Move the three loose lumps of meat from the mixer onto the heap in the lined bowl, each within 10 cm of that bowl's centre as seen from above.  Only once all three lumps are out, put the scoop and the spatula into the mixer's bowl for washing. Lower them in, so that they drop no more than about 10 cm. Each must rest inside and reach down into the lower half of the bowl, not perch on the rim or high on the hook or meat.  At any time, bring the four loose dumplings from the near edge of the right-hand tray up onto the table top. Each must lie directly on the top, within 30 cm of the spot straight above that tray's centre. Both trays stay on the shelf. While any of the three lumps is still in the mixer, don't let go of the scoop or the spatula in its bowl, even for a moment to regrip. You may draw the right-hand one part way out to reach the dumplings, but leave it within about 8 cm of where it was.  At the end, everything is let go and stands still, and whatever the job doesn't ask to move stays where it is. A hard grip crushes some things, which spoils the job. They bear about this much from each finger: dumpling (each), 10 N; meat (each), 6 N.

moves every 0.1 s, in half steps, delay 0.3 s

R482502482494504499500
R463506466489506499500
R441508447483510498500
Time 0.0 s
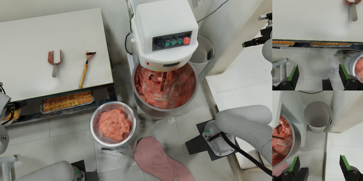C567 R660707406488588547595498530087e652655257 L368704317483586548596503529088e430665178

R430506435483514498500
R424504423483514498500
R443500434489512499500
R442500432490512502500
R437500427490514502500
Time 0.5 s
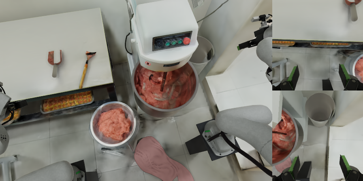C567 R653709401491592538596499526087e650655257 L368704317483586548596503529088e430665178

R428504420488514503500
R441500434490512502500
R440502431490512502500
R437504429489514504500
R427506422486514502500
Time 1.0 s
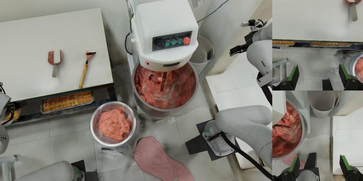C567 R642710391495596528598499520087e647657253 L368704317483586548596503529088e430665178

R442504436490512502500
R437504438493514501500
R431506435492514503500
R419508429489516504500
R433506441492512503500
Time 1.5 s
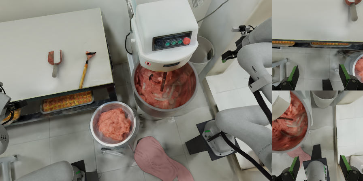C567 R631711381498598518599499514087e645659250 L368704317483586548596503529088e430665178

R432508443495514502500
R427510444494518504500
R416512439492520503500
R434508448495516502500
R432510453496516503500
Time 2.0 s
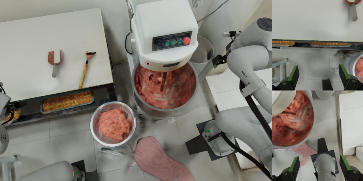C567 R619714373500599510600499506087e643660249 L368704317483586548596503529088e430665178

R426510455496518505500
R415514452496522505500
R432510460496518503500
R428512465497518501500
R423516467496520503500
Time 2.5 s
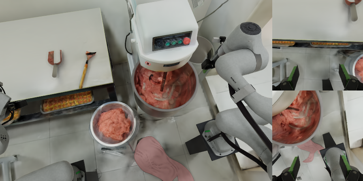C567 R606716366501600505600499495087e642660249 L368704317483586548596503529088e430665178

R409518467496524505500
R425514475496520503500
R422514482498520504500
R411512486498522504500
R399514484497524505500
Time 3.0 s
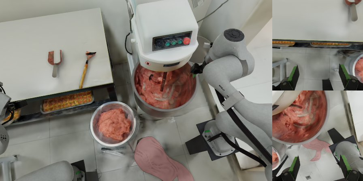C567 R593720359502600503599499483087e640661248 L368704317483586548596503529088e430665178

R415510488498518504500
R415516488497520505500
R410520488497522505500
R402526486499526506500
R421520488498520504500
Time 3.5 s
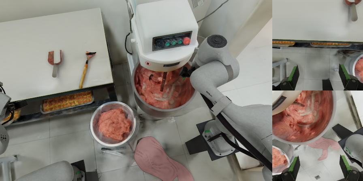C567 R579724356502600503596499471087e637659250 L368704317483586548596503529088e430665178

R427532489502522505473
R429544490504526506473
R427558491505532507474
R445550493504526506488
R462562497506526505500
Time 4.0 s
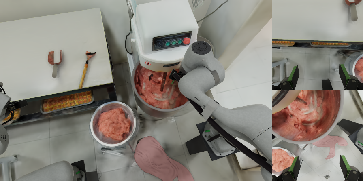C567 R566729352502600503591500459080e634657252 L368704317483586548596503529088e430665178

R471572499510528507500
R473586500512530508500
R482570500510524507500
R490574502513524506500
R492576503512526508500
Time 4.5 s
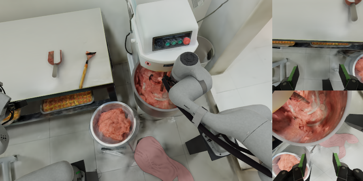C567 R557741350500600507584504446061e630657253 L368704317483586548596503529088e430665178

R494588504514528507500
R498572504513524506500
R502574510511522505500
R502578514508522506500
R503590517507524508500
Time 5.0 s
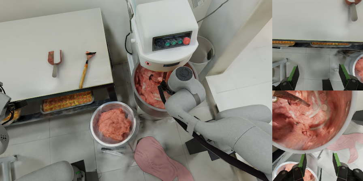C567 R554756349500599515575510435061e628658251 L368704317483586548596503529088e430665178

R504572515504518506500
R508574520499516506500
R509574527496514507500e440468560
R513586533494514508500e425462581
R511570528493510505500
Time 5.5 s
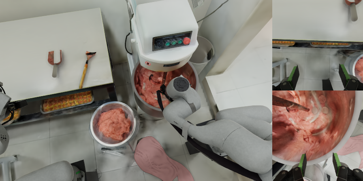C567 R556770351500598521568515428061e622658253 L368704317483586548596503529088e430665178

R514570531490508506500
R515570534489506508500
R513578537487504509500
R508564529488502507500
R506564525487500509500
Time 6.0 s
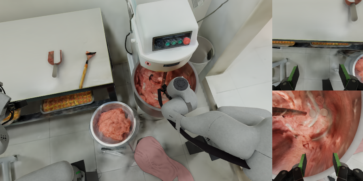C567 R559783357501598519562515423061e611653264 L368704317483586548596503529088e430665178

R499566524487498509500
R504574529487496509500e433504623
R501556525489496508500
R506558529490490506500
R510564529492486503500
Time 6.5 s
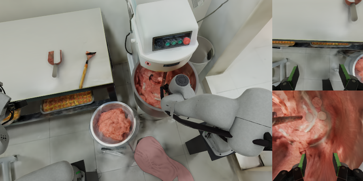C567 R564797362500599513561510421061e599648286 L368704317483586548596503529088e430665178

R517578528493480501500
R517566528495484496500
R524578532497480492500e401578507
R528590534496476489500
R533606534496470489500
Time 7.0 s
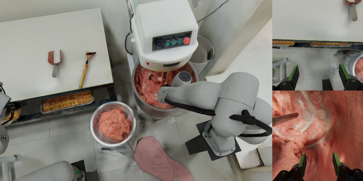C567 R567808365495600504566506425061e590652301 L368704317483586548596503529088e430665178

R528590534498478490500
R531596537498474490500
R529598536497470492500
R526598533498468495500e416612513
R528598534498468495500e421614512
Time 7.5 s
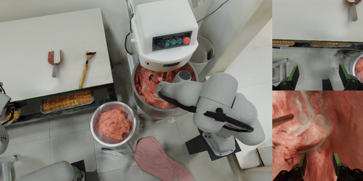C567 R572820368496600498576502436061e577662305 L368704317483586548596503529088e430665178

R526592533499470493500
R524584529499474493500
R518574527500478496500
R515562523500482496500
R511546519501488498500
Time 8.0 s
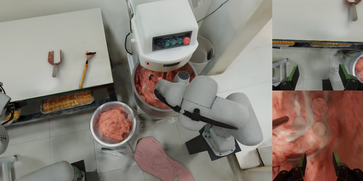C567 R576833372499600495587498451061e567675309 L368704317483586548596503529088e430665178

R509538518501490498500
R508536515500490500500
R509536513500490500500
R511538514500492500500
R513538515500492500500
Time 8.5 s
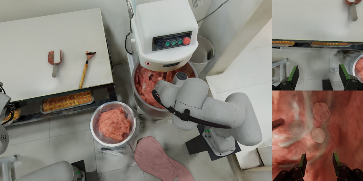C567 R578840374502600494591496460061e562683311 L368704317483586548596503529088e430665178

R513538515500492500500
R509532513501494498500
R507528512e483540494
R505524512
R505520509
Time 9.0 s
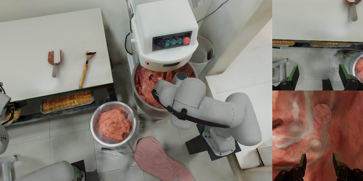C567 R579843374502600493593496464061e561686312 L368704317483586548596503529088e430665178

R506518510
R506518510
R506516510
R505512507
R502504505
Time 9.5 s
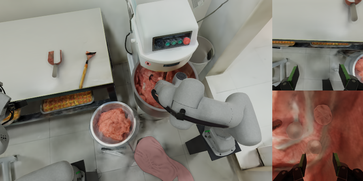C567 R579844375502600493593495465061e560688313 L368704317483586548596503529088e430665178

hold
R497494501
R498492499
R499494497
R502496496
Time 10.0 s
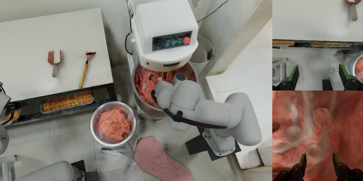C567 R580847376503600494594495466061e559692312 L368704317483586548596503529088e430665178

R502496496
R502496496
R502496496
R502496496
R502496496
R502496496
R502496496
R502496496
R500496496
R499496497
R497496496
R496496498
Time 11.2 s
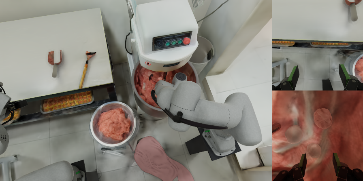C567 R580847376503600494594495466061e559692311 L368704317483586548596503529088e430665178

R496496498
R486506489498498508500
R474514481497494514500
R469532476496492518500
R468546474496490518500
R478554481498490513500e487546505
R486562493498492508500e481560502
R494568504501492503500
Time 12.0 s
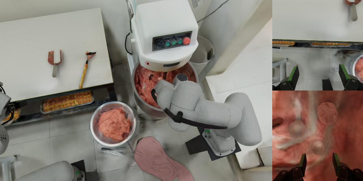C567 R577848373497600493594501467061e559692311 L368704317483586548596503529088e430665178

R501574512503494499500
R505580513504494497500
R507580512502494496500e478594491
R507568512502494496500e481580493
R508556515502494496500
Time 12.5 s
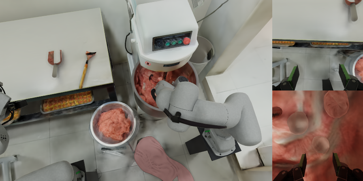C567 R573853370490599491594506468061e558695312 L368704317483586548596503529088e430665178

R506544514504494495481
R504536511504494497481
R504532511504494497481
R505530509504494497495
R505528507502494496500
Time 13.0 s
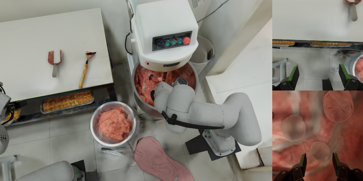C567 R574858370491599491594506468053e556702311 L368704317483586548596503529088e430665178

R505526507502496496500
R504520506
R502516505
R500510504
R501506503
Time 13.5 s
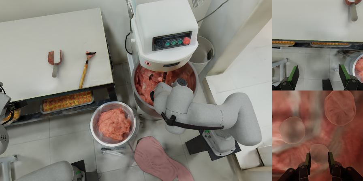C567 R574861371492599491595505470041e555704311 L368704317483586548596503529088e430665178

hold
R500476500
R500452500
R500414500501504498500
R499378497501510498500
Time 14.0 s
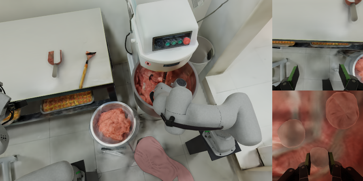C567 R574862372492599492595505471041e555706310 L368704317483586548596503529088e430665178

R498350486500524496500e537360451
R500332469500536496500e552338443
R507366459498530495500
R511374450496534494500
R516380452497540492500
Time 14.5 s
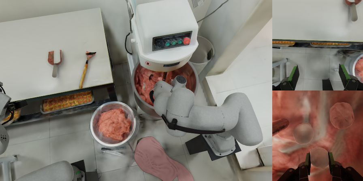C567 R572852376492600496594506466041e556700306 L368704317483586548596503529088e430665178

R516370459498548490500
R511360459500552491500
R502348450502552496500
R495342442504550500500e635338446
R490342429505544503500e655342442
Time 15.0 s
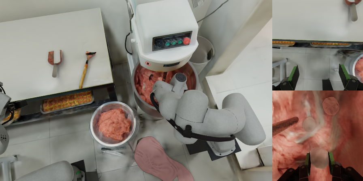C567 R568833375496600502583505445041e563682296 L368704317483586548596503529088e430665178

R489348421505538503500
R495358411505526503500
R501370407504518500500
R511382405504508497500e670454385
R519388407506502492500e658500359
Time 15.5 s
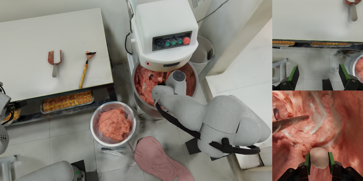C567 R559803371496599513565512425041e583662282 L368704317483586548596503529088e430665178

R525392417509498486500e643538347
R532392435515498483500
R544410464519502480500
R556432485519504480500
R565466507516508481500
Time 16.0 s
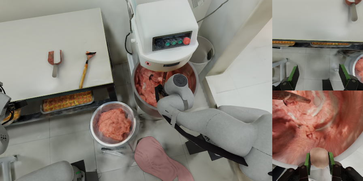C567 R548778353490599514563517424041e611654262 L368704317483586548596503529088e430665178

R568494520509508482500
R570512525504510482500
R570522525502510483500
R568524524499510484500
R568524524499510484500
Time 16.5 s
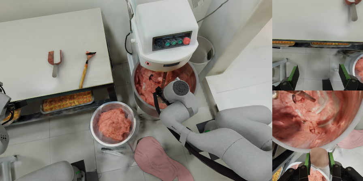C567 R545764347491597523566523428041e624664245 L368704317483586548596503529088e430665178

R559522520500508487500
R539516512500506491500
R518510504
R503504499
R497502496
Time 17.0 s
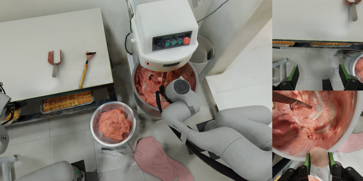C567 R553766350497597523564520426041e623665245 L368704317483586548596503529088e430665178

R495502496
R495502496
R495502496
R495502496
R495502496
R495502496
R495502496
R495502496
R495502497
R495502497
R496500498
R496500500
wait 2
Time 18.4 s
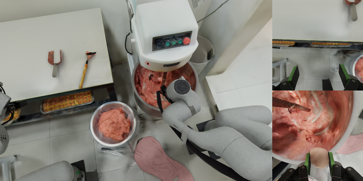C567 R554767350499597523564519425041e624665245 L368704317483586548596503529088e430665178

hold
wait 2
R478502496498498499500
R454506489
R429510481494496499500
R415512479492496498500
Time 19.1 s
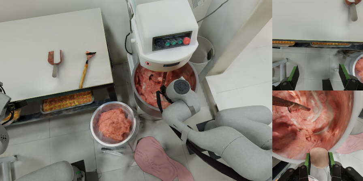C567 R554767349499597523564518425041e623664246 L368704317483586548596503529088e430665178

R408514480489496499500
R405514480489496499500
R403514480489496499500
R404514478489496499500
R432510485492498498500
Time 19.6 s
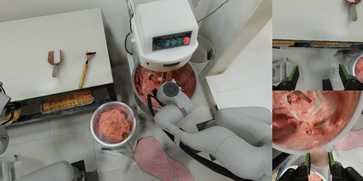C567 R541769344499598520566516427041e617662249 L368704317483586548596503529088e430665178

R433510483492498498500
R430510479490498497500
R419514474490496497500
R440510482491498496500
R438510481491498496500
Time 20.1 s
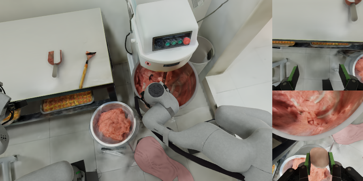C567 R525771340498599516568513428041e607661256 L368704317483586548596503529088e430665178

R434512479491498496500
R421514475488496497500
R441512480491496496500
R438512481491496496500
R433514478491498496500
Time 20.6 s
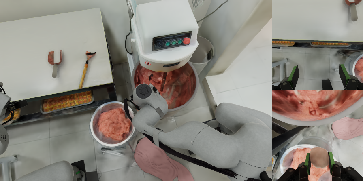C567 R511772336498599512569510428041e599662260 L368704317483586548596503529088e430665178

R421516475489498495500
R440516482492498494500
R438518485494498495500
R433524487495496493500
R422530482495496493500
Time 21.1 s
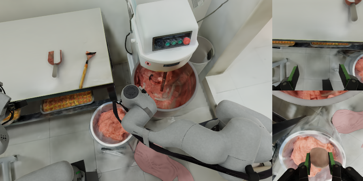C567 R497773331497600506571506430041e591664264 L368704317483586548596503529088e430665178

R440530491499498493500
R448556497501498494500
R453580497501498494500
R452598494501498494500
R461608499
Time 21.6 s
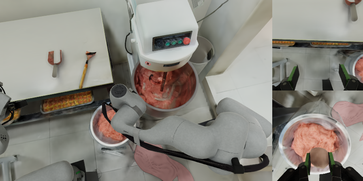C567 R484773326497600500572502431041e584667269 L368704317483586548596503529088e430665178

R473608505
R482600509
R486588511
R486574511
R488556510
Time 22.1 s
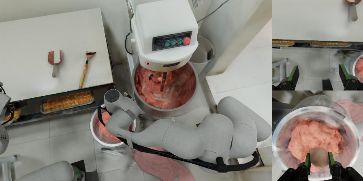C567 R479785324500600499573499432041e576675270 L368704317483586548596503529088e430665178

R488550510e478552485
R488546510e480548486
R488548510
R490550511
R490552511
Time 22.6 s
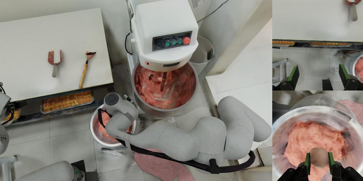C567 R479793324501600500572499431041e573680269 L368704317483586548596503529088e430665178

R490552511
R492548512
R491542514
R491536514
R490532511499496502517
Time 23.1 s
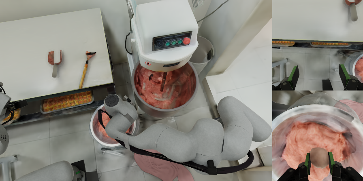C567 R479796324501600500572499430041e572682269 L368704317483586548596503529088e430665178

R490532511499496502517
R491532509499496502517
R493530510499496502505
R496524507
R498514504
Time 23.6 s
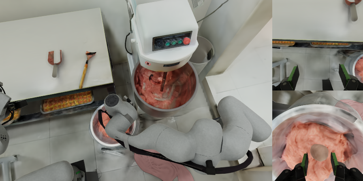C567 R478798324501600500572500431056e572683269 L368704317483586548596503529088e430665178

hold
R499496497
R502492496
R504492497
R505492498
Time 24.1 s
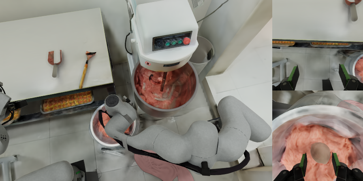C567 R477802326500600501574500432058e570688268 L368704317483586548596503529088e430665178

R505492498
R505492498
R504494495
R505496494
R505496494
R505496494
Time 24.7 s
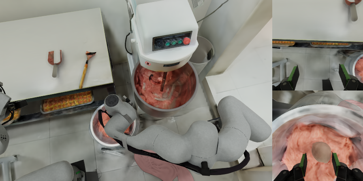C567 R477802326500600501573501432058e570688268 L368704317483586548596503529088e430665178

R504496495
R504496495
R505498498
R505500498
R506502501
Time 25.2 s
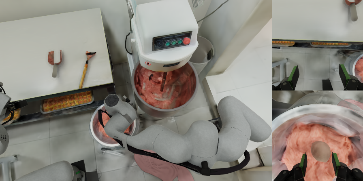C567 R477801326500600500573500432058e570687268 L368704317483586548596503529088e430665178

R506502501
R504502500
hold
hold
hold
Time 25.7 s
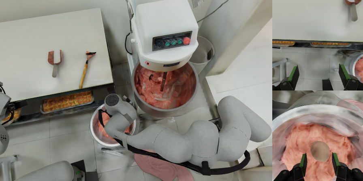C567 R477801326500600499573500432058e570687268 L368704317483586548596503529088e430665178

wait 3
R499476502
R499452502
R510412507
R525382512502500496500
R564382529504500493500
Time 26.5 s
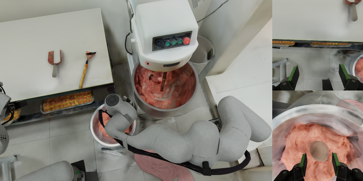C567 R477800325500600499573500432058e571686268 L368704317483586548596503529088e430665178

R593394541506500492500
R611434545507502490500e558440481
R614466544507500490500e550456480
R610488544508500488500
R576496535510498489500
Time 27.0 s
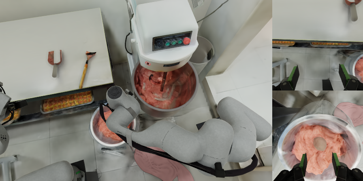C567 R483781330499600501573502432058e577676267 L368704317483586548596503529088e430665178

R570496539511498492500
R570492543512498493500
R580490550512498493500
R561490539510498494500
R563490540509496495500
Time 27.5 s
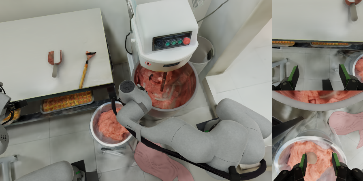C567 R500779336503600502572499431058e584670264 L368704317483586548596503529088e430665178

R567490541511496496500
R578490549512496495500
R559488538510498494500
R560494536510496494500
R564498538512494495500
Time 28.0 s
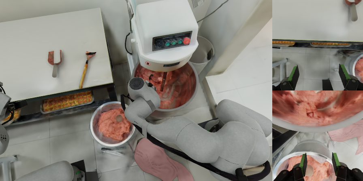C567 R513780343505600505573500431058e588668262 L368704317483586548596503529088e430665178

R577502544513494495500e521494484
R559500535511494496500e518496486
R559504533511494496500
R559510533512494499500
R569518536512492499500
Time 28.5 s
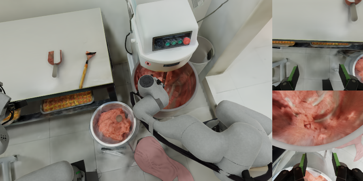C567 R527781349508599508573500432058e591666261 L368704317483586548596503529088e430665178

R549512528509494500500
R548518525508494502500
R545524526507494504500
R554532531509492504500
R537526525507494504500
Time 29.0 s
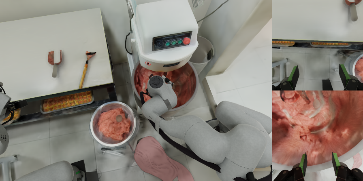C567 R541785355511599513576500435058e593666260 L368704317483586548596503529088e430665178

R537534525508494502500
R535542528507494504500
R543554534507492504500
R530542530505496503500
R532542531504496502500
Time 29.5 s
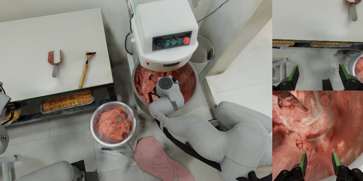C567 R552791358510598517578502438058e594665260 L368704317483586548596503529088e430665178

R529544532504494502500
R538554536505492503500
R528542529505494503500
R529546532504492502500
R526550533504490502500
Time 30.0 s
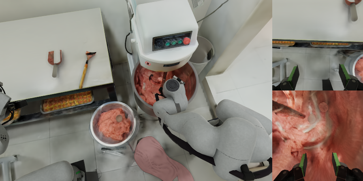C567 R562800363510598520581504441058e588666265 L368704317483586548596503529088e430665178

R533560538504486502500e438532554
R520546532502490501500
R516550541501484498500
R509556551504478497500
R510568561504474495500
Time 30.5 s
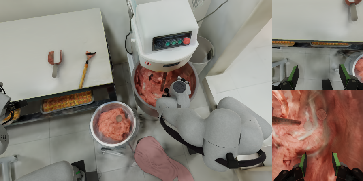C567 R573810367509597522584504447058e580668273 L368704317483586548596503529088e430665178

R518580573504470491500
R522590582503466488500
R520590579503466488500
R521596577502466487500e418656509
R523600576502464487500
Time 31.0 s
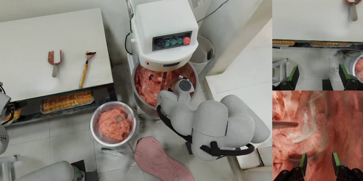C567 R579818372505598521591504460058e572673282 L368704317483586548596503529088e430665178

R521596570502466487500
R522594569502468487500
R519586562501472489500
R515578556500476491500
R512570548499480493500
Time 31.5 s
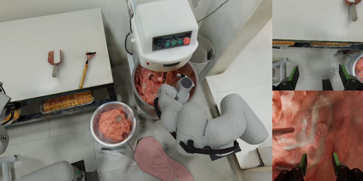C567 R585829382505598521598499481058e562690286 L368704317483586548596503529088e430665178

R509562542498484495500
R504552533500488496500
R502548528499490497500e488572507
R501546525499492497500
R504546524499492497500
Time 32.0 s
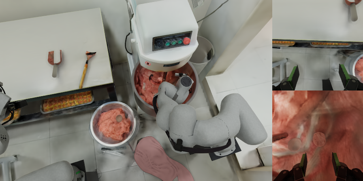C567 R588837388507597522600494494058e557703289 L368704317483586548596503529088e430665178

R505546527499492497500
R507548526499492497500
R507548526499492497500
R505544522499494497500
R504540520
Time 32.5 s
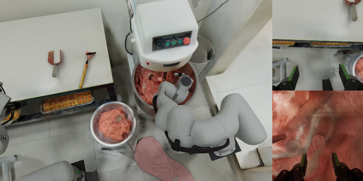C567 R589840390507597522600493500058e556707290 L368704317483586548596503529088e430665178

R501536516
R500534513
R500532513
R500532513
R504528515
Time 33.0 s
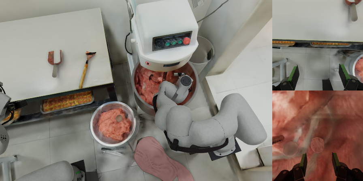C567 R590842392507597522600492502058e556710290 L368704317483586548596503529088e430665178

R509522513
R509512509
R505504504
hold
R495494496
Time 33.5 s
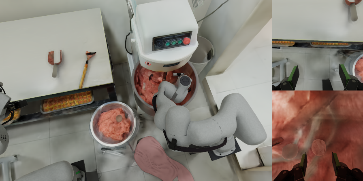C567 R589845393507597521600492503058e555714291 L368704317483586548596503529088e430665178

R494492495
R496492494
R496492494
R496492494
R496492494
R496492494
R496492494
R496492494
R500492496
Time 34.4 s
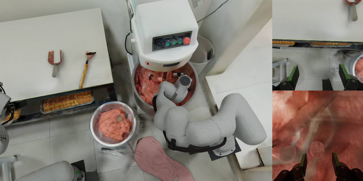C567 R590846394508597522600491503058e555716291 L368704317483586548596503529088e430665178

R502494496
R504494497
R505496498
hold
hold
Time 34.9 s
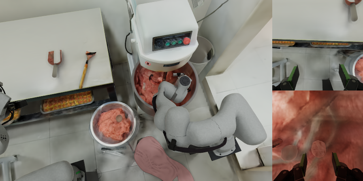C567 R589846393507597522600492503058e555715291 L368704317483586548596503529088e430665178

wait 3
R499520502496500498500
R499538502494500499500
R499556502492500498500
R498574504490500497500
R501582507490500497500
R506584514493500496500
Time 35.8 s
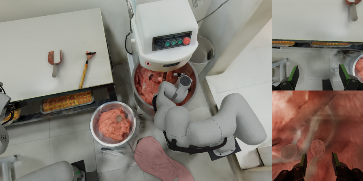C567 R590846393507598521600492502058e555715291 L368704317483586548596503529088e430665178

R512582517495498496500
R514580518498498495500e497564543
R512566517e499554535
R511552519
R507538521502498496482
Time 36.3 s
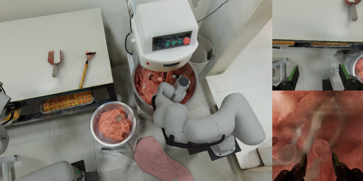C567 R588854391506598517600493502058e554718296 L368704317483586548596503529088e430665178

R508532520502498496482
R507530517502498496483
R507530517
R506528516
R505524513
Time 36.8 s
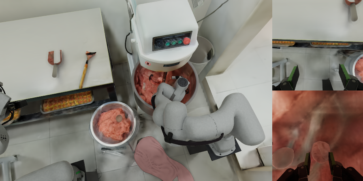C567 R589858391507598516600493501042e554721299 L368704317483586548596503529088e430665178

R502516510
R502510505
R501504503
hold
hold
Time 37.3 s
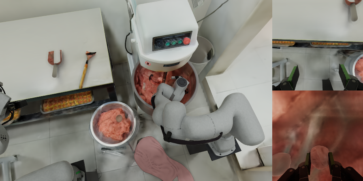C567 R590861393508598516600491503041e554724300 L368704317483586548596503529088e430665178

R501470498
R501444498
R495406491501506503500
R490372480501510503500
R473350445501524507500
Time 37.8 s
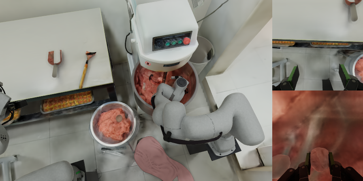C567 R590862394509598517600491503041e554724300 L368704317483586548596503529088e430665178

R475376432496524507500
R469378409496532509500
R471380399496540509500
R469372394497548510500e556334422
R464366387499552511500e573326418
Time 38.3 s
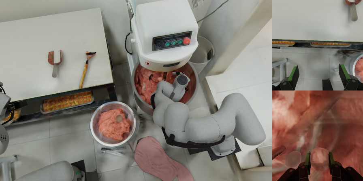C567 R586846396508597522600494494041e555713295 L368704317483586548596503529088e430665178

R480398404496538509500
R484400401496538509500
R483396403496542509500
R473382400496548509500
R451376394493542510500
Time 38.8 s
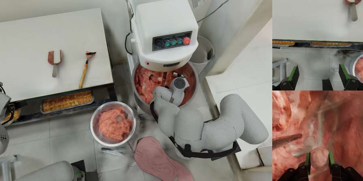C567 R576828384507596526595501468041e562692282 L368704317483586548596503529088e430665178

R439376388488534510500
R434384392486526506500
R438394399480520504500e618420440
R440406409480518499500
R443410421482516496500
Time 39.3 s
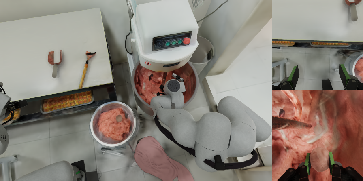C567 R562807373508596528584509447041e577674271 L368704317483586548596503529088e430665178

R431416431483516494500
R422420440484516492500
R434434457486514491500
R454450471492512489500
R477466482495512488500
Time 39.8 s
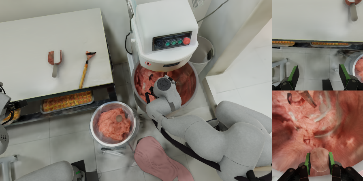C567 R541788358504598518579508439041e593665261 L368704317483586548596503529088e430665178

R495476488497510488500
R504482495498510486500
R519488502498508486500
R523490507499508484500
R525492508501508485500
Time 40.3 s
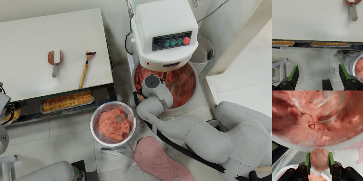C567 R525778351502599512576507436041e595664260 L368704317483586548596503529088e430665178

R525492508500508487500
R523492507500508487500
R523492507500508487500
R523490507501508485500
R525492508501508485500
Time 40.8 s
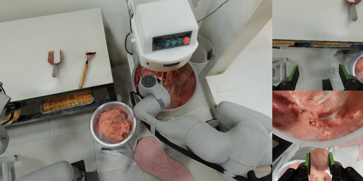C567 R522776349502599511576506435041e594664261 L368704317483586548596503529088e430665178

R531494510501508485500
R536498513501508485500
R540500515501508485500
R540500515503506486500
R540500515503506486500
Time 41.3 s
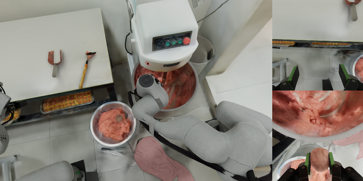C567 R519775348501599510575505434041e593665261 L368704317483586548596503529088e430665178

R532500511502506487500
R522500509502504492500
R511500505
R504500502
hold
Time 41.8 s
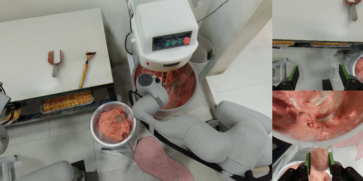C567 R523775350507599510574502432041e593665261 L368704317483586548596503529088e430665178

hold
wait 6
R480498486
R461498474496500503500
R437498460
R423500453496500505500
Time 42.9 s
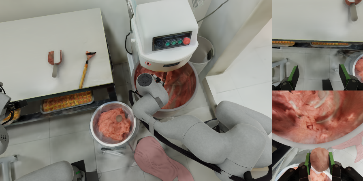C567 R524775350509599511573501432041e592666260 L368704317483586548596503529088e430665178

R420504454494500504500
R418504458494500504500
R415504459494502504500
R413504460494502504500
R409502458496502505500
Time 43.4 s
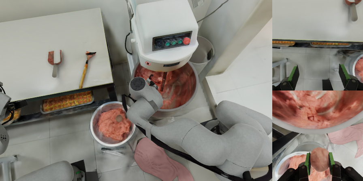C567 R513773342507599509574501432041e591667260 L368704317483586548596503529088e430665178

R407502459496502505500
R407504459495502506500
R402504459495502506500
R400502458494502508500
R398502457494502508500
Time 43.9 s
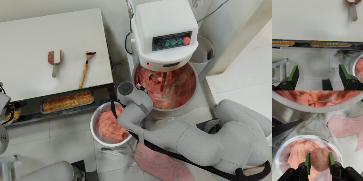C567 R499773333506600506574500432041e587669263 L368704317483586548596503529088e430665178

R396502454493502510500e454546507
R390504451493502510500e454550509
R392504452493502510500
R402530459493502510500
R414554467493502510500
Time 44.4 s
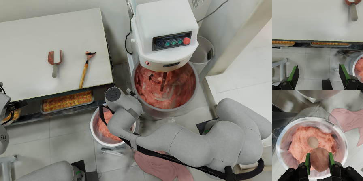C567 R485773325505600504574499432041e581674264 L368704317483586548596503529088e430665178

R425564475493502510500
R442568487493502510500
R450560493494504513500
R454548498496504513500
R457534497495502515500
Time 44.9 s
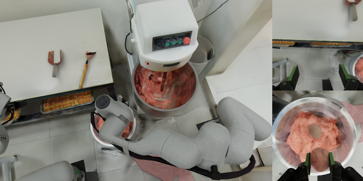C567 R475781318506600502574497433041e575682265 L368704317483586548596503529088e430665178

R456524494495502515500
R457508492495500515500
R457504492495500515500
R457502492495500515500
R456504494494500517500
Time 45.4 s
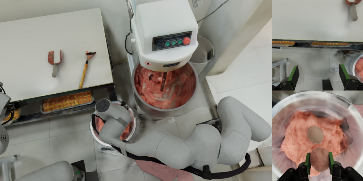C567 R474793318507600503573497432041e571688265 L368704317483586548596503529088e430665178

R456506494494502517500
R458508495495500515500
R458508495495500515500
R458502495495500515500
R456496494495500515500
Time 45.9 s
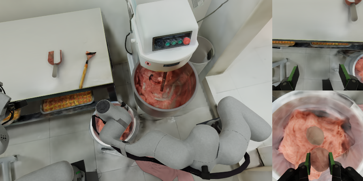C567 R474796318507600503573497432041e570690265 L368704317483586548596503529088e430665178

R456490494492500516517
R457488492492500516517
R457486492492500516516e496504503
R459486493495500515505e497502501
R468488498497498512500
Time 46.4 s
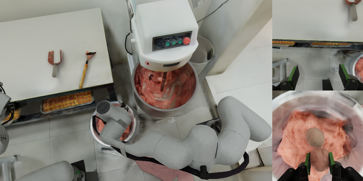C567 R474798318507600503573497432047e570691265 L368704317483586548596503529088e430665178

R479492501498498508500
R490494502
R496498503
hold
hold
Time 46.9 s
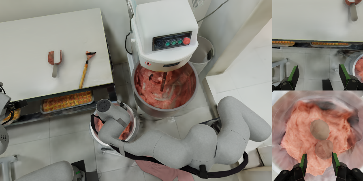C567 R469796317501600500573499432058e569691266 L368704317483586548596503529088e430665178

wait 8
R501474498
R503448499
R515410505500504500500
R533380509498508499500
R562392519495518497512
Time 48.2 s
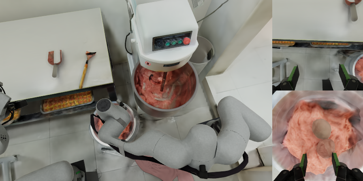C567 R468795318499600500573501432058e570691266 L368704317483586548596503529088e430665178

R591416529493526496512
R614444535492530494512
R604472524491524491500
R608492526491526491500
R610504529493528492500e542450491
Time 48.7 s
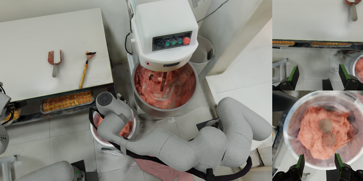C567 R469777323495600503569506428069e574686263 L368704317483586548596503529088e430665178

R619510538495532493500e543454490
R600510527496526494500
R600514524493528496500
R600518524492530498500
R608520530491532500500
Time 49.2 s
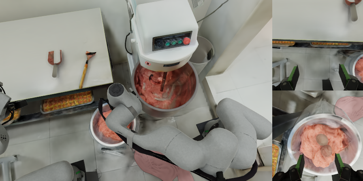C567 R483774331496600503558505419070e579680260 L368704317483586548596503529088e430665178

R593520519489526499500
R596522518488528501500
R600524518488530501500
R608526524488534501500
R594526512489528499500
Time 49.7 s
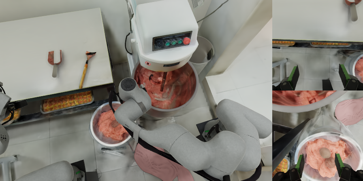C567 R495774340496600505546506412070e583678258 L368704317483586548596503529088e430665178

R596530513489528499500
R599532515489530499500
R608536519487534498500
R595534511487528498500
R595542511487530498500
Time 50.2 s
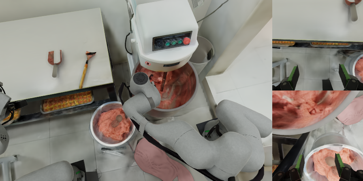C567 R507774348494600506532508406070e586676257 L368704317483586548596503529088e430665178

R598548510487532498500
R607554514487536498500
R591548504488530497500
R590554506488532497500
R591562509488536497500
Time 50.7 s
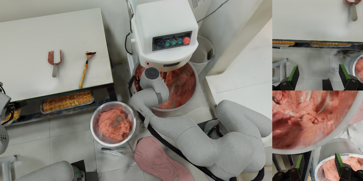C567 R520776356493600507516508402070e587675257 L368704317483586548596503529088e430665178

R596568513488538497500
R599582517488540497500
R599592517488542497500
R595596515489540495500
R591600513489540495500
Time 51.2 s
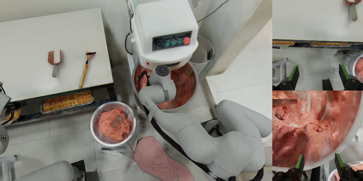C567 R531781363492599507497507400070e586675258 L368704317483586548596503529088e430665178

R588602512489542495500
R586606511491542496500
R587606509492542494500
R587608509492540494500
R587608509493540492500
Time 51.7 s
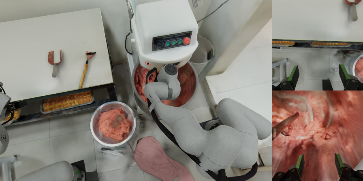C567 R542793371490599508474505404070e579677263 L368704317483586548596503529088e430665178

R583610512493538492500
R582610511495538493500
R576612513495536493500
R558592504495526493500
R549594504496522494500
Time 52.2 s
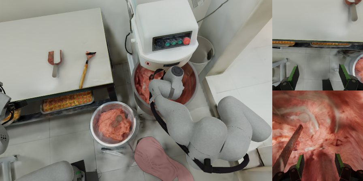C567 R553807378489599509452502412070e571682271 L368704317483586548596503529088e430665178

R543600503499520497500
R543612503500520500500
R542596496497514496500
R542596496497512496500
R535592497498510499500
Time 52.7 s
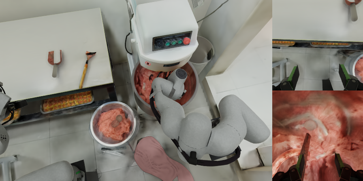C567 R560820384488598512437502422070e564691278 L368704317483586548596503529088e430665178

R530590493499510502500
R530584488497508501500
R529576485496508498500
R521558479495504497500
R519552476495504497500
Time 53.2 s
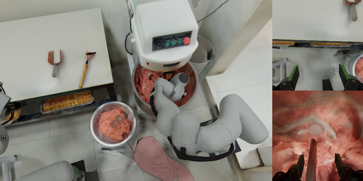C567 R564832388485597517431502428070e559702282 L368704317483586548596503529088e430665178

R516548472494504499500
R517550470494504499500
R519550469492504498500
R520550472492504498500
R520550472492504498500
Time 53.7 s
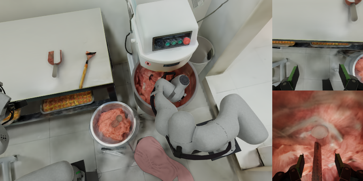C567 R566838391484597520429503430070e557709284 L368704317483586548596503529088e430665178

R518548471492504498500
R518542469492502498500
R515538465490502497500
R514532462490502497500
R512532461490502497500
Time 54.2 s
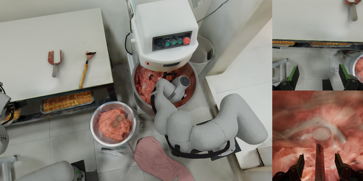C567 R567841392484596521427503432070e556712285 L368704317483586548596503529088e430665178

R512530461490502497500
R513530460490502497500
R510526465492502498500
R505516476494502499500
R501504489
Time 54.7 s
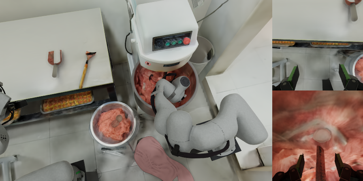C567 R568843391484597521427503432070e556713286 L368704317483586548596503529088e430665178

R497498496
R496496498
R496496498
R495496497
R497496496
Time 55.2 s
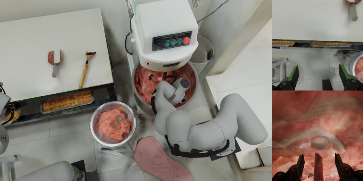C567 R569846388485597518427502432070e556713286 L368704317483586548596503529088e430665178

R497496496
R497496496
R497496496
R497496496
R497496496
R499496497
R501496498
R503496499
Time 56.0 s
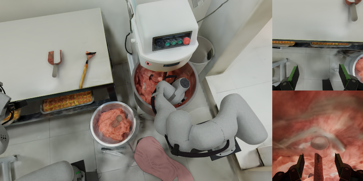C567 R569846388485597518427501432070e556713286 L368704317483586548596503529088e430665178

R504496500
R504496500
R504498500
R505498498
R505498498
R502518501
R499536502
R496556505
R491572509
R492578516
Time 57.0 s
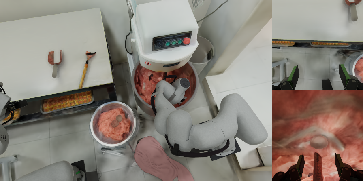C567 R568846388484597518426501432070e556713287 L368704317483586548596503529088e430665178

R495582524505498498500
R499580529508498497500e493572528
R501578530509498495500e495570529
R500564527508498497500
R499548524507496499500
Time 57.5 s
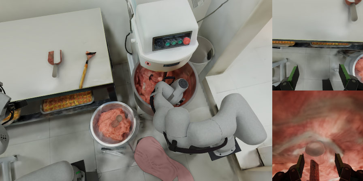C567 R567853386484598514426498433070e555715290 L368704317483586548596503529088e430665178

R503536521509496500481
R505530518509496500481
R504530515509496500481
R505530513507496499495
R505528512505498498500
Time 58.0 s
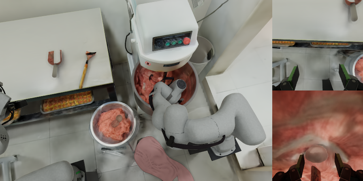C567 R566858388485598515426498433062e554719294 L368704317483586548596503529088e430665178

R505524512505498498500
R505520507
R503516504
R502514501
R501512498
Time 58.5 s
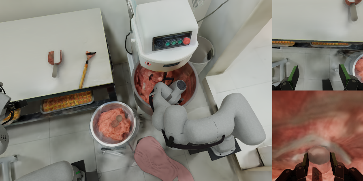C567 R566860390484597517426500432050e554721294 L368704317483586548596503529088e430665178

R501512498
R505484494
R510456489
R511418481499498497500
R515382474
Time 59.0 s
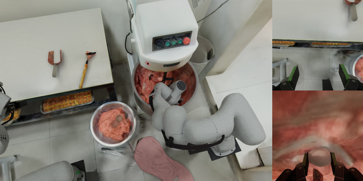C567 R567861390484597518427501432050e555722294 L368704317483586548596503529088e430665178

R509350460492494494500
R502330441486492491500
R502364441484498497500
R497364432480496495500
R500362427477490489500
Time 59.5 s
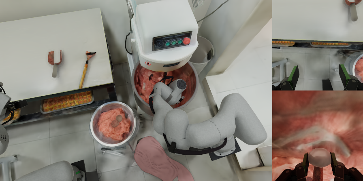C567 R566851391487597521431506428050e556717288 L368704317483586548596503529088e430665178

R490350424478482485500
R479340419481476489500
R471346408482468491500
R471358404483464494500
R472370402483460494500
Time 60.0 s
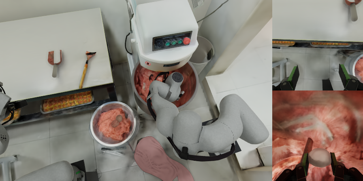C567 R559827385493599514441507420050e561696281 L368704317483586548596503529088e430665178

R475380405483458494500
R477388411486458493500
R477394415486456493500
R472406420486456491500
R467414422486456491500
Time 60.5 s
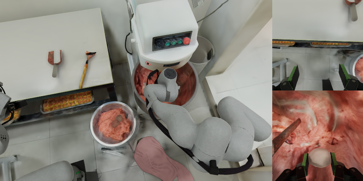C567 R543801373493599511468508406050e576677268 L368704317483586548596503529088e430665178

R457424428486454491500
R449428435488454492500
R464442451488460492500
R479454465489468490500
R507474486489482490500
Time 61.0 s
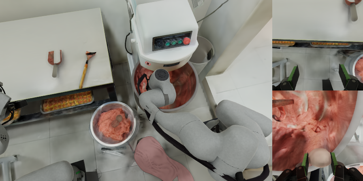C567 R528782358492599508499508400050e589669260 L368704317483586548596503529088e430665178

R526488502488492492500
R539496510488498492500
R545500513488500492500
R545500513488500492500
R545500513488500492500
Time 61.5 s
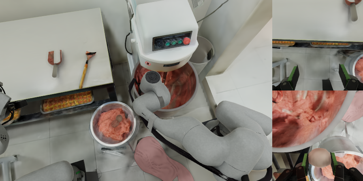C567 R517775350491599506516508402050e592668258 L368704317483586548596503529088e430665178

R539500510489502495500
R530502503490500497500
R518502495494500499500
R506502492
R499502493
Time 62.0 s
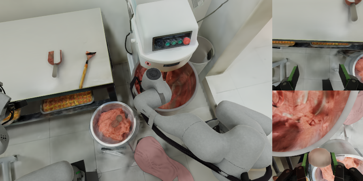C567 R522775353495600504516505401050e592667260 L368704317483586548596503529088e430665178

hold
hold
hold
R500502504
R501502507
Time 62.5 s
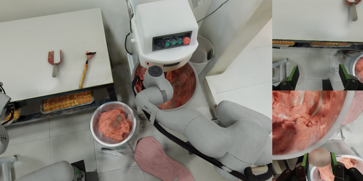C567 R523775352494600500517501401050e593663263 L368704317483586548596503529088e430665178

R502502510
R503502508
R501502507
R500502504
R500502504
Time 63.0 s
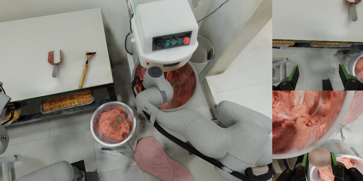C567 R523775351494600500517501401050e593663263 L368704317483586548596503529088e430665178

hold
hold
hold
hold
hold
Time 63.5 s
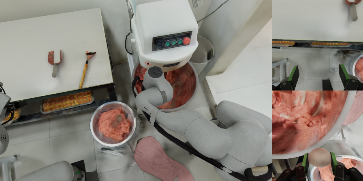C567 R523775352495600501517502401050e593664263 L368704317483586548596503529088e430665178

R496498498
R496498498
R496498498
R477496487497494501500
R457496475497490501500
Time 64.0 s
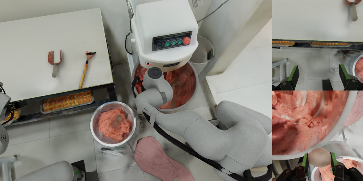C567 R523775352495600503517503401050e592665262 L368704317483586548596503529088e430665178

R432494460498482499500
R418492453496478498500
R419492456497476496500
R419492461498476495500
R420492468499476493500
R419490470499476493500
R416488470501474494500
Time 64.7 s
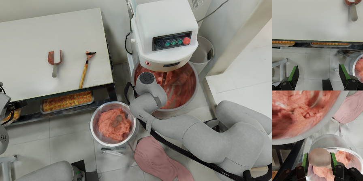C567 R511775343494600501527503404050e591666261 L368704317483586548596503529088e430665178

R415486470501474494500
R415486470501472494500
R412484471500472496500
R409482471500472496500
R408480473500472496500
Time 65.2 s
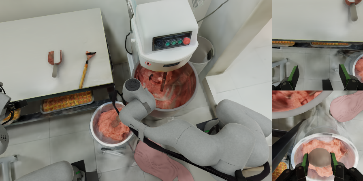C567 R497775334496600501541502409050e587670262 L368704317483586548596503529088e430665178

R406478474500470496500
R404474473502468496500
R405472476501468498500
R403472475501468498500
R401470474501468498500
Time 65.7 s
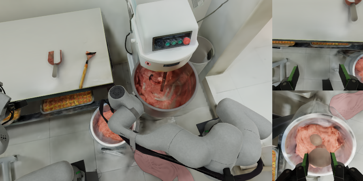C567 R482775325498600500553501415050e581675263 L368704317483586548596503529088e430665178

R400470476501468498500
R410492483503472499500
R420516490502476501500
R432526498502480501500
R448532506501484503500
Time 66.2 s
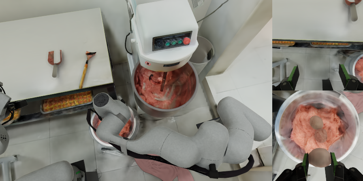C567 R468777316501600499566499425050e573682267 L368704317483586548596503529088e430665178

R455524509500488504500
R460512509498490508500
R458500509497492512500
R455488505496492513500
R454474504495494515500
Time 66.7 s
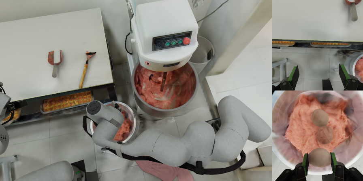C567 R464790314506600502571497429050e567692269 L368704317483586548596503529088e430665178

R453470501495494515500
R453468501493494514500
R453474501493494514500
R454478502493494514500
R454480502493494514500
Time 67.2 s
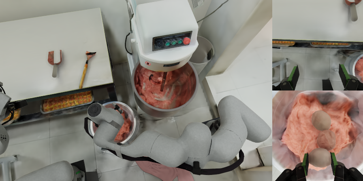C567 R464796314507600503571497430050e566695269 L368704317483586548596503529088e430665178

R454482502495494515500
R454482502495494515500
R454482502495492515500
R454480502495492515517
R454480502495494515517
R454480502495494515517
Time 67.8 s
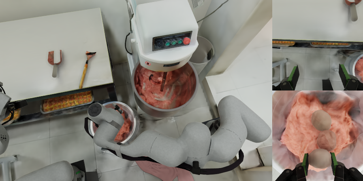C567 R464797314507600502571497430050e566696269 L368704317483586548596503529088e430665178

R449476509497494516506
R450476511497494516500
R450474511497494516500
R450474511497494516500
R450474511497494516500
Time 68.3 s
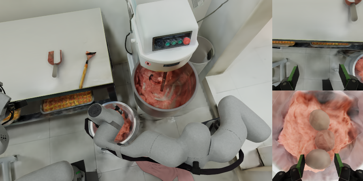C567 R465798313508600502571496430068e566696269 L368704317483586548596503529088e430665178

R450472511497494516500
R450472511497494516500
R450472511497494516500
R450472511497494516500
R450472511497494516500
R450472511497494516500
R450472511497494516500
R450472511497494516500
R450472511497494516500
R450472511497494516500
R450472511497494516500
R450448511497494516500 L508506520498500499468
R450426511497494516500 L517512539498500499468
R456396508497494516500 L528520565496500498469
R465370503495494515500 L538524587497500496484
R476356495494494513500 L540526595496502494500
R502352481492492512500 L540526602495502493500
R526356475491490509500 L540524604495500493500
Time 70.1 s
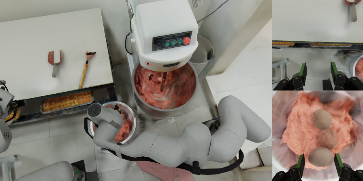C567 R463795315506600503571498430068e566695269 L370705320482586548596504529056e429663180

R547364472492488507500 L540522606495500493500
R571384468493488505500 L541522607496500494500
R586400466491488505500 L540522604497500492500
R597416465491488505500 L541522602497500492500
R602430465491488505500 L541522602495500491500
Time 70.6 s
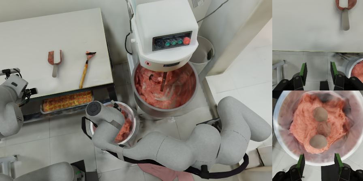C567 R464779311502600504573501432068e572688265 L377711336484588545596504527055e423651193

R601440467491486505500 L543522603497500492500
R601448467493486505500 L542524605497500492500
R601452467491486505500e603420481 L543524603497500492500
R601456467491486505500 L540524600497500492500
R600458469491486505500 L539524599497500492500
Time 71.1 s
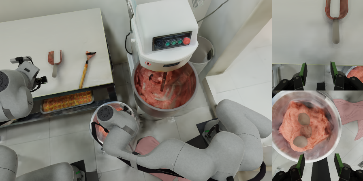C567 R479770303503600504576500435068e586678256 L383715351485590542596503526055e419643209

R574466480491488505500 L529516574498498495500
R574472480491488505500 L521512561
R579474479489488504500 L518508551500498496500
R590472475490486502500 L514506549
R598474468490484502500 L508504537
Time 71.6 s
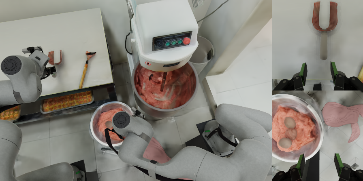C567 R495766296502600504579501439068e602671248 L390720366488591539597501525055e416638225

R602476463490484502500 L506502529
R604482464490484502500 L501500521
R578490478491488500500 L501500516
R578494482490488497500 L500498513
R579496483491488496500 L501500512
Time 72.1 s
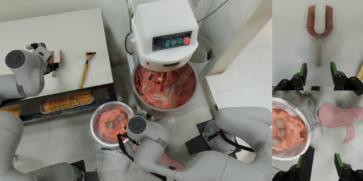C567 R509761289500600504582503443068e618667245 L392721371490592539597500525055e414638231

R590494479493486496500 L499500511
R596494476493486496500 L498502508
R594494477495486496500 L497502505
R585498486496488494500
R572500497498490495500
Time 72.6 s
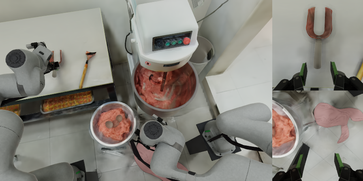C567 R522759283498600502584503446068e634665244 L393721372490591539597499526055e414638231

R562500506501494494500
R547502514503494495500
R540502513503496495500
R538504514502496496500
R539504512500496496500
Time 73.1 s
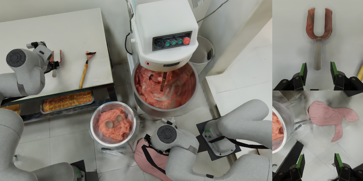C567 R533757277498600499587501450068e647664246 L392721373490591539597499526055e414638232

R539504510500496496500
R540504509500496496500
R540504509500496496500
R536504509500496496500
R530506512500498496500
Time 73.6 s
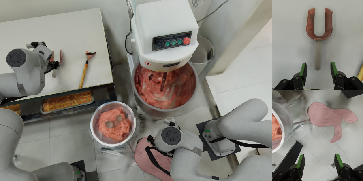C567 R537757276498600500587502452068e652665246 L392721373490591539597500526055e414638232

R524506514
R522508515498500495500
R522508515498500495500
R520508514498500495500
R516506512
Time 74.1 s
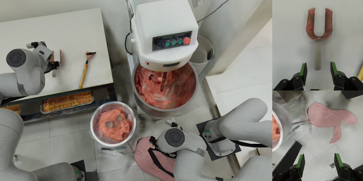C567 R539756275498600501588503453068e655666246 L392721373490591539597500526055e414638232

R512504508
R506502505
hold
hold
hold
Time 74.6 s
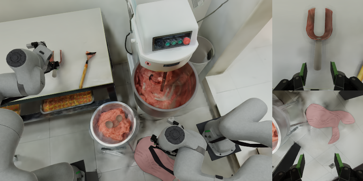C567 R541757277500600500588500452068e655666246 L392721373490591539597500526055e414638232

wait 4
L499516502500504500500
L497532505500508500500
L495552511500512500500
L494570517500514500500
L491574522498512499500
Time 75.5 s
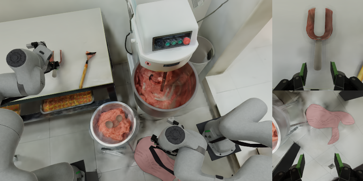C567 R541757277500600500588500453068e655667246 L392721373490591540597500526055e414638233

L492572525498510499500
L494562526498508499500
L494554526498506499500
L495538520500506500500
L496524513
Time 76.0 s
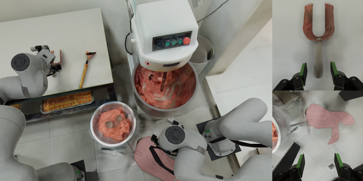C567 R541757277500600500588500453068e655667246 L392731375491591540598500522055e412637237

L495514511500506500460
L495510506500504500460
L495508506500504500460
L495508506500504500462
L495508506500504500476
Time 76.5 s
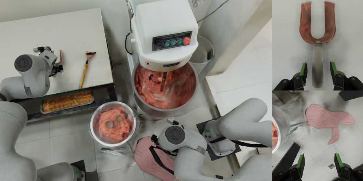C567 R541757277500600500588500453068e655667246 L391735377492591540598500521046e411638241

L497508505498502499476
L500508504498502499476
L503506504
L505504504
L505504503
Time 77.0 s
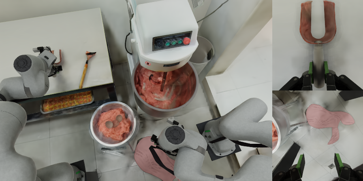C567 R541757277500600500588500453068e655667246 L390736377492591540598500520024e410638242

L505502503
L504476500
L504450500
L505414494
L506384487
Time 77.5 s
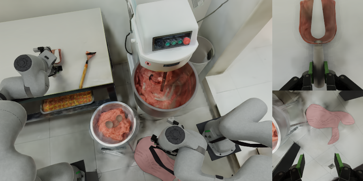C567 R541757277500600500588500453068e655667246 L390737378492591540598500519024e410638243

L507378477
L509384467
L510418465
L512448470
L511470477
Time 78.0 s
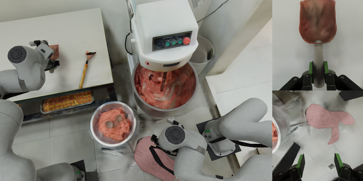C567 R541757277500600500588500453068e655667246 L390725379491592538598501519024e411637240

L510480480
L509482482
L509482482
L509482482
L506484483
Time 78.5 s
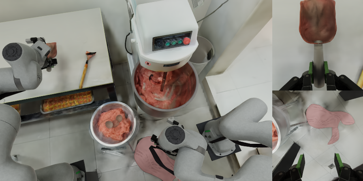C567 R541757277500600500588500453068e655667246 L390719377491592539598502519024e412637236

L503492486
L501500489
L500504496
L500506500
L500504504
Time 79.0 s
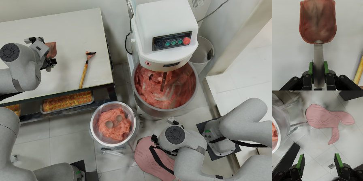C567 R541757277500600500588500453068e655667246 L391716375492591540598500519024e413637233

L499502506
L499500506
L499500506
L499500506
L499500506
L499500506
L499500506
L499502506
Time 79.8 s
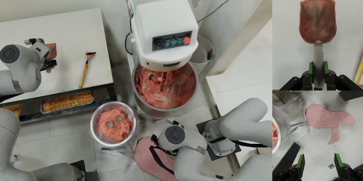C567 R541757277500600500588500453068e655667246 L392716374492592539598500519024e413637232

L500502504
L500502504
L500502504
L500502504
L525504499498508499490
L550504493498516499490
L575506488496522500490
L590508479496526500490
L596510471494528499490
L569508472496522500490
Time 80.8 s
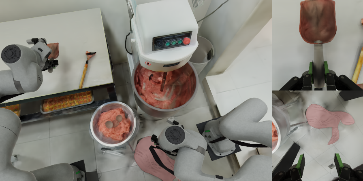C567 R541757277500600500588500453068e655667246 L395717375494591540599500515024e413637232

L568506466495522502490
L571504463495524502490
L585502459495526502490
L568500462495520502490
L571500459495522502490
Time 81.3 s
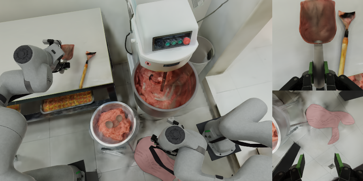C567 R541757277500600500588500453068e655667246 L411719374501592538600499498024e413637232

L572500457495524502490
L584500456495528502490
L564498460495520502490
L568498460495520502490
L571498459495524502490
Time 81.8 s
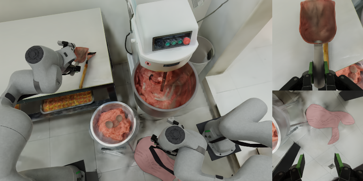C567 R541757277500600500588500453068e655667246 L426720371507593535598499482024e413638232

L582500460495528502490
L564498464495522502490
L568498466495522502490
L573500469495524502490
L584502470495526502490
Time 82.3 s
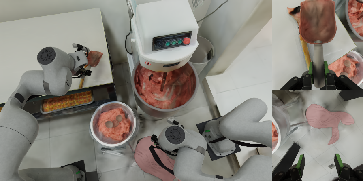C567 R541757277500600500588500453068e655667246 L440722367512594531594499466024e413638231

L567500477496520500490
L571508481495522502490
L574516485495526502490
L587522485495528502490
L570518489495522502490
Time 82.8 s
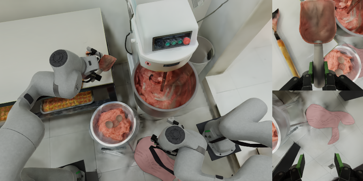C567 R541757277500600500588500453068e655667246 L454723362516595528588499452024e414638231

L572524495496522503490
L573528496496524503490
L582536496498528504490
L565528498499520502490
L566534501501522503490
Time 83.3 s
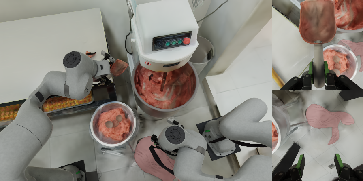C567 R541757277500600500588500453068e655667246 L467727359519595524579500439024e415638235

L566538501503524504490
L573546500504526506490
L560536500502520505490
L561538503503522508490
L562540506505524509490
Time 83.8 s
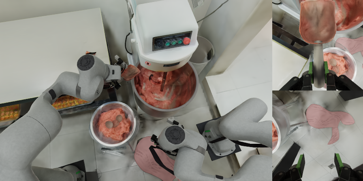C567 R541757277500600500588500453068e655667246 L481734358522595521569500428024e416638242

L569546505505528509490
L556538505505522509490
L559542507505522509490
L564542506505524509490
L573548506505526509490
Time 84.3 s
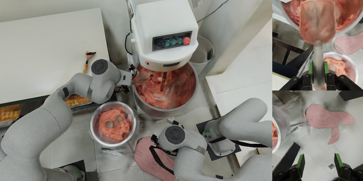C567 R541757277500600500588500453068e655667246 L493743356523595519558502418024e419639250

L559538507504522506490
L560542509504522506490
L560548514505522509490
L566554514505524509490
L556544512503518508490
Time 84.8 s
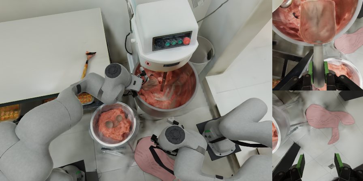C567 R541757277500600500588500453068e655667246 L505751355523596517546505411024e423642260

L558550517501516507490
L556554523503516508490
L559562529503518508490
L548550525503512508490
L545556531501510507490
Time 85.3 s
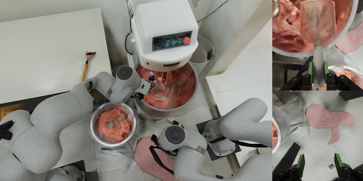C567 R541757277500600500588500453068e655667246 L515761356522597514533507406024e427647270

L544562537502510510490
L545568540502512510490
L537554534502508510490
L535558533501508512490
L534562535501510512490
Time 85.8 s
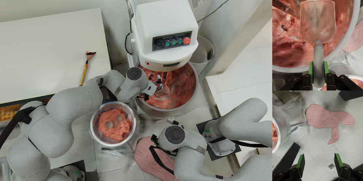C567 R542757277500600500588500453068e655667246 L524773359520597512523507403024e433656281

L537570538500510513490
L529552532501508512490
L527560531501508512490
L524564532501510512490
L524570532500510513490
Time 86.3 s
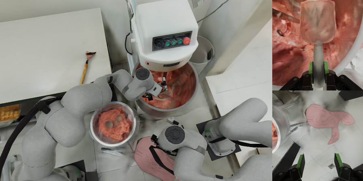C567 R542757277500600500588500453068e655667246 L531786362517598509517506402024e440666289

L524580532500510513490
L525586530500508513490
L524582529500508513490
L520584528500506513490
L517584528499506515490
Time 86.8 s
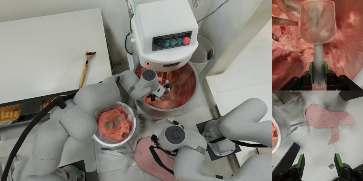C567 R541757277500600500588500453068e655667246 L535799365513599506512505401024e446678295

L513576528500506513490
L513572528500506513490
L511564528503504512490
L507556526503504512490
L506546525504504511490
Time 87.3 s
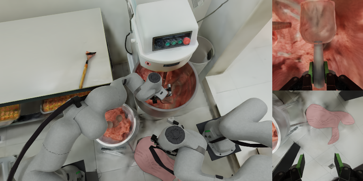C567 R541757277500600500588500453068e655667246 L539817366508600503508502400024e453694299

L505532522502502510490
L502522523503502508490
L498516521503502508490
L497514521503502508490
L496514518503502508490
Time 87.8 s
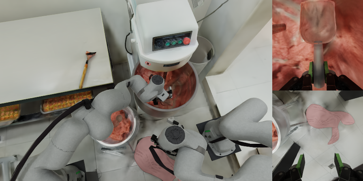C567 R541757277500600500588500453068e655667246 L541828368504600501506501400024e458706299

L496514518505502509490
L497514516505502509490
L497510516503502508490
L495504515503500508490
L494498517504500506490
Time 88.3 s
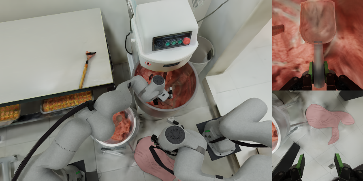C567 R541757277500600500588500453068e655667246 L542832368503600501505501400024e459712299

L492496516504500506523
L491494514504500506523
L491492514504500506523
L493494510504500506515
L494498504
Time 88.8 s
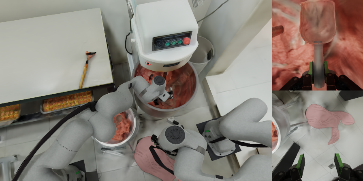C567 R541757277500600500588500453068e655667246 L542833369502600501505501400028e460715299

L496504500
L499506497
L499504497
hold
hold
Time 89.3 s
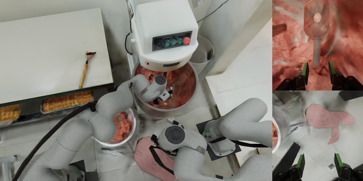C567 R541757277500600500588500453068e655667246 L541832371499600503504503400047e460715299

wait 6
L497474496500500496500
L494450495501498494500
L486408491503496490500
L472374484503496488500
L457348475503494488500
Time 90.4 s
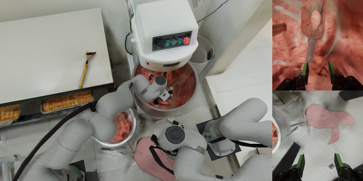C567 R541757277500600500588500453068e655667246 L542832371500600503505503400047e460713299

L443338466503494488500
L430338457504490491500
L422346451506488492500
L410354447508482493500
L402362446510478494500
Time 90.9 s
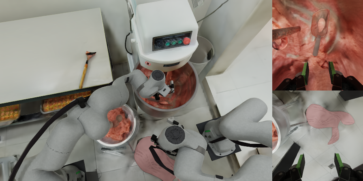C567 R541757277500600500588500453068e655667246 L542810373508599508509508401047e454695298

L389368444509474495500
L381372447511470496500
L372378451511466496500
L368380456512464497500
L361384461511462496500
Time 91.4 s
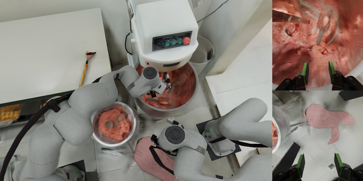C567 R541757277500600500588500453068e655667246 L532783369511598517520515403047e443668289

L359388465510460494500
L356392472507458490500
L356396477506456487500
L354402480503456486500
L355406483502454483500
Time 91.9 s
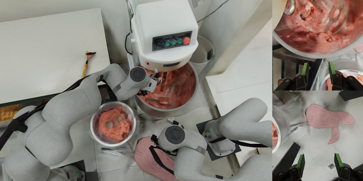C567 R541757277500600500588500453068e655667246 L513760366507596528541523412047e432650272

L350414483502452483500
L349420482500452482500
L361436479500456482500
L375448479500460482500
L386460478500462482500
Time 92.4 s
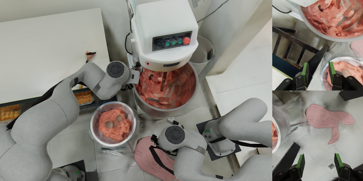C567 R541757277500600500588500453068e655667246 L489742368505594534564523427047e421641256

L418476476498472486500
L419480479498472486500
L416482481497470483500
L403480484498466481500
L421484484499474484500
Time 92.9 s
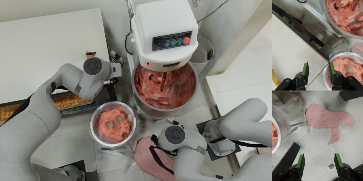C567 R541757277500600500588500453068e655667246 L470732368504593537580519443047e414638244

L418484482499474484500
L416486481500470482500
L406486483501466480500
L403484484501466480500
L410486483502470481500
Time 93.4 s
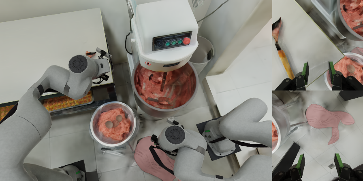C567 R541757277500600500588500453068e655667246 L456729370504593537589514457047e412637239

L424486483502474481500
L440490482502478481500
L452492484503482484500
L469494482503486486500
L473494482503488488500
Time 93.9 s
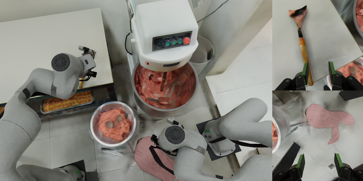C567 R541757277500600500588500453068e655667246 L440727371503592538596508473047e409637235

L475494483503488488500
L472494484503488488500
L470494483503488488500
L470494483502490487500
L472494484502490487500
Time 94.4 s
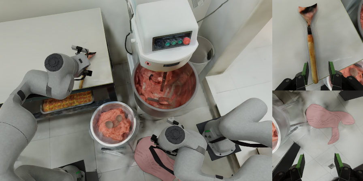C567 R541757277500600500588500453068e655667246 L435727371503592539598506479047e409637234

L477494482503492488500
L485496481503494488500
L489496481503494490500
L492496480503496490500
L491496482503496490500
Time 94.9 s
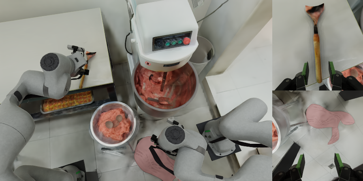C567 R541757277500600500588500453068e655667246 L432726371503592539598504483047e408637233

L491496482503496490500
L490496484504498493500
L493498488
L497498492
hold
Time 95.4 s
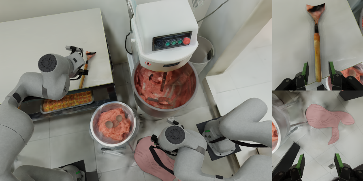C567 R541757277500600500588500453068e655667246 L431726370505592540599501486047e408637232

hold
L502502505
L502502505
L502502505
L502502505
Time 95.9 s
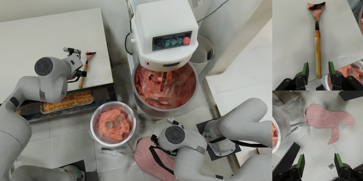C567 R541757277500600500588500453068e655667246 L430725368506591541599500485047e407638229

L502502505
L502502505
L502502505
L502502505
L502502505
L502502505
L502502505
L502502505
L500500504
L500498504
L501496503
hold
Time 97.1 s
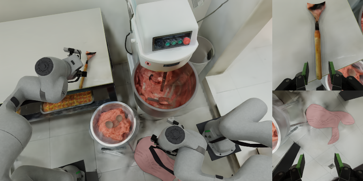C567 R541757277500600500588500453068e655667246 L430726368506591541599500485047e407638229

hold
hold
hold
hold
L501518507
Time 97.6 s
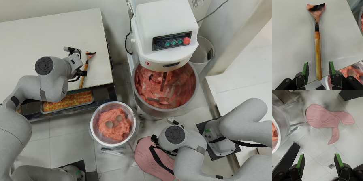C567 R541757277500600500588500453068e655667246 L430726369506591541599500485047e408637230

L503534517
L505552527
L505564536500502500500
L505564536
L506560534
L503548530
L503538526
L500522518
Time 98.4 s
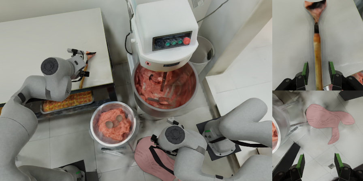C567 R541757277500600500588500453068e655667246 L431735373506592540599500484047e409637238

L499508511
L499500506503500499460
L498494504503500499460
L499496502503500499460
L497496501502500501470
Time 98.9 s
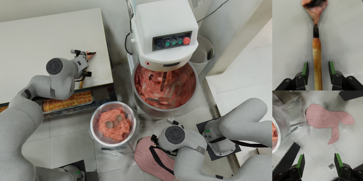C567 R541757277500600500588500453068e655667246 L432742376506592539599500484047e410638245

L498498499502500501481
L498498499500500500481
L498498499500500500481
hold
hold
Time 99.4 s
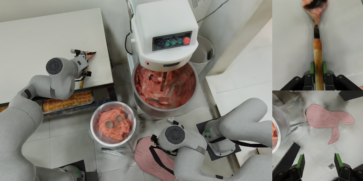C567 R541757277500600500588500453068e655667246 L432741377506592540599500484019e410638244

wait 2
L501474498
L501450498
L502416492
L501390480
L501390471
L503402466
L504438469
L505468476
L504490482
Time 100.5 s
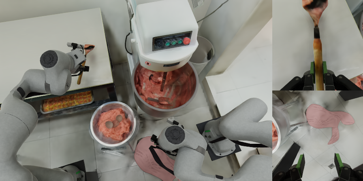C567 R541757277500600500588500453068e655667246 L432727377506591540599500484019e409637239

L504500487
L503500488
L503500488
L503498490
L502498492
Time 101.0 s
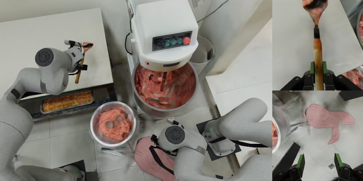C567 R541757277500600500588500453068e655667246 L432721375506591541599500484019e408637235

L501496494
L500496496
L497496496
hold
hold
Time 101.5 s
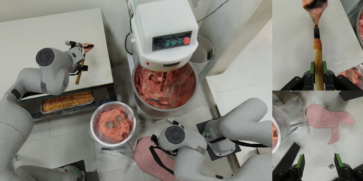C567 R541757277500600500588500453068e655667246 L432722374507592540599500484019e408637234

hold
hold
hold
hold
hold
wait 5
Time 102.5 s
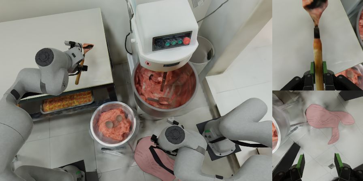C567 R541757277500600500588500453068e655667246 L432721374506592539599500484019e408637234

L521506493502508501490
L541512484503516504490
L566520474504526506490
L580524468505534509490
L583524467505536509490
L584524465505538509490
L581524466505540509490
L580522468505540509490
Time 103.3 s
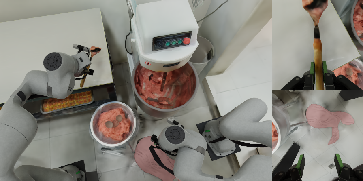C567 R541757277500600500588500453068e655667246 L441724370508592539597503474019e409637233

L581522466505540509490
L586524466505540509490
L585524468505538509490
L586528470505538509490
L587530476504538511490
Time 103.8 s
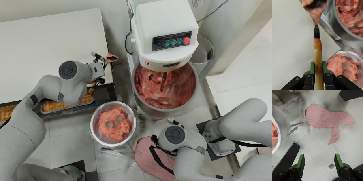C567 R541757277500600500588500453068e655667246 L457729363512592538588508454019e410637232

L588534478504540511490
L590542488503538512490
L593548496503538512490
L594554503502536514490
L572542513503528512490
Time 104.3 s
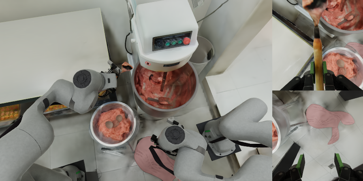C567 R541757277500600500588500453068e655667246 L472734355515592536576513436019e411637232

L574542521502528514490
L578544527502528514490
L591550529501530516490
L575542528501522512490
L581548530501522512490
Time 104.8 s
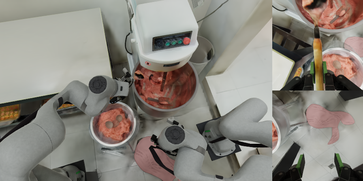C567 R541757277500600500588500453068e655667246 L485741351514593534563518424019e415638239

L583552531500522513490
L592558529499524515490
L578548527498518513490
L577554529498516513490
L577556533499518515490
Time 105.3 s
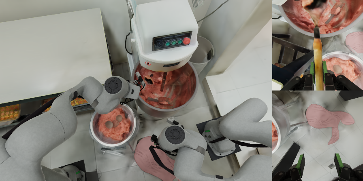C567 R541757277500600500588500453068e655667246 L497748351512594532550522416019e420639249

L584562534498520517490
L572552531500516513490
L573560533498516513490
L573566538498516513490
L577574542497518514490
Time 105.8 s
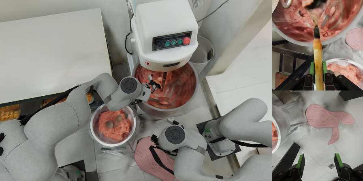C567 R541757277500600500588500453068e655667246 L509756353509595529539524411019e427643261

L566562539498516513490
L566568543499516511490
L566572548499518511490
L569580551498520513490
L556568545499516511490
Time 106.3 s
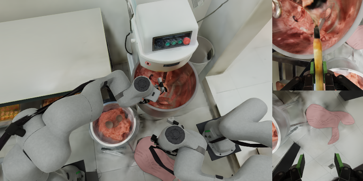C567 R541757277500600500588500453068e655667246 L520765355507596526531523408019e434650271

L557574548499516511490
L558578550499518511490
L562586555498520513490
L552574550499516511490
L554580549499516511490
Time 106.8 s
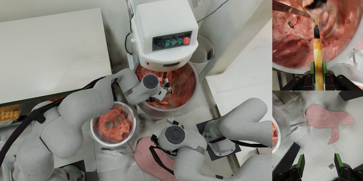C567 R541757277500600500588500453068e655667246 L529775359506597523524520405019e441659281

L554586549499516511490
L558594550499518511490
L545580544501516512490
L542590541500514509490
L540598537500512509490
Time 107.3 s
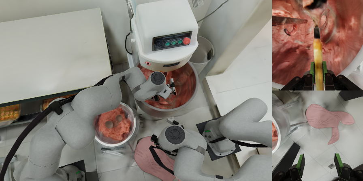C567 R541757277500600500588500453068e655667246 L538785364506598518517517403019e447671288

L538604536500512509490
L534616530498508508490
L532624526497506505490
L525620521497506505490
L520620514496504505490
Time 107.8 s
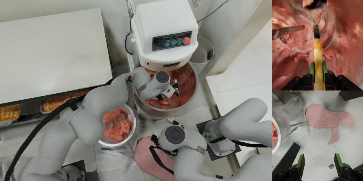C567 R541757277500600500588500453068e655667246 L545797368505599514513513402019e453684294

L514622507496502503490
L512612503496502503490
L511608501496500500490
L512600499
L512592499496500498490
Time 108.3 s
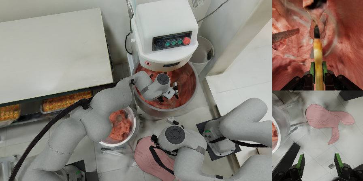C567 R541757277500600500588500453068e655667246 L548814369505599510514509401019e458699298

L512582497
L512570497
L512564497500504500490
L511558496
L508556497500504500490
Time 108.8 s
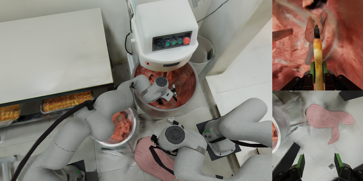C567 R541757277500600500588500453068e655667246 L548826369506600507518506402019e459709299

L508554497
L506554496499504502490
L507556495
L507552495
L505548494499506502490
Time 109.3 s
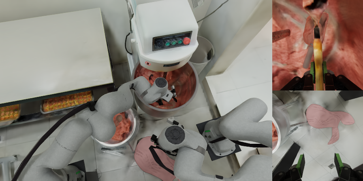C567 R541757277500600500588500453068e655667246 L549831369507600506519504402019e460713299

L504542493499506502490
L503536495501506503523
L503534495501508503523
L503534495501508503523
L503532495501506503514
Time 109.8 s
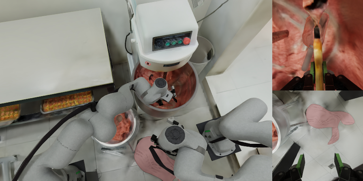C567 R541757277500600500588500453068e655667246 L549833369508600505520504402019e460717299

L499526497
L497514501
L498502504
L498494504
L496492503
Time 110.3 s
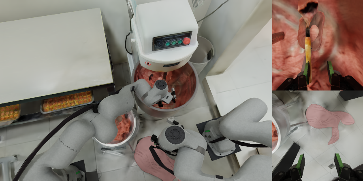C567 R541757277500600500588500453068e655667246 L550838367507600505517504402042e461720298

L496496500
L495498497
L495498496
L497498496
L497498496
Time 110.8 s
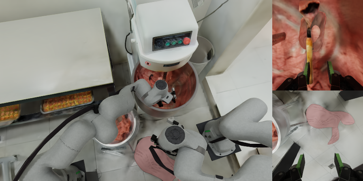C567 R541757277500600500588500453068e655667246 L550838368507600506517504402042e462721298

L497496496
L497496496
L497496496
L497496496
L497498496
L497498496
L497498496
L497498496
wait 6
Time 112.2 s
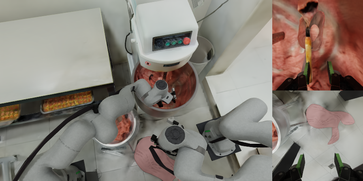C567 R541757277500600500588500453068e655667246 L550837368507600505517504401042e461720298

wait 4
L501476503502502501500
L501452507504504502500
L498410513509506504500
L493376514512510508500
L483352512513512511500
L473344509514512513500
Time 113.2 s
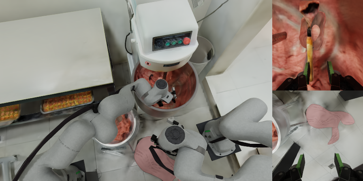C567 R541757277500600500588500453068e655667246 L550834369507600506516505401042e461717297

L453348497515506514500
L437356487515500514500
L413374469512488512500
L395384456510478512500
L380400441508468511500
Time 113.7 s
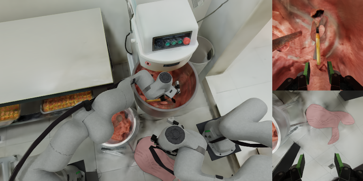C567 R541757277500600500588500453068e655667246 L550807371505599512513511402042e459697295

L373408432507464508500
L383428434506466505500
L396444439505472503500
L412456444504474500500
L443472461504482497500
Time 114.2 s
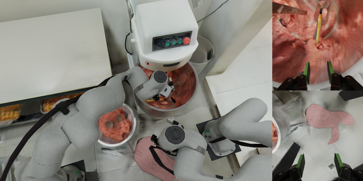C567 R541757277500600500588500453068e655667246 L532787363497599515530515406042e449671287

L449478464502482496500
L447480463502482496500
L440480460501480494500
L455480469503484495500
L451478467503484495500
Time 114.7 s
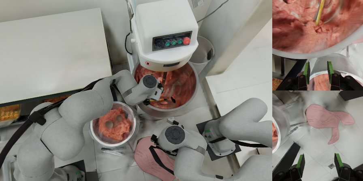C567 R541757277500600500588500453068e655667246 L514781354492599514544516412042e440657278

L449478464503482495500
L441480460501480494500
L459480471503486495500
L454478471503486495500
L451478467503484495500
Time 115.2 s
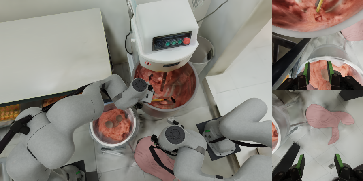C567 R541757277500600500588500453068e655667246 L501780346491599511555515418042e434650271

L442478463503480495500
L459478474503486495500
L457476475503486495500
L453474473503484495500
L444476468503480495500
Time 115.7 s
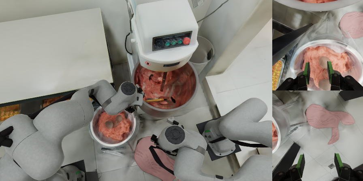C567 R541757277500600500588500453068e655667246 L488779338490599508565513425042e428645264

L461476479504486495500
L459476475504486495500
L455474474504484495500
L446474469504482495500
L460474481505486494500
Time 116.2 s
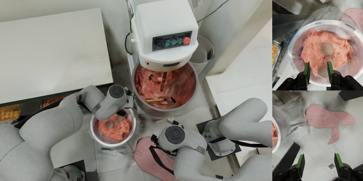C567 R541757277500600500588500453068e655667246 L475778331490599504573511433042e422641255

L459474480505486494500
L455474478505484494500
L443476475504482495500
L460476485506488496500
L455480487506486496500
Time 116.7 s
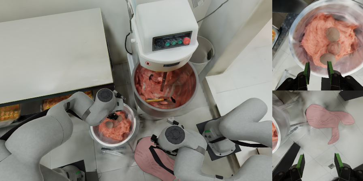C567 R541757277500600500588500453068e655667246 L463778323490599501581509442042e417639246

L452486488505484494500
L443492485504480493500
L458490495505486494500
L456498499505488494500
L454506502505486494500
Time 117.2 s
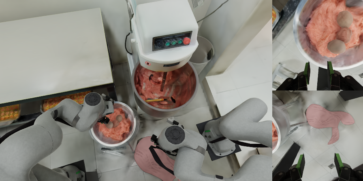C567 R541757277500600500588500453068e655667246 L450778316491600498588507453042e412637238

L443516503505484494500
L460508509504490495500
L456512512505490494500
L455516516505488494500
L444524515504486493500
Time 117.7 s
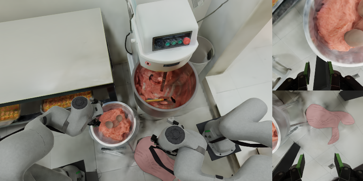C567 R541757277500600500588500453068e655667246 L437783311493600495594505466042e410637234

L457518519503490495500
L455524520503490495500
L453532524503488495500
L442542523503486495500
L454536526502490496500
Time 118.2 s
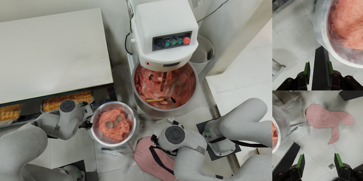C567 R541757277500600500588500453068e655667246 L425788307496600493597502478042e408637235

L448540533504488497500
L445544540508484497500
L434550544510480498500
L426556551515476501500
L424558561521472503500
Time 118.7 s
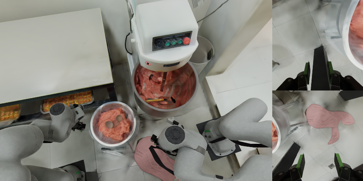C567 R541757277500600500588500453068e655667246 L415795306500600493600500491042e407638242

L442546559518480504500
L445548567520482505500
L450548580524482505500
L460540583522486504500
L465544594521490503500
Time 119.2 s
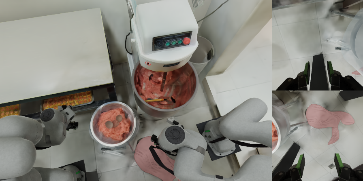C567 R541757277500600500588500453068e655667246 L401803309500600503599499511042e406640256

L469546609522492504500
L476546617525494503500
L482548618523498502500
L490548611520500501500
L498542606517502502500
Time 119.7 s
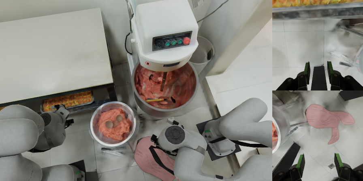C567 R541757277500600500588500453068e655667246 L391808318495598517597501524042e402646271

L502536597515504501500
L507530586513506500500
L507524577513506500500
L508522571512506499500
L508520566512506499500
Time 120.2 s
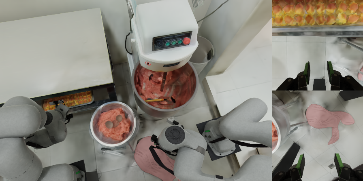C567 R541757277500600500588500453068e655667246 L386813330491596527596501527042e398654284

L509520564509506500500
L510520563509508500500
L510520563509508500500
L511518559509508500500
L512518553507508499500
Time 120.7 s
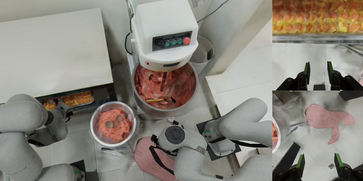C567 R541757277500600500588500453068e655667246 L385815335490595530596502528042e397657288

L512516548507508499500
L514514545505508498500
L515514543505508498500
L515514543505508498500
L515512538505508498500
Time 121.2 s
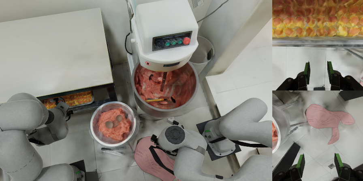C567 R541757277500600500588500453068e655667246 L385816337489594532596502528042e396659290

L513512528503506499500
L508508515
L505502504
hold
L500494496
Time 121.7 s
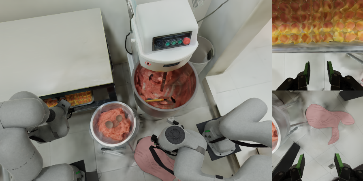C567 R541757277500600500588500453068e655667246 L386817342491594534597500525042e396661292

L500494496
L500494496
L500494496
L500494496
L500494496
L500494496
L500494496
L500494496
L500494496
L500494496
L499494497
L499496497
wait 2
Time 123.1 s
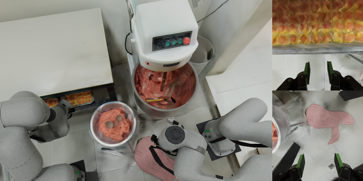C567 R541757277500600500588500453068e655667246 L386818343491593534597500524042e396662293

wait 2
L495506520502500501500
L491510538
L485516559504500500500
L479524574506500501500
L478532583506500501500
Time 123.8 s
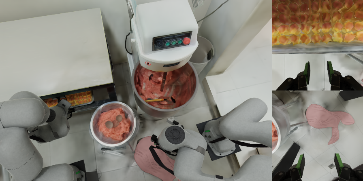C567 R541757277500600500588500453068e655667246 L386817343491593535597500524042e396661292

L476542582505500503500
L479558570
L483568558
L489576541
L492578530
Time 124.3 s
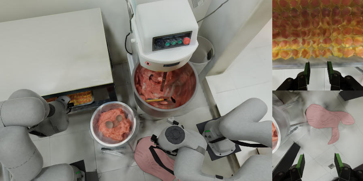C567 R541757277500600500588500453068e655667246 L384816353490592538597500525042e395663294

L493576523
L494572522
L493558519
L494544517
L498534499
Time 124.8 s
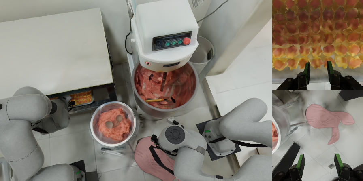C567 R541757277500600500588500453068e655667246 L382824358490592538597500525042e394670300

L504528482498502499500
L509526464494502499500
L511526450492500498500
L514526435490500497500
L518526418487500496500
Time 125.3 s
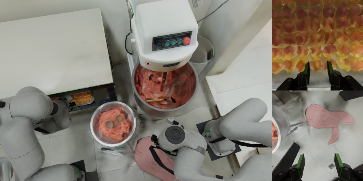C567 R541757277500600500588500453068e655667246 L383828358490592537597500524042e393674302

L519526420487500496500
L519526416485500495500
L520526418485498495500
L520526423485498495500e504500500
L519526429485498495500
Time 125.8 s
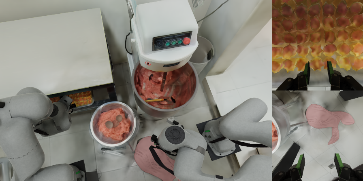C567 R541757277500600500588500453068e655667246 L383828354490593536597501524042e393673302

L517526433485498495500
L518526435487498496500
L517526437487496496500
L518526435487496496500
L518526435487496494500
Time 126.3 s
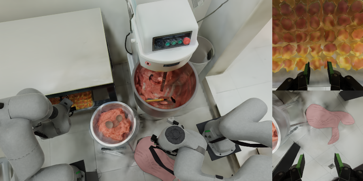C567 R541757277500600500588500453068e655667246 L384828348491594534597501523042e394672301

L516526439487496494500
L514526444487496494500
L513524451489496495500
L511524454489496495500
L510524456489496495500
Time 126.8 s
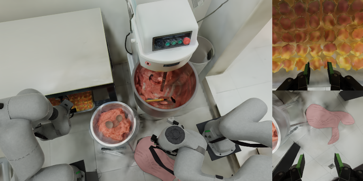C567 R541757277500600500588500453068e655667246 L385828345492594532597501523042e394671300

L510524456489496495500
L510524456489496495500
L510524456489496495500
L510524456489496495500
L506520474493496496500
L502516492496498498500
L496516507499498497500
L492516521503498499500
L492516521
L495516520
L497518516501498498480
L498518513501498498480
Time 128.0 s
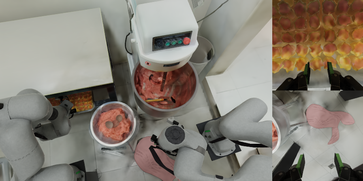C567 R541757277500600500588500453068e655667246 L385828345492594532597501522042e394671300

L497520510501498498481
L497520510
L497520510
L499518506
L500516504
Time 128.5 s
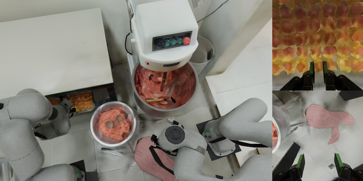C567 R541757277500600500588500453068e655667246 L385828346492594533597501522021e394671300

L502510501
L502506501
hold
hold
L503480499
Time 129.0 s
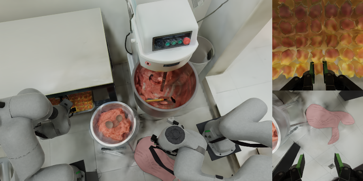C567 R541757277500600500588500453068e655667246 L384831347492594532597501523021e393673302

L503462499506500501500
L504442497508500502500
L504424493510500503500
L504410487510500503500
L505398485510500503500
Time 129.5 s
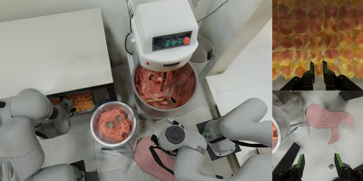C567 R541757277500600500588500453068e655667246 L384830348492594533597500523021e393673302

L505398480
L507406472502500501500
L506428470
L506448470
L506464474
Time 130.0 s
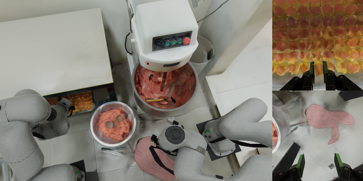C567 R541757277500600500588500453068e655667246 L384821349490592539597500523021e394667297

L505474476
L506478478
L505478480
L503476486
L502476492
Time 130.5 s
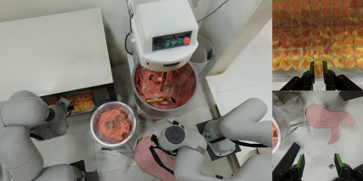C567 R541757277500600500588500453068e655667246 L385816347490592539597500523021e396662293

L499482497
L498490499
hold
L497504501
L496508503
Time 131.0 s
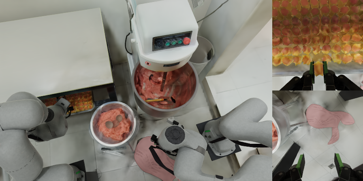C567 R541757277500600500588500453068e655667246 L386813345491592538597500523021e396659290

L496508503
L496508503
L496508503
L498508504
L498508504
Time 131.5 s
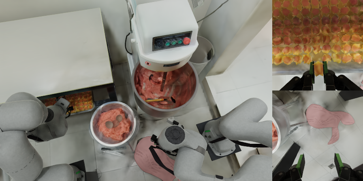C567 R541757277500600500588500453068e655667246 L385812345491592538597500523021e397658289

L498508504
L498506504
L497506505
L496504507
L498502508
L497500505
hold
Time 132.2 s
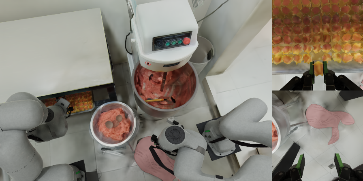C567 R541757277500600500588500453068e655667246 L385813344491592537597500524021e396659289

hold
hold
hold
hold
hold
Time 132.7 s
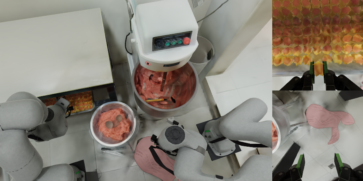C567 R541757277500600500588500453068e655667246 L385813345490592538597501523021e396659290

L507498477496500498500
L513496455493500496500
L518492431490500497500
L521488412487500496500
L520468403482498496500
L518448400478498494500
L513440413480498495500
L508410406472498493500
L505386394462498491500
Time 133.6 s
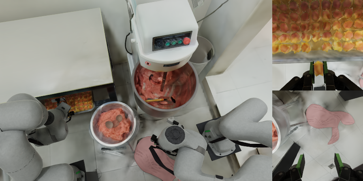C567 R541757277500600500588500453068e655667246 L388815335492595531597500523021e397657287

L503364384456498490500
L499380411472498493500
L497376405473498496500
L499374406478498496500
L497362410479500497500
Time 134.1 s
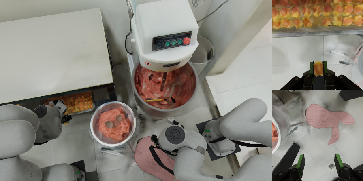C567 R541757277500600500588500453068e655667246 L389803320499600508597499523021e402643263

L492344438491500500500
L487332458
L482334491510500507500
L475338519514500509500
L470346539517500511500
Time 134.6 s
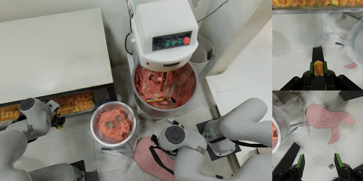C567 R541757277500600500588500453068e655667246 L390781308504600494597497525021e411638228

L467354550515500510500
L465362563514500511500
L464366569513498511500
L465392572511498510500
L468416571509498509500
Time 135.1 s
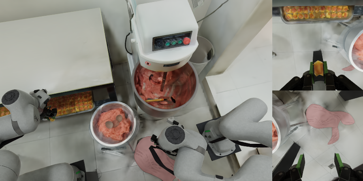C567 R541757277500600500588500453068e655667246 L388753316502600505597497524021e417643206

L471438573506498510500
L476464555503498508500
L479478566503496508500
L480486577505496509500
L480486591507496508500
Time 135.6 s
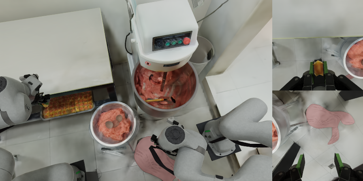C567 R541757277500600500588500453068e655667246 L385735330499599516597497523021e417643207

L483490572504496506500
L483492576504494506500
L484492583505494507500
L485492591507494508500
L487494572505494507500
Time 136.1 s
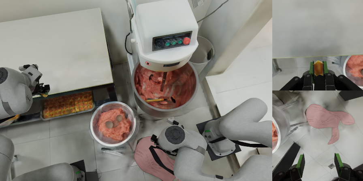C567 R541757277500600500588500453068e655667246 L383732344497597522598498522021e415640217

L488508561505494507500
L487516549505494507500
L486520542505494507500
L487520536504496506500
L487514527502496505500
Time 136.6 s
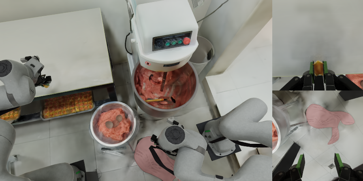C567 R541757277500600500588500453068e655667246 L382733357495596528597498522021e412638227

L489512519502496505500
L490510515502496505500
L490510511500496504500
L492512507499496506500
L492514507500496504500
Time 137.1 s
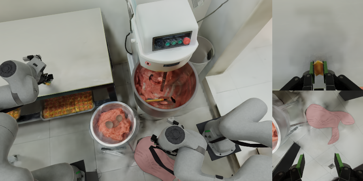C567 R541757277500600500588500453068e655667246 L381737362495595532597498522021e411637233

L493514505502496505500
L494510504500496504500
L494508499500496504500
L495504496497496505524
L496504494497496505524
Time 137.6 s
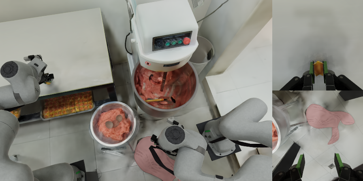C567 R541757277500600500588500453068e655667246 L381739365494594533597498522021e410637236

L496504494497496505523
L496502494498496504511
L495502496
L497500496
L495500496
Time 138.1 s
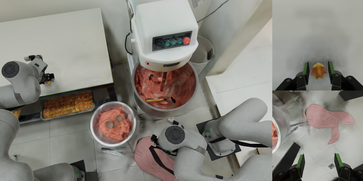C567 R541757277500600500588500453068e655667246 L381740365493594533597499523045e410637236

L497498496
hold
hold
hold
hold
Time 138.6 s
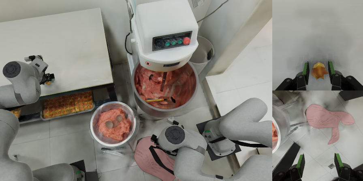C567 R541757277500600500588500453068e655667246 L380740364492594532597500524045e409637236

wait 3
L502476492497500501500
L503452486494500499500
L507442459487500498500
L513436437486500497500
L514446431486500497500
L515474423487500498500
L516502417489500499500
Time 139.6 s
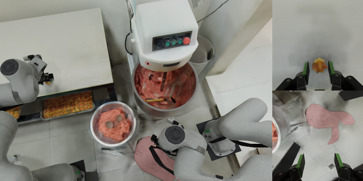C567 R541757277500600500588500453068e655667246 L381737361492596528597501524045e410637233

L518528409489500499500
L515526427494500499500
L516526426494500499500
L516526421491500500500
L519530411489500499500
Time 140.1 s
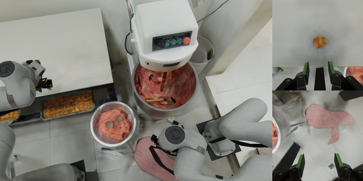C567 R541757277500600500588500453068e655667246 L383735348493598520597501524045e413638223

L515520432494500499500
L517526433493500501500
L519534429491500500500
L521544421489500499500
L515532441493500501500
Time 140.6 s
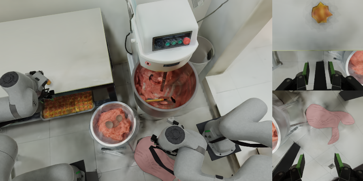C567 R541757277500600500588500453068e655667246 L386741335494599514597502525045e415640215

L516536443493500501500
L516544443491500500500
L520556436488500501500
L516540452491500500500
L515544456490500502500
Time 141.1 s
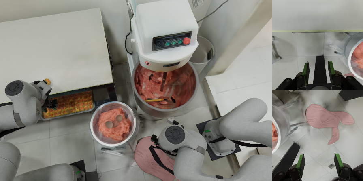C567 R541757277500600500588500453068e655667246 L388750324495600507597503525045e416641211

L517550457490500502500
L519562451490500502500
L514548467493502501500
L514556471493502501500
L517566475491500500500
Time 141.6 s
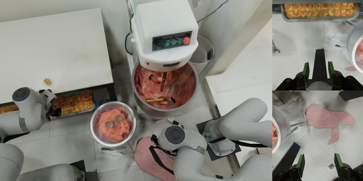C567 R541757277500600500588500453068e655667246 L391760314497600498597504525045e416642211

L520580472489500499500
L516566481491500500500
L518572491494500499500
L520578501
L525592503497500496500
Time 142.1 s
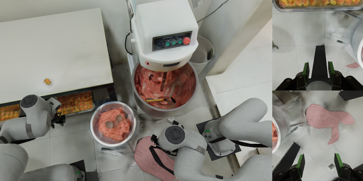C567 R541757277500600500588500453068e655667246 L394771306497600493597505525045e415641214

L521572502
L523576511498500495500
L524580523503500495500
L528592529505498494500
L525574521503498495500
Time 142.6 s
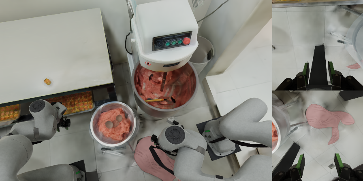C567 R541757277500600500588500453068e655667246 L396784305497600492597505524045e412638227

L524578527503498495500
L524578543507498495500
L524580556512498495500
L520578572515498496500
L516576581517498497500
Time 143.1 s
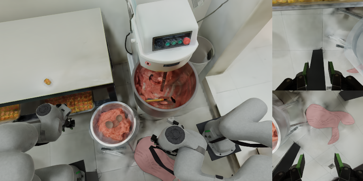C567 R541757277500600500588500453068e655667246 L399797308499600496597502523045e408638246

L511568583516498499500
L501558589520498501500
L495550598523498502500
L493540588521498503500
L491536582519498502500
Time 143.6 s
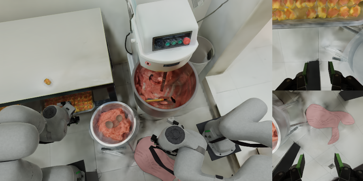C567 R541757277500600500588500453068e655667246 L402808320500600509597498523045e405644268

L490530575518498504500
L488526570516496503500
L489526559514496503500
L490524548510496503500
L490522539508496502500
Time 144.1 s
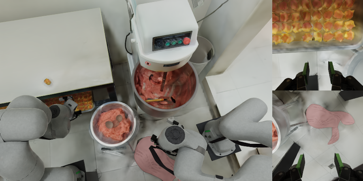C567 R541757277500600500588500453068e655667246 L402812335498597523597496522045e405652282

L488520534508496502500
L488518530507496504500
L489518528507496504500
L490518526505496503500
L489518528505494503500
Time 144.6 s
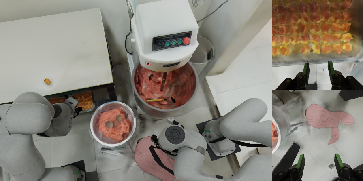C567 R541757277500600500588500453068e655667246 L402814342498596530597495522045e406656287

L487516523505494503500
L488516516504494502500
L488514510501494503500
L488514507
L488512507
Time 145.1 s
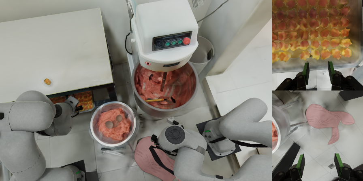C567 R541757277500600500588500453068e655667246 L402814346498594533598495521045e406658290

L488512507
L490512506
L494510504
L496506503
hold
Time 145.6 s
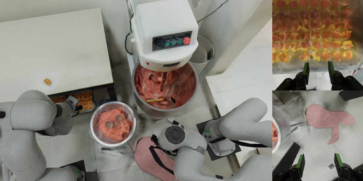C567 R541757277500600500588500453068e655667246 L401815346497594533597495524045e406659291

hold
L500496500
L500496500
L501496498
L501496498
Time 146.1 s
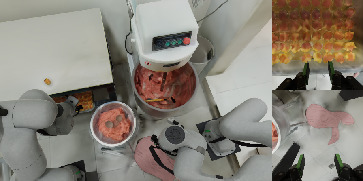C567 R541757277500600500588500453068e655667246 L400817347496594533597496524045e406660292

L501496498
L501496498
L501496498
L501496498
L501496498
L501496498
L501496498
L501496498
L501496498
L501496498
L501496498
L498512508
L498530517
L498546521
L498562523
L497572521
L498576519
L497576516
L497572514
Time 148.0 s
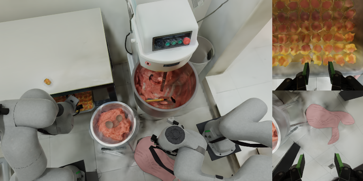C567 R541757277500600500588500453068e655667246 L400819348496594533597496524045e406662294

L498558513
L497544510
L497532510501500498476
L498524508501500498476
L496522507501500498477
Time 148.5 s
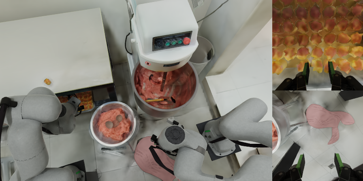C567 R541757277500600500588500453068e655667246 L400827350495594533597497523045e406670301

L497522505501500498492
L498522504
L501518503
L502514501
L504508500
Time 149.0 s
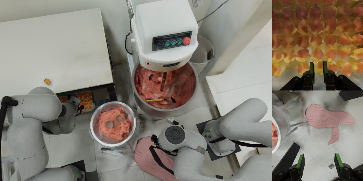C567 R541757277500600500588500453068e655667246 L399828351496594533597496524022e406671302

L504502500
L504498500
L504496500
L503476499503500499500
L504460497506500501500
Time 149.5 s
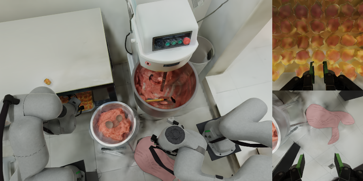C567 R541757277500600500588500453068e655667246 L399831351496594533597496524022e405674304

L503438495509500500500
L503420488511500501500
L501404485511500501500
L501394480510498503500
L501402470504498502500
L504412460497498501500
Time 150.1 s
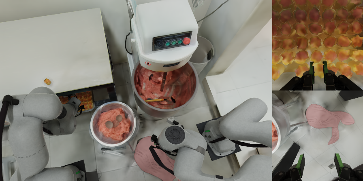C567 R541757277500600500588500453068e655667246 L400827352496593537597495523022e405672302

L504436460
L501454465
L501468471
L501478476
L500480478
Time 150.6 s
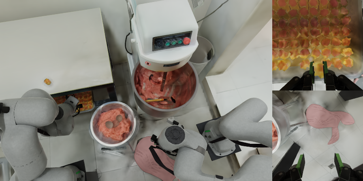C567 R541757277500600500588500453068e655667246 L400816351496591540597494523022e405663295

L501480480
L499480484
L496482489
L494486495
L494494499
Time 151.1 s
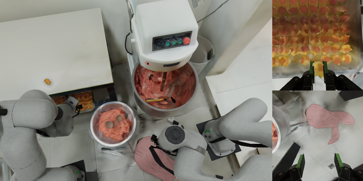C567 R541757277500600500588500453068e655667246 L401814348496592539597494523022e406660293

L496500500
L496504503
L499506502
L499506502
L501506503
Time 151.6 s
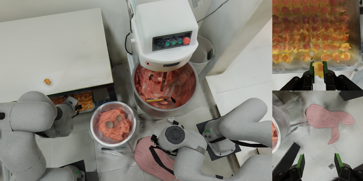C567 R541757277500600500588500453068e655667246 L401812347495592539597495524022e407658290

L501506503
L501506503
L501506503
L501506503
L501506503
L501506503
L500506504
L500504504
L499502506
L499502506
L499500506
L500500504
hold
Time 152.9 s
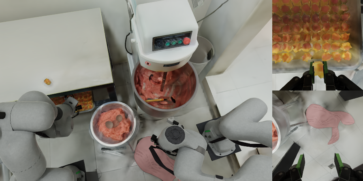C567 R541757277500600500588500453068e655667246 L400812347495592538597495524022e407658290

hold
hold
hold
L504498478498500499500
L510496456495502497500
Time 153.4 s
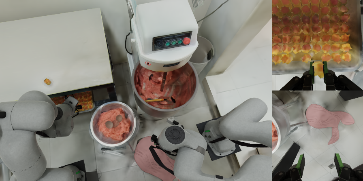C567 R541757277500600500588500453068e655667246 L400812347495592539597495524022e407658290

L515492432488502497500
L521486412486502497500
L515466401478502496500
L510446393473502496500
L504434404474500494500
L493408396467500495500
L482394382461502494500
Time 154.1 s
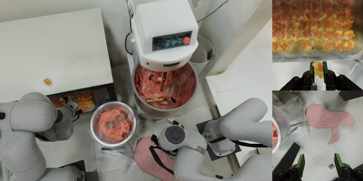C567 R541757277500600500588500453068e655667246 L402815337496595531597496524022e407656287

L477372378458502495500
L480390408473504496500
L479382410477506498500
L482374413482508500500
L483360416484508501500
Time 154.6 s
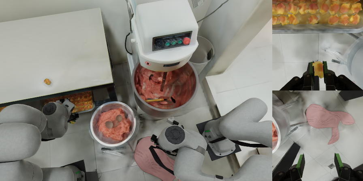C567 R541757277500600500588500453068e655667246 L401803321499600506596499527022e406643263

L482340440494508504500e542518249
L483330458502506505500e546538260
L480332490512506508500
L481338515516506508500
L483346539518504509500
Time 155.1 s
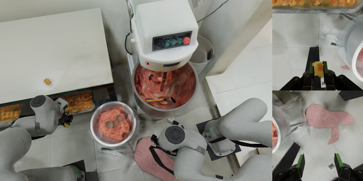C567 R541757277500600500588500453068e655667246 L400781311503600493596499527022e408638229

L481354553518504509500
L481364566520504510500
L481372575518502509500
L481398575516502508500
L479420574512500508500
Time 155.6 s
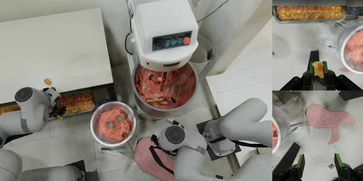C567 R541757277500600500588500453068e655667246 L400752319500600505597498525022e412644205

L479440574510500507500
L481466557504500506500
L478480567504498506500
L478488578505498504500
L478488591506498505500
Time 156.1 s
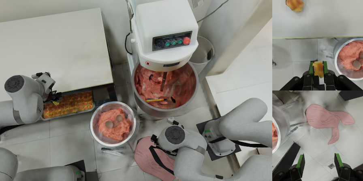C567 R541757277500600500588500453068e655667246 L399734333499598518597497524022e412643206

L478492572505498504500
L478494576505498504500
L479494581506498505500
L479492588506498505500
L480492568505498504500
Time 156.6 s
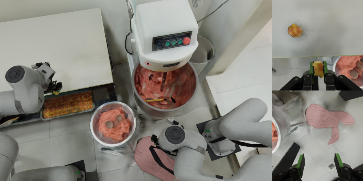C567 R541757277500600500588500453068e655667246 L398732347498597524597496523022e411640216

L480508559505498504500
L478518549505496504500
L478522540505496504500
L479520534505498504500
L481512526502498505500
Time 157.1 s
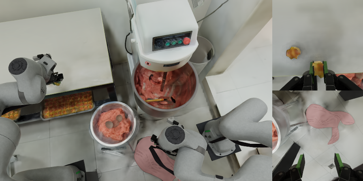C567 R541757277500600500588500453068e655667246 L398733360498596529597495523022e410638227

L482510518
L482510514502498505500
L481512511502498505500
L480514508502498505500
L479516506
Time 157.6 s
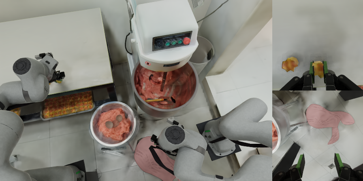C567 R541757277500600500588500453068e655667246 L397737365497595532597495524022e409637233

L481516502
L482512500
L482506496
L483502494502500505524
L483502494502500505524
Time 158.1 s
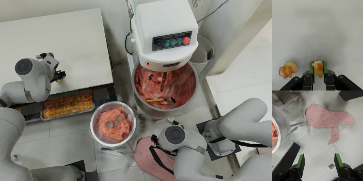C567 R541757277500600500588500453068e655667246 L397740368497594533597494524022e409637236

L484502492500500504523
L484502492499500506510
L486500493
L487500494
L492498494
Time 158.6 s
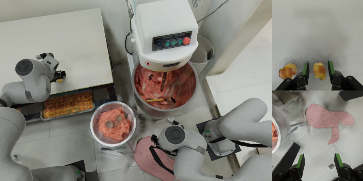C567 R541757277500600500588500453068e655667246 L396740368497594534597494524046e409637237

L495498496
L497496496
L499496497
L502496496
L502496496
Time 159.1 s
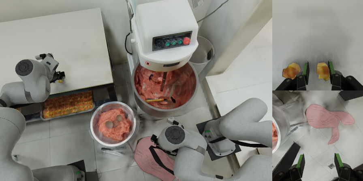C567 R541757277500600500588500453068e655667246 L395741368495594533597497524045e409637237

L502496496
L500496496
L500496496
L499498497
hold
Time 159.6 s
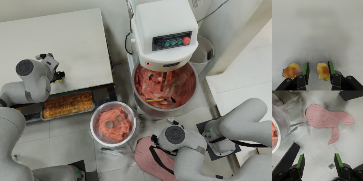C567 R541757277500600500588500453068e655667246 L395740368495594533597497524045e409637237

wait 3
L501476494496500498500
L502452487492500498500
L498448459487500496500
L496448436484500497500
L492462429485500495500
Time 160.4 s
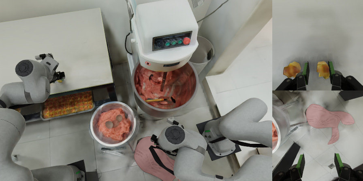C567 R541757277500600500588500453068e655667246 L395739367495594533597497524045e410637235

L490490424487502494500
L488518421489502495500
L488540414489504495500
L493536432492506494500
L493534432492506494500
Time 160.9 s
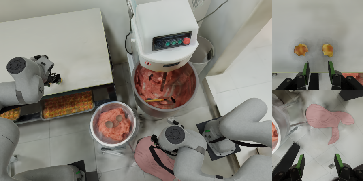C567 R541757277500600500588500453068e655667246 L393733356495597524597499526045e411638226

L492532429492506494500
L490536420492506494500
L494526435494506495500
L495528433495506493500
L494532430495506493500
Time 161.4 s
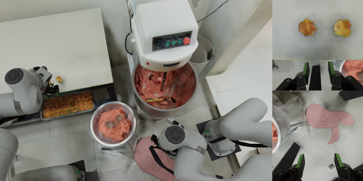C567 R541757277500600500588500453068e655667246 L390741342496598518596499526045e412639219

L491540422492506494500
L495530437494506495500
L494534439493506492490
L494540439493506492490
L490550433491506491491
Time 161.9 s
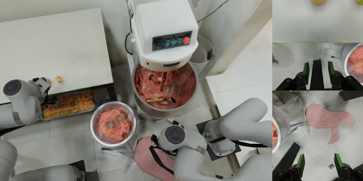C567 R541757277500600500588500453068e655667246 L388749329498599513596499526045e412641212

L492538447493506492500
L493544450493506492500
L494548453493506492500
L494560448492506489500
L493548463495506491500
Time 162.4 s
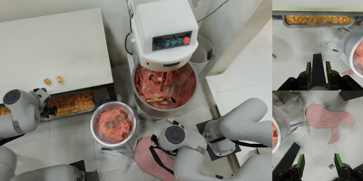C567 R541757277500600500588500453068e655667246 L387758318501600506596497526036e413642209

L491556469495506493500
L489566472493506492500
L486580469490506493500
L485568480492506494500
L485576490493504496500
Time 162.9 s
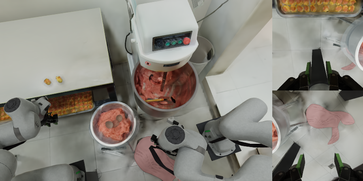C567 R541757277500600500588500453068e655667246 L387768308506600501596494526036e412642210

L484584501494504499500
L484598506493504501500
L486582506493504501500
L486586515494506504500
L486588529497506505500
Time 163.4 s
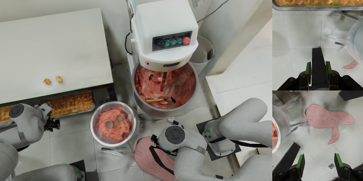C567 R541757277500600500588500453068e655667246 L386781304507600499596494526036e409639220

L488596539498506508500
L491578533496504507500
L487580545497504510500
L482580560501504516500
L479582570505504518500
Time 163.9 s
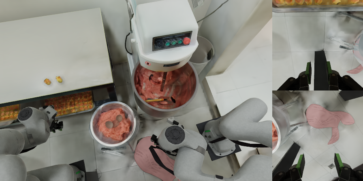C567 R541757277500600500588500453068e655667246 L384795305503600499597498525036e404638241

L471578582508502524500
L461574590513504528500
L459558576509504527500e571564646
L450548585513506533500e614574640
L444540588516508537500
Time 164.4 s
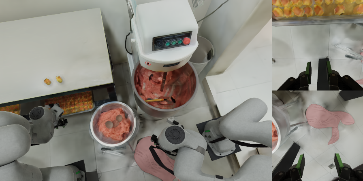C567 R541757277500600500588500453068e655667246 L383805314493600505597505524036e402643263

L444530573513506533500
L443526568511504532500
L443522563510502529500
L443516563511502528500
L447512559512502526500e590572553
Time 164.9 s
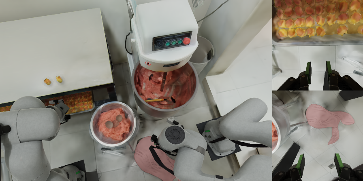C567 R541757277500600500588500453068e655667246 L380811326480597514596517521036e416652281

L451510550508500524500e579566543
L457508543507502521500
L460508541506504521500
L462506542506504519500
L460502541506504519500
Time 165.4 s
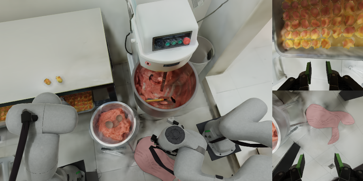C567 R541757277500600500588500453068e655667246 L376814333470593520594525523036e428660289

L459500542506504519500
L461500539507504517500
L464498533506502516500
L466496528505500513500
L468494524505500513500
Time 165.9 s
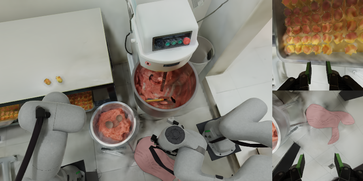C567 R541757277500600500588500453068e655667246 L375815336467592522593529522036e434665292

L468494524505500513500
L469494523505500513500
L475496519503502512500
L482500514500504509500
L490500506
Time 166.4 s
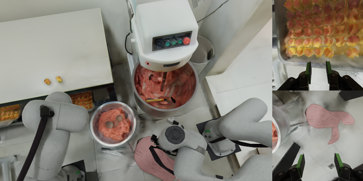C567 R541757277500600500588500453068e655667246 L373815338464590524592530523036e436667293

L495500502
L496498498
L499496497
L501496498
L504498497
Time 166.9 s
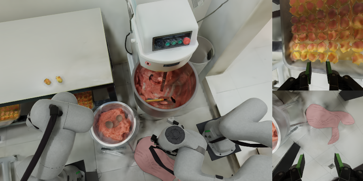C567 R541757277500600500588500453068e655667246 L371815340460588525591535522036e440671294

L504498497
L504498497
L504498497
L504498497
L504498497
L505498498
L507498499
L508498497
L506500496
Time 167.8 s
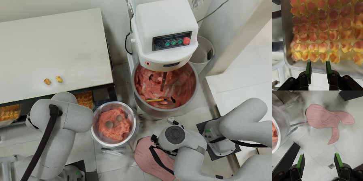C567 R541757277500600500588500453068e655667246 L370815340460588525591536522036e439671294

L505502494
L504502493
L501502494
L500502496
hold
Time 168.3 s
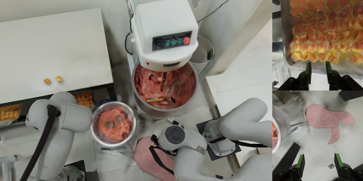C567 R541757277500600500588500453068e655667246 L370815340461588525591534522036e439670294

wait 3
L499518506
L497536514
L495550520
L488554525
L482554527
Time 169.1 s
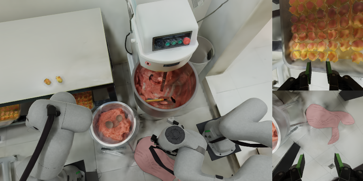C567 R541757277500600500588500453068e655667246 L371816339461589524591534522036e438670294

L481554524504500506500
L483552521504500506500
L486548520505500504500
L487540518505498504500
L488538516505498504500
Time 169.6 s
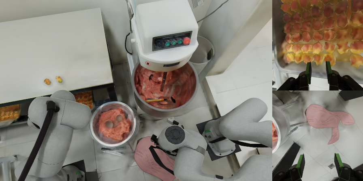C567 R541757277500600500588500453068e655667246 L372821341463590523592533521036e436674298

L489538514505498504500
L489540514505498504500
L488538512505498504500
L488532512505498504500
L488528512505498504500
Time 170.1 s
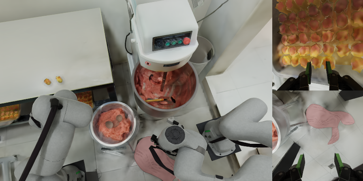C567 R541757277500600500588500453068e655667246 L371825342463590523592533520036e436678300

L488524512505496504500
L488522510505496504500
L488522510505496504500
L490522506
L489520499
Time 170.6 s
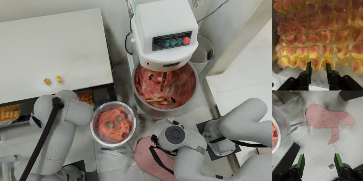C567 R541757277500600500588500453068e655667246 L371827342463590523592533520036e437680301

L491516496
L494508495
L500502496
L501500494
L501498494
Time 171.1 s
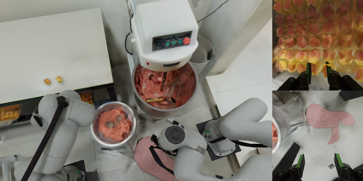C567 R541757277500600500588500453068e655667246 L370829344461589525591534522036e438684303

L501498494
L501498494502500492500
L501498494503500484500
L503496495506500474500
L504494493505502467500
L498492490502500472486
L496492489499500479486
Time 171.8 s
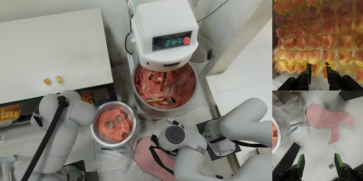C567 R541757277500600500588500453068e655667246 L370830344462589527592532523036e437685304

L497494488497500488487e430464497
L509498491495504491500e452472494
L511482492499504493500
L509466491500504496500
L510446489504504497500
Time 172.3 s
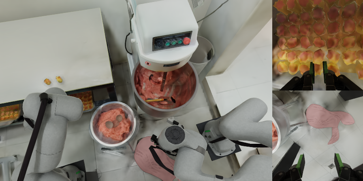C567 R541757277500600500588500453068e655667246 L368828344472591529595521525022e425681306

L511426487506506496500
L509410486508506497500
L510400485507506499500
L511402481506504496500
L516410477504504493500e453392424
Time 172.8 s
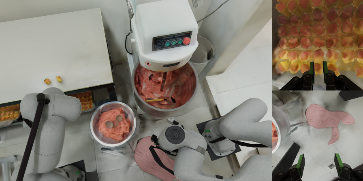C567 R541757277500600500588500453068e655667246 L368826344472591531595521524022e423678305

L516432477502502492500e451410436
L512450479499502493500
L510462485501502494500
L507472490
L506476492
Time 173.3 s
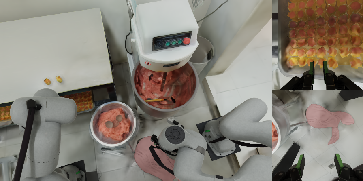C567 R541757277500600500588500453068e655667246 L368815343473590534595520524022e422668298

L505478494
L506476496
L505476503
L507478508
L507484508
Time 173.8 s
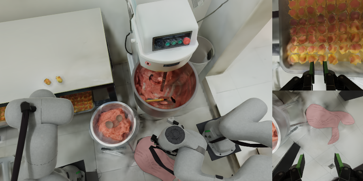C567 R541757277500600500588500453068e655667246 L369814341474591533595519523022e420665296

L505494507
L503500504
L499506502
L497506501
L497506501
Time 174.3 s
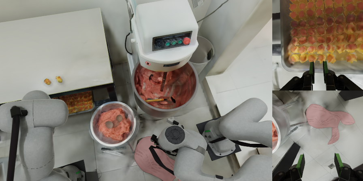C567 R541757277500600500588500453068e655667246 L370810341476591535596517523022e417661293

L496506500
L496506500
L496506500
L496506500
L496506500
L497506501
L498504504
L499502506
L500500509
L500498509
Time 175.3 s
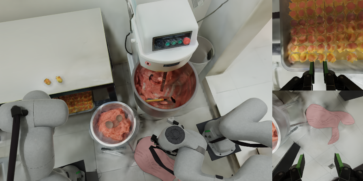C567 R541757277500600500588500453068e655667246 L370811340476591534596517523022e417662293

L500498509
L500500504
L501500503
hold
hold
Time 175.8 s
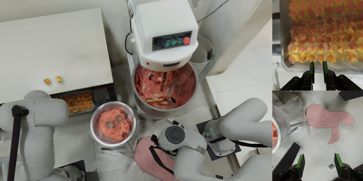C567 R541757277500600500588500453068e655667246 L369811341475591534596517523022e417662293

hold
hold
hold
L499516502496498505513
L500532504492498512513
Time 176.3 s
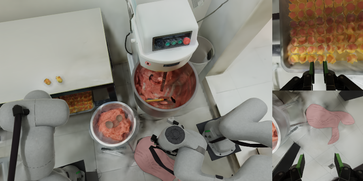C567 R541757277500600500588500453068e655667246 L370811341475591535596517523022e418662294

L501552507488498516513
L503564508485500522500
L503570508485500522500
L498566508487500518500
L496556505489500514500
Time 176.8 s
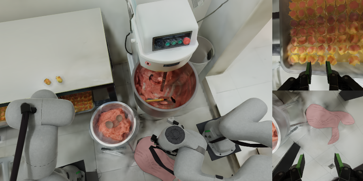C567 R541757277500600500588500453068e655667246 L370814342471590532595522524035e423666296

L494546504491498509500
L494536499494498504500
L496530498
L497522496
L497522496
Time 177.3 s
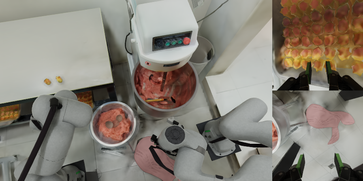C567 R541757277500600500588500453068e655667246 L370824344461588527592533522035e436678301

L498522495
L498526495
L498524495
L497518496
L497514496
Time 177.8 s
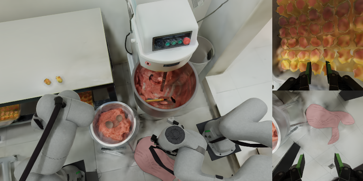C567 R541757277500600500588500453068e655667246 L370827344461588526591535521035e437682302

L498510495
L500508496
L500508496
L500506496
L500504496
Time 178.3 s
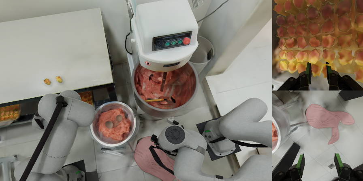C567 R541757277500600500588500453068e655667246 L370829344460588526591535521035e437684303

L500500496
hold
hold
hold
hold
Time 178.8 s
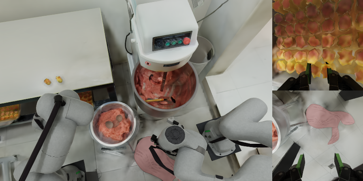C567 R541757277500600500588500453068e655667246 L370830344461589525592533523035e436684304

hold
hold
hold
hold
hold
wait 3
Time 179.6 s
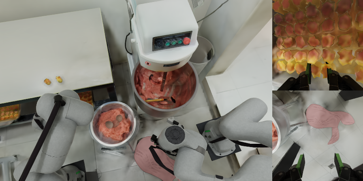C567 R541757277500600500588500453068e655667246 L370830344461589525592534522035e436684304

hold
hold
hold
hold
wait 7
L500500500501500494500
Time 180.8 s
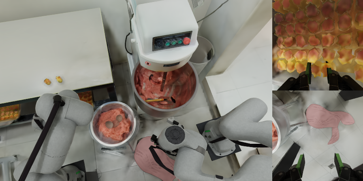C567 R541757277500600500588500453068e655667246 L370830343462589525592533522035e434683304

L500500500505500485500
L502498501507500477500
L502498501509500469500
L496496500506500474487
L492494498504500482487
L492496498502500492487
hold
L506504501
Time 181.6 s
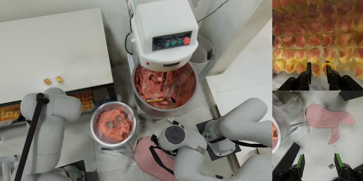C567 R541757277500600500588500453068e655667246 L369829343472592527595522523029e423679305

L506506501
L506506501
L506506501
L505504503
L504504502
L501504503
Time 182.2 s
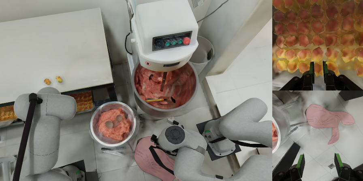C567 R541757277500600500588500453068e655667246 L368828343473592528595520523022e419677305

L501504503
L499504502
L501504503
L501504503
L501504503
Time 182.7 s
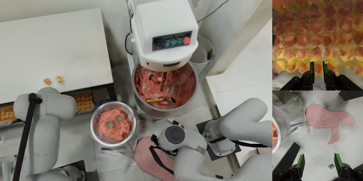C567 R541757277500600500588500453068e655667246 L369828343474593528595520523022e418677305

L501504503
L501504503
L499504502
L499504502
L499504502
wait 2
L498502504
L498500504
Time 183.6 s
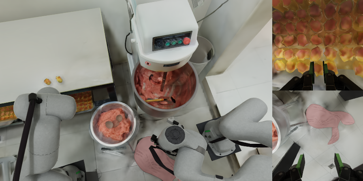C567 R541757277500600500588500453068e655667246 L369829343475593528595519523022e418677305

hold
hold
hold
hold
hold
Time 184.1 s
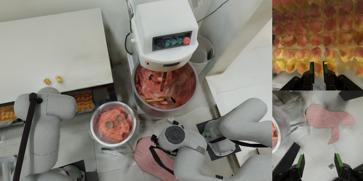C567 R541757277500600500588500453068e655667246 L369829343474592528595519523022e418678305

L500484500502500501500
L499466497504502500500
L499446497508502502500
L499430493508502502500
L504416487507502504500
L508404484508502502500
L514408476503502499500e486404429
L515416469500502496500
L513436469
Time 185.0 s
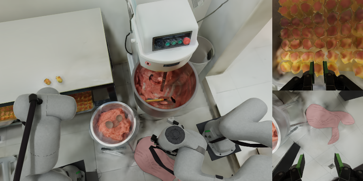C567 R541757277500600500588500453068e655667246 L367823345473591533595519524022e419675304

L508454470
L504468473
L501478476
L499482479
L498482481
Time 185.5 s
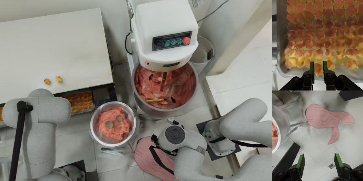C567 R541757277500600500588500453068e655667246 L369814344475590535596517524022e418666297

L499480484
L500480491
L502484496
L500492500
hold
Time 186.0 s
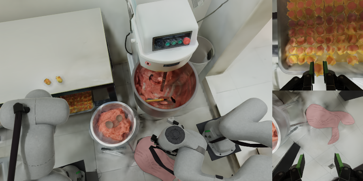C567 R541757277500600500588500453068e655667246 L369813342475591534596518523022e417664295

L498504504
L498506504
L498506504
L498506504
L498506504
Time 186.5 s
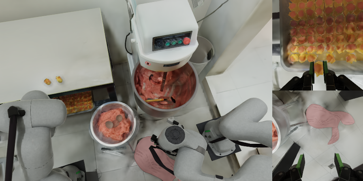C567 R541757277500600500588500453068e655667246 L370811341476591534596517523022e416661293

L498506504
L498506504
L498506504
L498506504
L498506504
L498506504
L500504504
L500502504
L502500505
L503500504
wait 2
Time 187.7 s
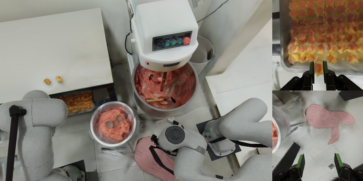C567 R541757277500600500588500453068e655667246 L369811341475591534596518523022e416662293

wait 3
L507498477499500497500
L511496454495498496500
L518494431492498494500
L522488413488498492500
L519470402484498488500
L514452398479498483500
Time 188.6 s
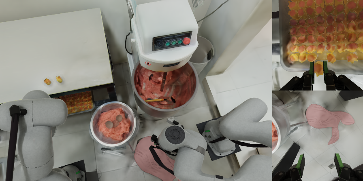C567 R541757277500600500588500453068e655667246 L369812339475591533596518523022e416661293

L514446411480500481500
L506420410478500472500
L498402403473500465500
L486370402475500464500
L490380429487502472500e444412241
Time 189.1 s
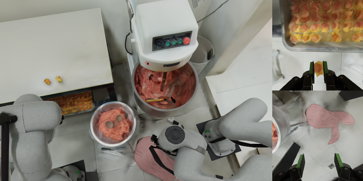C567 R541757277500600500588500453068e655667246 L369812324478595520595517525022e412655285

L499362428491502473500
L511356432498504481500
L508346433499504488500
L503334444504506495500
L499326448508506502500
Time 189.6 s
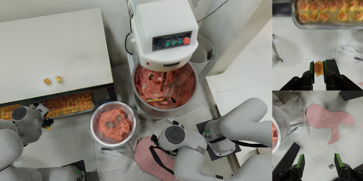C567 R541757277500600500588500453068e655667246 L364796311494600504596505526022e398640249

L496326471511506510500
L495328491513506515500
L492336521511506519500
L489344541509504522500
L486356565509500522500
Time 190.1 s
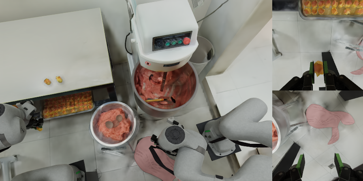C567 R541757277500600500588500453068e655667246 L365768305499600505597500526022e405641211

L492366581508500520500
L495394584506500516500
L495418584505498512500
L491440582502498510500
L487462563499496506500
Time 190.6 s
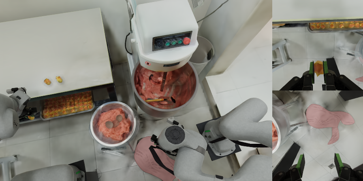C567 R541757277500600500588500453068e655667246 L365742317488598515597509523022e410646199

L486474571501496507500
L486478580504496506500
L485478591504498506500
L486482573502498505500
L485484577502496505500
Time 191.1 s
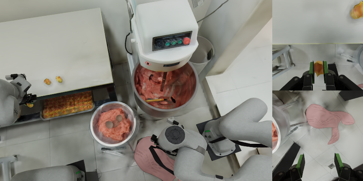C567 R541757277500600500588500453068e655667246 L365732331484597519597512523022e408643206

L486484584505496504500
L485482591506496505500
L485484573505498504500
L483498563504498506500
L484510552505498504500
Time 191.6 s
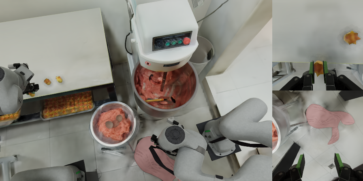C567 R541757277500600500588500453068e655667246 L366731345482596523597513523022e406639218

L483514545505496504500
L483514539505496504500
L484506528503496504500
L483504521502498505500
L484502514
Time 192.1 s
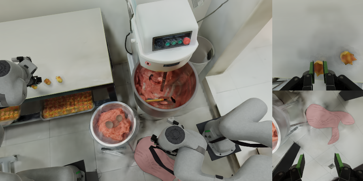C567 R541757277500600500588500453068e655667246 L365734356480594526596514523022e405638229

L484502510503498504500
L482504509505498504500
L483506507505498504500
L483510503502498505500
L481506498
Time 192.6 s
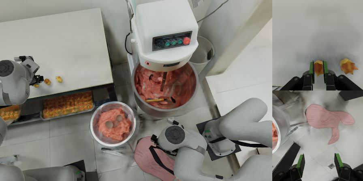C567 R541757277500600500588500453068e655667246 L365737360480594528596514523022e405637233

L482502496
L481498493500496504523
L481496493500496504523
L481496493500498504523
L481496493500498504510
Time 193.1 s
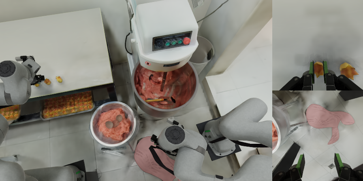C567 R541757277500600500588500453068e655667246 L365738362480594529596513523022e404637235

L481496493
L484496492
L487496494
L493496496
L497496496
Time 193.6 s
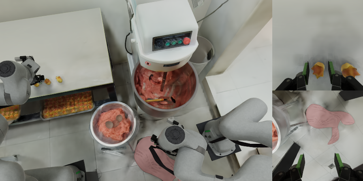C567 R541757277500600500588500453068e655667246 L364739361479594529596514524045e404637235

L501496498
L502496496
L502496496
L502496496
L502496496
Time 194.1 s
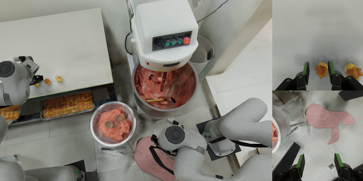C567 R541757277500600500588500453068e655667246 L363738361478593529596515524045e404637235

L502496496
L502496496
L502498496
hold
hold
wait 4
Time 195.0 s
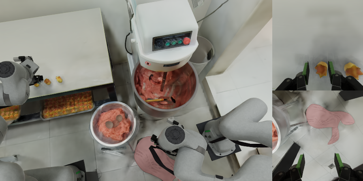C567 R541757277500600500588500453068e655667246 L363738361478593529596515524045e404637234

hold
L503476495498500495500
L504450487495500487500
L520448463492500476500
L538452445489502468500
L547466445491502469500
L554494444491504473500
L559522442492506476500
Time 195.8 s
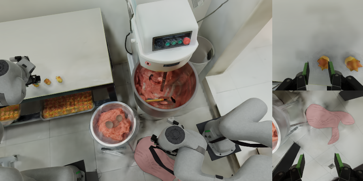C567 R541757277500600500588500453068e655667246 L363734356482595526596511526045e404638230

L566544438491506478500
L557538452494506481500
L555536451494506481500
L558536446493506479500
L561540439493504477500
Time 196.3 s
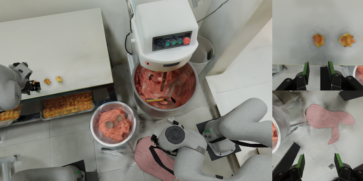C567 R541757277500600500588500453068e655667246 L369735344493598518597502526045e404639221

L554530453496504480500
L555528451496504480500
L558530446494504479500
L563536439493504477500
L554526453496504480500
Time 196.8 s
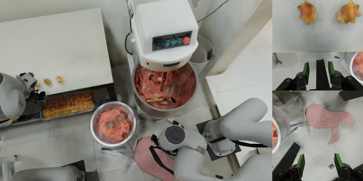C567 R541757277500600500588500453068e655667246 L376743333500599512597497525045e404640216

L554530453496504480500
L557534452495504482500
L562542446494504481500
L553530459495504482500
L551536463496504485494
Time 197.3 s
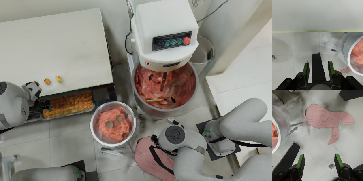C567 R541757277500600500588500453068e655667246 L382751322506600506596492525045e404641210

L552544465495504487494
L556554463495502488494
L549542477496502489500
L545550484496500494500
L545560489495500497500
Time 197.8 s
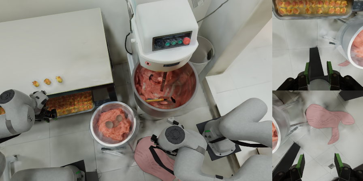C567 R541757277500600500588500453068e655667246 L389761312511599499596490524039e404642208

L547574490494498499500
L540564495494498499500
L534572503495498502500
L531580513496496505500
L531592518497496505500
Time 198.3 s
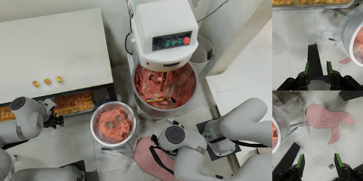C567 R541757277500600500588500453068e655667246 L396771306511599495597490523039e403642210

L528578516496496505500
L522582524497496505500
L518586536502496505500
L517596542505496507500
L515582534504496506500
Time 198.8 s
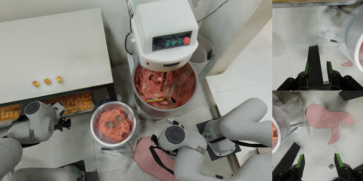C567 R541757277500600500588500453068e655667246 L400784305506600495597495522039e403639224

L515584538505496507500
L515584552507494508500
L515588565512494508500
L510572554507496508500
L512570562508498506500
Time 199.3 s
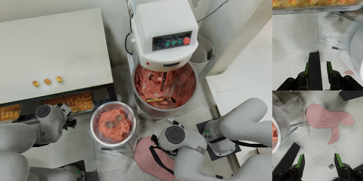C567 R541757277500600500588500453068e655667246 L402797310502600501597498522039e405638246

L515568574512498503500
L517564584517498502500
L518560591518498500500
L518556596519498498500
L521548590517496497500
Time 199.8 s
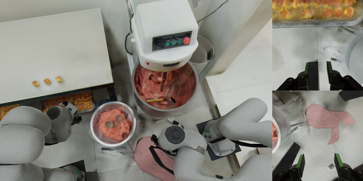C567 R541757277500600500588500453068e655667246 L406806320498599511597499524039e410644267

L524544587515496496500
L523540580515494496500
L520536572513494495500
L517534562512494495500
L513532546509496495500
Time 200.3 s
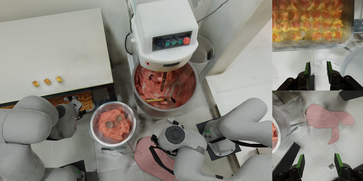C567 R541757277500600500588500453068e655667246 L410811335499597524597495522039e409651281

L509530540506496496500
L508528533506496496500
L509528531504496497500
L508528529504496497500
L508528529504496497500
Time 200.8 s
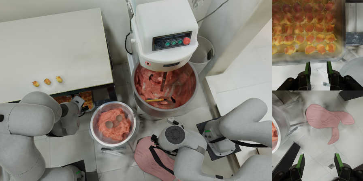C567 R541757277500600500588500453068e655667246 L413813344501595531597492522039e409656287

L509526527504496497500
L508528524504496497500
L507526517
L507526512
L505524509
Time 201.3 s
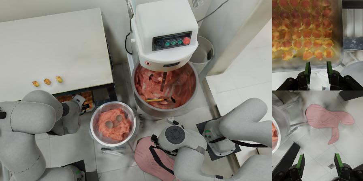C567 R541757277500600500588500453068e655667246 L414813348501594534597491522039e409658290

L505524509
L505522509
L505524509
L504522506
L500518504
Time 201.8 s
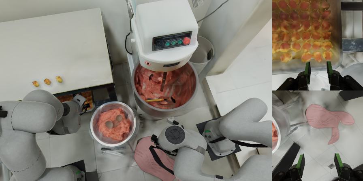C567 R541757277500600500588500453068e655667246 L414814349501594535597491522039e409659291

L496510503
L495502502
L496496500
L498492499
L499492497
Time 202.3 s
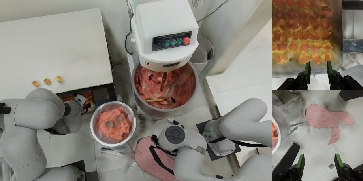C567 R541757277500600500588500453068e655667246 L415817350502594535597490523039e408662294

L499492497
L499492497
L499492497
L499492497
L499492497
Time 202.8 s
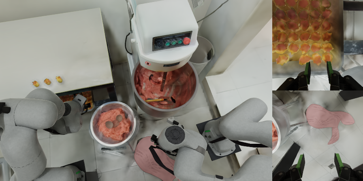C567 R541757277500600500588500453068e655667246 L415818351502594535596489524039e408662294

L499494497
L500494496
L501496494
L499498493
L500500491
L501500494
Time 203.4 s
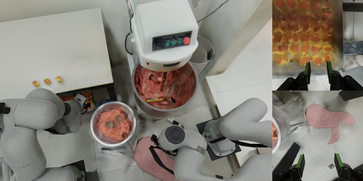C567 R541757277500600500588500453068e655667246 L415817351501594535597490524039e408662294

L500500496
hold
hold
hold
hold
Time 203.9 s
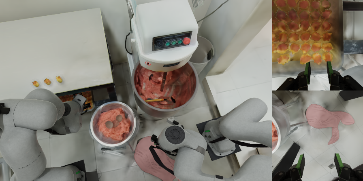C567 R541757277500600500588500453068e655667246 L415816350501594535597490523039e408661293

L496516509
L491528518
L489536522
L490544524
L490552526
L490554524
L491552522
L493550523
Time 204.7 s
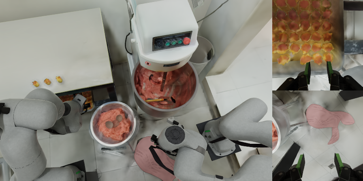C567 R541757277500600500588500453068e655667246 L414817351501594534597490524039e408662294

L493546523
L493546523
L492544521
L493538519
L493534519
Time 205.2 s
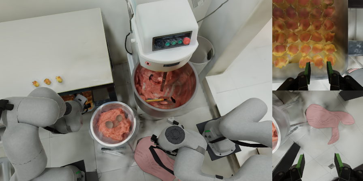C567 R541757277500600500588500453068e655667246 L414822351501594533597490524039e408665297

L493528519
L493526519
L493524519
L494526517
L496526513
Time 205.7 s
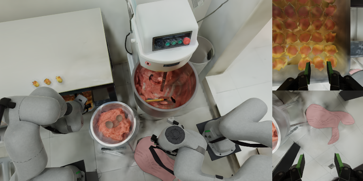C567 R541757277500600500588500453068e655667246 L414824352501594533597490524039e408668299

L498522508
L501516503
L502506501
hold
hold
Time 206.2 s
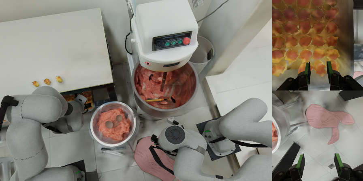C567 R541757277500600500588500453068e655667246 L413827354501594535597490524039e407671301

hold
hold
hold
hold
hold
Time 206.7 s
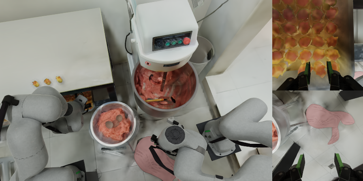C567 R541757277500600500588500453068e655667246 L413827354501594535597490523039e407671302

L501500498499500497482
L501500498499500497482
L501500498498500499483
L492502494
L490502493
L490502493
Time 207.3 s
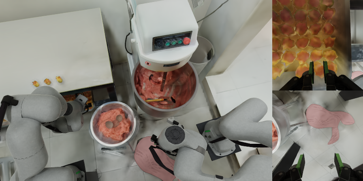C567 R541757277500600500588500453068e655667246 L414827355503593536597489522023e406671302

L490500493
L490500493
L490500493
L490500493
L490500493
L491478491503498504500
L489456490507498504500
L490432488513498504500
L492408485517496506500
L494398475513498506500
L498394468507498508500
L501412467504498506500
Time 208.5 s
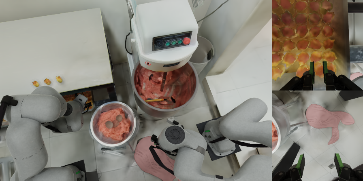C567 R541757277500600500588500453068e655667246 L414825356502592539597488522022e406670301

L500434469502498505500
L499456470
L495470473500496504500
L496476476500496504500
L496476480500496504500
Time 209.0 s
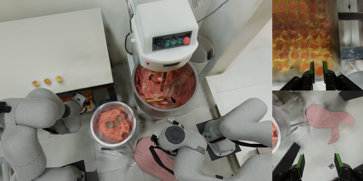C567 R541757277500600500588500453068e655667246 L414814355501590543597489521022e408662295

L497476483
L496478489
L494484495
L494492499
L495500502
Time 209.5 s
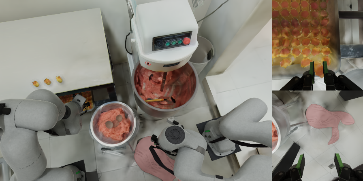C567 R541757277500600500588500453068e655667246 L414812352500591543597490523022e409660293

L499506502
L501508503
L501506503
L500506504
L500506504
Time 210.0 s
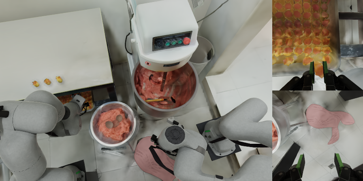C567 R541757277500600500588500453068e655667246 L414810352499590543597490523022e410658290

L500506504
L500506504
L500506504
L500506504
L500506504
L500506504
L500506504
L500504504
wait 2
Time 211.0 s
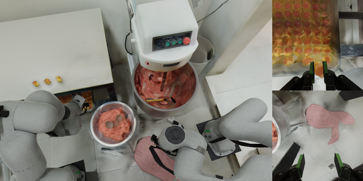C567 R541757277500600500588500453068e655667246 L414810352499590543597491523022e410658291

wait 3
L502496479498500499500
L503494457494500499500
L506492432489500499500
L509488413487500498500
L510472398483502498500
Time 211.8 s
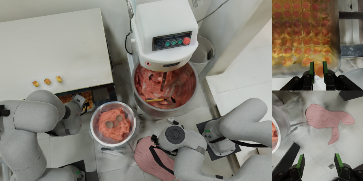C567 R541757277500600500588500453068e655667246 L414811352499591542597491523022e410659291

L509458391479500497500
L504452409481500498500
L497428401473498496500
L490414388464498496500
L484394377457498497500
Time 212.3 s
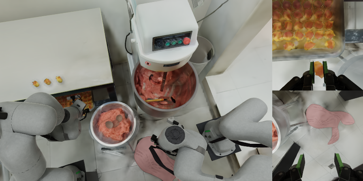C567 R541757277500600500588500453068e655667246 L414813339499594533597493522022e410655286

L481378371456498499500
L484400401472500502500
L487388413479500503500
L489384417480500504500
L496364436485500504500
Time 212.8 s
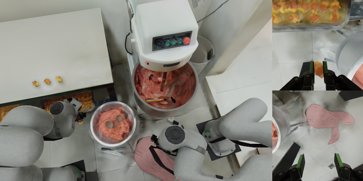C567 R541757277500600500588500453068e655667246 L413801322503600507597496524022e410642261

L493346459493498505500
L493338492504498506500
L492338516510496507500
L492346534514496509500
L492352545515496510500
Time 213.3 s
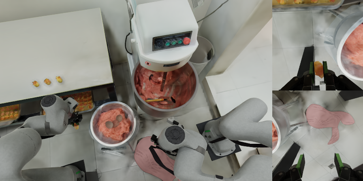C567 R541757277500600500588500453068e655667246 L415780312505600494597496523022e412638228

L491358551515496510500
L492360554515494510500
L490364562516494508500
L486368571516494508500
L478396576515494510500
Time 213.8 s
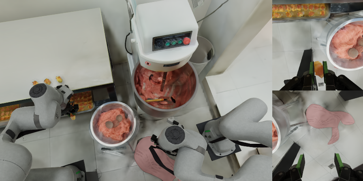C567 R541757277500600500588500453068e655667246 L417752321506600503597494522022e413642208

L473422578514494509500
L470446581512492508500
L465468590509492509500
L460482601511492510500
L459492607511492510500
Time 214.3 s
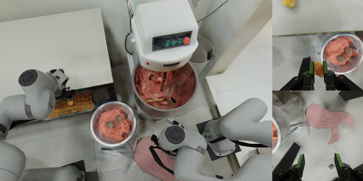C567 R541757277500600500588500453068e655667246 L418731335506599515597491521022e413642208

L463498580507492508500
L465500581507494508500
L463498584509494509500
L463496591512494508500
L466496570507494508500
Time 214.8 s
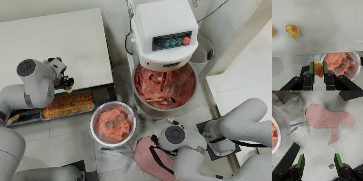C567 R541757277500600500588500453068e655667246 L416728351505597523597490522022e412639218

L467510559507494508500
L469520550506496510500
L470524543506496510500
L473524538505496509500
L475518528505496507500
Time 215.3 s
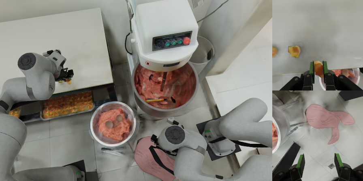C567 R541757277500600500588500453068e655667246 L413728363504595529597489522022e411638228

L476516522503496508500
L477514515503496508500
L478514514503496508500
L479516512505496509500
L477518511505496509500
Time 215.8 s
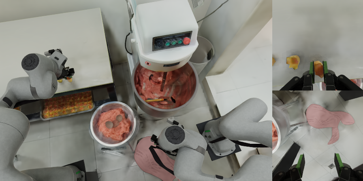C567 R541757277500600500588500453068e655667246 L412733368504595532597489522022e411637233

L479520507503496508500
L480516504501496507500
L480510499501496507500
L480506499501496507524
L480502499501496507524
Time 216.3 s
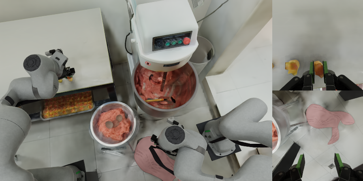C567 R541757277500600500588500453068e655667246 L412735370503594534597489522022e411637236

L480502499501496507523
L480502499501496507511
L483502498502496505500
L490504497
L495502497
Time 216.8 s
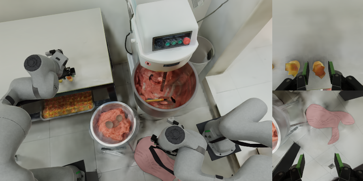C567 R541757277500600500588500453068e655667246 L411736370502594534597490522046e410637236

hold
hold
hold
hold
hold
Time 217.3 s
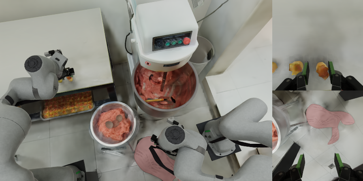C567 R541757277500600500588500453068e655667246 L409736370500594534597492524046e410637236

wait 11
L502478492497500501500
L504456487
L501420470490500502500
L500390460488500503500
L495374446486500502500
L490374439487500500500
L487400445488500501500
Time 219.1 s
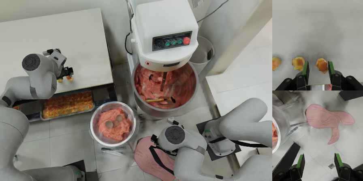C567 R541757277500600500588500453068e655667246 L409730368499595532597493524046e411637232

L489424455491502500500
L497458474493504501500
L502482492494504499500
L504496502496506500500
L506500505496506500500
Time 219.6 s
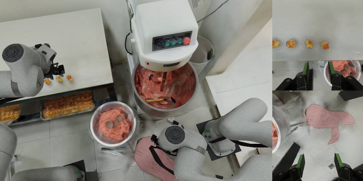C567 R541757277500600500588500453068e655667246 L407710357498596527596495526046e411639220

L505500507496506500500
L505500507496506500500
L505500507496506500500
L505500509
L502502510
L502504510
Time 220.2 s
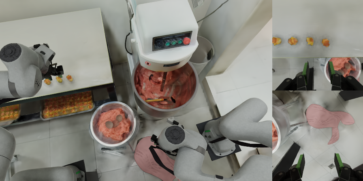C567 R541757277500600500588500453068e655667246 L407709355498597526597495525046e411639219

L501504507
hold
hold
hold
L500496496
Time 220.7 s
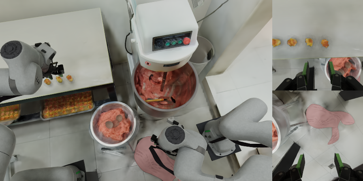C567 R541757277500600500588500453068e655667246 L407709357498597524597496524046e411639221

L500498496
L500498496
L500498496
L500498496
L500498496
L500498496
L502498496
L502498496
L502498496
L500498496
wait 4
L501504498
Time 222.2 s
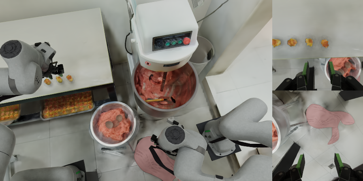C567 R541757277500600500588500453068e655667246 L407708357498597524597496524046e411639221

L501504498
L501504498
hold
hold
hold
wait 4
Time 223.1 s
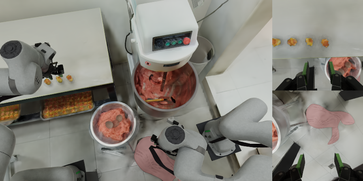C567 R541757277500600500588500453068e655667246 L407709356498597524597496524046e411639221

hold
hold
hold
hold
hold
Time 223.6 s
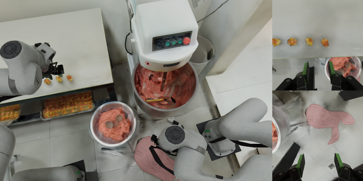C567 R541757277500600500588500453068e655667246 L407709356498597524597496524046e411639220

done
